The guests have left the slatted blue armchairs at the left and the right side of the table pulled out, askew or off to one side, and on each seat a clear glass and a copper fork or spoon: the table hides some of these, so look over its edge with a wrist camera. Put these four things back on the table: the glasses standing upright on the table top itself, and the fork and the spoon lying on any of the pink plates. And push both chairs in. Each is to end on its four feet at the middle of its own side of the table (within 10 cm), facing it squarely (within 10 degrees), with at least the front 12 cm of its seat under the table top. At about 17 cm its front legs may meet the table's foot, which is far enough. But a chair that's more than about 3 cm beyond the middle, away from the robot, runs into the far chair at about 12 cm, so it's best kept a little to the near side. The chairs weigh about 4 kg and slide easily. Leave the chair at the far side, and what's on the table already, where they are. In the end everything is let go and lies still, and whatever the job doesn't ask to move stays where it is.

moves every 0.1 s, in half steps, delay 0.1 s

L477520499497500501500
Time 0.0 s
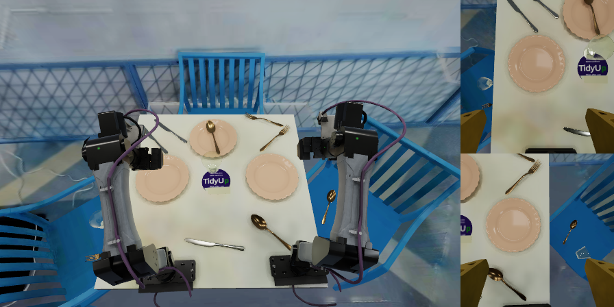C556 R568663359500587549600499501093 L429666351497589546600501504093

L453538499
L444546498494502501500
L444546503497506501491
L447544509500510500491
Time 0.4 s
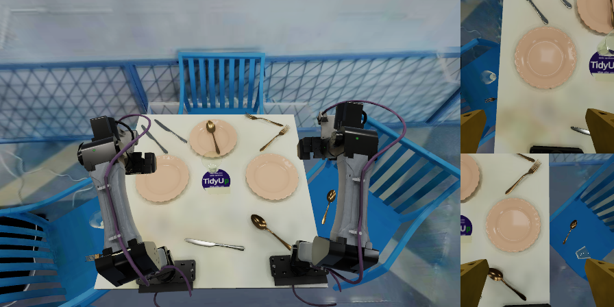C556 R568663359500587549600499501093 L421673349494591541600503507089

L441554510499510497495
L456542513499510497500
L456542513499512497500
L454542513501512498500
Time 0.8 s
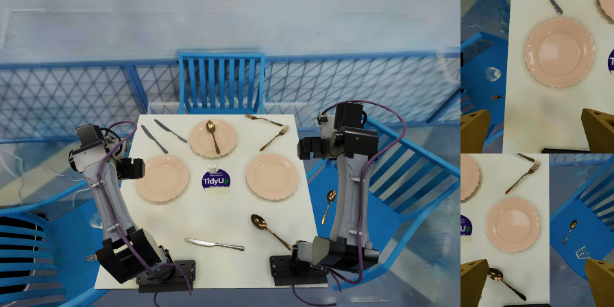C556 R568663359500587549600499501093 L412681349494592538600504507084

L441554508499510497500
L455544507499508497500
L456544510499510497491
L453544511501510498491
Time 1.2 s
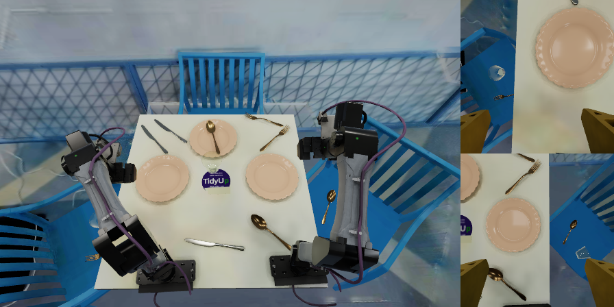C556 R568663359500587549600499501093 L403688349494593535600505506080

L443554509499508497500
L456546506499508494500
L457546508500508496500
L454548509499508497500
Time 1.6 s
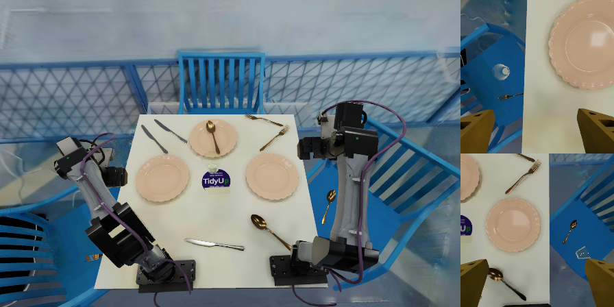C556 R568663359500587549600499501093 L393696349493594532600505505076

L445558505498508496500
L456550506498508496500
L456552503498506496492
L453552503499506497492
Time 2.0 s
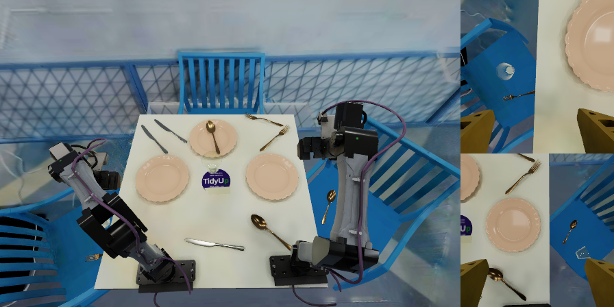C556 R568663359500587549600499501093 L385704349493595530600506504072

L442562501498506496495
L454552502498506496500
L456552503497506498495
L449548506499506502500
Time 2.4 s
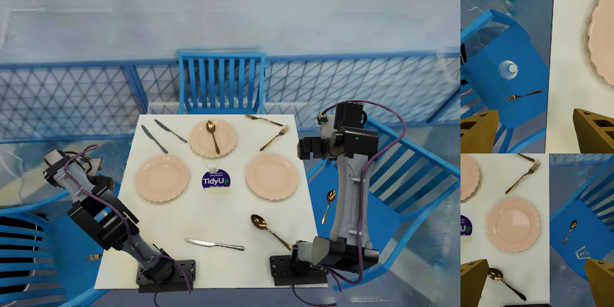C556 R568663359500587549600499501093 L377713349495596527600505503066

L439556504497504501500
L446544504
L443542504498504503495
L439540507498504506495
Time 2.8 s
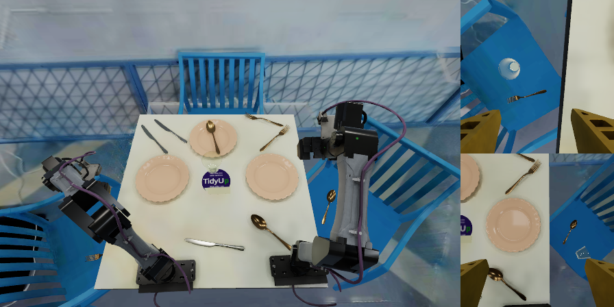C556 R568663359500587549600499501093 L371723348496597524600503502061

L429550507496504507500
L441542503497502505500
L445548501497504505500
L446550499497504505500
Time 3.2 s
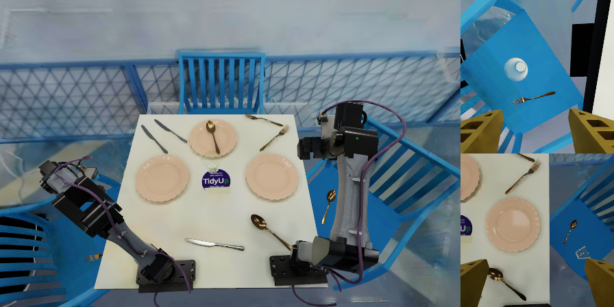C556 R568663359500587549600499501093 L363731348495598521600505501059

L438562501494502506500
L450552501495502504500
L455556500494502506492
L455560500496502507492
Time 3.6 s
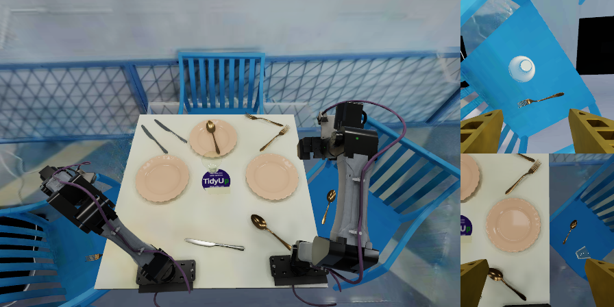C556 R568663359500587549600499501093 L357741348494598518600507500056

L450572501493502507495
L458560499494502506500
L462564497494502506500
L465564499495500508500
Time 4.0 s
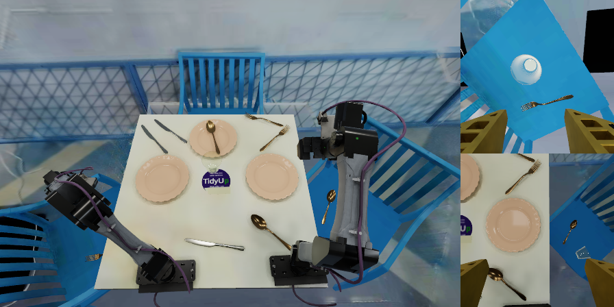C556 R568663359500587549600499501093 L353752348492599514600509499051

L463578498494500510500
L471566498493500507500
L481570497493500507500
L487574499492500509500
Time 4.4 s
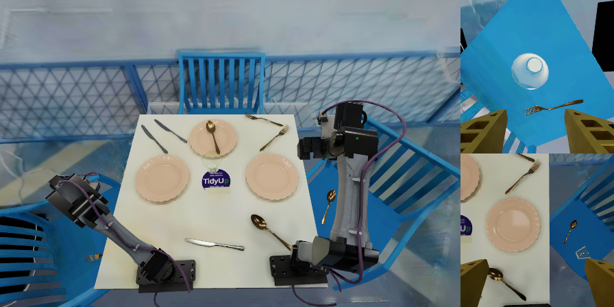C556 R568663359500587549600499501093 L349763348488599511599512499051

L493582500491502511500
L503578495491500506500
L519572493490500505500
L528558497491502504500
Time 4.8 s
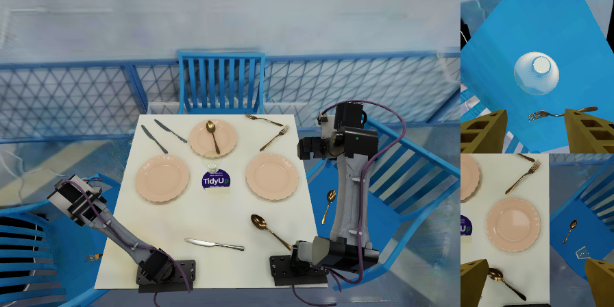C556 R568663359500587549600499501093 L347772347482598508598518499051

L531552500492502505500
L529548499493500503500
L527544495494498501500
L525540494493496500500
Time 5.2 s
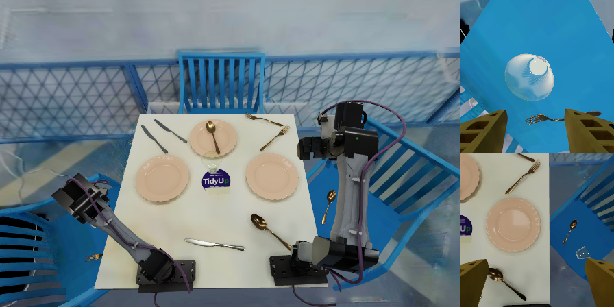C556 R568663359500587549600499501093 L350777348478597507597522497051

L523538493494496498500
L525538494494496498500
L529540492494498498500
L530538490492498497500
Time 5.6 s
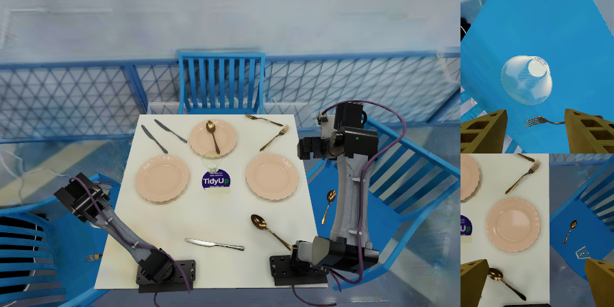C556 R568663359500587549600499501093 L351779348476597506597525497051

L526532493493498496500
L520526494496496495500
L519524493496496495500
L518524490494496494500
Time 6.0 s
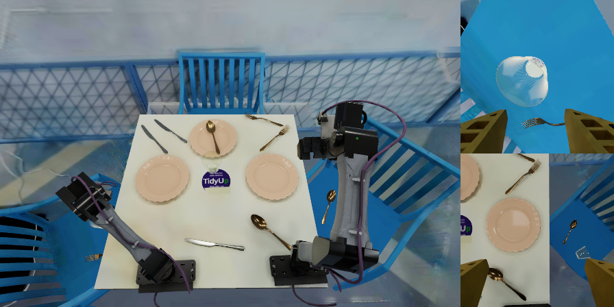C556 R568663359500587549600499501093 L352780348475597506597526497051

L521524489494498494500
L521524489495498492500
L521524489495498492500
L523524491495498492500
L521524489495498492500
L521524489495498492500
L521524489495498492500
L521524489495498492500
L521524489495498492500
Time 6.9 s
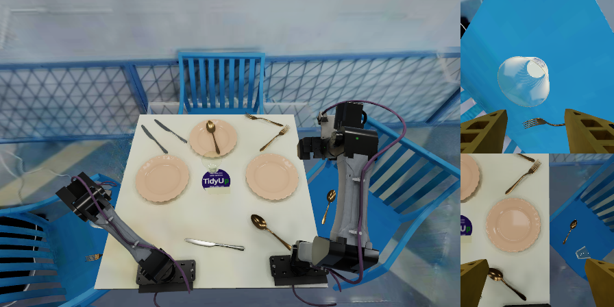C556 R568663359500587549600499501093 L352781348474596506597526497051

L520522491495498492500
L516514493496498495500
L511506498
L508502498
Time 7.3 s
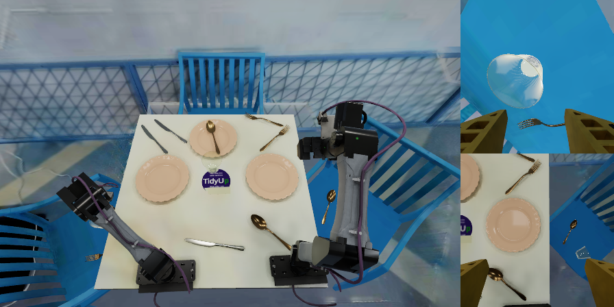C556 R568663359500587549600499501093 L353783347476597504597524498051

L508500498
L507502497
L507500497
L506500499
L506500499
L506500499
L506500499
L506500499
L500528504498502496500
L494558510
L491552511
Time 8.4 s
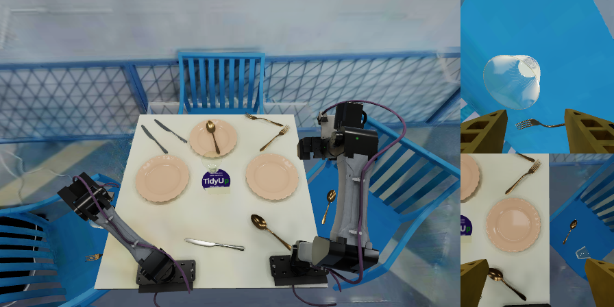C556 R568663359500587549600499501093 L354787347478598503598522498051

L483546513500500500500
L471534520
L460528527504498505500
L467530519
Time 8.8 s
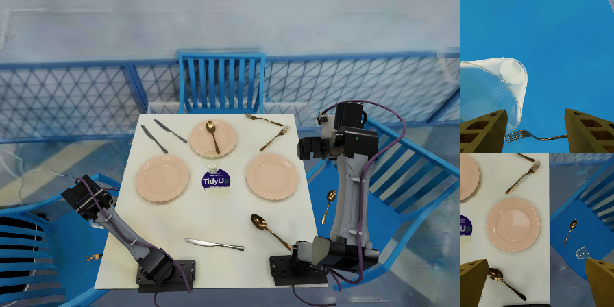C556 R568663359500587549600499501093 L355797347481598501598519497051

L473522513
L476514511
L476504511
L476496511
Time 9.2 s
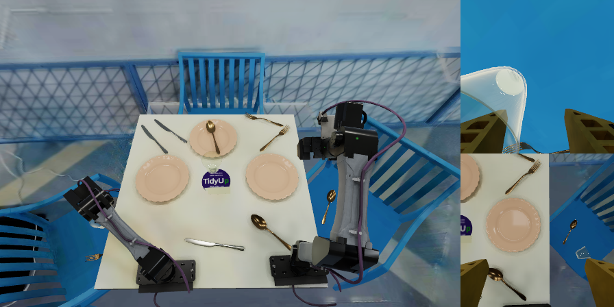C556 R568663359500587549600499501093 L354801347482598500598518497051

L476492511504498505460
L476492511504498505460
L476492511504500505468
L477492509504500505488
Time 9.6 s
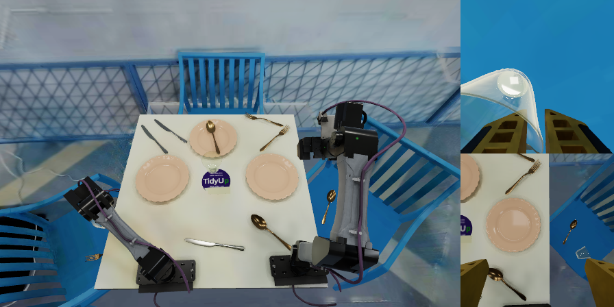C556 R568663359500587549600499501093 L352801347479598500598521498007

L489496507503500499493
L490496505503500499493
L490496505503500499494
L491472506504500500494
L494446506505500503494
L497414505508500505494
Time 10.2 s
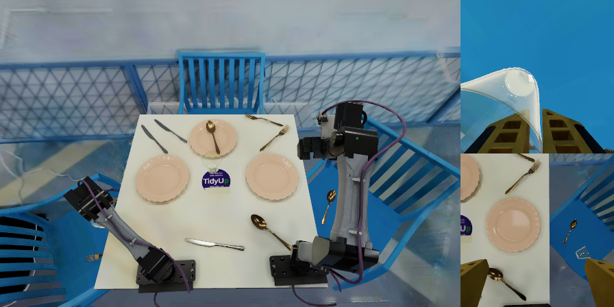C556 R568663359500587549600499501093 L353801347479598500598521498007

L497380508510502506494
L475384524514502511494
L457400539516502515494
L459430538515502514494
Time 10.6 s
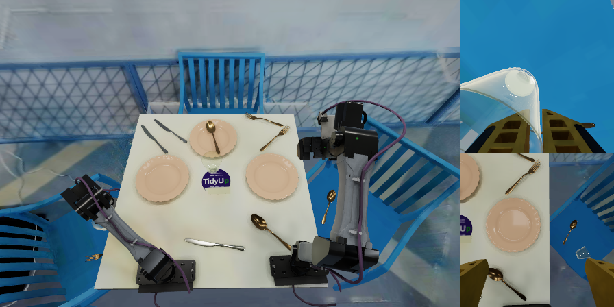C556 R568663359500587549600499501093 L356791345480598499598520498007

L473452528511502509494
L475456524509502508494
L474456526509502508494
L475456524509502508494
L474456526509502508494
L474456526509502508494
L474456526509502508494
L474456526511502509494
L473456528511502509494
L474456526509502508494
L474456526509502508494
L474456526509502508494
L473456528511502509494
L473456528511502509494
L474456526509502508494
L474456526509502508494
L474456526509502508494
L474456526511502509494
L473456528511502509494
L474456526509502508494
L474456526509502508494
L474456526509502508494
L451420518514502504494
L429384512518502502494
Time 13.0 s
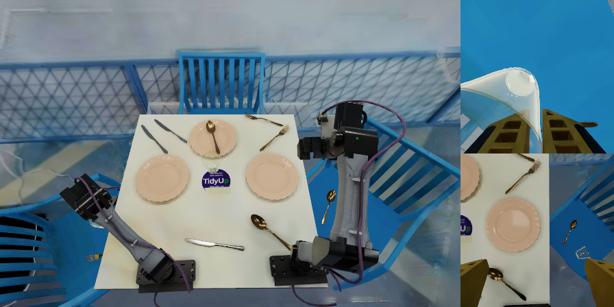C556 R568663359500587549600499501093 L356791345480598499598520498007

L424342509523504501494
L420350514523502505494
L426332512524504508494
L459330509523506505494
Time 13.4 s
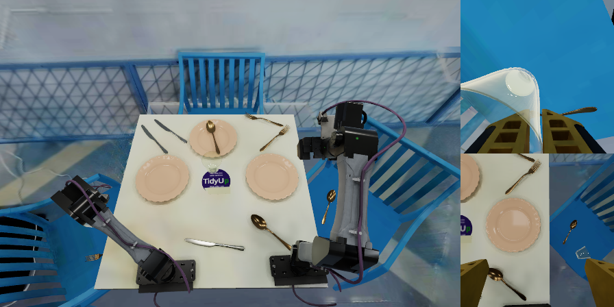C556 R568663359500587549600499501093 L349777343481598504598519501007

L488320500522508502494
L491352499519506503494
L514356492517506506494
L539366487517506506494
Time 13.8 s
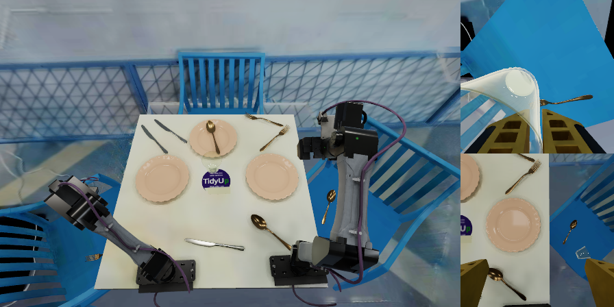C556 R568663359500587549600499501093 L348758343480597511598520501007

L570360478517504506494
L572344487521504511494
L571342495523502517494
L578352500524500518494
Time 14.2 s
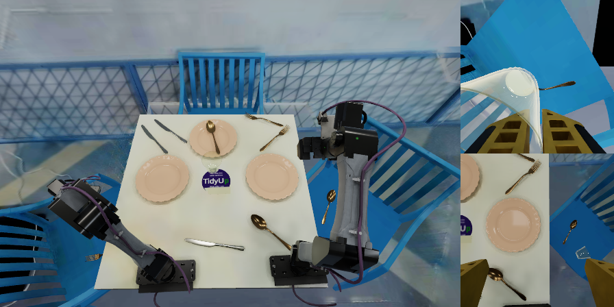C556 R568663359500587549600499501093 L361741336479597514598521501007

L595368499522500514494
L606382493519500512494
L597402493517498511494
L586420491515496510494
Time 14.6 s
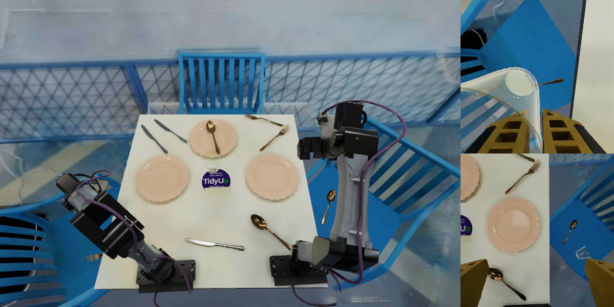C556 R568663359500587549600499501093 L378725335474594521596527501007

L577434490511494509494
L549450490509494508494
L551456490506494509494
L557460489506494509494
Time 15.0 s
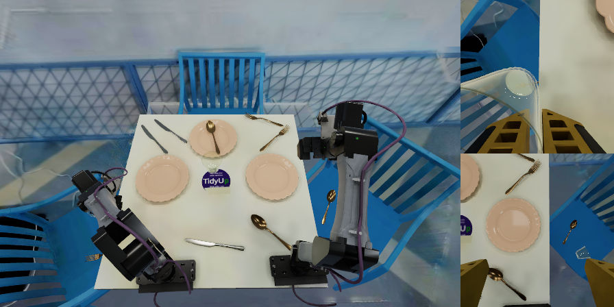C556 R568663359500587549600499501093 L389720334473593523596527502007

L577460487506496509494
L554462489509494508494
L552470488506492509494
L556480486501490506494
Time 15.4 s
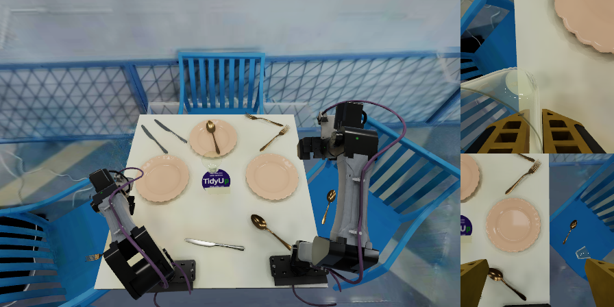C556 R568663359500587549600499501093 L401718332472593524596528502007

L572486487500494504494
L551482487501492506494
L530498486495488504494
L517510487487488501494
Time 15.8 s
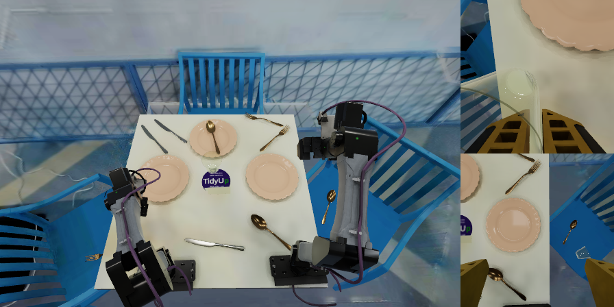C556 R568663359500587549600499501093 L412719331473594520596527500007

L516520489484490499494
L513520491485492498494
L503514492488494500494
L496510495490496501494
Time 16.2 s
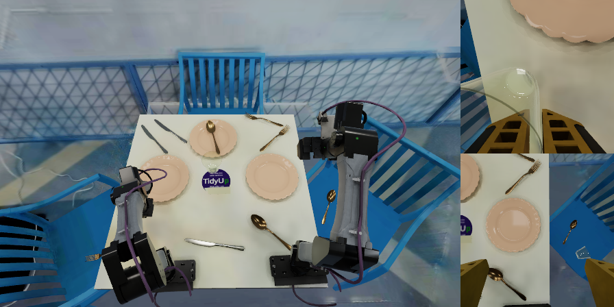C556 R568663359500587549600499501093 L416724330477597510597524499007

L494508498492496502494
L493506500493498500494
L492502505494498501494
L491500506494500501494
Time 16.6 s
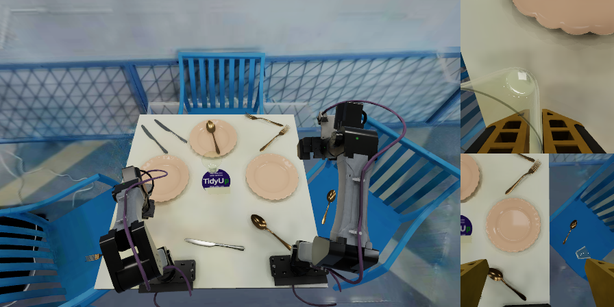C556 R568663359500587549600499501093 L416728328479598502598521499007

L490498508496500502494
L489490510
L489490510
L490490508
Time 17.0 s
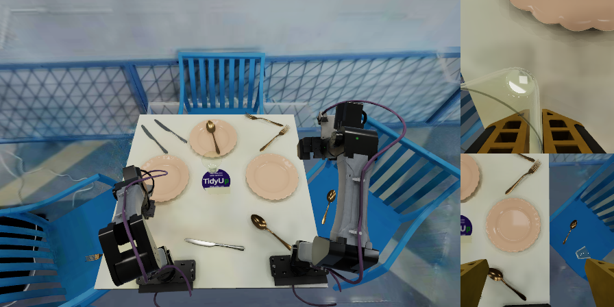C556 R568663359500587549600499501093 L416729328480598499598520498007

L490490508
L490490508
L490490508
L490490508
L490490508
L494494506502500504539
L499498502502500501539
L500498500500500500526
L499496502
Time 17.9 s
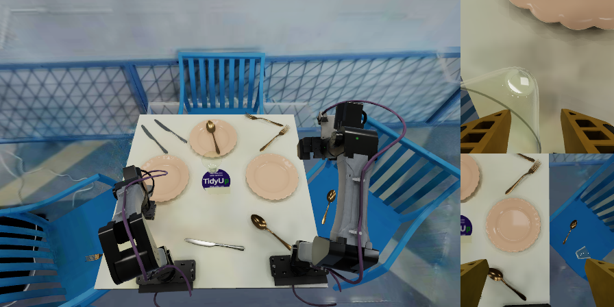C556 R568663359500587549600499501093 L416730328480598498598520498044

L499496502
L499494502
L499494502
L498492503
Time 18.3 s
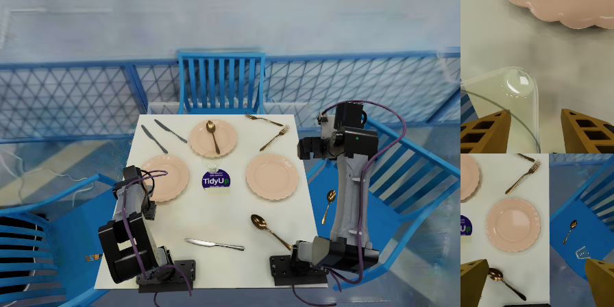C556 R568663359500587549600499501093 L416730328480598498598519498044

L499494502
L498492503
L498492503
L499492502
L499494502
L498492503
L498492503
L499494502
L499494502
L498492503
L498492503
L498492503
L498492503
L498492503
L498492503
L499494502
L499494502
L499494502
L499494502
L499494502
L501468503519502507500
L501444506532502513500
L504426505543504518500
L506428502543504518500
L489434495536492511500
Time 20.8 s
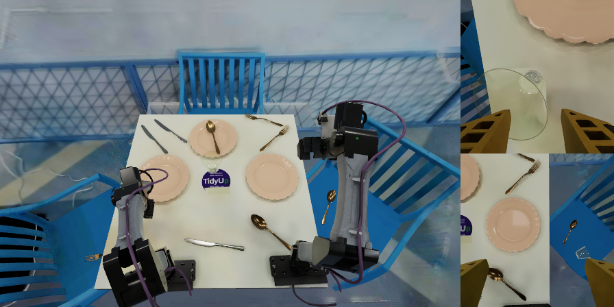C556 R568663359500587549600499501093 L416718330472594521596529502044

L467432496531480503500
L443446497525468494500
L424448504523462491500
L445460512520476491500
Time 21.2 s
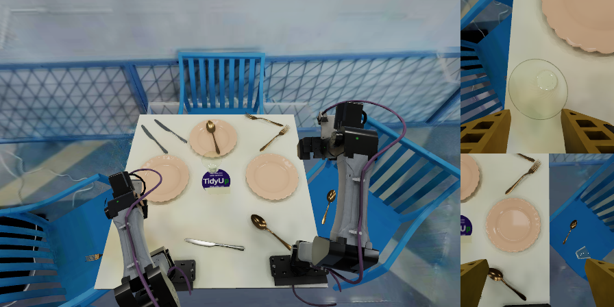C556 R568663359500587549600499501093 L408710327465590527593529521044

L443476516516476489500
L434488518516472486500
L441486519515476491500
L433488524518472490500
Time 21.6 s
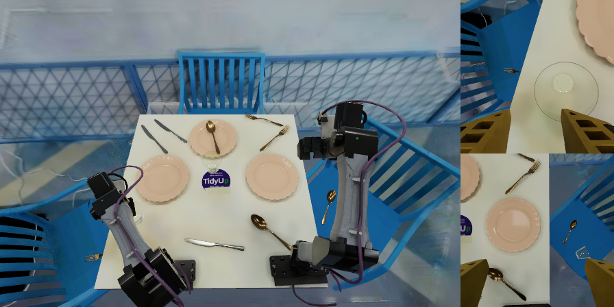C556 R568663359500587549600499501093 L400710325468592522590523537044

L424494523520468491500
L431492523519472493500
L428502521518468495500
L423510520519466493500
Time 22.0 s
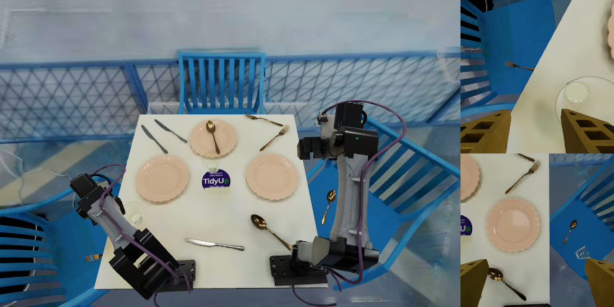C556 R568663359500587549600499501093 L392712325470593520585516550044

L431508520518470495500
L427520518517468496500
L427526518517466496500
L430522517517470496500
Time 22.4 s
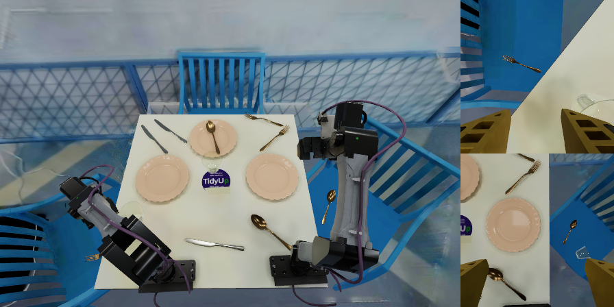C556 R568663359500587549600499501093 L385718324473595516576511564044

L428532513515466495500
L428538513517464496500
L432536514514468497500
L433546509514466497500
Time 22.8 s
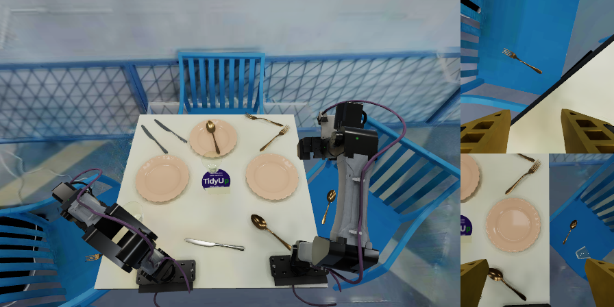C556 R568663359500587549600499501093 L378726322477596512564506576044

L431550508514464497500
L433548509513466499500
L435556506512464496500
L436560507512464496500
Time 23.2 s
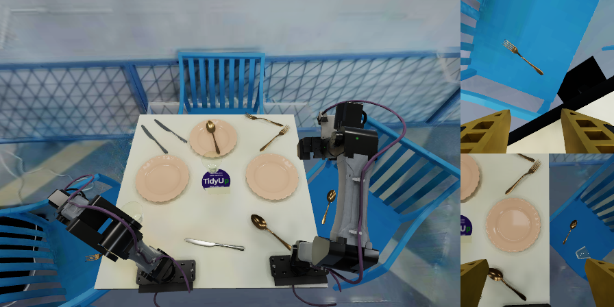C556 R568663359500587549600499501093 L372735321480598509551503586044

L437558505511464498500
L441566503511464498500
L444570503511462498500
L445572501511464498500
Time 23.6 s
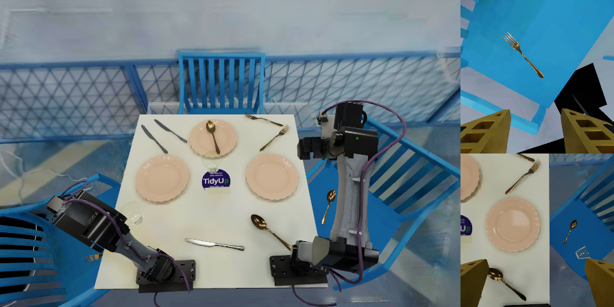C556 R568663359500587549600499501093 L367746320484599506536500593044

L449576499509462496500
L452580498509462496500
L453580499509462496500
L457584497509462496500
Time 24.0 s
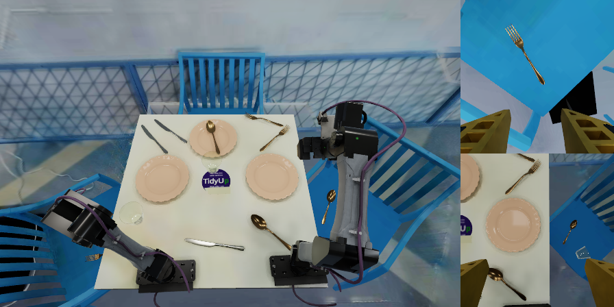C556 R568663359500587549600499501093 L363759318488599503519499598044

L460586496508462495500
L461588494508462495500
L467592493508462495500
L470592491508462495500
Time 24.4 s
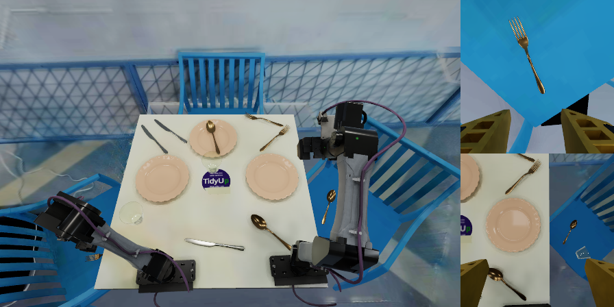C556 R568663359500587549600499501093 L359772316491600502502499600044

L475588491508464495500
L477568495508470495500
L481558497507474497500
L482550498507478497500
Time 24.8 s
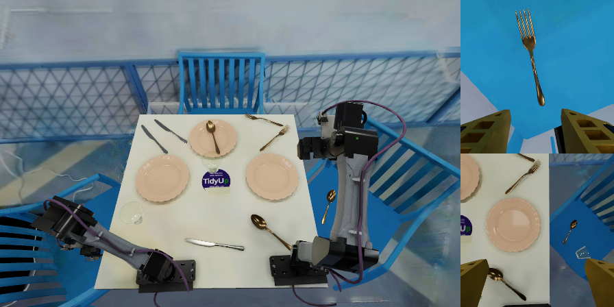C556 R568663359500587549600499501093 L357782314494600501487498599044

L486550496507480497500
L492550495505482496500
L495546492505484496500
L494540494505486496500
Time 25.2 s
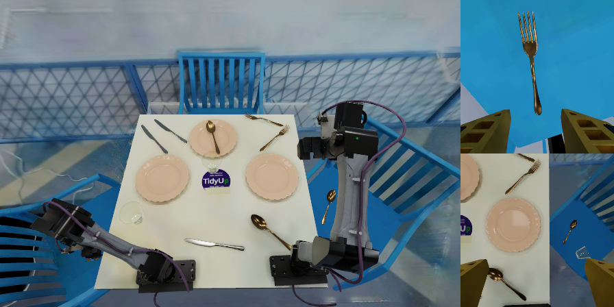C556 R568663359500587549600499501093 L356787314495600501480498598044

L494538494505488496500
L493536496505488496500
L496538495505488496500
L499536494505490496500
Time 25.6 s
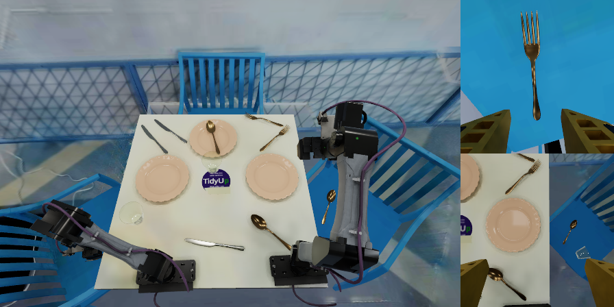C556 R568663359500587549600499501093 L355790314495600501476498597044

L500530496505492496500
L500526496505494496500
L499522497504494498500
L499522497504496498500
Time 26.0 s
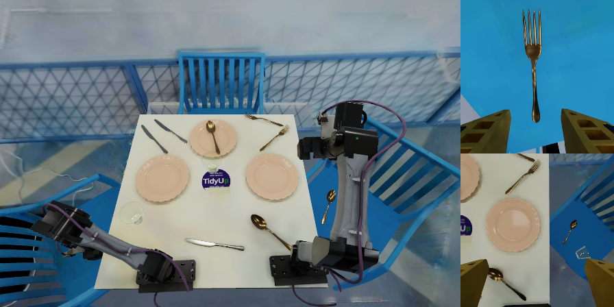C556 R568663359500587549600499501093 L355791314495600501474497597044

L502522497504496498500
L502522497504496498500
L502522497504496498500
L503522495503496495500
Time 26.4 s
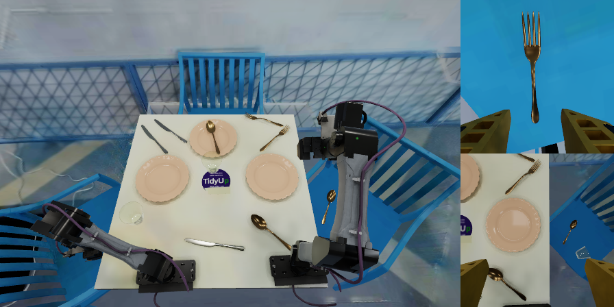C556 R568663359500587549600499501093 L354791314495600502474497596044

L503522495503496495500
L505522496503496495500
L506524494503496495500
L509524494503496495500
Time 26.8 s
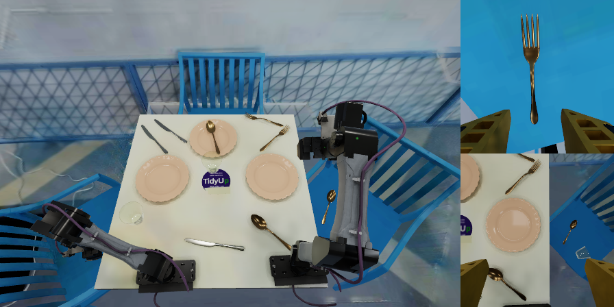C556 R568663359500587549600499501093 L354791314494600502473497596044

L509524494503496495500
L509524494503496495500
L509524494503498495500
L509524494503498495500
L506520494
L501514498
L500512500
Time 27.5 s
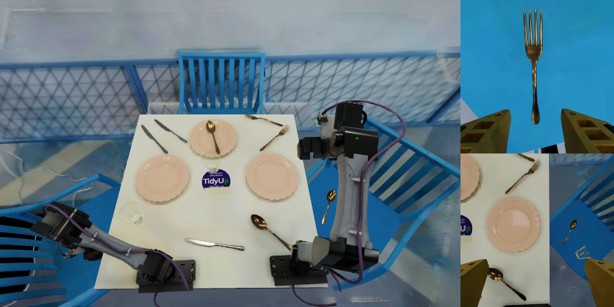C556 R568663359500587549600499501093 L355792313496600502473497596044

L501512498
L499512497
L499512497
L501512498
L501512498
L500512500
L504536498500500496500
L507560497498500492500
L508574498496500491500
L511572498496500491500
L508556498497500493500
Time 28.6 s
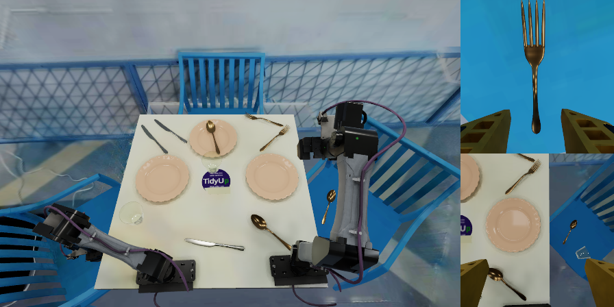C556 R568663359500587549600499501093 L356801313500600501473499596044

L504546500
L503532499
L504530498499500497500
L504530498
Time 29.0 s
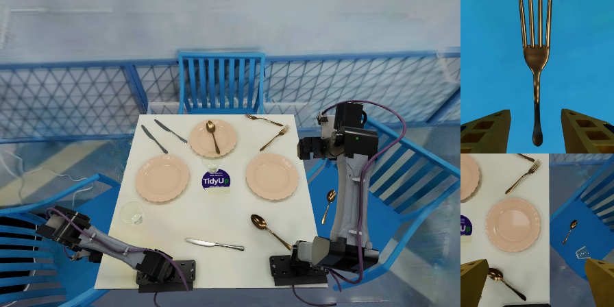C556 R568663359500587549600499501093 L356805313501600500473500596044

L503532499
L506532499
L507532500499500494500
L504532500
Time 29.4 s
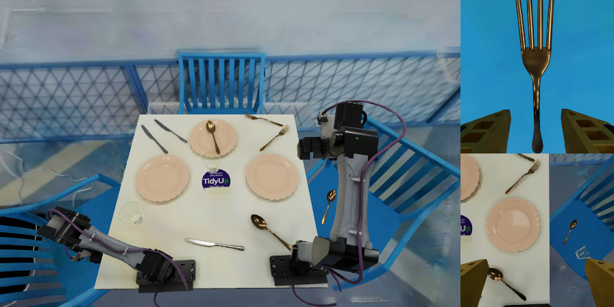C556 R568663359500587549600499501093 L355808313501600500473500596044

L507526500
L514520497
L517516496499500494500
L517516496
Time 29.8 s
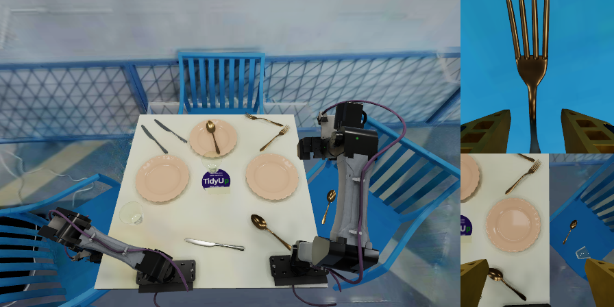C556 R568663359500587549600499501093 L354810314501600500473500596044

L517516496
L517516496
L517516496
L514512497
L508508498
hold
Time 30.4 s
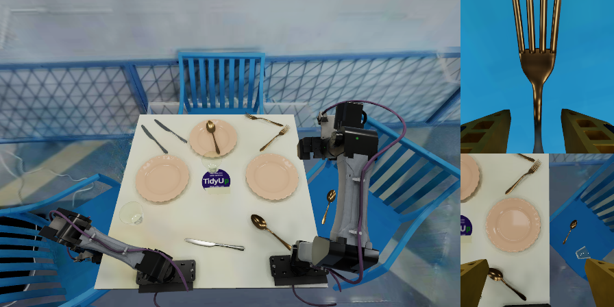C556 R568663359500587549600499501093 L356812313503600500473501596044

hold
hold
L499500502500500500460
L499500502500500500460
L500500500500500500477
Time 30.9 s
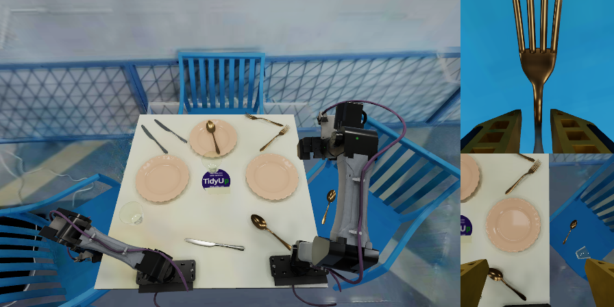C556 R568663359500587549600499501093 L356812313502600500473501596006

L500500500501500498495
L500500500501500498495
L502500501501500498495
L502474501502500501495
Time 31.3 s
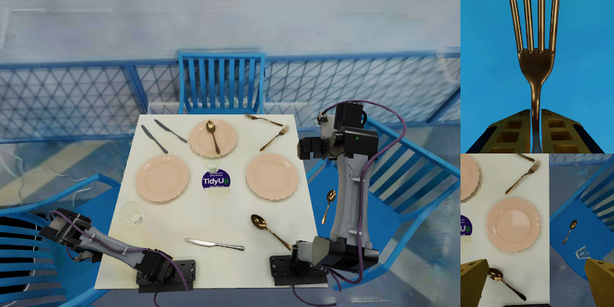C556 R568663359500587549600499501093 L356812313502600500473501596005

L503450499501500503495
L502416501503500507495
L491382504504500512495
L469392511505500515495
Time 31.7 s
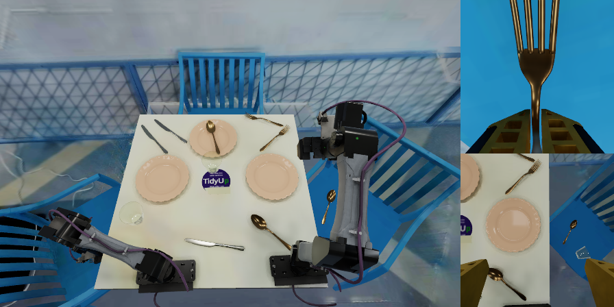C556 R568663359500587549600499501093 L361807311505600499473503596005

L461422513505500515495
L479458508504500509495
L494476501
L496478502
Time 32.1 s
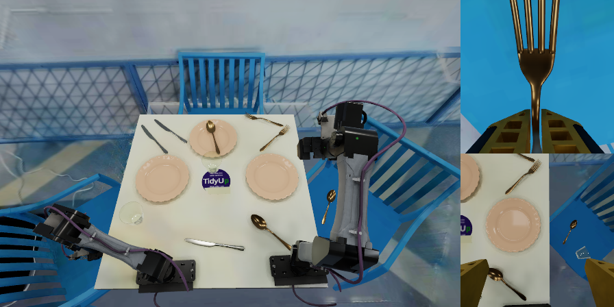C556 R568663359500587549600499501093 L357800313500600501472499596005

L493476503
L493476503
L494478501
L493476503
L493476503
L494478501
L493476503
L493476503
L493478503
L493478503
L493476503
L493478503
L493476503
L493476503
L493476503
L493476503
L494478501
L491476504
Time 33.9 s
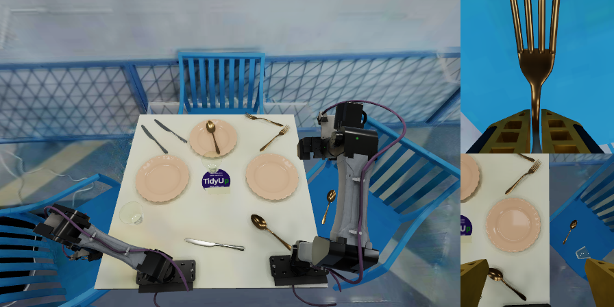C556 R568663359500587549600499501093 L358800313500600501472500596005

L487478506
L487480506
L488482504
L488482504
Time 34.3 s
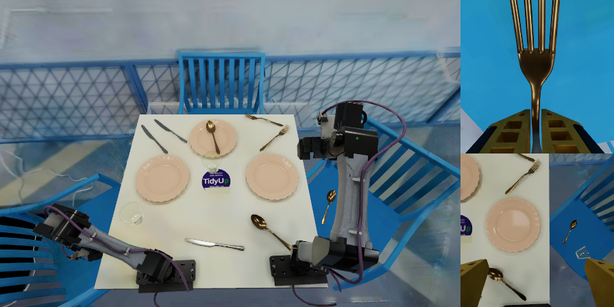C556 R568663359500587549600499501093 L358799313500600501472499596005

L473446521504498500495
L458410537507494497495
L445378553510490492495
L434358563513488491495
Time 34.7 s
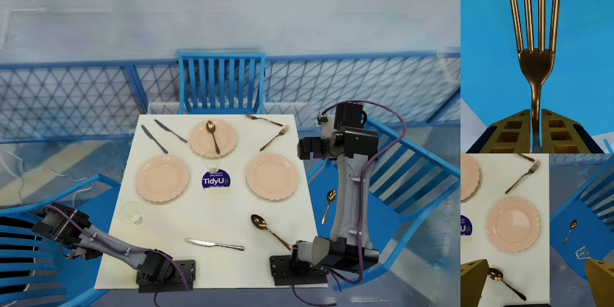C556 R568663359500587549600499501093 L353791315501600503470498595005

L448354567512488489495
L474358564512488481495
L494364562509488478495
L503364563509488475495
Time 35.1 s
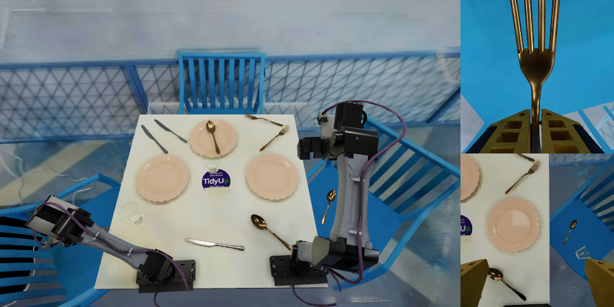C556 R568663359500587549600499501093 L341769325501600510464491593005

L513358565509488478495
L520350569511490479495
L548352570509492482495
L563356573510492485495
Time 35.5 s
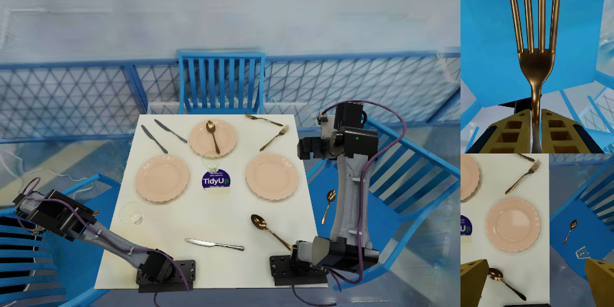C556 R568663359500587549600499501093 L339750336506599515459489590005

L594372571507496488495
L606386572507496493495
L606414560507498497495
L603440546503498495495
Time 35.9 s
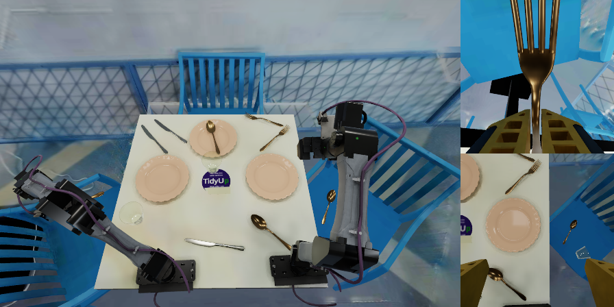C556 R568663359500587549600499501093 L353731347508598518459486590005

L590460538502498497495
L559476526
L557476529
L559472535506498506495
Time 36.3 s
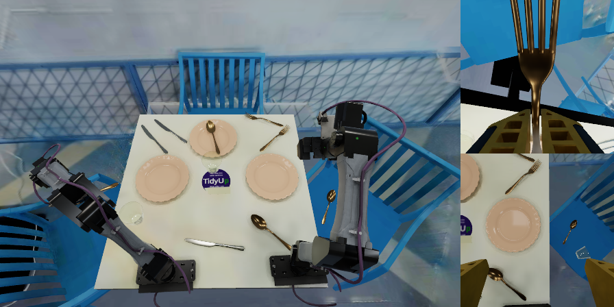C556 R568663359500587549600499501093 L366727351510598517458488590005

L573466539505500508495
L553468536506502509495
L549470535505500510495
L552478533505498510495
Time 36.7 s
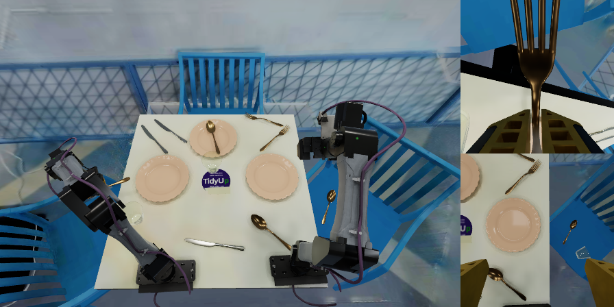C556 R568663359500587549600499501093 L377723357509598519460486591005

L567482533501500510495
L551482532502500511495
L548482533502500511495
L550486529501498513495
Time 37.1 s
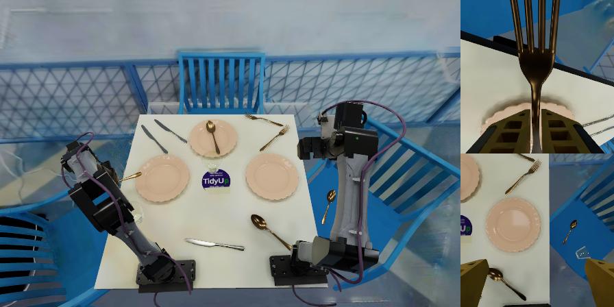C556 R568663359500587549600499501093 L389721361509598519462485591005

L563486531499498513495
L551486528501500513495
L550486529501500513495
L550492526500498512495
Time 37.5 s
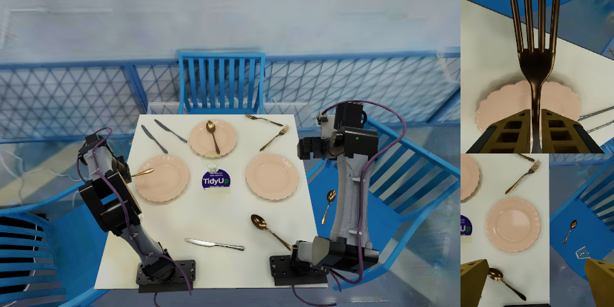C556 R568663359500587549600499501093 L401720365507598518465486592005

L561494531499498513495
L550494526500498512495
L550498526498498511495
L550504526497496512495
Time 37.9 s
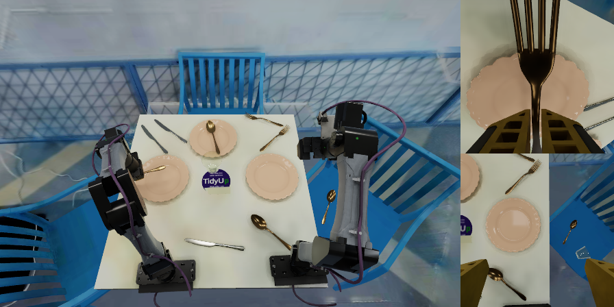C556 R568663359500587549600499501093 L412720369505599516467487593005

L560510528494498513495
L551510525495500511495
L535530520490498508495
L518546516486496508495
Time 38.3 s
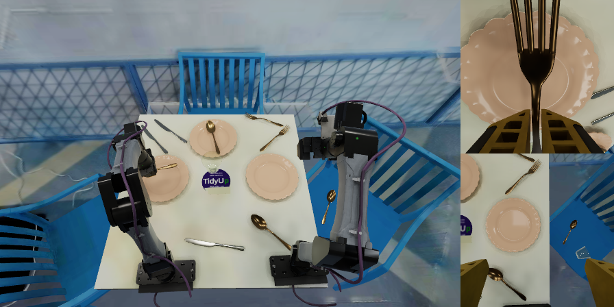C556 R568663359500587549600499501093 L422720372503599514469488594005

L514558516484496507495
L514558516484498507495
L509538520491500506495
L497530519493500507495
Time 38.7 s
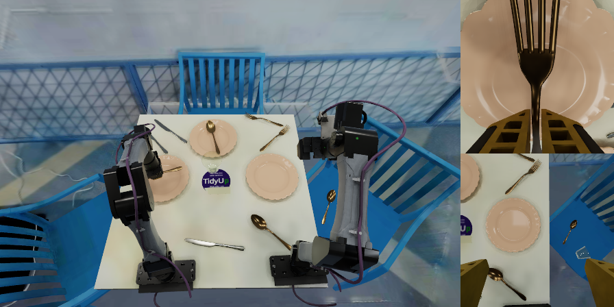C556 R568663359500587549600499501093 L425728372503600505468496595005

L493528519494500506495
L491530518494500506495
L492530516494500506495
L492528516494500506495
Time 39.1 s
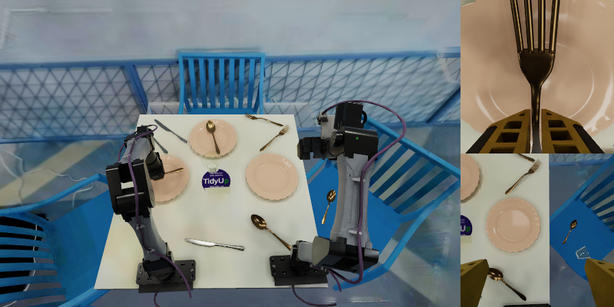C556 R568663359500587549600499501093 L425731372503600502467500594005

L492528516494500506495
L492528516494502506495
L492522516496502507495
L492518516498502506495
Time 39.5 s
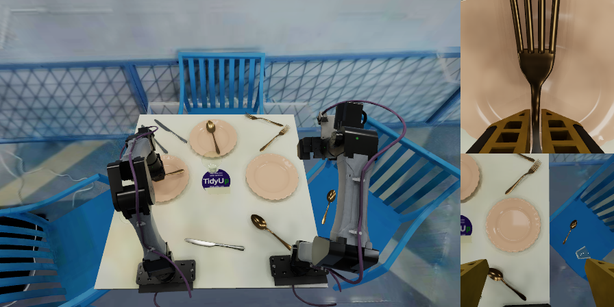C556 R568663359500587549600499501093 L425733372504600499466502594005

L492512516498502506495
L494512517498502506495
L493512515498502506495
L494512513498502506495
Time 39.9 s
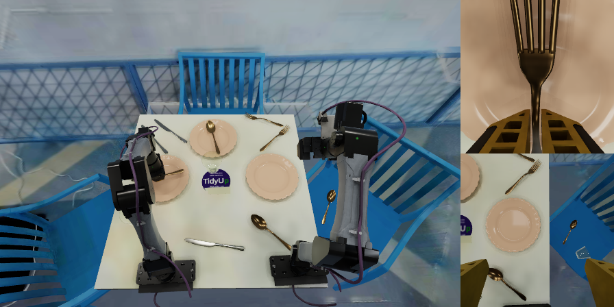C556 R568663359500587549600499501093 L425733373504600500466502594005

L494512513498502506495
L494512513498502506495
L494512513498502506495
L494512513498502506495
L494512513498502506495
L495512511
L496508507
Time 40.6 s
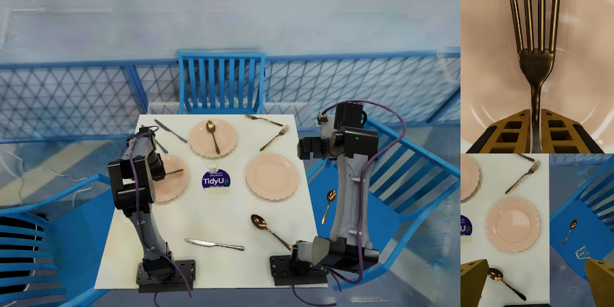C556 R568663359500587549600499501093 L425735374502600499467502594005

L495502504
L496500502
hold
hold
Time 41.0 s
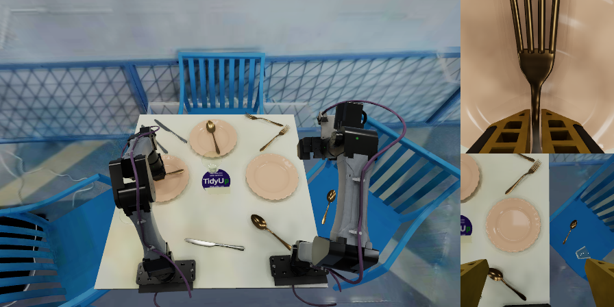C556 R568663359500587549600499501093 L425735374501600499467502594005

L499500502500500500529
L498498499500500500529
L498500499500500500519
hold
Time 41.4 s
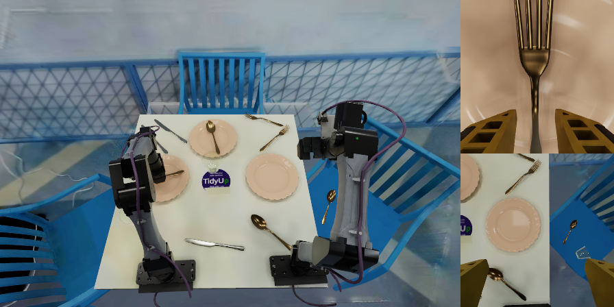C556 R568663359500587549600499501093 L425735374501600499467501594033

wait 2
L500460500512500503500
L499420502523500505500
L484380485532498509500
L469356464536498511500
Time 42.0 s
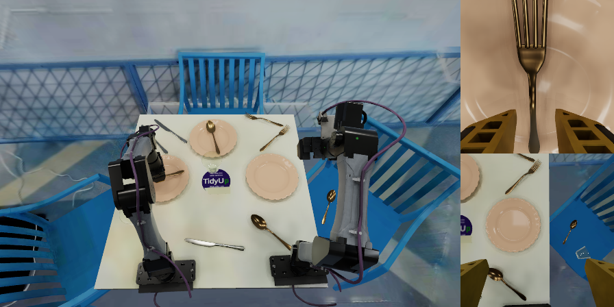C556 R568663359500587549600499501093 L424728375500600506467494594033

L454384438524498510500
L443426422510498511500
L440466408496498507500
L460486421490502505500
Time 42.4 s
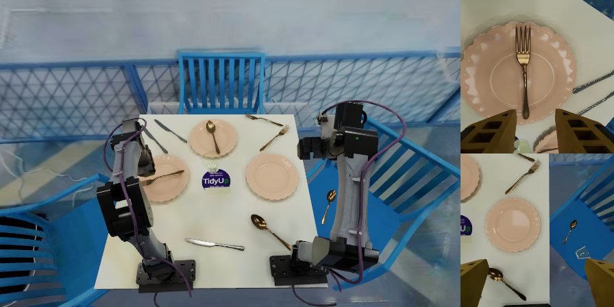C556 R568663359500587549600499501093 L416711369493598521464478591033

L462486422492504505500
L460482418494504506500
L448482406493502507500
L459484419493502507500
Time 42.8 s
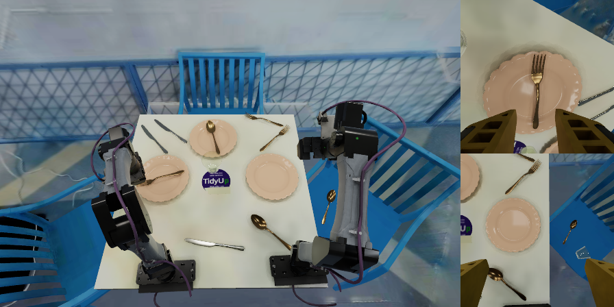C556 R568663359500587549600499501093 L409709359490598518463479590033

L462490422491504506500
L462496417490504505500
L453500406490502505500
L464498418490502505500
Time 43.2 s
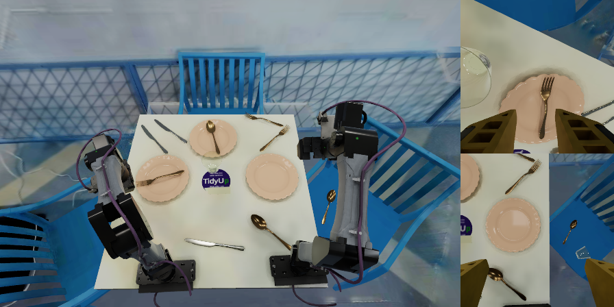C556 R568663359500587549600499501093 L401709350487598515461481590033

L467500420491504506500
L467504420491506506500
L458508410490502508500
L466504427493504507500
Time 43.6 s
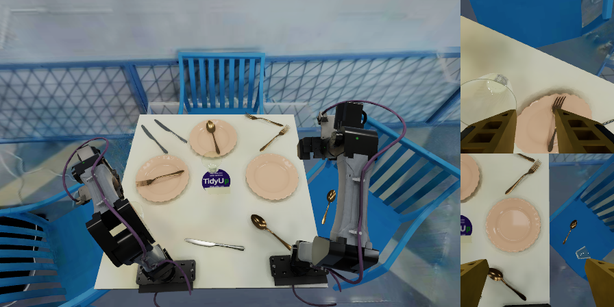C556 R568663359500587549600499501093 L394709339485598511459484590033

L467508429493504507508
L464512430495504508508
L455518417494502510505
L462512436495504511500
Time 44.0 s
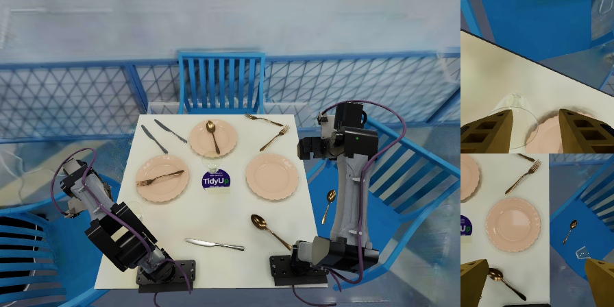C556 R568663359500587549600499501093 L388712328484599506456488589040

L463512439496506514506
L460516439496506514506
L453522425496502514500
L460516439497502512500
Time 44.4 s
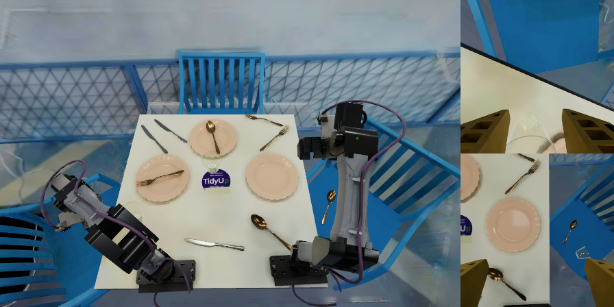C556 R568663359500587549600499501093 L382716318481598502455490589046

L461518442496504514506
L459522441496504514506
L456530427493502515500
L464524442494504513500
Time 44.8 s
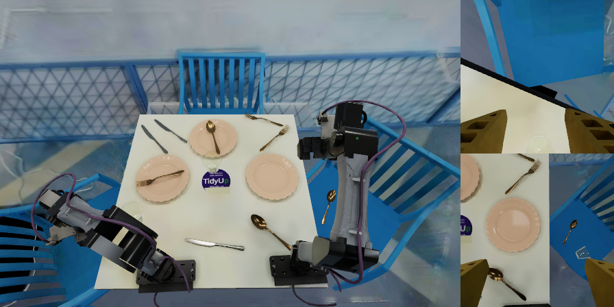C556 R568663359500587549600499501093 L376720308478598499453490588052

L462528443494504513506
L459534441494504513506
L456544427493502512500
L465538443492502509500
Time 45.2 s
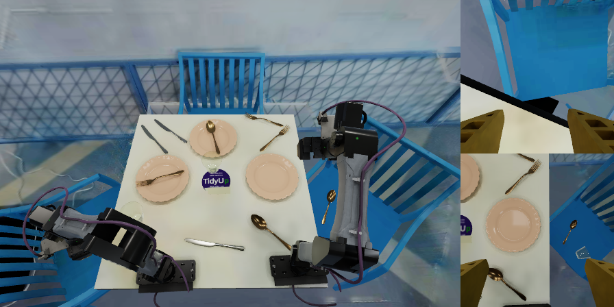C556 R568663359500587549600499501093 L371724299474596496451490587057

L464540444494504510506
L461542442493504512506
L459552429493500512500
L467542444494502510500
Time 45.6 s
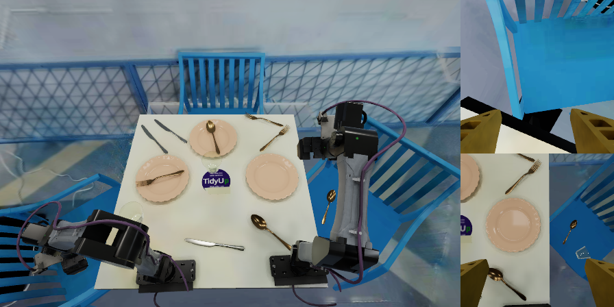C556 R568663359500587549600499501093 L366730290472596493449491586063

L467542448493502512506
L464546444493502512506
L463558434491500511500
L471548444492500509500
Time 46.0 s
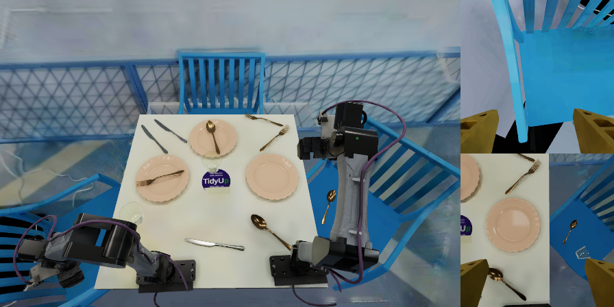C556 R568663359500587549600499501093 L361738281470595490448493585068

L473548450493500512506
L471552449491500514506
L472566440493498512500
L480554449492498509500
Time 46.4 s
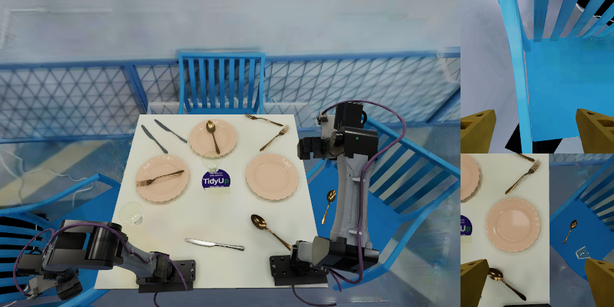C556 R568663359500587549600499501093 L358747274469594486445494584074

L483556459494498510500
L485560464493500512500
L491578461492498509500
L498564466493498507500
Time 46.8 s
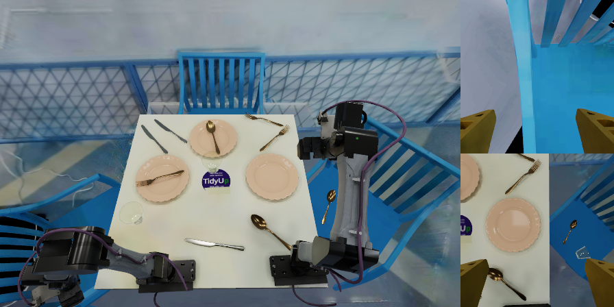C556 R568663359500587549600499501093 L357758269468593484444495582074

L491560473494498506500
L485554479494498506500
L485558479496498502500
L482548479
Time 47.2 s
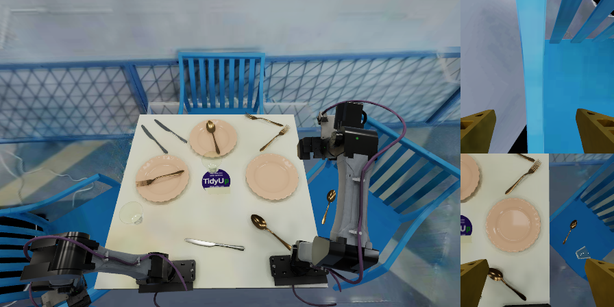C556 R568663359500587549600499501093 L359770267473595482442499582074

L473524478497498508500
L472516480497498508500
L475516484497498505500
L479520484
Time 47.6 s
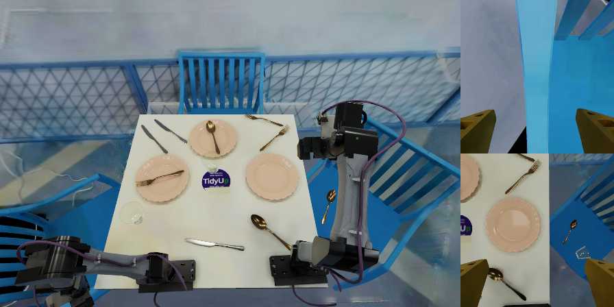C556 R568663359500587549600499501093 L356775266473594482441499581074

L486518484
L489516484499500502500
L488514485
L486514484499498502500
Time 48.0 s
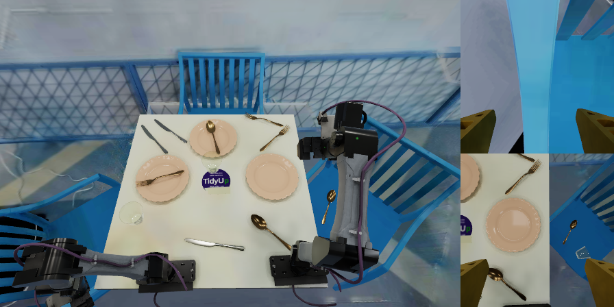C556 R568663359500587549600499501093 L356778266474595481441500581074

L490514486
L491510487
L496504488
L496502488
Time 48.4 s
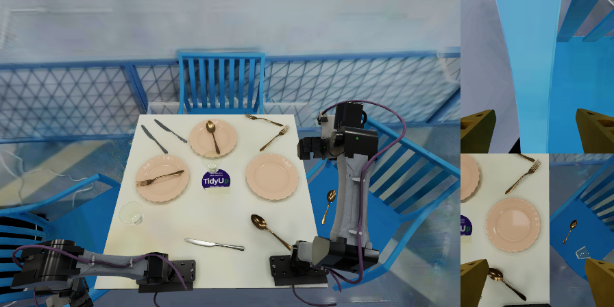C556 R568663359500587549600499501093 L355779265475595481441500581074

L496500488
L496500488
L496500488
L496500488
L496500488
L496500491
L496502495
hold
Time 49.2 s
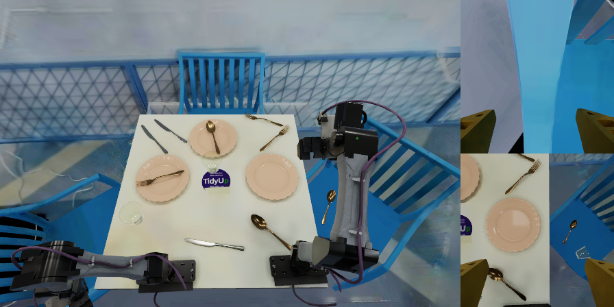C556 R568663359500587549600499501093 L354779264474595481440500580074

hold
hold
hold
hold
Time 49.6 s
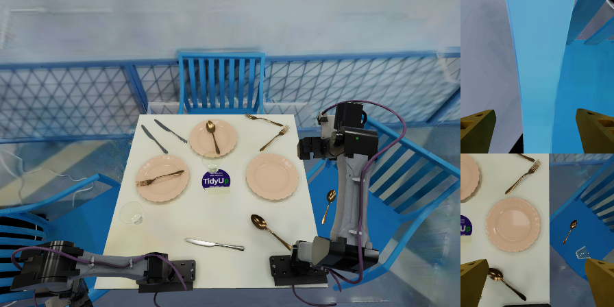C556 R568663359500587549600499501093 L354780264474595481440500580074

hold
hold
L501500498498500499460
L503500499498500499460
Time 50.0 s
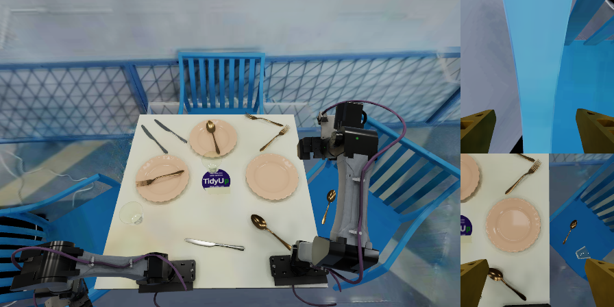C556 R568663359500587549600499501093 L354780264473594481441500580055

L503500499500500500460
L502500501500500500465
L504500498498500499475
L504500498498500499475
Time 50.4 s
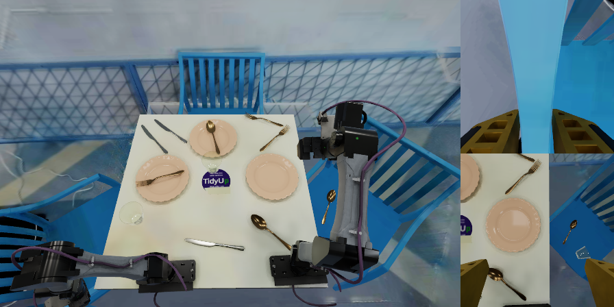C556 R568663359500587549600499501093 L354780264473594481441499581025

L504500498498500499475
L503492507498514499490
L499486516498530499490
L498480525498546499490
L498472534498560499490
L496466540497574498490
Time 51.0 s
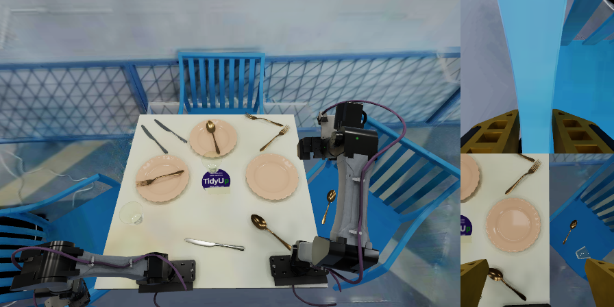C556 R568663359500587549600499501093 L354780264473594481442499581025

L493460548497588498490
L491454556497602498490
L487450565496610500490
L481452587495618504490
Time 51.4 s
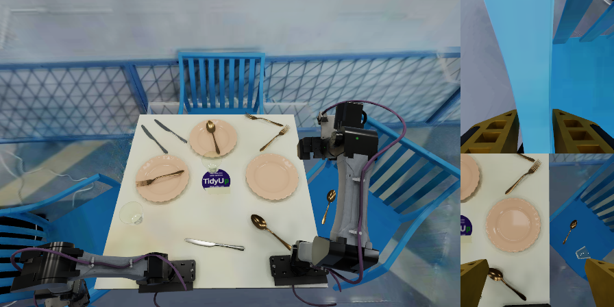C556 R568663359500587549600499501093 L354780264472595484450499586028

L473454606495626508490
L472454634494624513490
L471456662495624516490
L473456655496618514490
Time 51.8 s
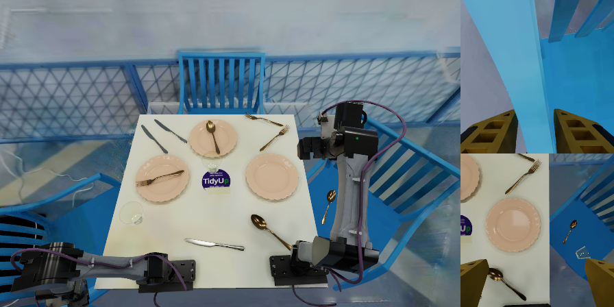C556 R568663359500587549600499501093 L354779267468594486459500591030

L475456640495610511490
L480458648496604510490
L482462656497596508490
L485462637497588508490
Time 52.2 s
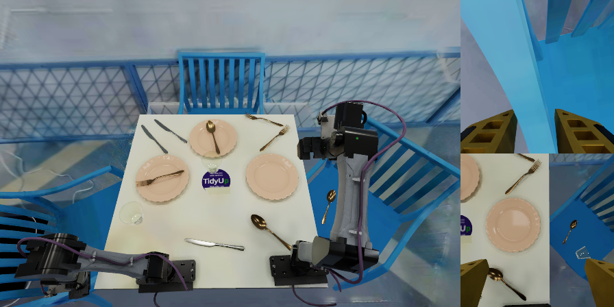C556 R568663359500587549600499501093 L352779277465593490474501597032

L485462647500584504490
L488464651501578503490
L487464636502574501490
L490468636503570499490
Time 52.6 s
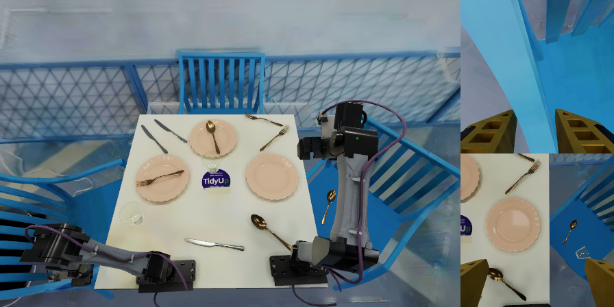C556 R568663359500587549600499501093 L352779288465593492483502599032

L492472629503568499490
L499476622504564498490
L506478615503560495490
L507480601503558495490
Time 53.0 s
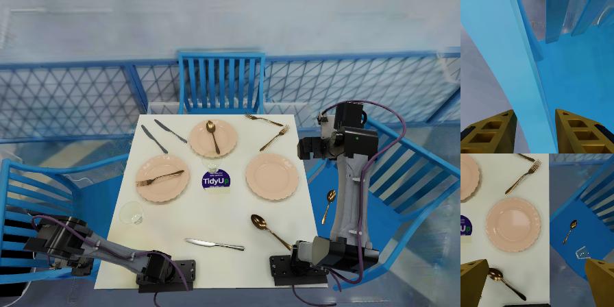C556 R568663359500587549600499501093 L350779295464593494490502599032

L512480597503556495490
L513482596503556495490
L513482596504556493490
L514482598504554493490
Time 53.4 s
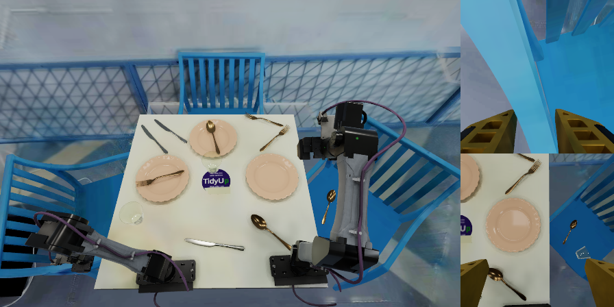C556 R568663359500587549600499501093 L350779298465593494492503600032

L516482602504556493490
L518484603506556494490
L518482599506554494490
L518482594506554494490
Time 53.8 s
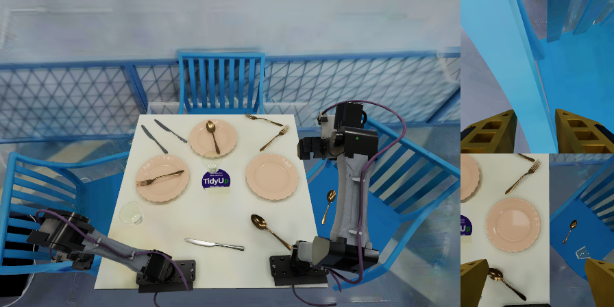C556 R568663359500587549600499501093 L349779300465594494493503600032

L518482587506552494490
L519482583506552494490
L519482583506552494490
L519482583506552494490
L519482583506552494490
L519482583506552494490
L518482580506560494490
L516482579506568494490
L516482579506574494490
L515482578506582494490
L513482577504590493490
L511482576504596493490
L512482574504604493490
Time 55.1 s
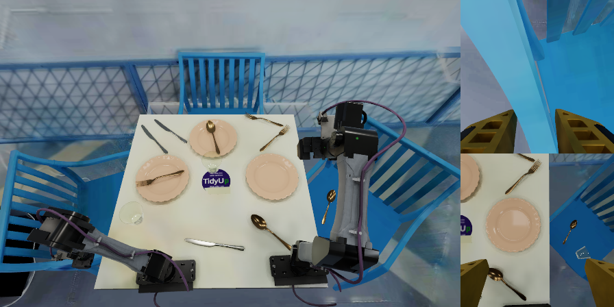C556 R568663359500587549600499501093 L349779301465594495494503600032

L512482574504610493490
L512482574503614495490
L515482573503616495490
L518482573502618494490
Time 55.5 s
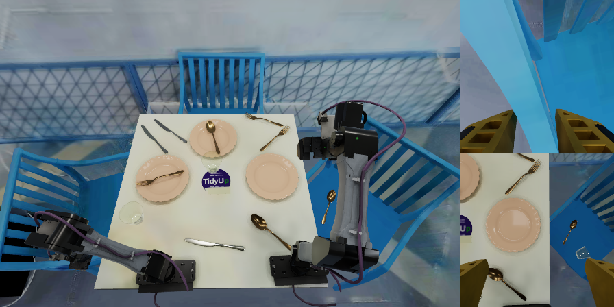C556 R568663359500587549600499501093 L347779300465594500503501600033

L521482572500620496490
L522482573500624496490
L523482572499626494490
L526482571498622496490
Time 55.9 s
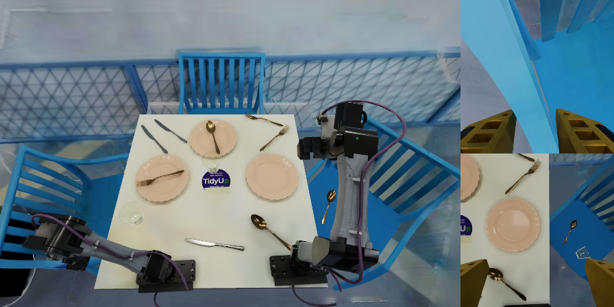C556 R568663359500587549600499501093 L346779300465594504510500599034

L528482572498618496490
L529482570498616496490
L531482571498614496490
L532484570498610496490
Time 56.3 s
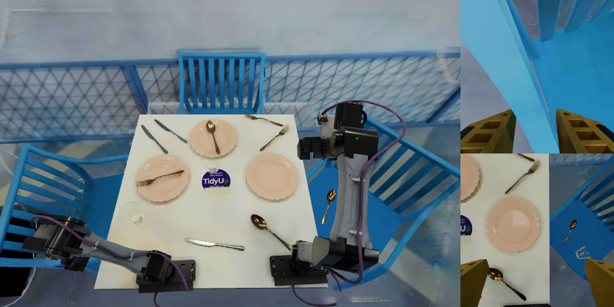C556 R568663359500587549600499501093 L345779300465594506514499599034

L533484571496608495490
L534484569495606497490
L534484569495604497490
L536484570497602498490
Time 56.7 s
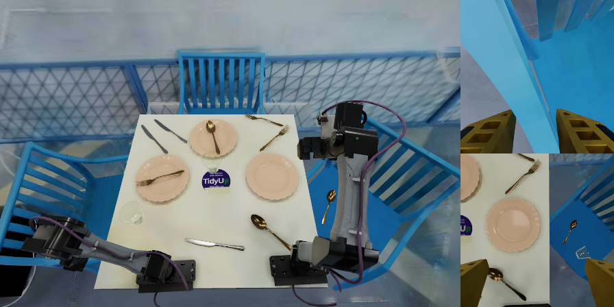C556 R568663359500587549600499501093 L345779300466594507518499598034

L537484568497600498490
L537484568497600498490
L537484568495598497490
L540484575497606498490
L546484581497614498490
L546484581495614497490
L550484586495618497490
L552484590497624498490
L554484591495628497490
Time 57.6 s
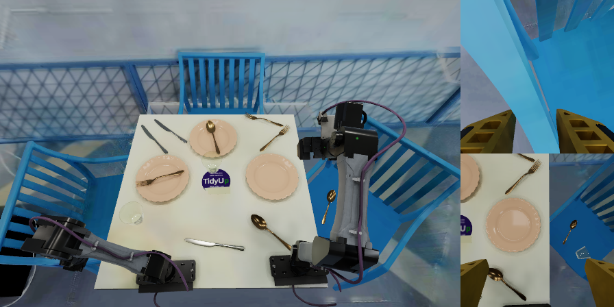C556 R568663359500587549600499501093 L345779301466594508520499598035

L557484593497630498490
L559484594496632500490
L558484591496628500490
L558486584496620500490
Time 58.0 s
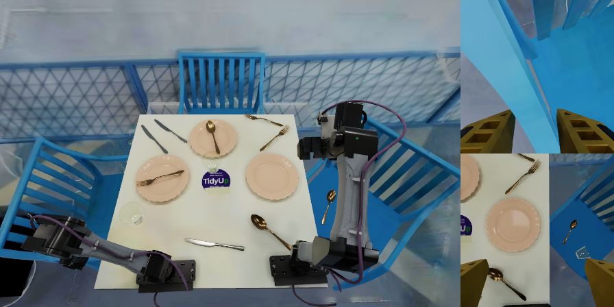C556 R568663359500587549600499501093 L346779304468594512532499595036

L552484575497610501490
L549486564497600501490
L544486554497592501490
L541486544497582501490
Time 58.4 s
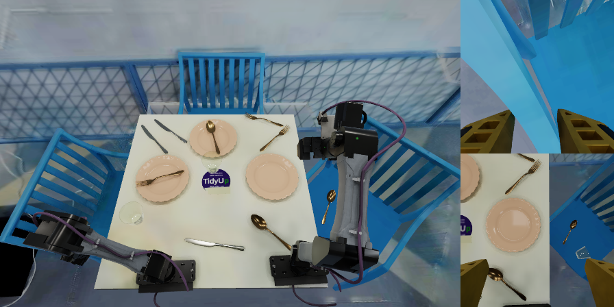C556 R568663359500587549600499501093 L348779309471594517547498588037

L536486537496574502490
L534486533496572502490
L534486533496572502490
L530488528496560502490
L524490525494546501490
L520492520494534501490
L516492515496520500490
L511494512496508500490
L507496507494496498490
L503498502494484498490
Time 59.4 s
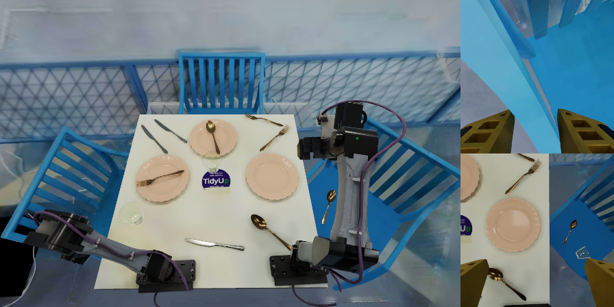C556 R568663359500587549600499501093 L348779309472594517547498588037

L498498499495472497490
L500498500497476498534
L500500500498482499534
L500500500500488500529
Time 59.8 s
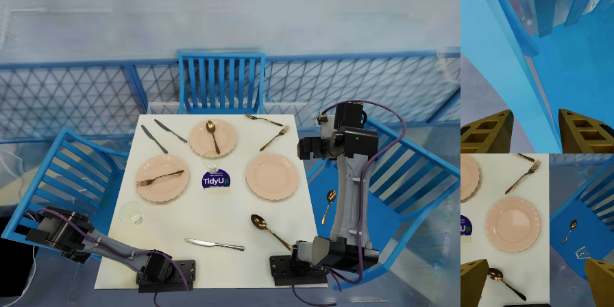C556 R568663359500587549600499501093 L349779311472595513544500590067

L493498484500484500500
L492498476500480500500
L492498476500480500500
L489498476500480500500
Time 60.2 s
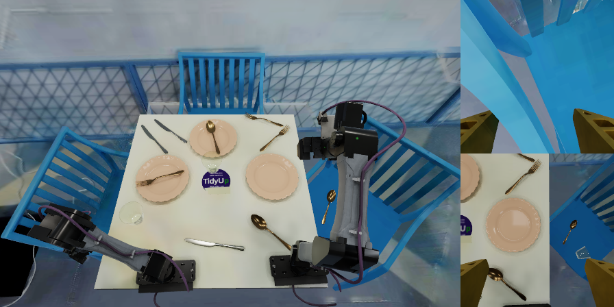C556 R568663359500587549600499501093 L350779312473595514545500589068

L489466476503480507500
L489432476505480515500
L487388475506480520500
L483356478508480524500
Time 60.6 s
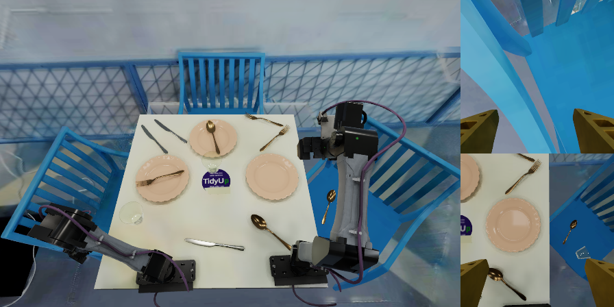C556 R568663359500587549600499501093 L351772312470594514545501589068

L481346478505480515500
L492352476500480500500
L505368470496480481500
L506372471494480472500
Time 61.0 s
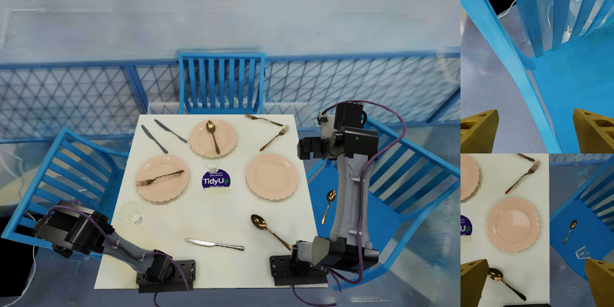C556 R568663359500587549600499501093 L347747313463591517545502589068

L510414469494480475500
L521458466496480481500
L527496465496480483500
L516504467498480489500
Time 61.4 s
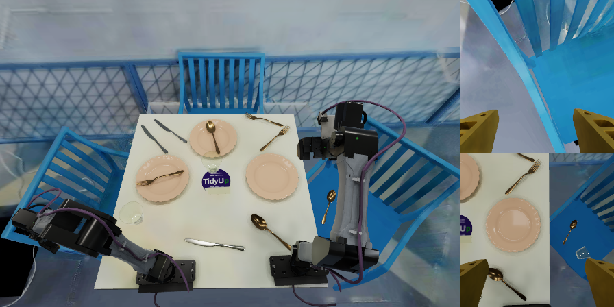C556 R568663359500587549600499501093 L348737313471595514545500589068

L501498472500480496500
L494496475500480500500
L492494476500480500500
L490494475502480501500
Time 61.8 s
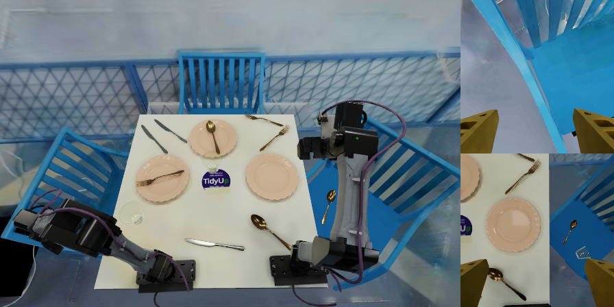C556 R568663359500587549600499501093 L349737313473595514545500589068

L490494475502480501500
L489494476501480503500
L489494476501480503500
L489494476501480503500
L489494476501480503500
L489494476501480503500
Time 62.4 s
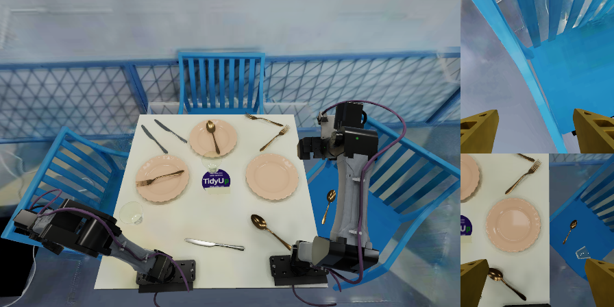C556 R568663359500587549600499501093 L350737312473595513544500590068

L489494479501482503500
L492494483501486503500
L492494486501490503500
L493494489501492503500
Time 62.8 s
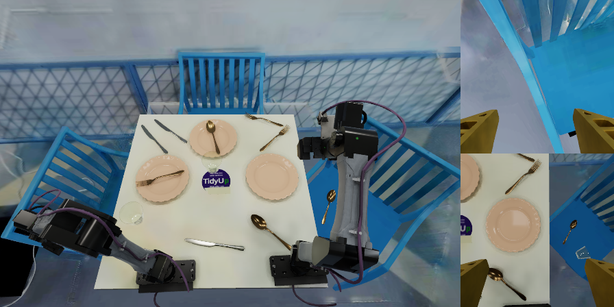C556 R568663359500587549600499501093 L349737312473595513541499591068

L493494489501494503500
L493494489501494503500
L493494489501494503500
L493494489501494503500
L493494489
L493494489
L494494491
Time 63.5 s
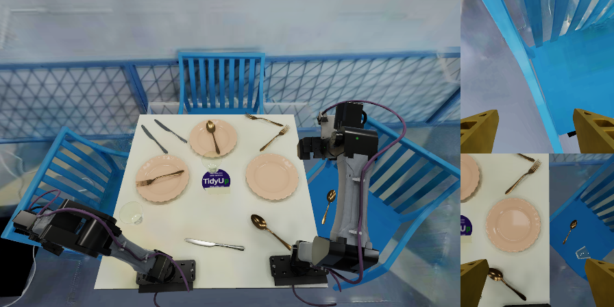C556 R568663359500587549600499501093 L349737311473595512539499592068

L496494495
L496496500
hold
hold
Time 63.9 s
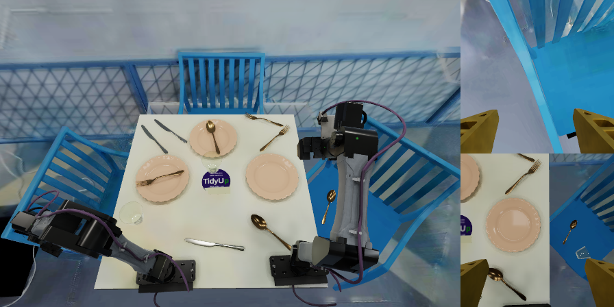C556 R568663359500587549600499501093 L349736310472595512538499593068

hold
R512528496496506502500
R524554492493510503500
R527564491493512503500
R532562494498514503500
R533556500502514504500
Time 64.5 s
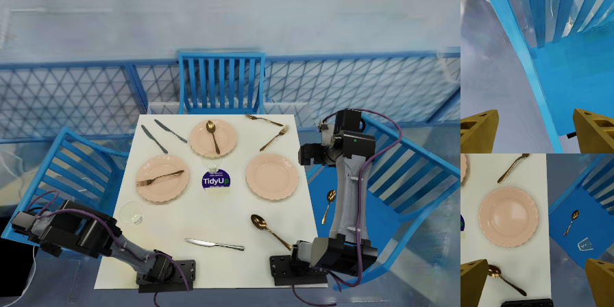C556 R571674356501591541600501496093 L349736310472595512538499593068

R537564497502516504500
R525542502503510502500
R524544503503510502500
R527548505505512503500
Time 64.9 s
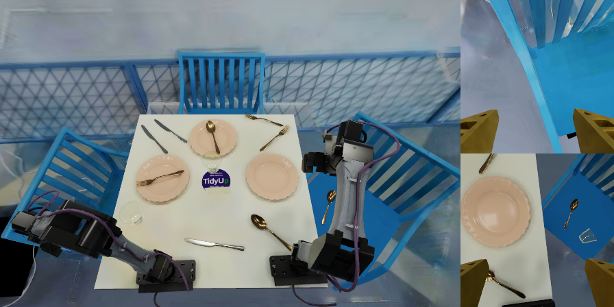C556 R576684355503593538599502488093 L349736311472595512538499593068

R534566498500516504500
R523548501502510504500
R524546503502510504500
R528554504502512504500
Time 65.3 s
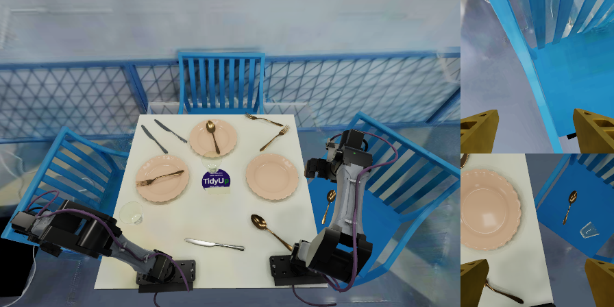C556 R581693353504594535598503481093 L348736311471595512538499593068

R535572496498516506500
R526554500500512504500
R528556504498512506500
R530562505498512506500
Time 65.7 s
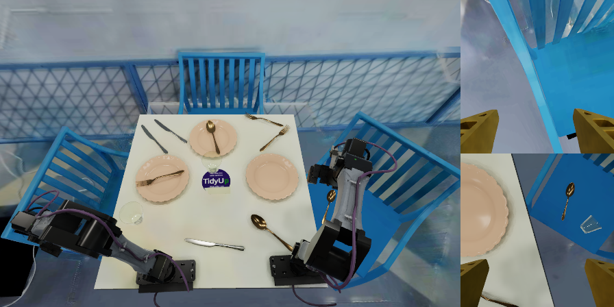C556 R586702352505595532596504474093 L348736311471595512538499593068

R537582497495516508500
R524564499496512507500
R528560501497512505500
R534562502497514505500
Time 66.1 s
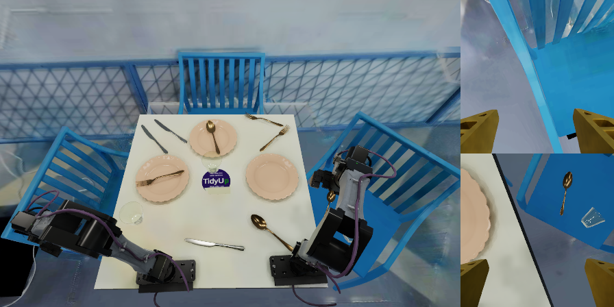C556 R591713350505596528594505467093 L348736311471595512538499593068

R541580495494518506500
R528564494496514507500
R529562495497514505500
R537562497497514505500
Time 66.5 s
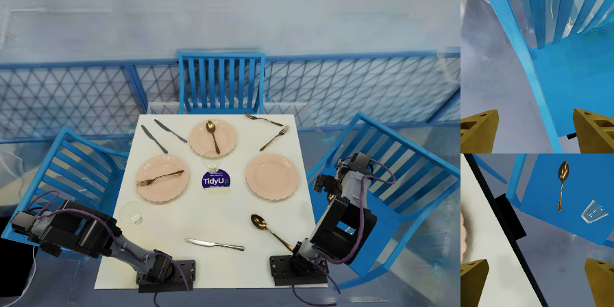C556 R596722349504597524591506460093 L348736311471595512538499593068

R545580493493518507500
R530564490493514507500
R530562490494514506500
R538562493494516506500
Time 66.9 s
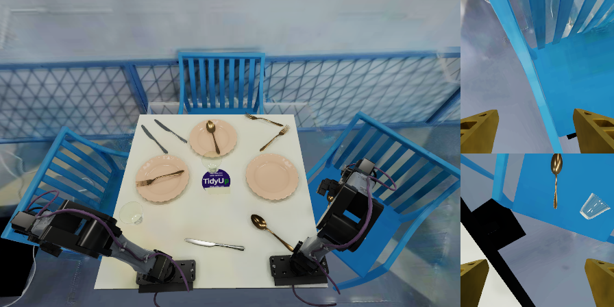C556 R602732348503598520588507453093 L348736311471595512538499593068

R546578487490520508500
R535562486493516507500
R539554491495516504500
R548552495495516504500
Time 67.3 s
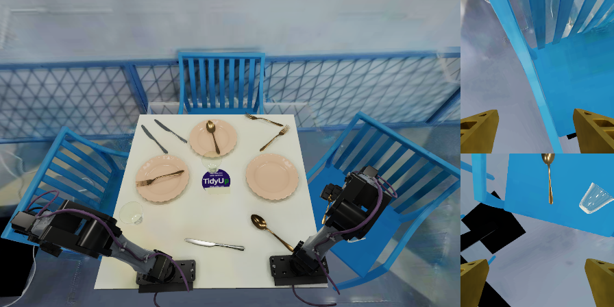C556 R608742346501599515584508446093 L348736311471595512538499593068

R557568491491520506500
R546550494492516505500
R548546495493516503500
R554548494493518503500
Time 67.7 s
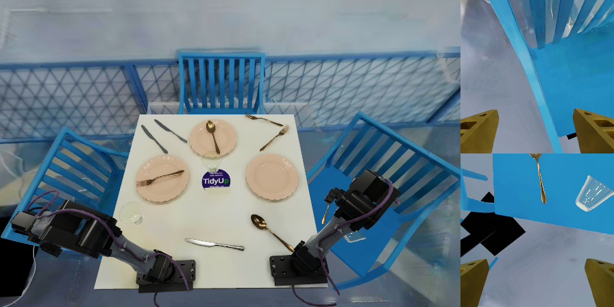C556 R614751344498599511579509439093 L348736311471595512538499593068

R564564488491522504500
R545552486491518504500
R543552484490516505500
R549552486490518505500
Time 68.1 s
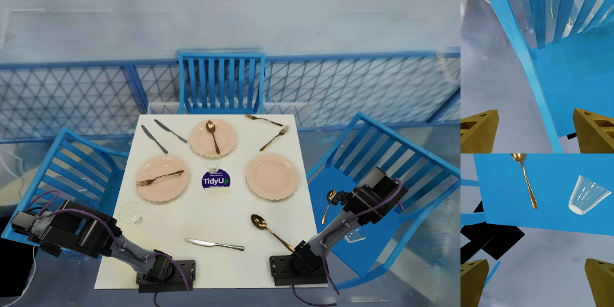C556 R622759344497600509573509433093 L348736311471595512538499593068

R561566482486522508500
R540554478486518508500
R537554476486518508500
R537556476486518510500
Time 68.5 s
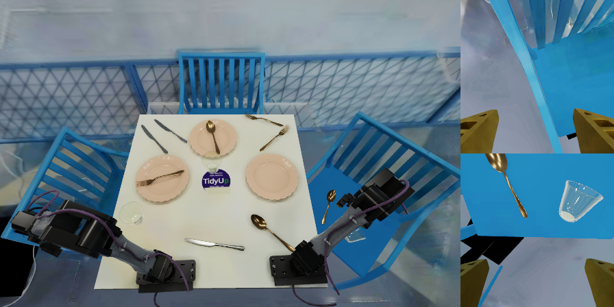C556 R631767343496600507567508426093 L348736311471595512538499593068

R548570473484522514500
R527558465484518514500
R517558461480518516500
R516558463478518519500
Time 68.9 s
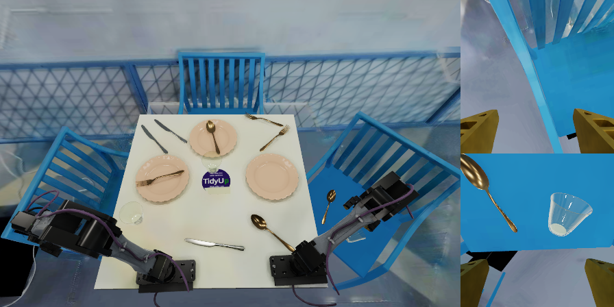C556 R641776343495600505560507421093 L348736311471595512538499593068

R527564468479520518500
R513558461481518519500
R498550454480516520500
R492544460480514520500
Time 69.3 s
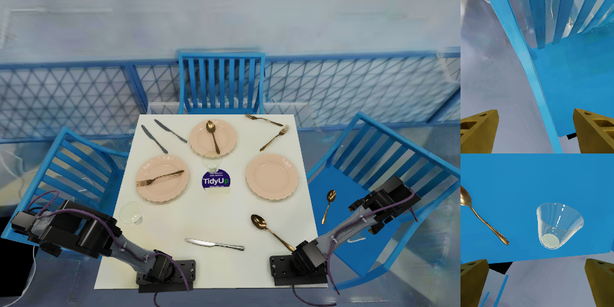C556 R649783342493600503554506416093 L348736311471595512538499593068

R494540465481512519500
R489538465484512518500
R483534463484510518500
R480532464484510518500
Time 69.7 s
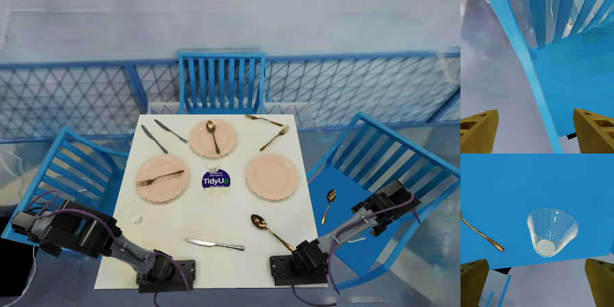C556 R653787341492600501550505414093 L348736311471595512538499593068

R479530466484508518500
R478530467485508516500
R478530467485508516500
R476528466485508516500
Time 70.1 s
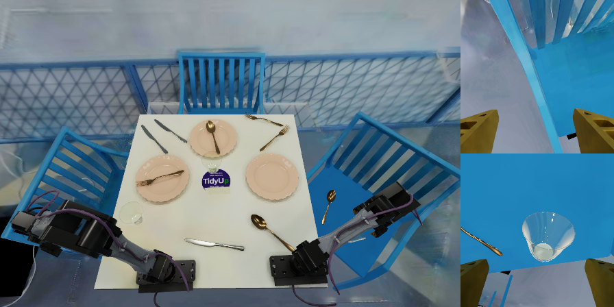C556 R655789341490600500548504412093 L348736311471595512538499593068

R474524467485506516500
R469520466488506516500
R468518468488504516500
R467518470488504516500
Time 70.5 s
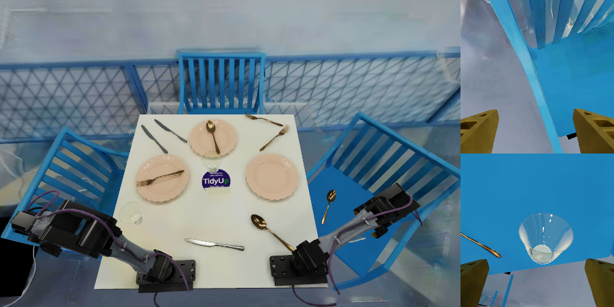C556 R656790340490599499547504412093 L348736311471595512538499593068

R467518470488504516500
R468518473488504516500
R469518474489504514500
R469518474489504514500
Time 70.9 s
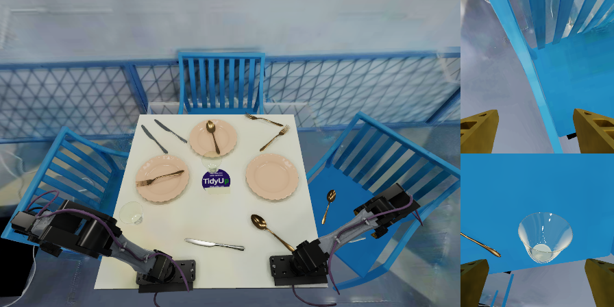C556 R656790340489599499546504412093 L348736311471595512538499593068

R469518471489502514500
R468518473489502514500
R468518473489502514500
R468518473489502514500
R468518473489502514500
R468518473489502514500
R471516475490502512500
R478512479492502509500
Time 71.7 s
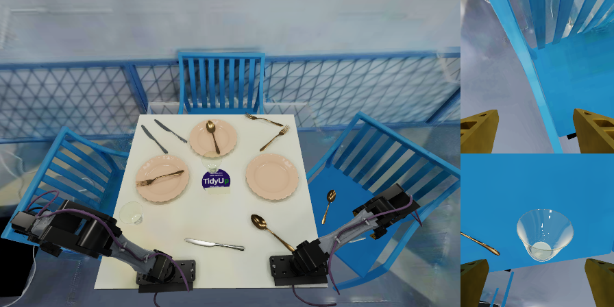C556 R653792338486599496546503411093 L348736311471595512538499593068

R489504488494502506500
R494500494
R496500495
hold
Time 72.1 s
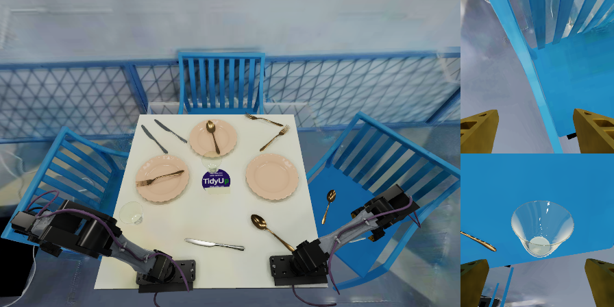C556 R652792337484599495546503411093 L348736311471595512538499593068

hold
hold
R497526493
R496554491498502503500
R490572489498502506500
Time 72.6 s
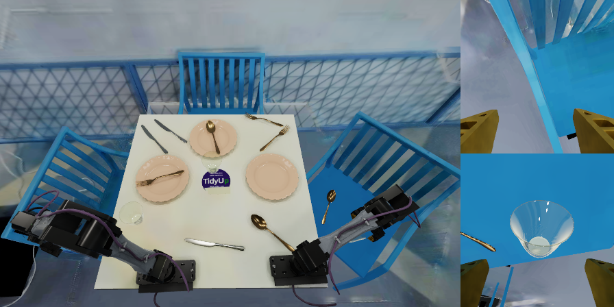C556 R652795337483598494545502411093 L348736311471595512538499593068

R489572491498502506500
R492556495500500504500
R501538503
R506520506
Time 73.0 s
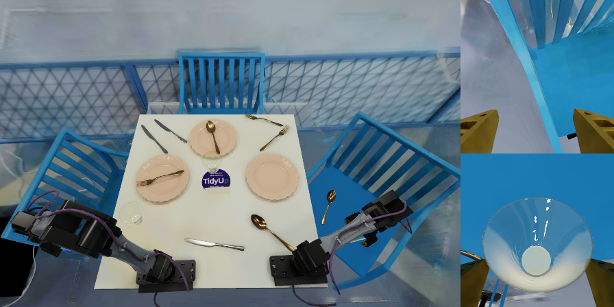C556 R649806334478597492545502411093 L348736311471595512538499593068

R506516506501500498500
R507518507
R503522507
R496520502
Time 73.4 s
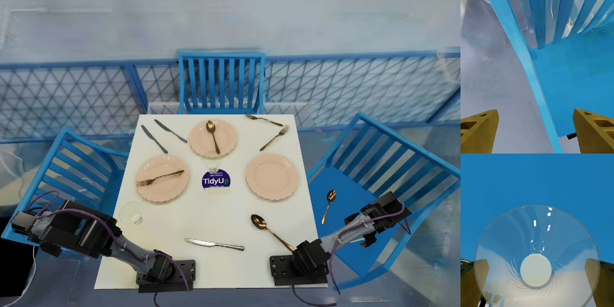C556 R649809334478597492545502411093 L348736311471595512538499593068

R496520502500498500500
R500520504
R503516507501498498500
R501510506
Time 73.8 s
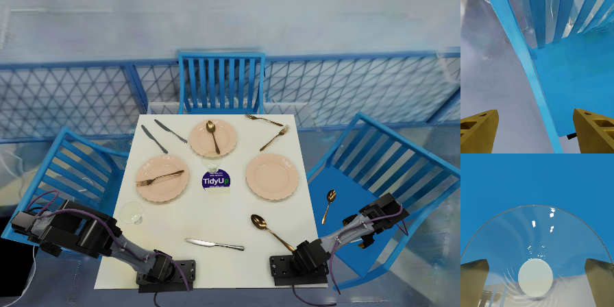C556 R648812334477597491544502410093 L348736311471595512538499593068

R503506507
R503502507
R503502507
R503502507
R501502506
R501502506
R502502504
R502502504
R502502504
R501502506
R501502506
R502502504
R502502504
R502502504
R502502504
R503502502
R503502502
R503500502
R505500503
R503500502
R505500503
R503500502
R503500502
R503500502
R503500502501500498460
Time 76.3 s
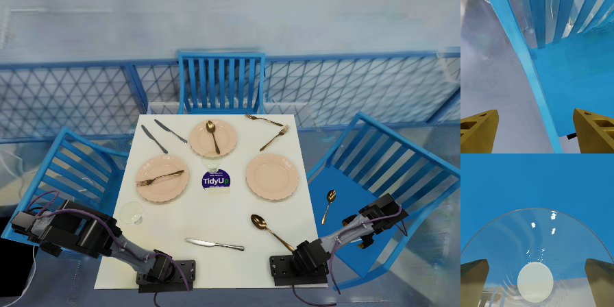C556 R648813334477597491544502410093 L348736311471595512538499593068

R503500502501500498460
R503500502501500498460
R502500504501500498460
R502500504501500498460
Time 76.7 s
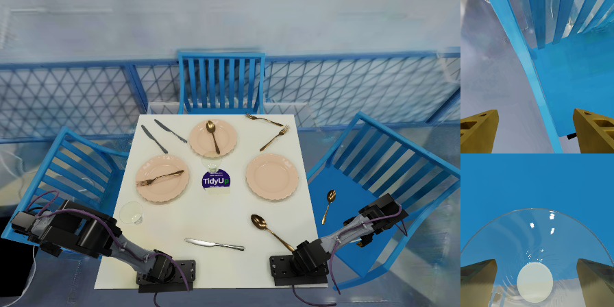C556 R648813334477597491544502410076 L348736311471595512538499593068

R505476503
R507452504502500497490
R510418506503500495490
R516384508505500492490
R536390518507500488490
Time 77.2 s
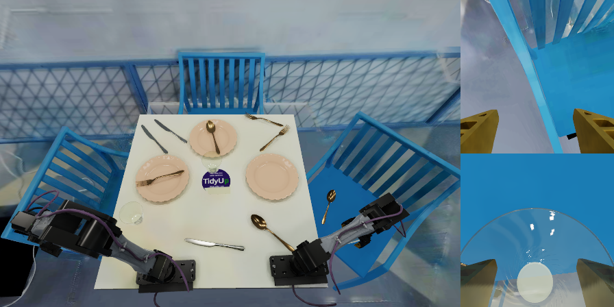C556 R643810331473596489544502410076 L348736311471595512538499593068

R550408526510500485490
R540438523507500488490
R520458513504500493490
R517462511503500495490
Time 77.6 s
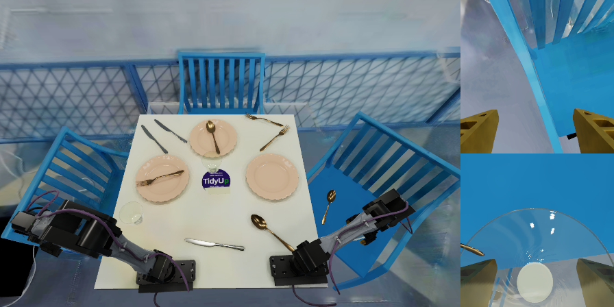C556 R647803333478597491544502410076 L348736311471595512538499593068

R517462511504500493490
R517462511504500493490
R517462511503500495490
R520462513504500493490
R520462513504500493490
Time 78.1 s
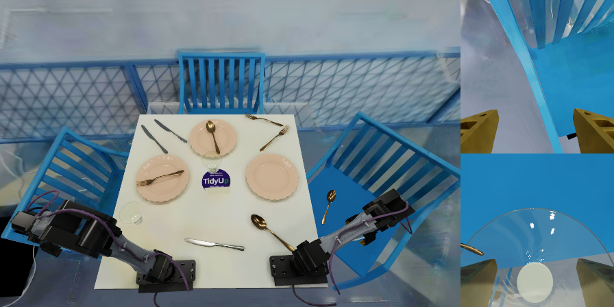C556 R647803333477597491544502410076 L348736311471595512538499593068

R521462511504500493490
R521462511504500493490
R521462511504500493490
R520462513504500493490
R520462513504500493490
R520462513504500493490
R520462513504500493490
R520462513504500493490
R520466510504500493490
R510480506
R500496500
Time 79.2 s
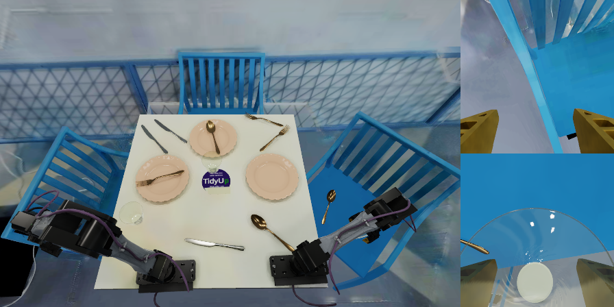C556 R651797335481598493545502411076 L348736311471595512538499593068

R492508497
R490510496
R490510496
R490510496
R468472501507496500490
R448434507515492495490
R435396513523490491490
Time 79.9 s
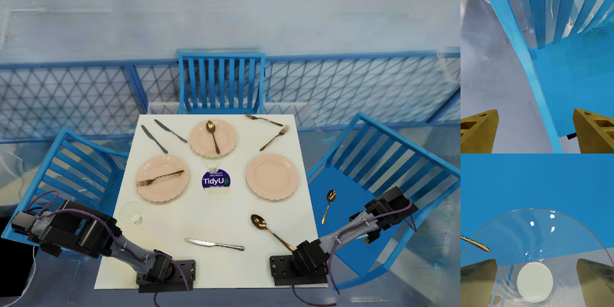C556 R644794332479597492545502410076 L348736311471595512538499593068

R453376537532488480490
R461376551539486475490
R452384550540484478490
R441394545538484481490
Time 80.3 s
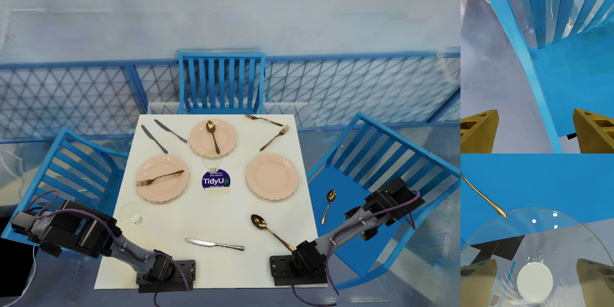C556 R634771334488599503549509413076 L348736311471595512538499593068

R434396541537484483490
R431396542538484484490
R430392543538484484490
R427394544538484484490
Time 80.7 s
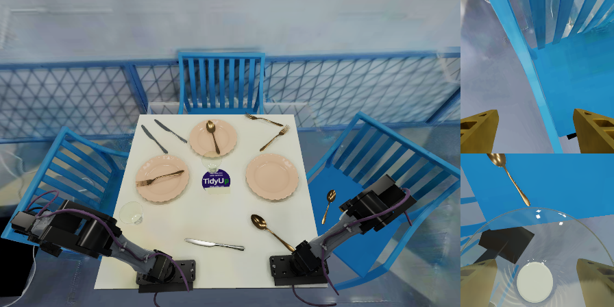C556 R621752336496598517556516419076 L348736311471595512538499593068

R421394543539484487490
R412400539538484488490
R402404535536486492490
R389412529534486495490
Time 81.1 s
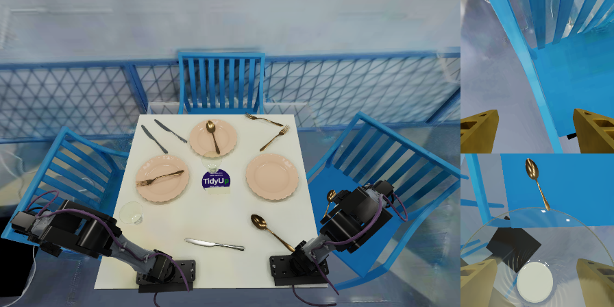C556 R608733340507594534566522428076 L348736311471595512538499593068

R381420527532486499490
R390440521528490501490
R403456519524492503490
R411470517518494505490
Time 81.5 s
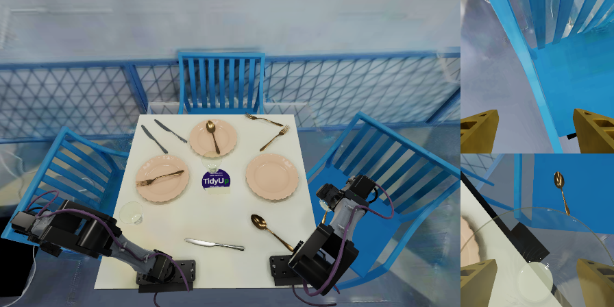C556 R590720342509587549573528438076 L348736311471595512538499593068

R438482515513498506490
R444484514513500501490
R442484513513502499490
R427480515517498496490
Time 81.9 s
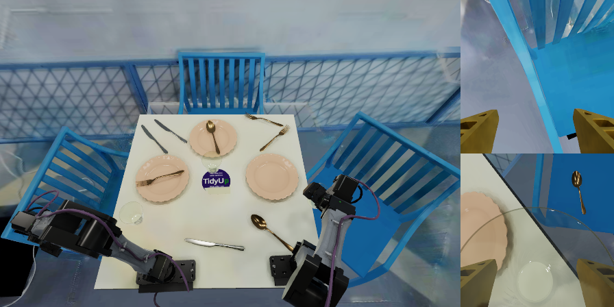C556 R577717342506584554576532443076 L348736311471595512538499593068

R448480515514502497490
R454482516515506495490
R450484516515508495490
R434482518517506492490
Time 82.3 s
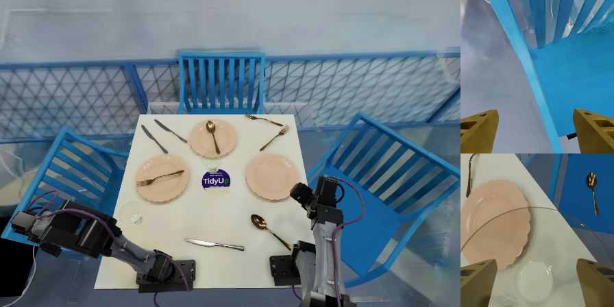C556 R565715342503580560580533451076 L348736311471595512538499593068

R455480519518510495490
R460480522519514493490
R457480523521516492490
R436476526524512492490
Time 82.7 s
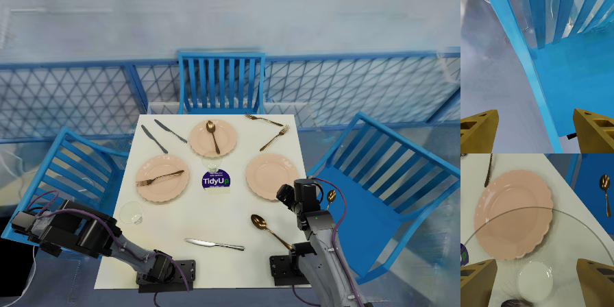C556 R553713342503576565584533457076 L348736311471595512538499593068

R457476527522516495490
R459476531523520493490
R449470536528518494490
R424466537532512494490
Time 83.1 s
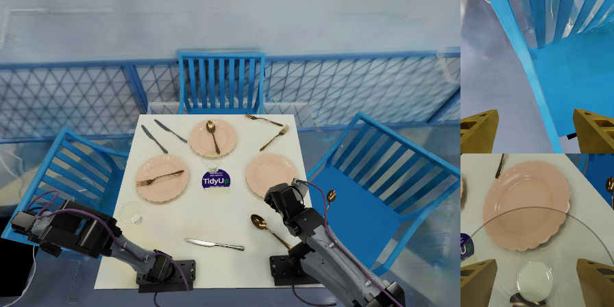C556 R544715340506574566587528460076 L348736311471595512538499593068

R438458542532514501490
R433450546537516505490
R422450545537512505490
R402454542538508503490
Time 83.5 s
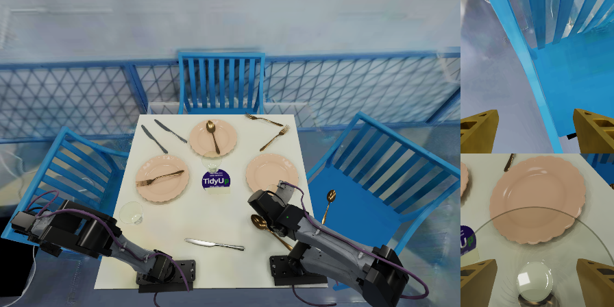C556 R534715341509570571590525463076 L348736311471595512538499593068

R419460539533508504490
R421466535533510504490
R415468534534508502490
R397476532534504498490
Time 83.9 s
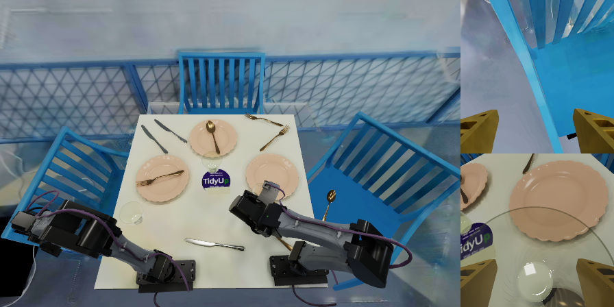C556 R523715342512565575592522467076 L348736311471595512538499593068

R417478530531506500490
R421486528529506499490
R419496527529504495490
R405510523526502488490
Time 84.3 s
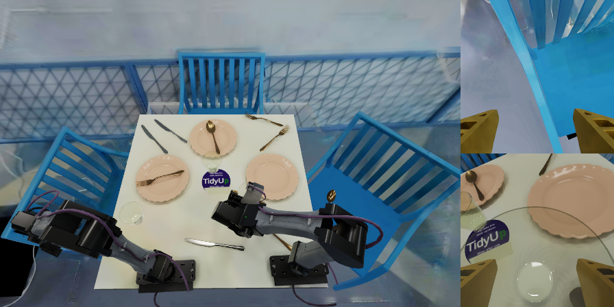C556 R511716344514559580593519470076 L348736311471595512538499593068

R423506520524502492490
R438516520521502489490
R455524519520502487490
R459534517516502482490
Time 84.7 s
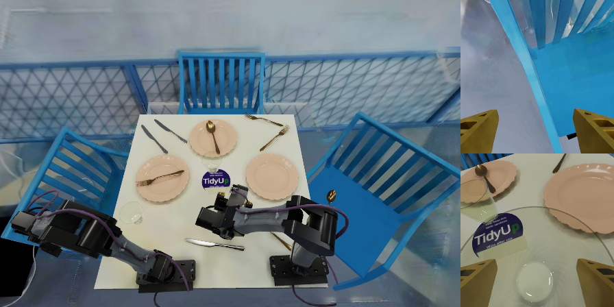C556 R502721344517555582595513472076 L348736311471595512538499593068

R461534513515500484490
R467518515516500489490
R476514516515500491490
R481514514514502490490
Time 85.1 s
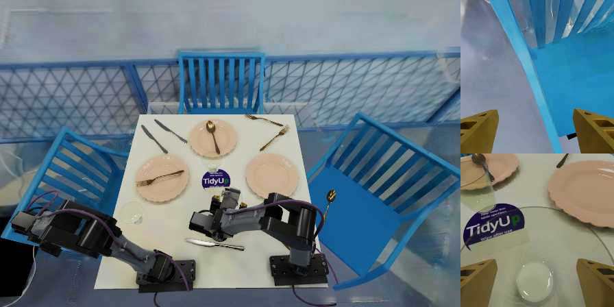C556 R499727344520554582596506473076 L348736311471595512538499593068

R483516513514502490490
R484518514514500490490
R488516511512500489490
R488516511512500489490
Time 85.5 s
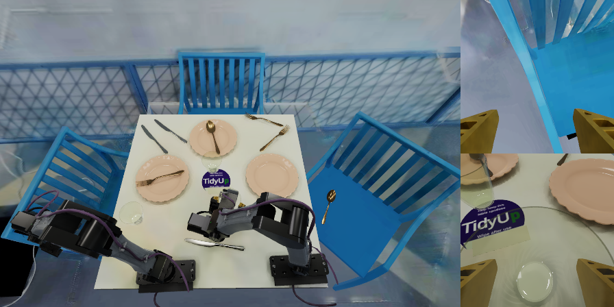C556 R499730345522553582596503472076 L348736311471595512538499593068

R488518511512500489490
R488512511513500491490
R488506511511500493490
R488502511513500494490
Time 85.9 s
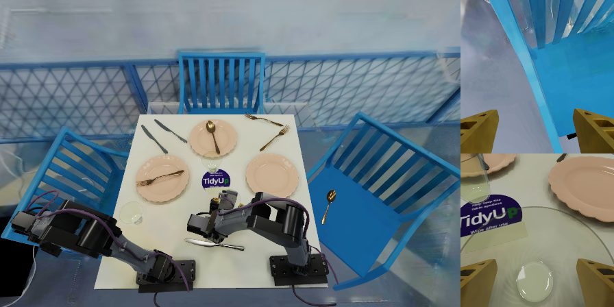C556 R499732345524553581596500472076 L348736311471595512538499593068

R488500511513500494490
R488502511513500494490
R488502511513500494490
R488502511513500494490
R491502511513500494490
R491502511513498494490
R492500509510498495490
R492498509511498498490
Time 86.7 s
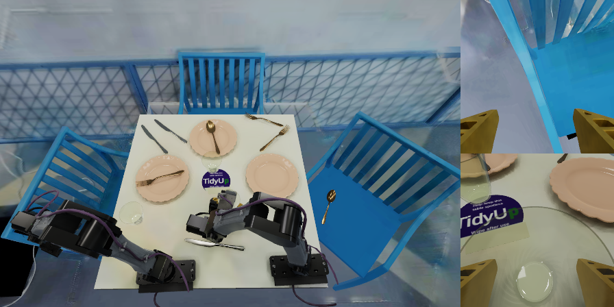C556 R498732345524552582596500472076 L348736311471595512538499593068

R493500507509498496490
R493500507509498496490
R496500507509498494490
R496500507509500494490
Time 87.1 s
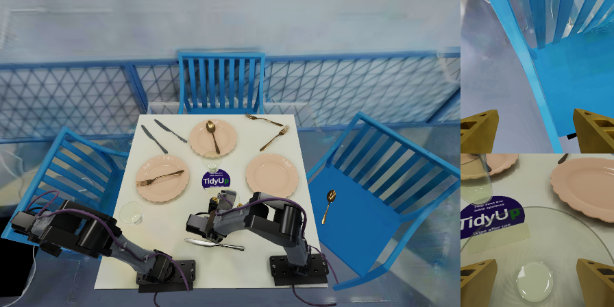C556 R497732345524552582596501472076 L348736311471595512538499593068

R496500507509498494490
R496500507509498494490
R496500507509498494490
R496500507509498494490
R496500507509498494490
R496500507509500494490
R496500507509500494490
R496500507509498494490
R496500507509498494490
R497500505509498494490
R497500505509500494490
R498500503504500498518
R499500502500500500518
R499500502500500500516
hold
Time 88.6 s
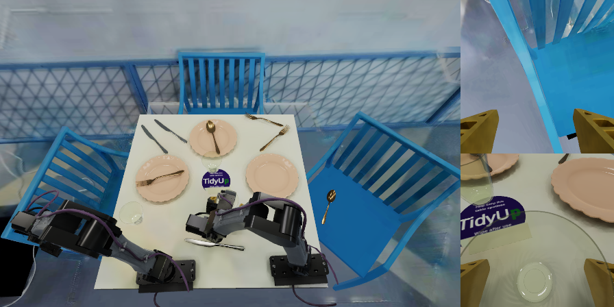C556 R497732345524552582596501472092 L348736311471595512538499593068

hold
hold
R489478472501488506500
R479454439503476514500
R474428417506466525500
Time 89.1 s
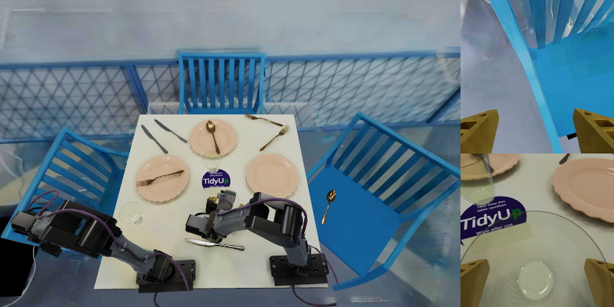C556 R495729342518552584597504477092 L348736311471595512538499593068

R478418411505464529500
R490412437505474534500
R497410460504484538500
R536420485500492538500
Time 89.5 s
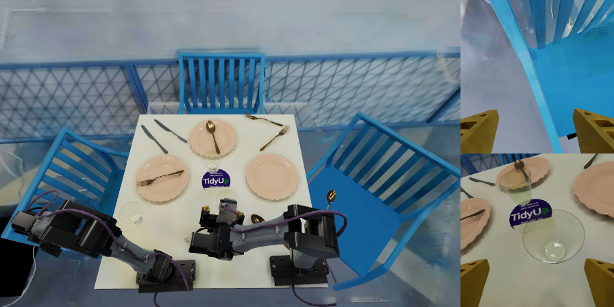C556 R490712330491550586596528494092 L348736311471595512538499593068

R571432495497494538500
R591466505493496526500
R588492511489496517500
R580516515490498505500
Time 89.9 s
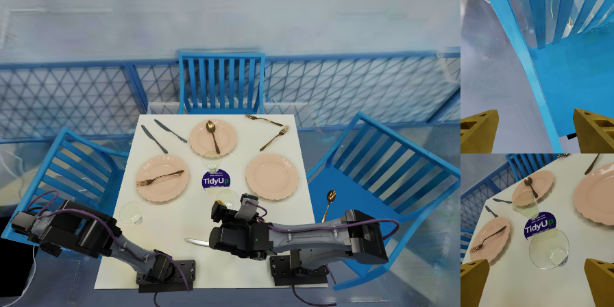C556 R504700331480546586587549494092 L348736311471595512538499593068

R556526509489494498500
R554530508489494495500
R560532510487494494500
R574538511486494496500
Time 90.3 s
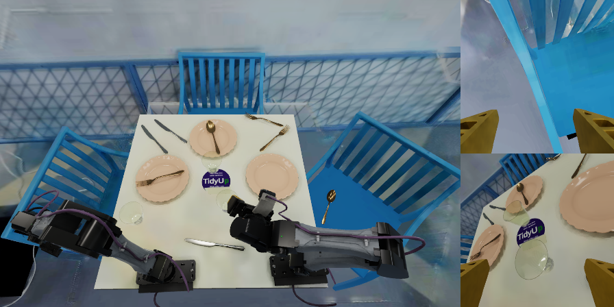C556 R516701334480549585585552490092 L348736311471595512538499593068

R555534506487492494500
R552538504486490491500
R552542507485488490500
R567548509482490491500
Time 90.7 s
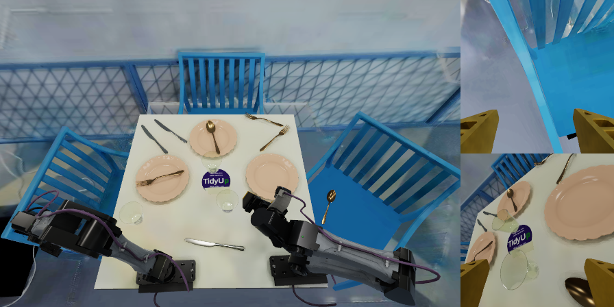C556 R528703337483551584583554484092 L348736311471595512538499593068

R543540503485486493500
R532540501484480492493
R532548501482476491493
R551546509484480495495
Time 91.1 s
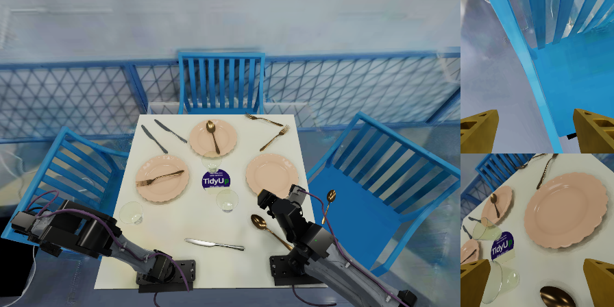C556 R542707339489556582582552476086 L348736311471595512538499593068

R526536504488476497500
R514532504488468500493
R511530509492464502493
R537532516491474504500
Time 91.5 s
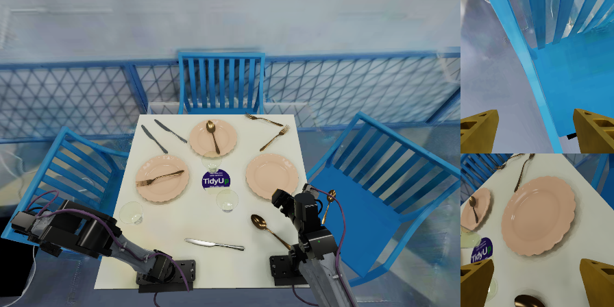C556 R555712340494562578582548468079 L348736311471595512538499593068

R514528516495470504500
R509522523500466504494
R519514531505466503494
R545516538506474502500
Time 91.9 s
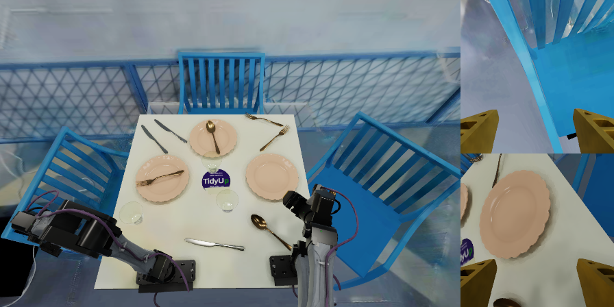C556 R563719340491571570581546463074 L348736311471595512538499593068

R533506537511476498500
R537494547518474495493
R548490551520476491493
R569494555517484492500
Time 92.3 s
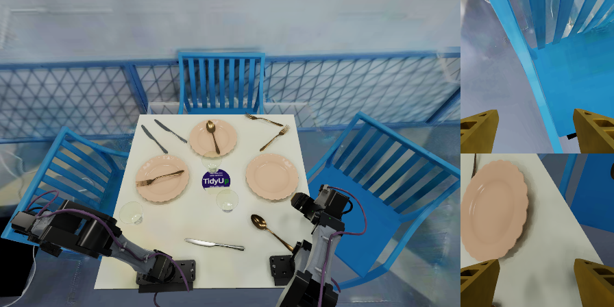C556 R571726341488576564580545461068 L348736311471595512538499593068

R558490551517484492500
R559488553519484488493
R567492554519484486493
R579504555513488487500
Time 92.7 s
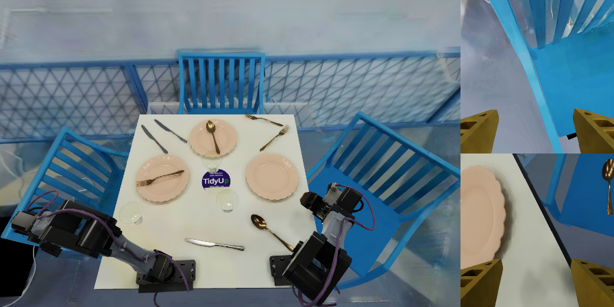C556 R580730344487579560581543460061 L348736311471595512538499593068

R564502548514488490500
R564504548515488488493
R570512547510490488493
R581524548507490488500
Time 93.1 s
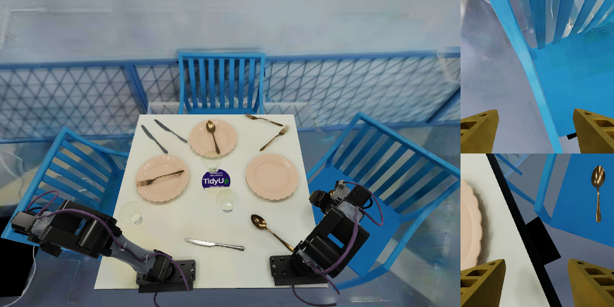C556 R590735347488581557582541459055 L348736310471595512538499593068

R566518542509492489500
R567526540506492487494
R568534538502494485494
R579548540500494486500
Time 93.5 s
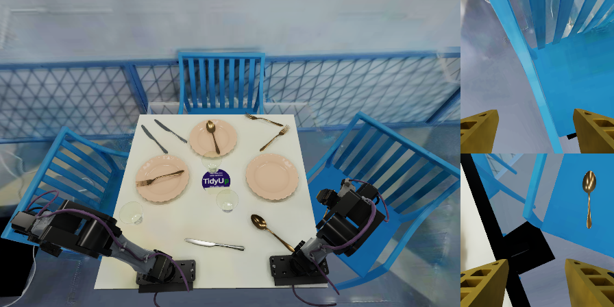C556 R599740351489584554583538459050 L348736310471595512538499593068

R564538533501496487500
R561544531501496487493
R559552535500494486493
R564568538495494485500
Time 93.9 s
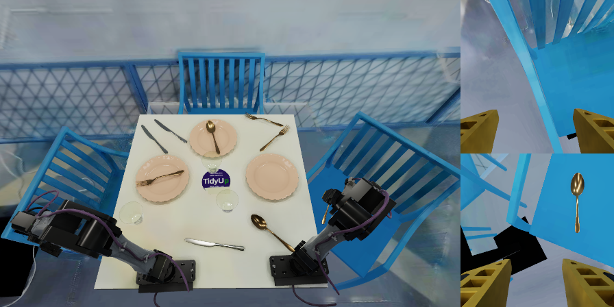C556 R607748353491587549584532457043 L348736310471595512538499593068

R551556532497494486500
R546556532497494486500
R545564533497494486500
R548578537495494485500
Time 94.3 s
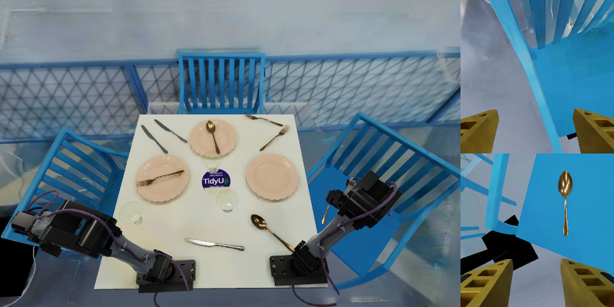C556 R614758356495590543585526455043 L348736310471595512538499593068

R535566531496494488500
R532566532496494488500
R535572534495494485500
R538586538492492486500
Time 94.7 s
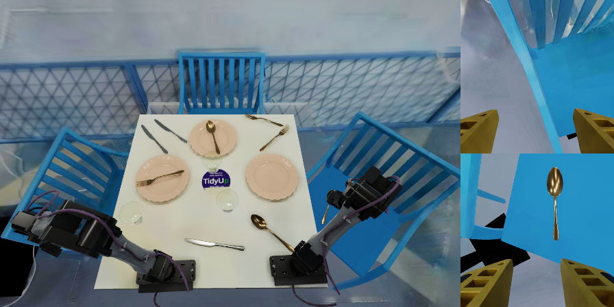C556 R619768359500593537587519454043 L348736310471595512538499593068

R525574528495492490500
R522574526493494489500
R523578527493494489500
R525588532491494487500
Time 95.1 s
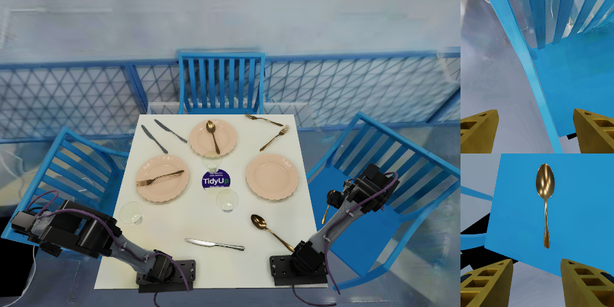C556 R623779361504595530588511454043 L348736310471595512538499593068

R517580525492494490500
R513570517494494491500
R511562516495494492500
R511558516497494493500
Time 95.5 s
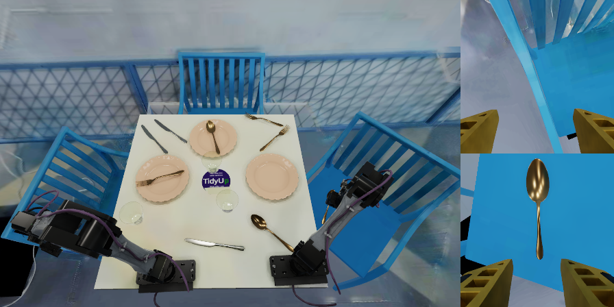C556 R626788364507597524589505454043 L348736310471595512538499593068

R505554515499494494500
R500548512498494496500
R498544511499494497500
R498542511499494497500
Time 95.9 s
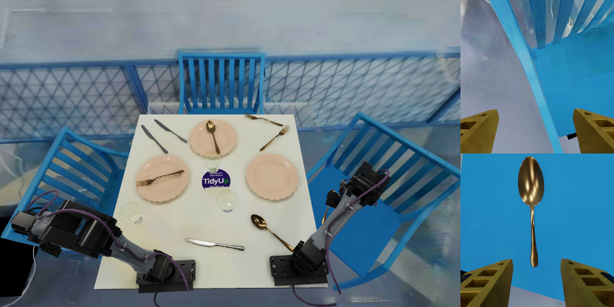C556 R628793365509597522589501455043 L348736310471595512538499593068

R496542510
R495544508498496499500
R493544507
R491538506
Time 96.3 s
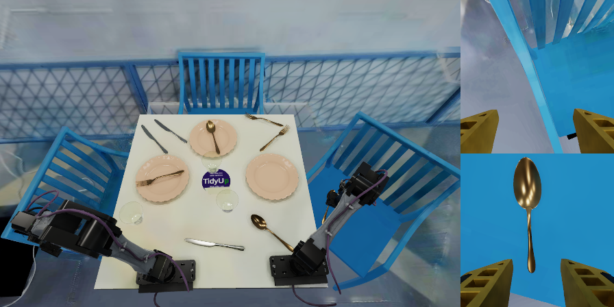C556 R629796366511597520589499455043 L348736310471595512538499593068

R489532502
R489528502
R487528501
R487528501
R487528501
R487528501
R487528501
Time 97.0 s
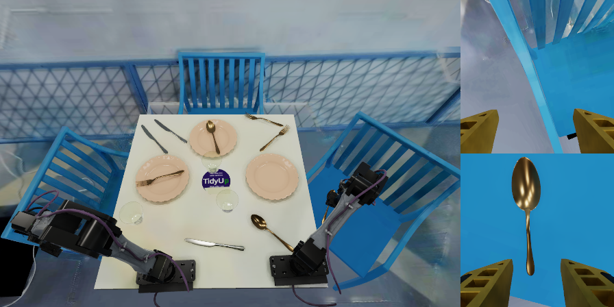C556 R630797366511597520589499455043 L348736310471595512538499593068

R487522501
R492512505
R499502509
R502498508
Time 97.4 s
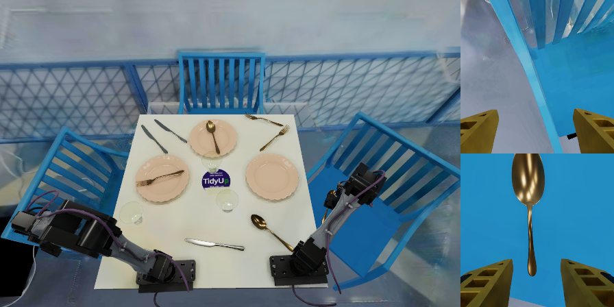C556 R628800366510598519589499455043 L348736310471595512538499593068

R500500507
R500500507
R498500506
R500500507
R500500507
R498500506
R498500506
R498500506
R498500506
R498500506
R498500506
R500500504
R500500504
R495520518503496499500
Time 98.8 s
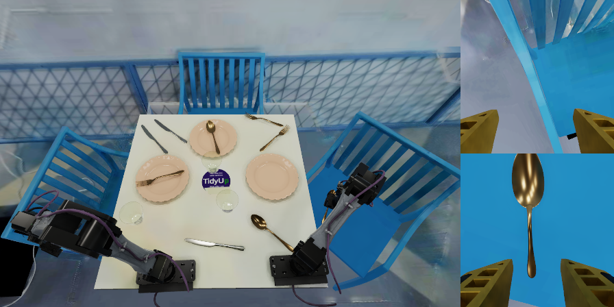C556 R628800366511598519590499456043 L348736310471595512538499593068

R492540531500494500500
R493536526
R493540519
R499536509
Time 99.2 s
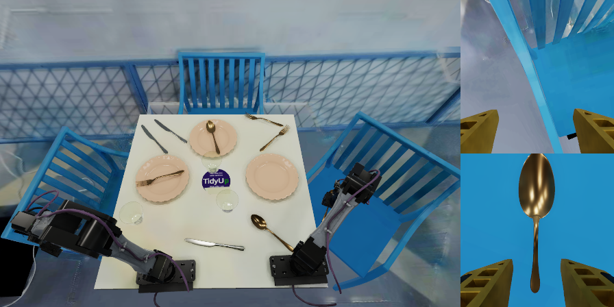C556 R627805371511597520591499459043 L348736310471595512538499593068

R506538509500500500500
R500536504
R499524502
R500518504
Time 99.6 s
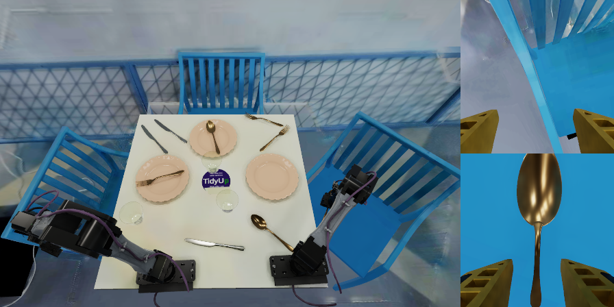C556 R628811372510598520591499459043 L348736310471595512538499593068

R503514507
R504516505
R503520502
R500520500
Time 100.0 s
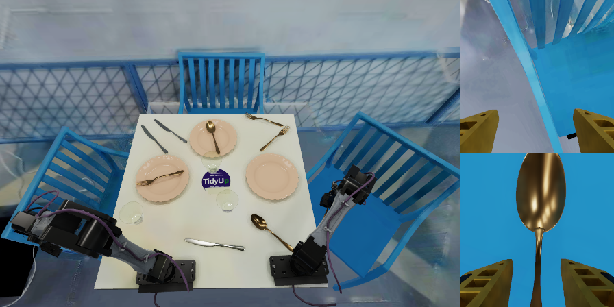C556 R628813373511597520591498460043 L348736310471595512538499593068

R502520501
R500514500
R500508500
R498504499
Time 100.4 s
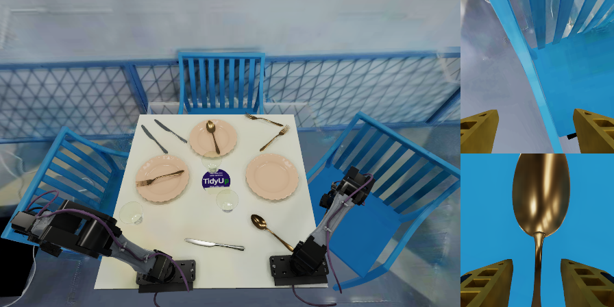C556 R629816373510597520591499460043 L348736310471595512538499593068

hold
hold
hold
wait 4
R502500501500500500460
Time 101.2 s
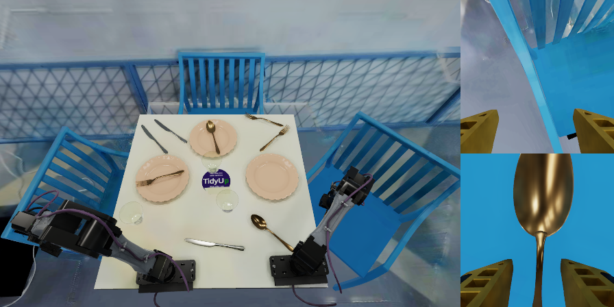C556 R628816373510597520592499460043 L348736310471595512538499593068

R502500501500500500460
R501500498500500500479
R499500497499500502495
R499500497499500502495
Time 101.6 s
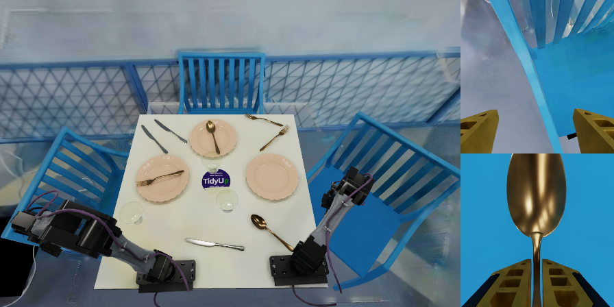C556 R629816373511597520591498460006 L348736310471595512538499593068

R499500497499500502495
R499476494
R495452492500500500495
R493418489503502499495
R498384492
R516390515509502494495
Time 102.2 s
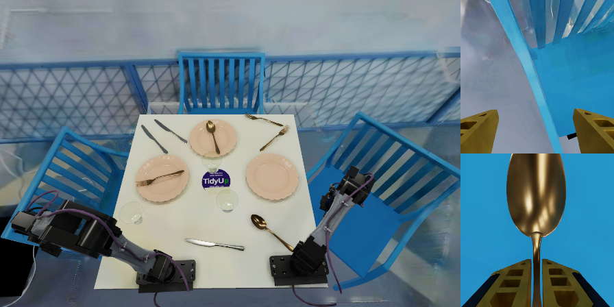C556 R624813368508598516592500460006 L348736310471595512538499593068

R530410531513502491495
R520446520509502494495
R506470502
R504474500
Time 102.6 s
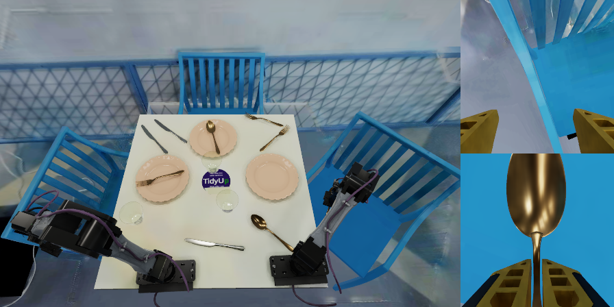C556 R627805371511597520591498460006 L348736310471595512538499593068

R507472504
R510470506
R508470505
R510470506
R508470505
R510470506
R510470506
R510470506
R510470506
R510470506
R509470508
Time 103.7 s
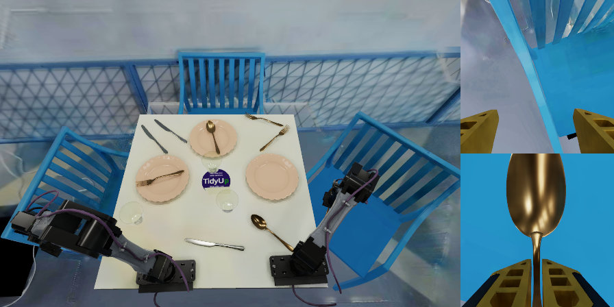C556 R626805370510598520591499459006 L348736310471595512538499593068

R511472512
R510480511
R504492505
R501496503
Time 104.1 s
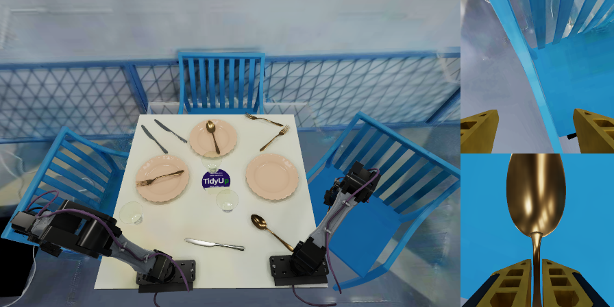C556 R627802372512597521591498459006 L348736310471595512538499593068

R502496501
R502496501
R502496501
R501496503
R502496501
R490452505502496501495
R479410508502492504495
R470370514502488504495
R466350524505484503495
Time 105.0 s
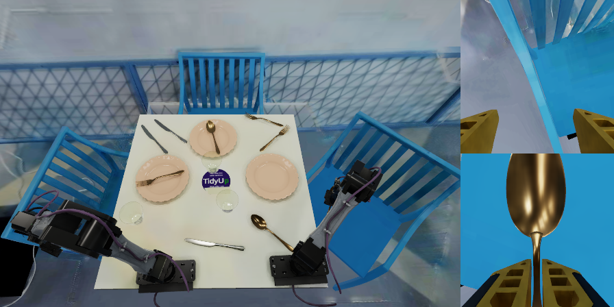C556 R626792371512597522591498460006 L348736310471595512538499593068

R452354520505482508495
R436368504500480512495
R427378492495480516495
R421382486492480516495
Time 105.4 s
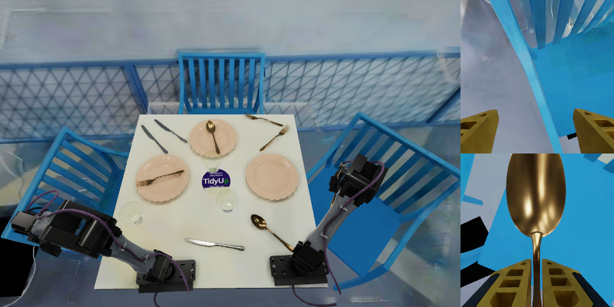C556 R622766377512595529594498465006 L348736310471595512538499593068

R419382487492482516495
R415380484493484515495
R406384484492486516495
R401390480491488518495
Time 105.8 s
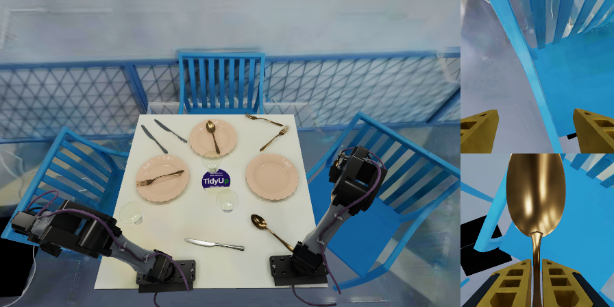C556 R614743378509595531596500472006 L348736310471595512538499593068

R389400482490492520495
R382404485490498520495
R387422492494504517495
R399438495496508514495
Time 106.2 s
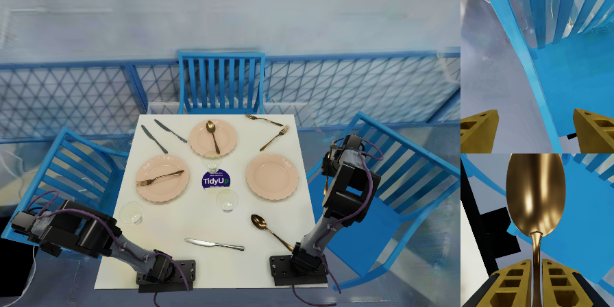C556 R597728377503595530597505477006 L348736310471595512538499593068

R408452496497512512495
R435470494495512511495
R434480492495514508495
R430484491497514505495
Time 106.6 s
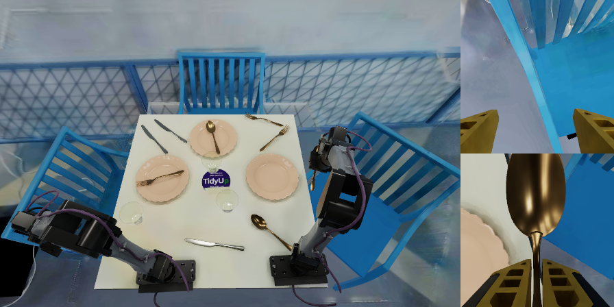C556 R584721378499595531596509473006 L348736310471595512538499593068

R417482493498516503495
R433488491496514502495
R440496490496518502495
R438504489496520500495
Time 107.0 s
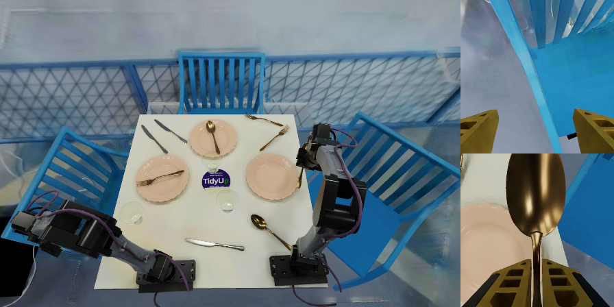C556 R571718379498594533595512470006 L348736310471595512538499593068

R428506487494522498495
R439502492497516498495
R444506495498520496495
R445514494496522495495
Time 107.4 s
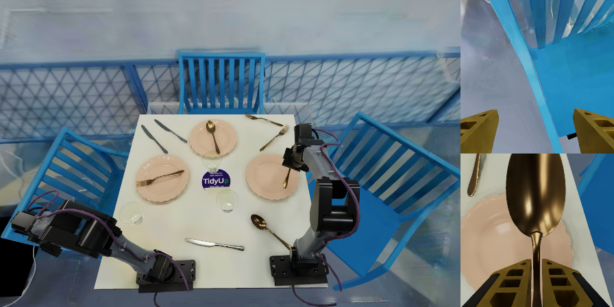C556 R558718379499595532593513465006 L348736310471595512538499593068

R435520494494524494495
R446520496496520495495
R463540498490520494495
R479556499485518490495
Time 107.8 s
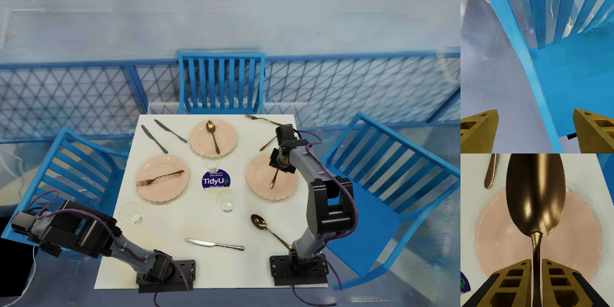C556 R547719378501595532591513459006 L348736310471595512538499593068

R483566501481516488495
R481558504483512489495
R487536509491508492495
R497526512493508493495
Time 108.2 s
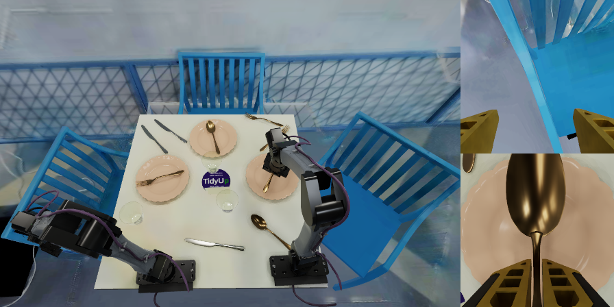C556 R543728376505597522588506453006 L348736310471595512538499593068

R503524514494506491495
R504530512492502490495
R504532509491500492495
R504530509491500492495
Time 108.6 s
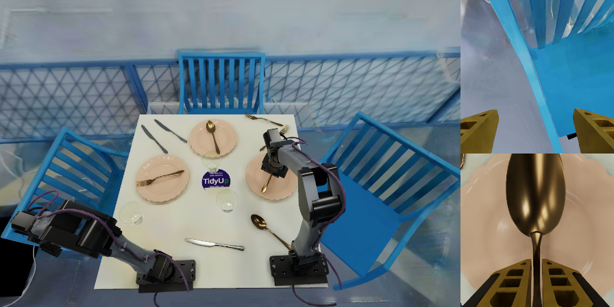C556 R544731376506598520587504451006 L348736310471595512538499593068

R504528509493500493495
R502526511493500493495
R504522509493500493495
R502518511495500492495
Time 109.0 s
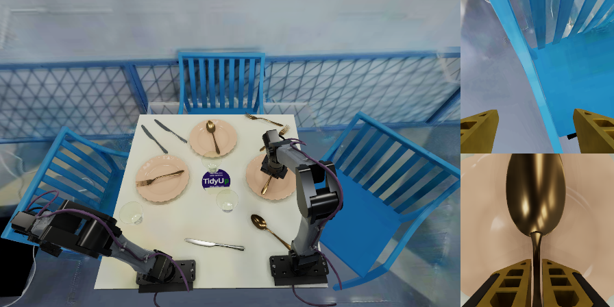C556 R544733376507598517587502451006 L348736310471595512538499593068

R504514509497500493495
R504512509497500493495
R504512509497500493495
R504512509497500493495
R504512509497500493495
R504512509497500493495
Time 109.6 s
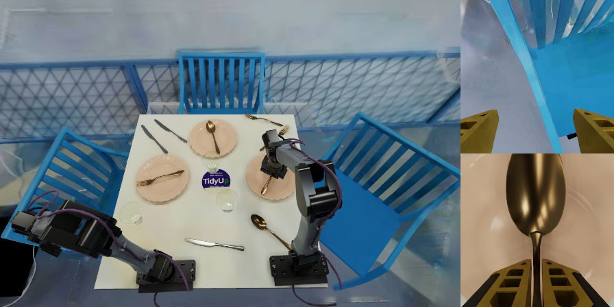C556 R544733377507598517587502451006 L348736310471595512538499593068

R503510507497500493495
R503506502
hold
hold
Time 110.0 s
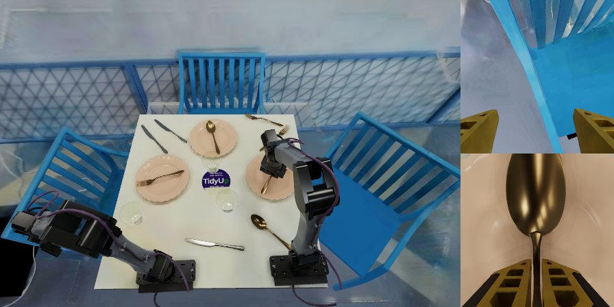C556 R544735378509598516587500451006 L348736310471595512538499593068

hold
hold
R500500500500500500529
R497502501499500502529
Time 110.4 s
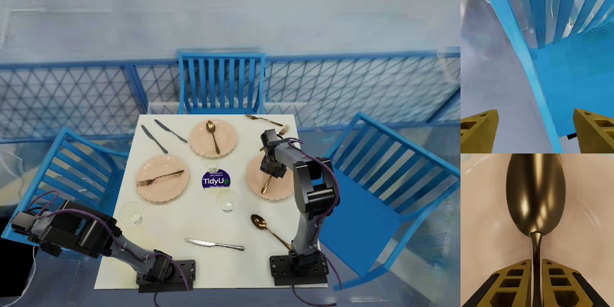C556 R544735378510598517587500451013 L348736310471595512538499593068

R498502499499500502520
hold
R499502497
R499504497
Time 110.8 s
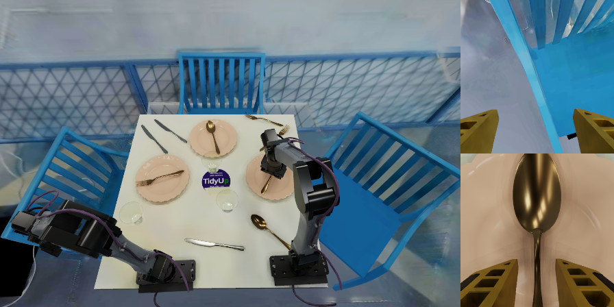C556 R544734378510598517587500451033 L348736310471595512538499593068

R498502499
R498502499
R499504497
R499504497
R499504494
R499504494
R499504494
R498504496
R498504496
R499504494
R498504496
R498504496
R498504496
R498504496
R500504496
R499504494
R498504496
R498504496
R499504497
R499504497
R498504496
R497464493511498505500
R495426492522498507500
R512388484535498508500
R532362475544500509500
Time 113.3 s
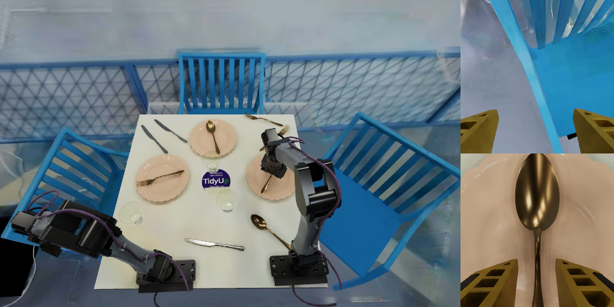C556 R544728378508597524587505451033 L348736310471595512538499593068

R558392468538502507500
R575432467527502503500
R584468468517500499500
R553488476512496500500
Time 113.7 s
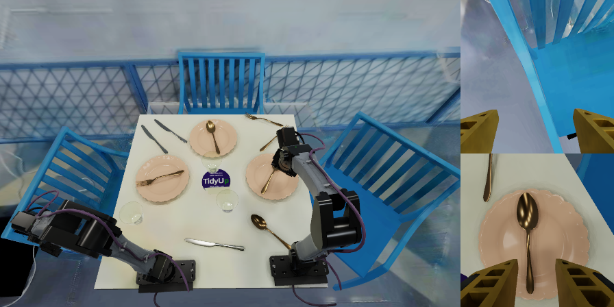C556 R555713373509592539584514448033 L348736310471595512538499593068

R551488480513494501500
R557486481515494502500
R573488478516496501500
R555486485514494500500
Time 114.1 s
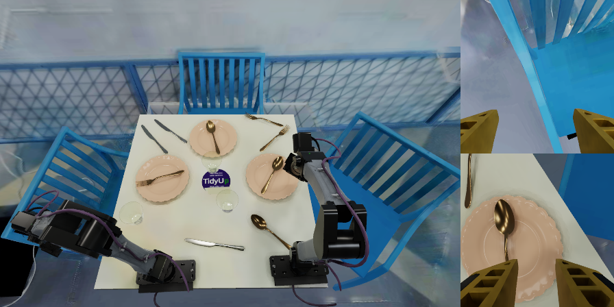C556 R566713368511591540582514445033 L348736310471595512538499593068

R548490488514492500500
R555496488514492500500
R569500480514494500500
R553496486514492497500
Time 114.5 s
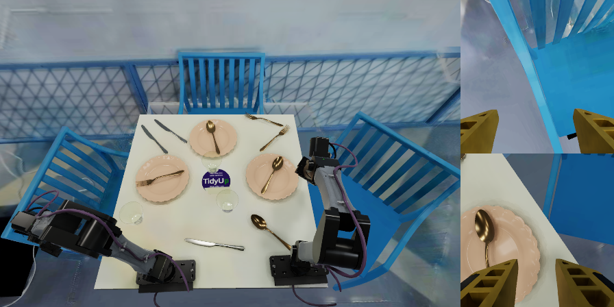C556 R577714365513590541581514443033 L348736310471595512538499593068

R549496490515490498500
R553498491517490496500
R569502484517494496500
R553496491515492495500
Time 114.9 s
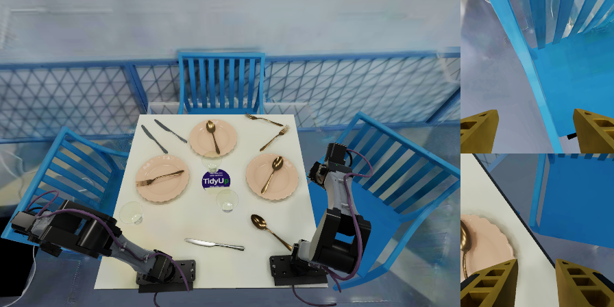C556 R588716361515590541579514441033 L348736310471595512538499593068

R550496496515490495500
R555500495515490495500
R569508489513492494500
R552512493509492496500
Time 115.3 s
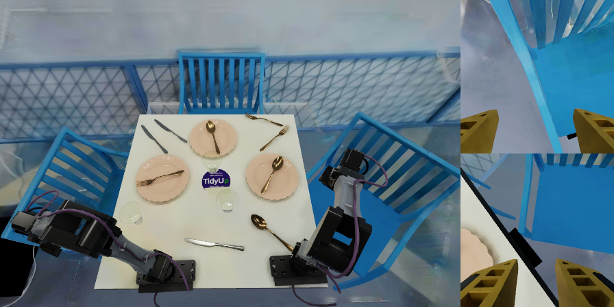C556 R599716358518588544578514439033 L348736310471595512538499593068

R549518493509490496507
R555518492509490496507
R571520488510494495500
R554514494510492495500
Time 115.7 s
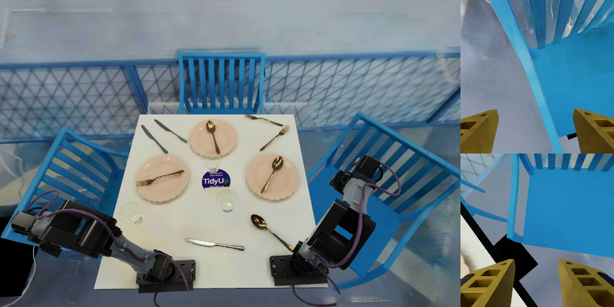C556 R609720354519589542576514437039 L348736310471595512538499593068

R555510499511490493505
R564506500513492491505
R580508496513494491500
R564498503514494490500
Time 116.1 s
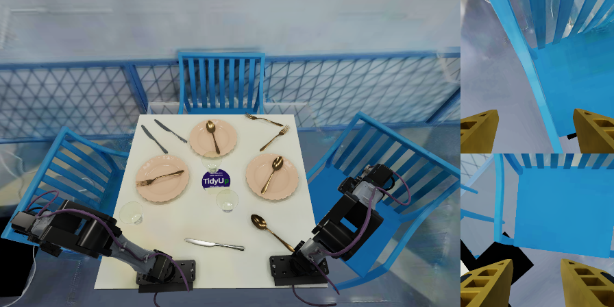C556 R618726349519589540575513435043 L348736310471595512538499593068

R567490509516492486506
R576492508516492486506
R591498503515494488500
R573496504515494488500
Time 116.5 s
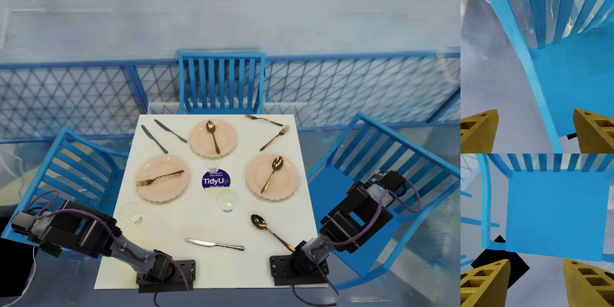C556 R629728347522589541573512433049 L348736310471595512538499593068

R570496506513492487505
R573498504513492487505
R590502500513494487500
R573498501513496487500
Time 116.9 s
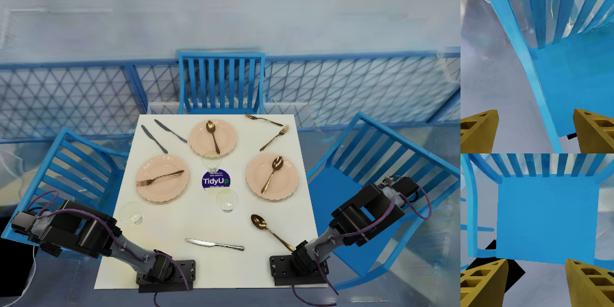C556 R639732345524588540572511432053 L348736310471595512538499593068

R570498502513494487506
R576500503513494487506
R591506498511496486500
R574502499510496488500
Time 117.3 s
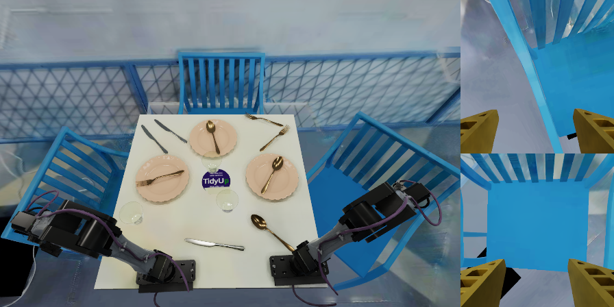C556 R650735342527587540571510430058 L348736310471595512538499593068

R569504499510494488505
R575506500511494486505
R590512495511496486500
R571508495510496488500
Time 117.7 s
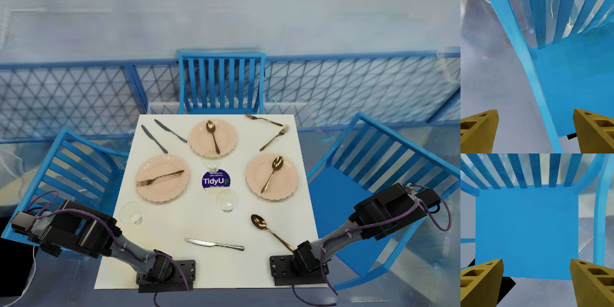C556 R661740340530587540569509429063 L348736310471595512538499593068

R569508499510494488506
R574510502510494488506
R590518500510496488500
R570512497510496488500
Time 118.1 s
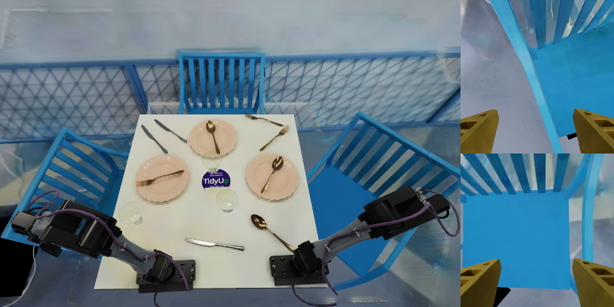C556 R672744338533586539568507427068 L348736310471595512538499593068

R566516497509496489505
R569518499509494486505
R585526500509494486500
R565520498509494489500
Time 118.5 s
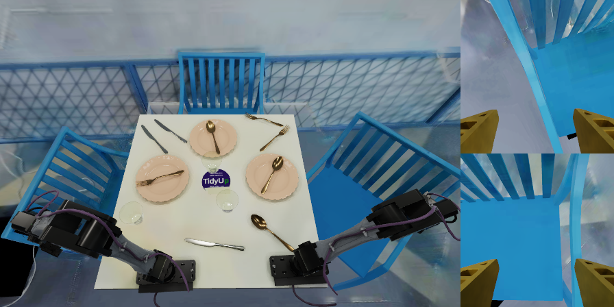C556 R682749337536585539567506426072 L348736310471595512538499593068

R562526499509494489500
R564528503509494489500
R579536505509494486500
R560528502509494489500
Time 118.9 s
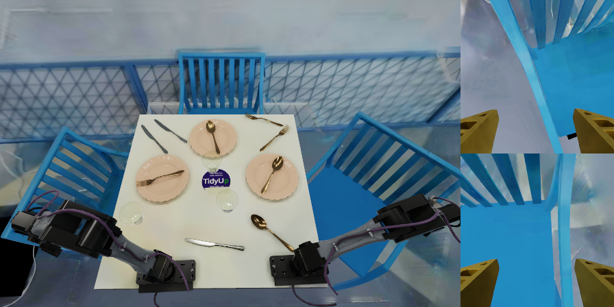C556 R691756336538584538566504425072 L348736310471595512538499593068

R554536504508494491500
R557540507509494489500
R568550512509494486500
R547542508508492491500
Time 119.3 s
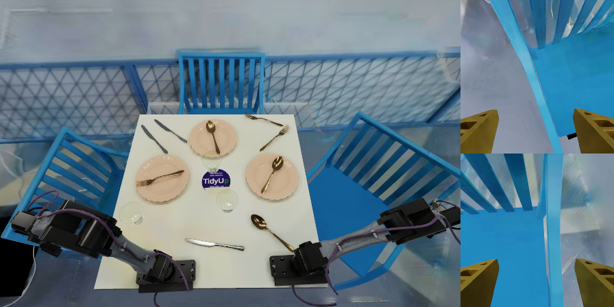C556 R700764337541583539566503425072 L348736310471595512538499593068

R537546509508492491500
R535542512508492491500
R539540517509492489500
R532540518509490489500
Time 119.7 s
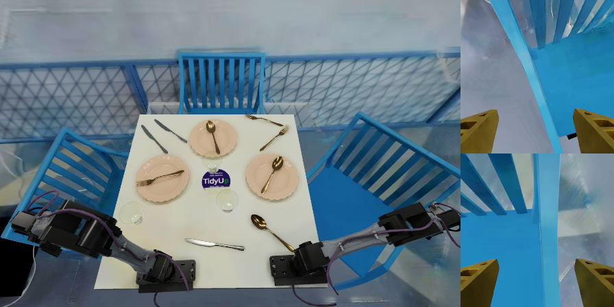C556 R705773338541582539566502425072 L348736310471595512538499593068

R521526516508490491500
R520518517508490491500
R520510520509490489500
R519510519509490489500
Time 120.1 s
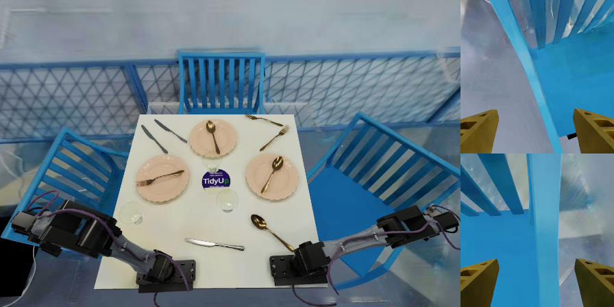C556 R707778338542582539566502425072 L348736310471595512538499593068

R514514516507490493500
R514514516507490493500
R514514516507490493500
R509514515506490494500
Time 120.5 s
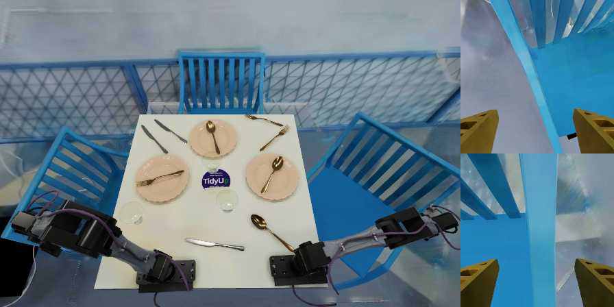C556 R709780339544581539566501425072 L348736310471595512538499593068

R505512515508490495500
R500510514507490497500
R499506513507490497500
R499502513507490497500
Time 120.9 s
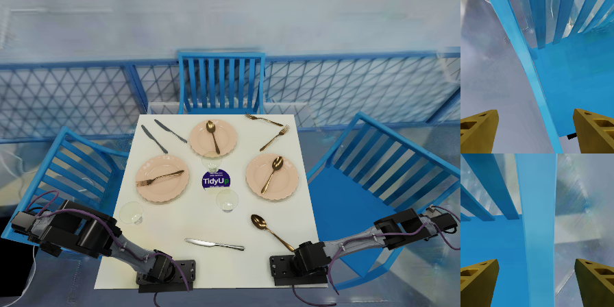C556 R710782339544581539566500425072 L348736310471595512538499593068

R499502513507490497500
R499502513507492497500
R499502513507490497500
R499502513507490497500
R499502513507490497500
R499502513507490497500
R497502512507492497500
R498502511507492497500
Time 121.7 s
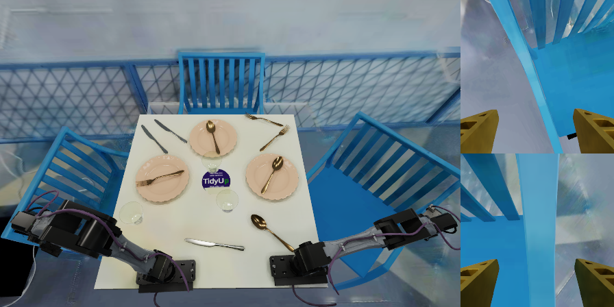C556 R710782340544580541567501426072 L348736310471595512538499593068

R500500507505494496500
R501500506502496497500
R502500504
R502500504
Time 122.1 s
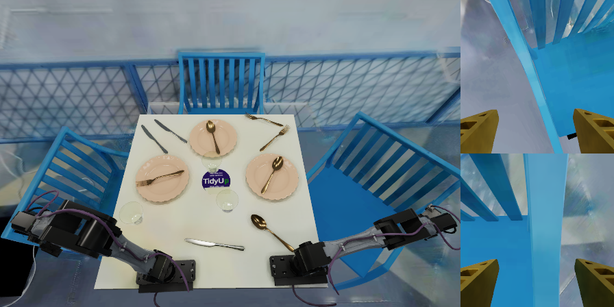C556 R710782340543580542568502427072 L348736310471595512538499593068

R502500504
R502500504
R502500504
hold
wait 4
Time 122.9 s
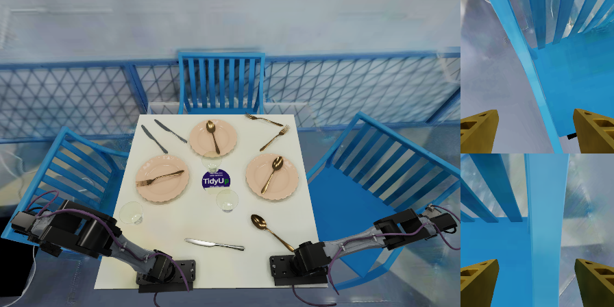C556 R710781341544579543569501428072 L348736310471595512538499593068

hold
R498504499
R497504498
R504512500
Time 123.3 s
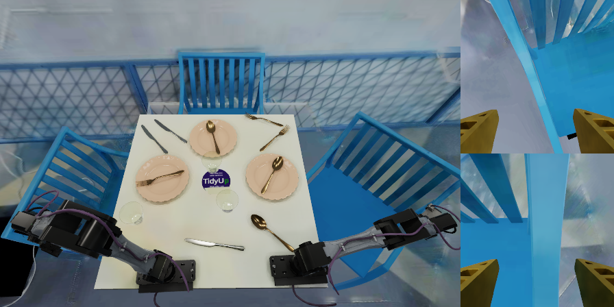C556 R710782341544579543569501428072 L348736310471595512538499593068

R512516503
R511514502502500501482
R500508500500500504482
R494500498498500506490
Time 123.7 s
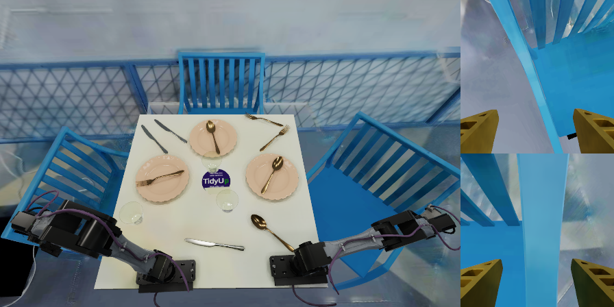C556 R712784341545578544569501428055 L348736310471595512538499593068

R497496498
R497496498
R495498497
R495498497498500506460
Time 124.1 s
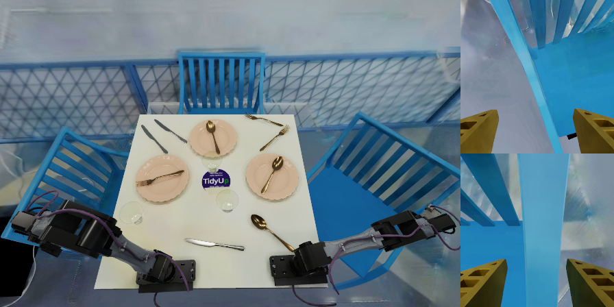C556 R712784341545578544569501428055 L348736310471595512538499593068

R495498497500500504460
R495500497500500504464
R491500504501500506478
R491500504501500506479
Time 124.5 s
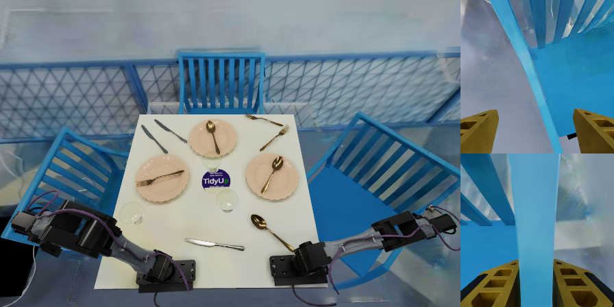C556 R713784341546578543569500427022 L348736310471595512538499593068

R491500504501500506479
R509474501501514506490
R524448499501528506490
R499450483500534507490
R474450467500540507490
R473452469500540507490
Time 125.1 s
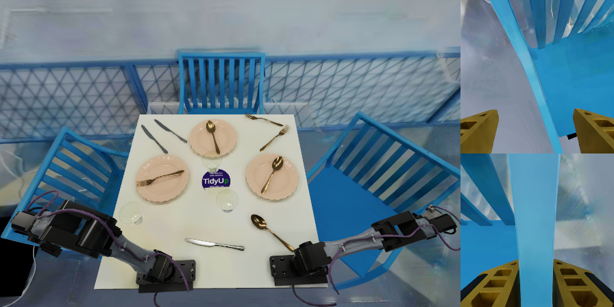C556 R710784340546578542567500426022 L348736310471595512538499593068

R465450461500542507490
R459452456500544504490
R467450458500542504490
R464450456500544504490
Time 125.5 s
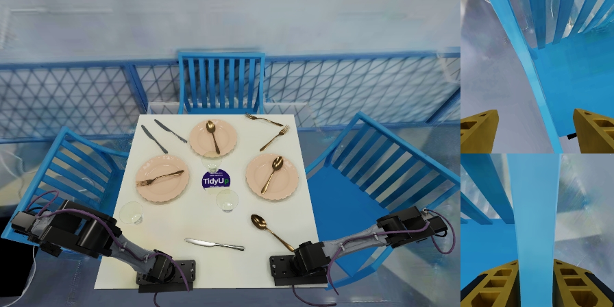C556 R700784335547580537562501421022 L348736310471595512538499593068

R460450451500544504490
R464450452500542504490
R462450452500542504490
R457450449501542503490
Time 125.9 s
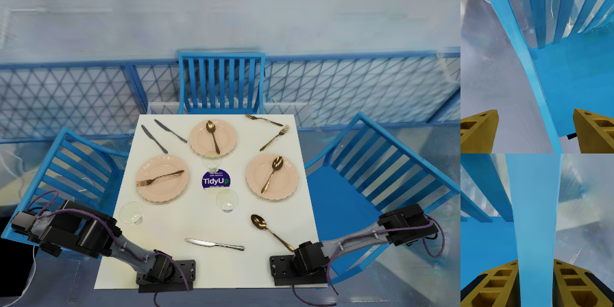C556 R692784332548581533556500417022 L348736310471595512538499593068

R463450453501540503490
R460450451501540503490
R455450451501540503490
R463450453502538501490
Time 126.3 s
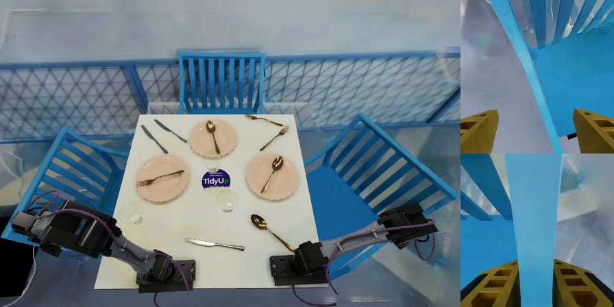C556 R682784327549583528549500413022 L348736310471595512538499593068

R459450453502540501490
R453450454503540499490
R465450459503536499490
R457450459503536499490
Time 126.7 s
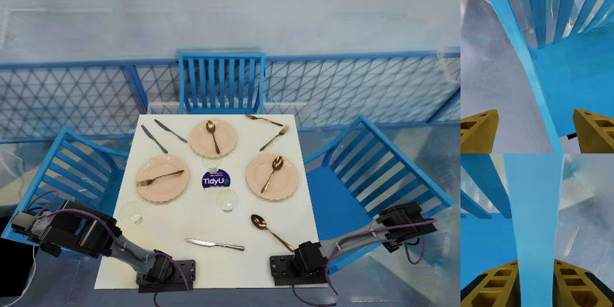C556 R671784322548585522541500409022 L348736310471595512538499593068

R456450461501536498490
R463450465502534497490
R458450466501534498490
R455450467502536497490
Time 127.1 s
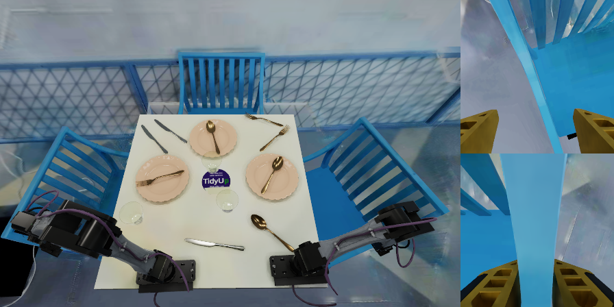C556 R662784318547587517534500406022 L348736310471595512538499593068

R464450470502532497490
R458452469502534497490
R455452470502534497490
R465452473503532495490
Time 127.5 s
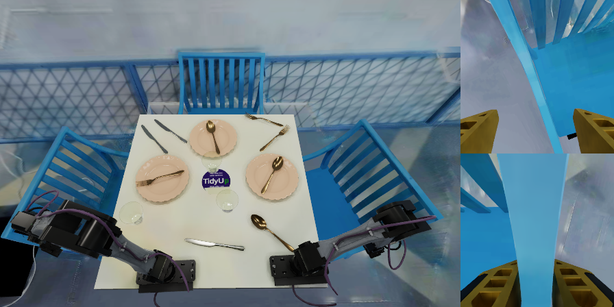C556 R651784315545588513527500404022 L348736310471595512538499593068

R459452474502532497490
R457452475502532494490
R467452477503530492490
R464452478503530492490
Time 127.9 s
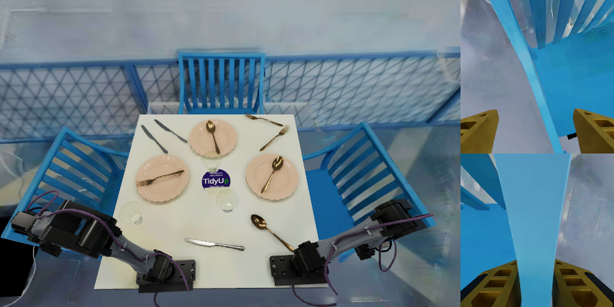C556 R640784312541591508519500402022 L348736310471595512538499593068

R457456478503530492490
R500500500500500500490
R500500500
R512500503
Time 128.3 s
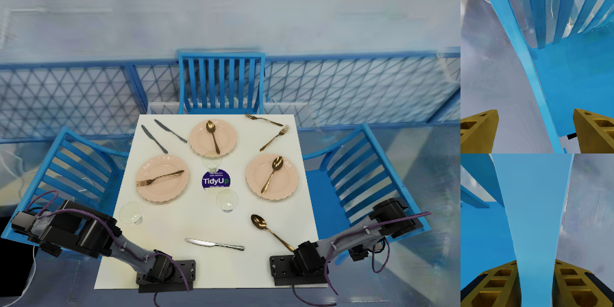C556 R636784310540591507516500401022 L348736310471595512538499593068

R510496504
R508494503
R508492503
R506492502
R506490502
R504488500
R504486500
R504486500
R509480489498512499490
R514474478497528501490
R518468468497542501490
R523460460498556499490
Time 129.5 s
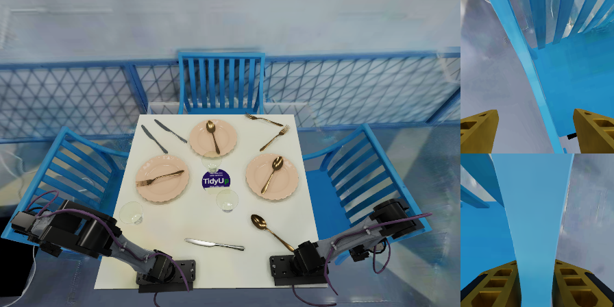C556 R636784310539592507516500401022 L348736310471595512538499593068

R528454449498570499490
R533450440498584496490
R525448431496590483490
R512444420497596472490
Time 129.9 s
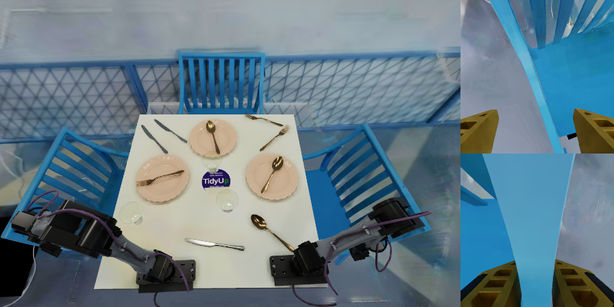C556 R636784310536593504513499401023 L348736310471595512538499593068

R484446417497592463490
R471448415497584456490
R491448424497576456490
R508450439498566458490
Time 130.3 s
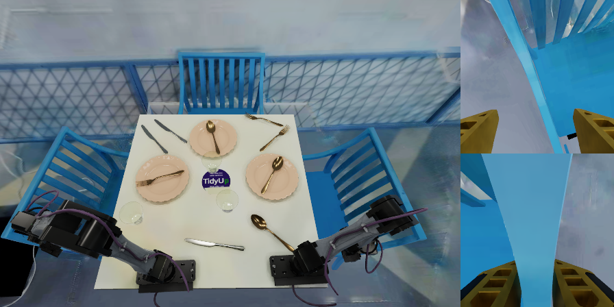C556 R623784305537593497497498400023 L348736310471595512538499593068

R524456451497556463490
R525458457498552466490
R524458458498550466490
R532458461500548467490
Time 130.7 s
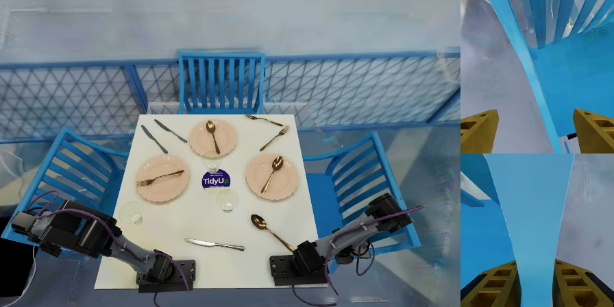C556 R619784304537593495494497400023 L348736310471595512538499593068

R531460463500548467490
R531462463499546468490
R527462465500546469490
R524464466499544471490
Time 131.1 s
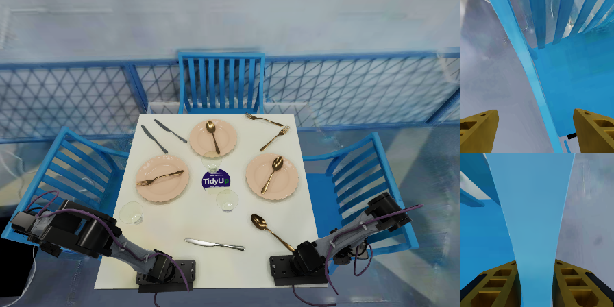C556 R618784304537593494492497400023 L348736310471595512538499593068

R521466466499544471490
R521466466501542472490
R524466466501542472490
R529466466501542472490
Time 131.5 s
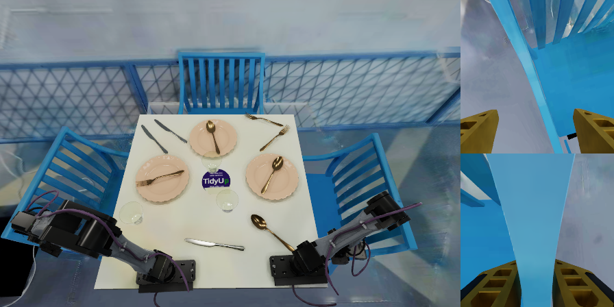C556 R616784303537593494491497400023 L348736310471595512538499593068

R530466467500540474490
R532466468500540474490
R532466468500540474490
R532466468500540474490
R532466468500540474490
R530466467500540474490
R532468468500540474490
R537468471498538473490
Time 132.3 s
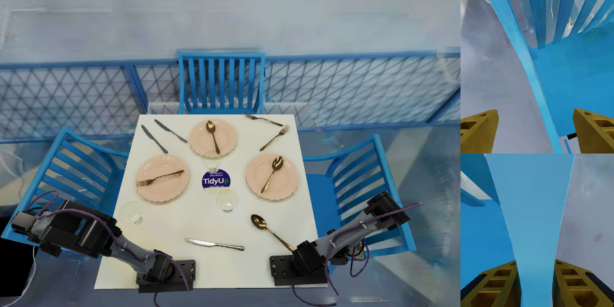C556 R614784303536593493489497401023 L348736310471595512538499593068

R545468474499536471490
R547468475499536471490
R547468475499536471490
R534472479499526478490
R522476483501518487490
R510480488503508492490
R501484491503500499490
R501484491503500499540
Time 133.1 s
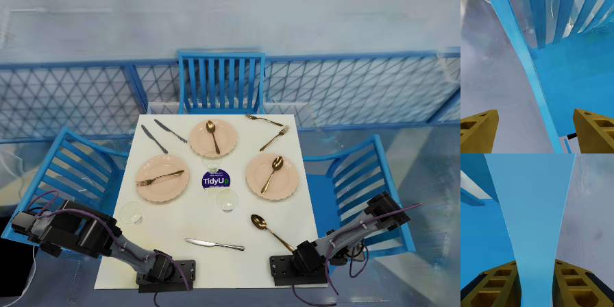C556 R614784303536593495490498401023 L348736310471595512538499593068

R501484491501502498540
R500486493501502498539
R498494499499498502510
R494498498
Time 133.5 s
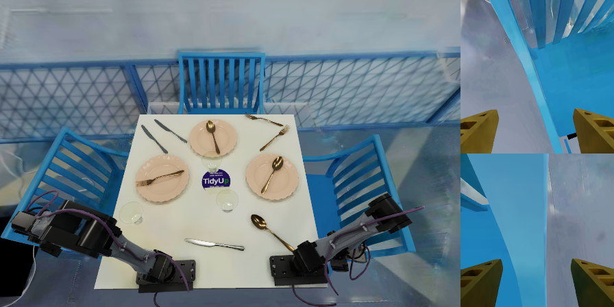C556 R615782302538592495487500401068 L348736310471595512538499593068

R492500497497496505500
R492500497497496505500
R492500497497496505500
R497470498497496505500
R501442498497496505500
R502408497496496507500
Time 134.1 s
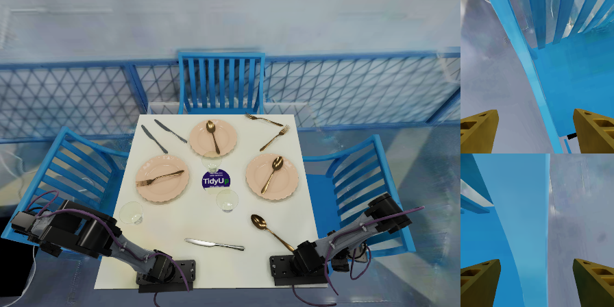C556 R618777303542591497486502401068 L348736310471595512538499593068

R492398490493494512500
R467400481488494523500
R452404479486494529500
R442406480485492535500
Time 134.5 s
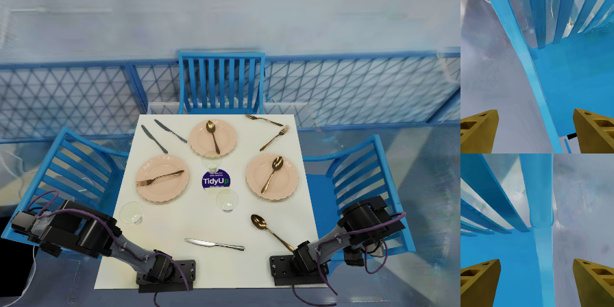C556 R624755304549587499485507401068 L348736310471595512538500593068

R443404481485492535500
R439406480486492534500
R435408480484492533500
R436448481484492533500
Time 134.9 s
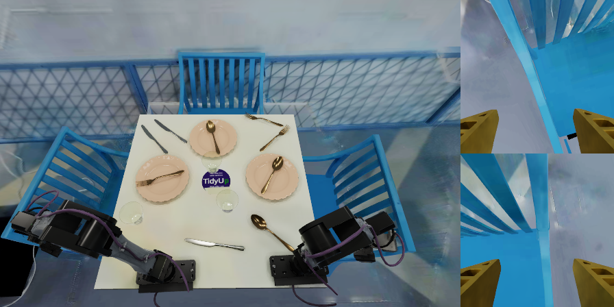C556 R623736304548588498485506401068 L348736310471595512538500593068

R444482484486492529500
R451510483487492528500
R461510487489492521500
R471504494492492516500
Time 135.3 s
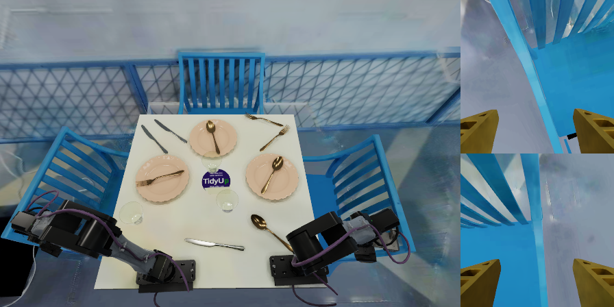C556 R619733302542591496485502401068 L348736310471595512538500593068

R476502497493492515500
R479500496494492513500
R481500497493492512500
R482498498494492510500
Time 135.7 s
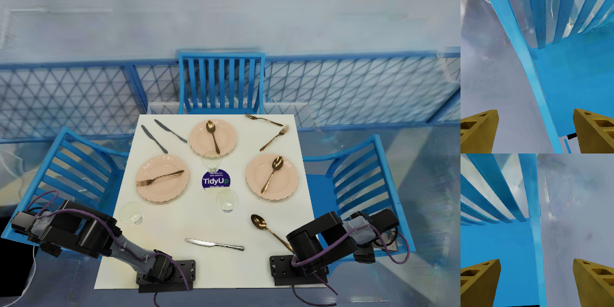C556 R618734302540591495485502401068 L348736310471595512538500593068

R482498498494492510500
R483498497494492510500
R483498497494492510500
R483498497494492510500
R483498497494492510500
R483498497494492510500
R487498499495494508500
R491496499496494507500
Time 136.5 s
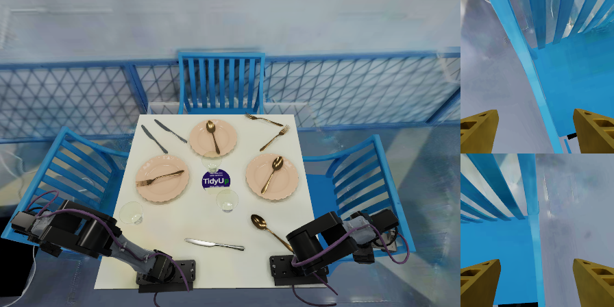C556 R617734301538592494486500401068 L348736310471595512538500593068

R493498500497496505500
R494498501
R496498502
R496498502
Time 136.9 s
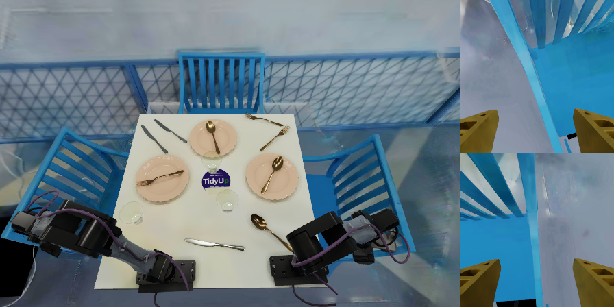C556 R617734301537593494486499401068 L348736310471595512538500593068

hold
hold
hold
hold
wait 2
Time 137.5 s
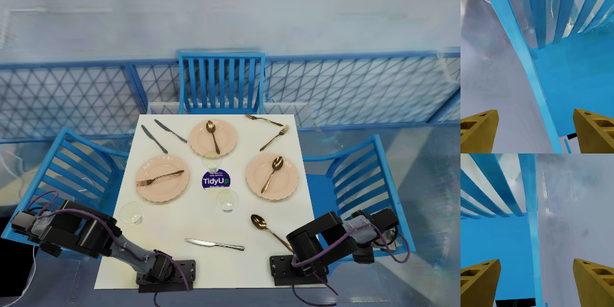C556 R616734301536593494487499401068 L348736310471595512538500593068

hold
hold
hold
hold
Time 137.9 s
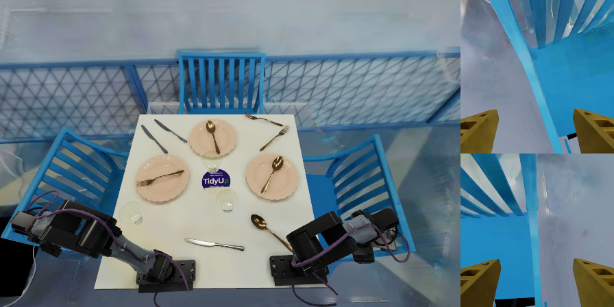C556 R616734301536593494488498401068 L348736310471595512538500593068

hold
hold
hold
hold
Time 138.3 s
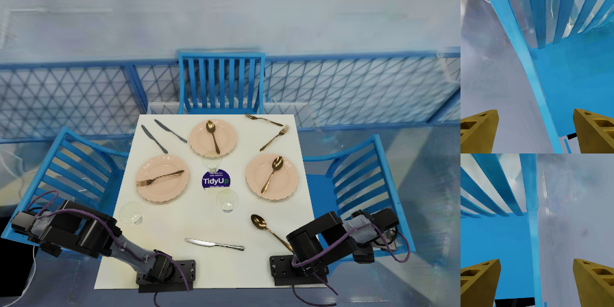C556 R616733302536593494488498401069 L348736310471595512538500593068

hold
hold
hold
hold
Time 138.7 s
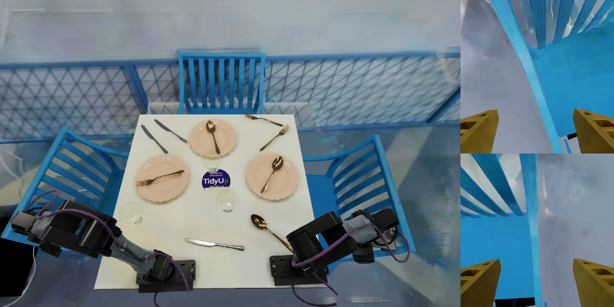C556 R616733302536593494488498401069 L348736310471595512538500593068

hold
hold
hold
hold
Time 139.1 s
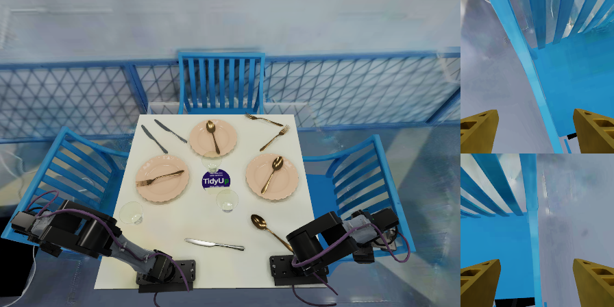C556 R616733302536593494488498401069 L348736310471595512538500593068

done
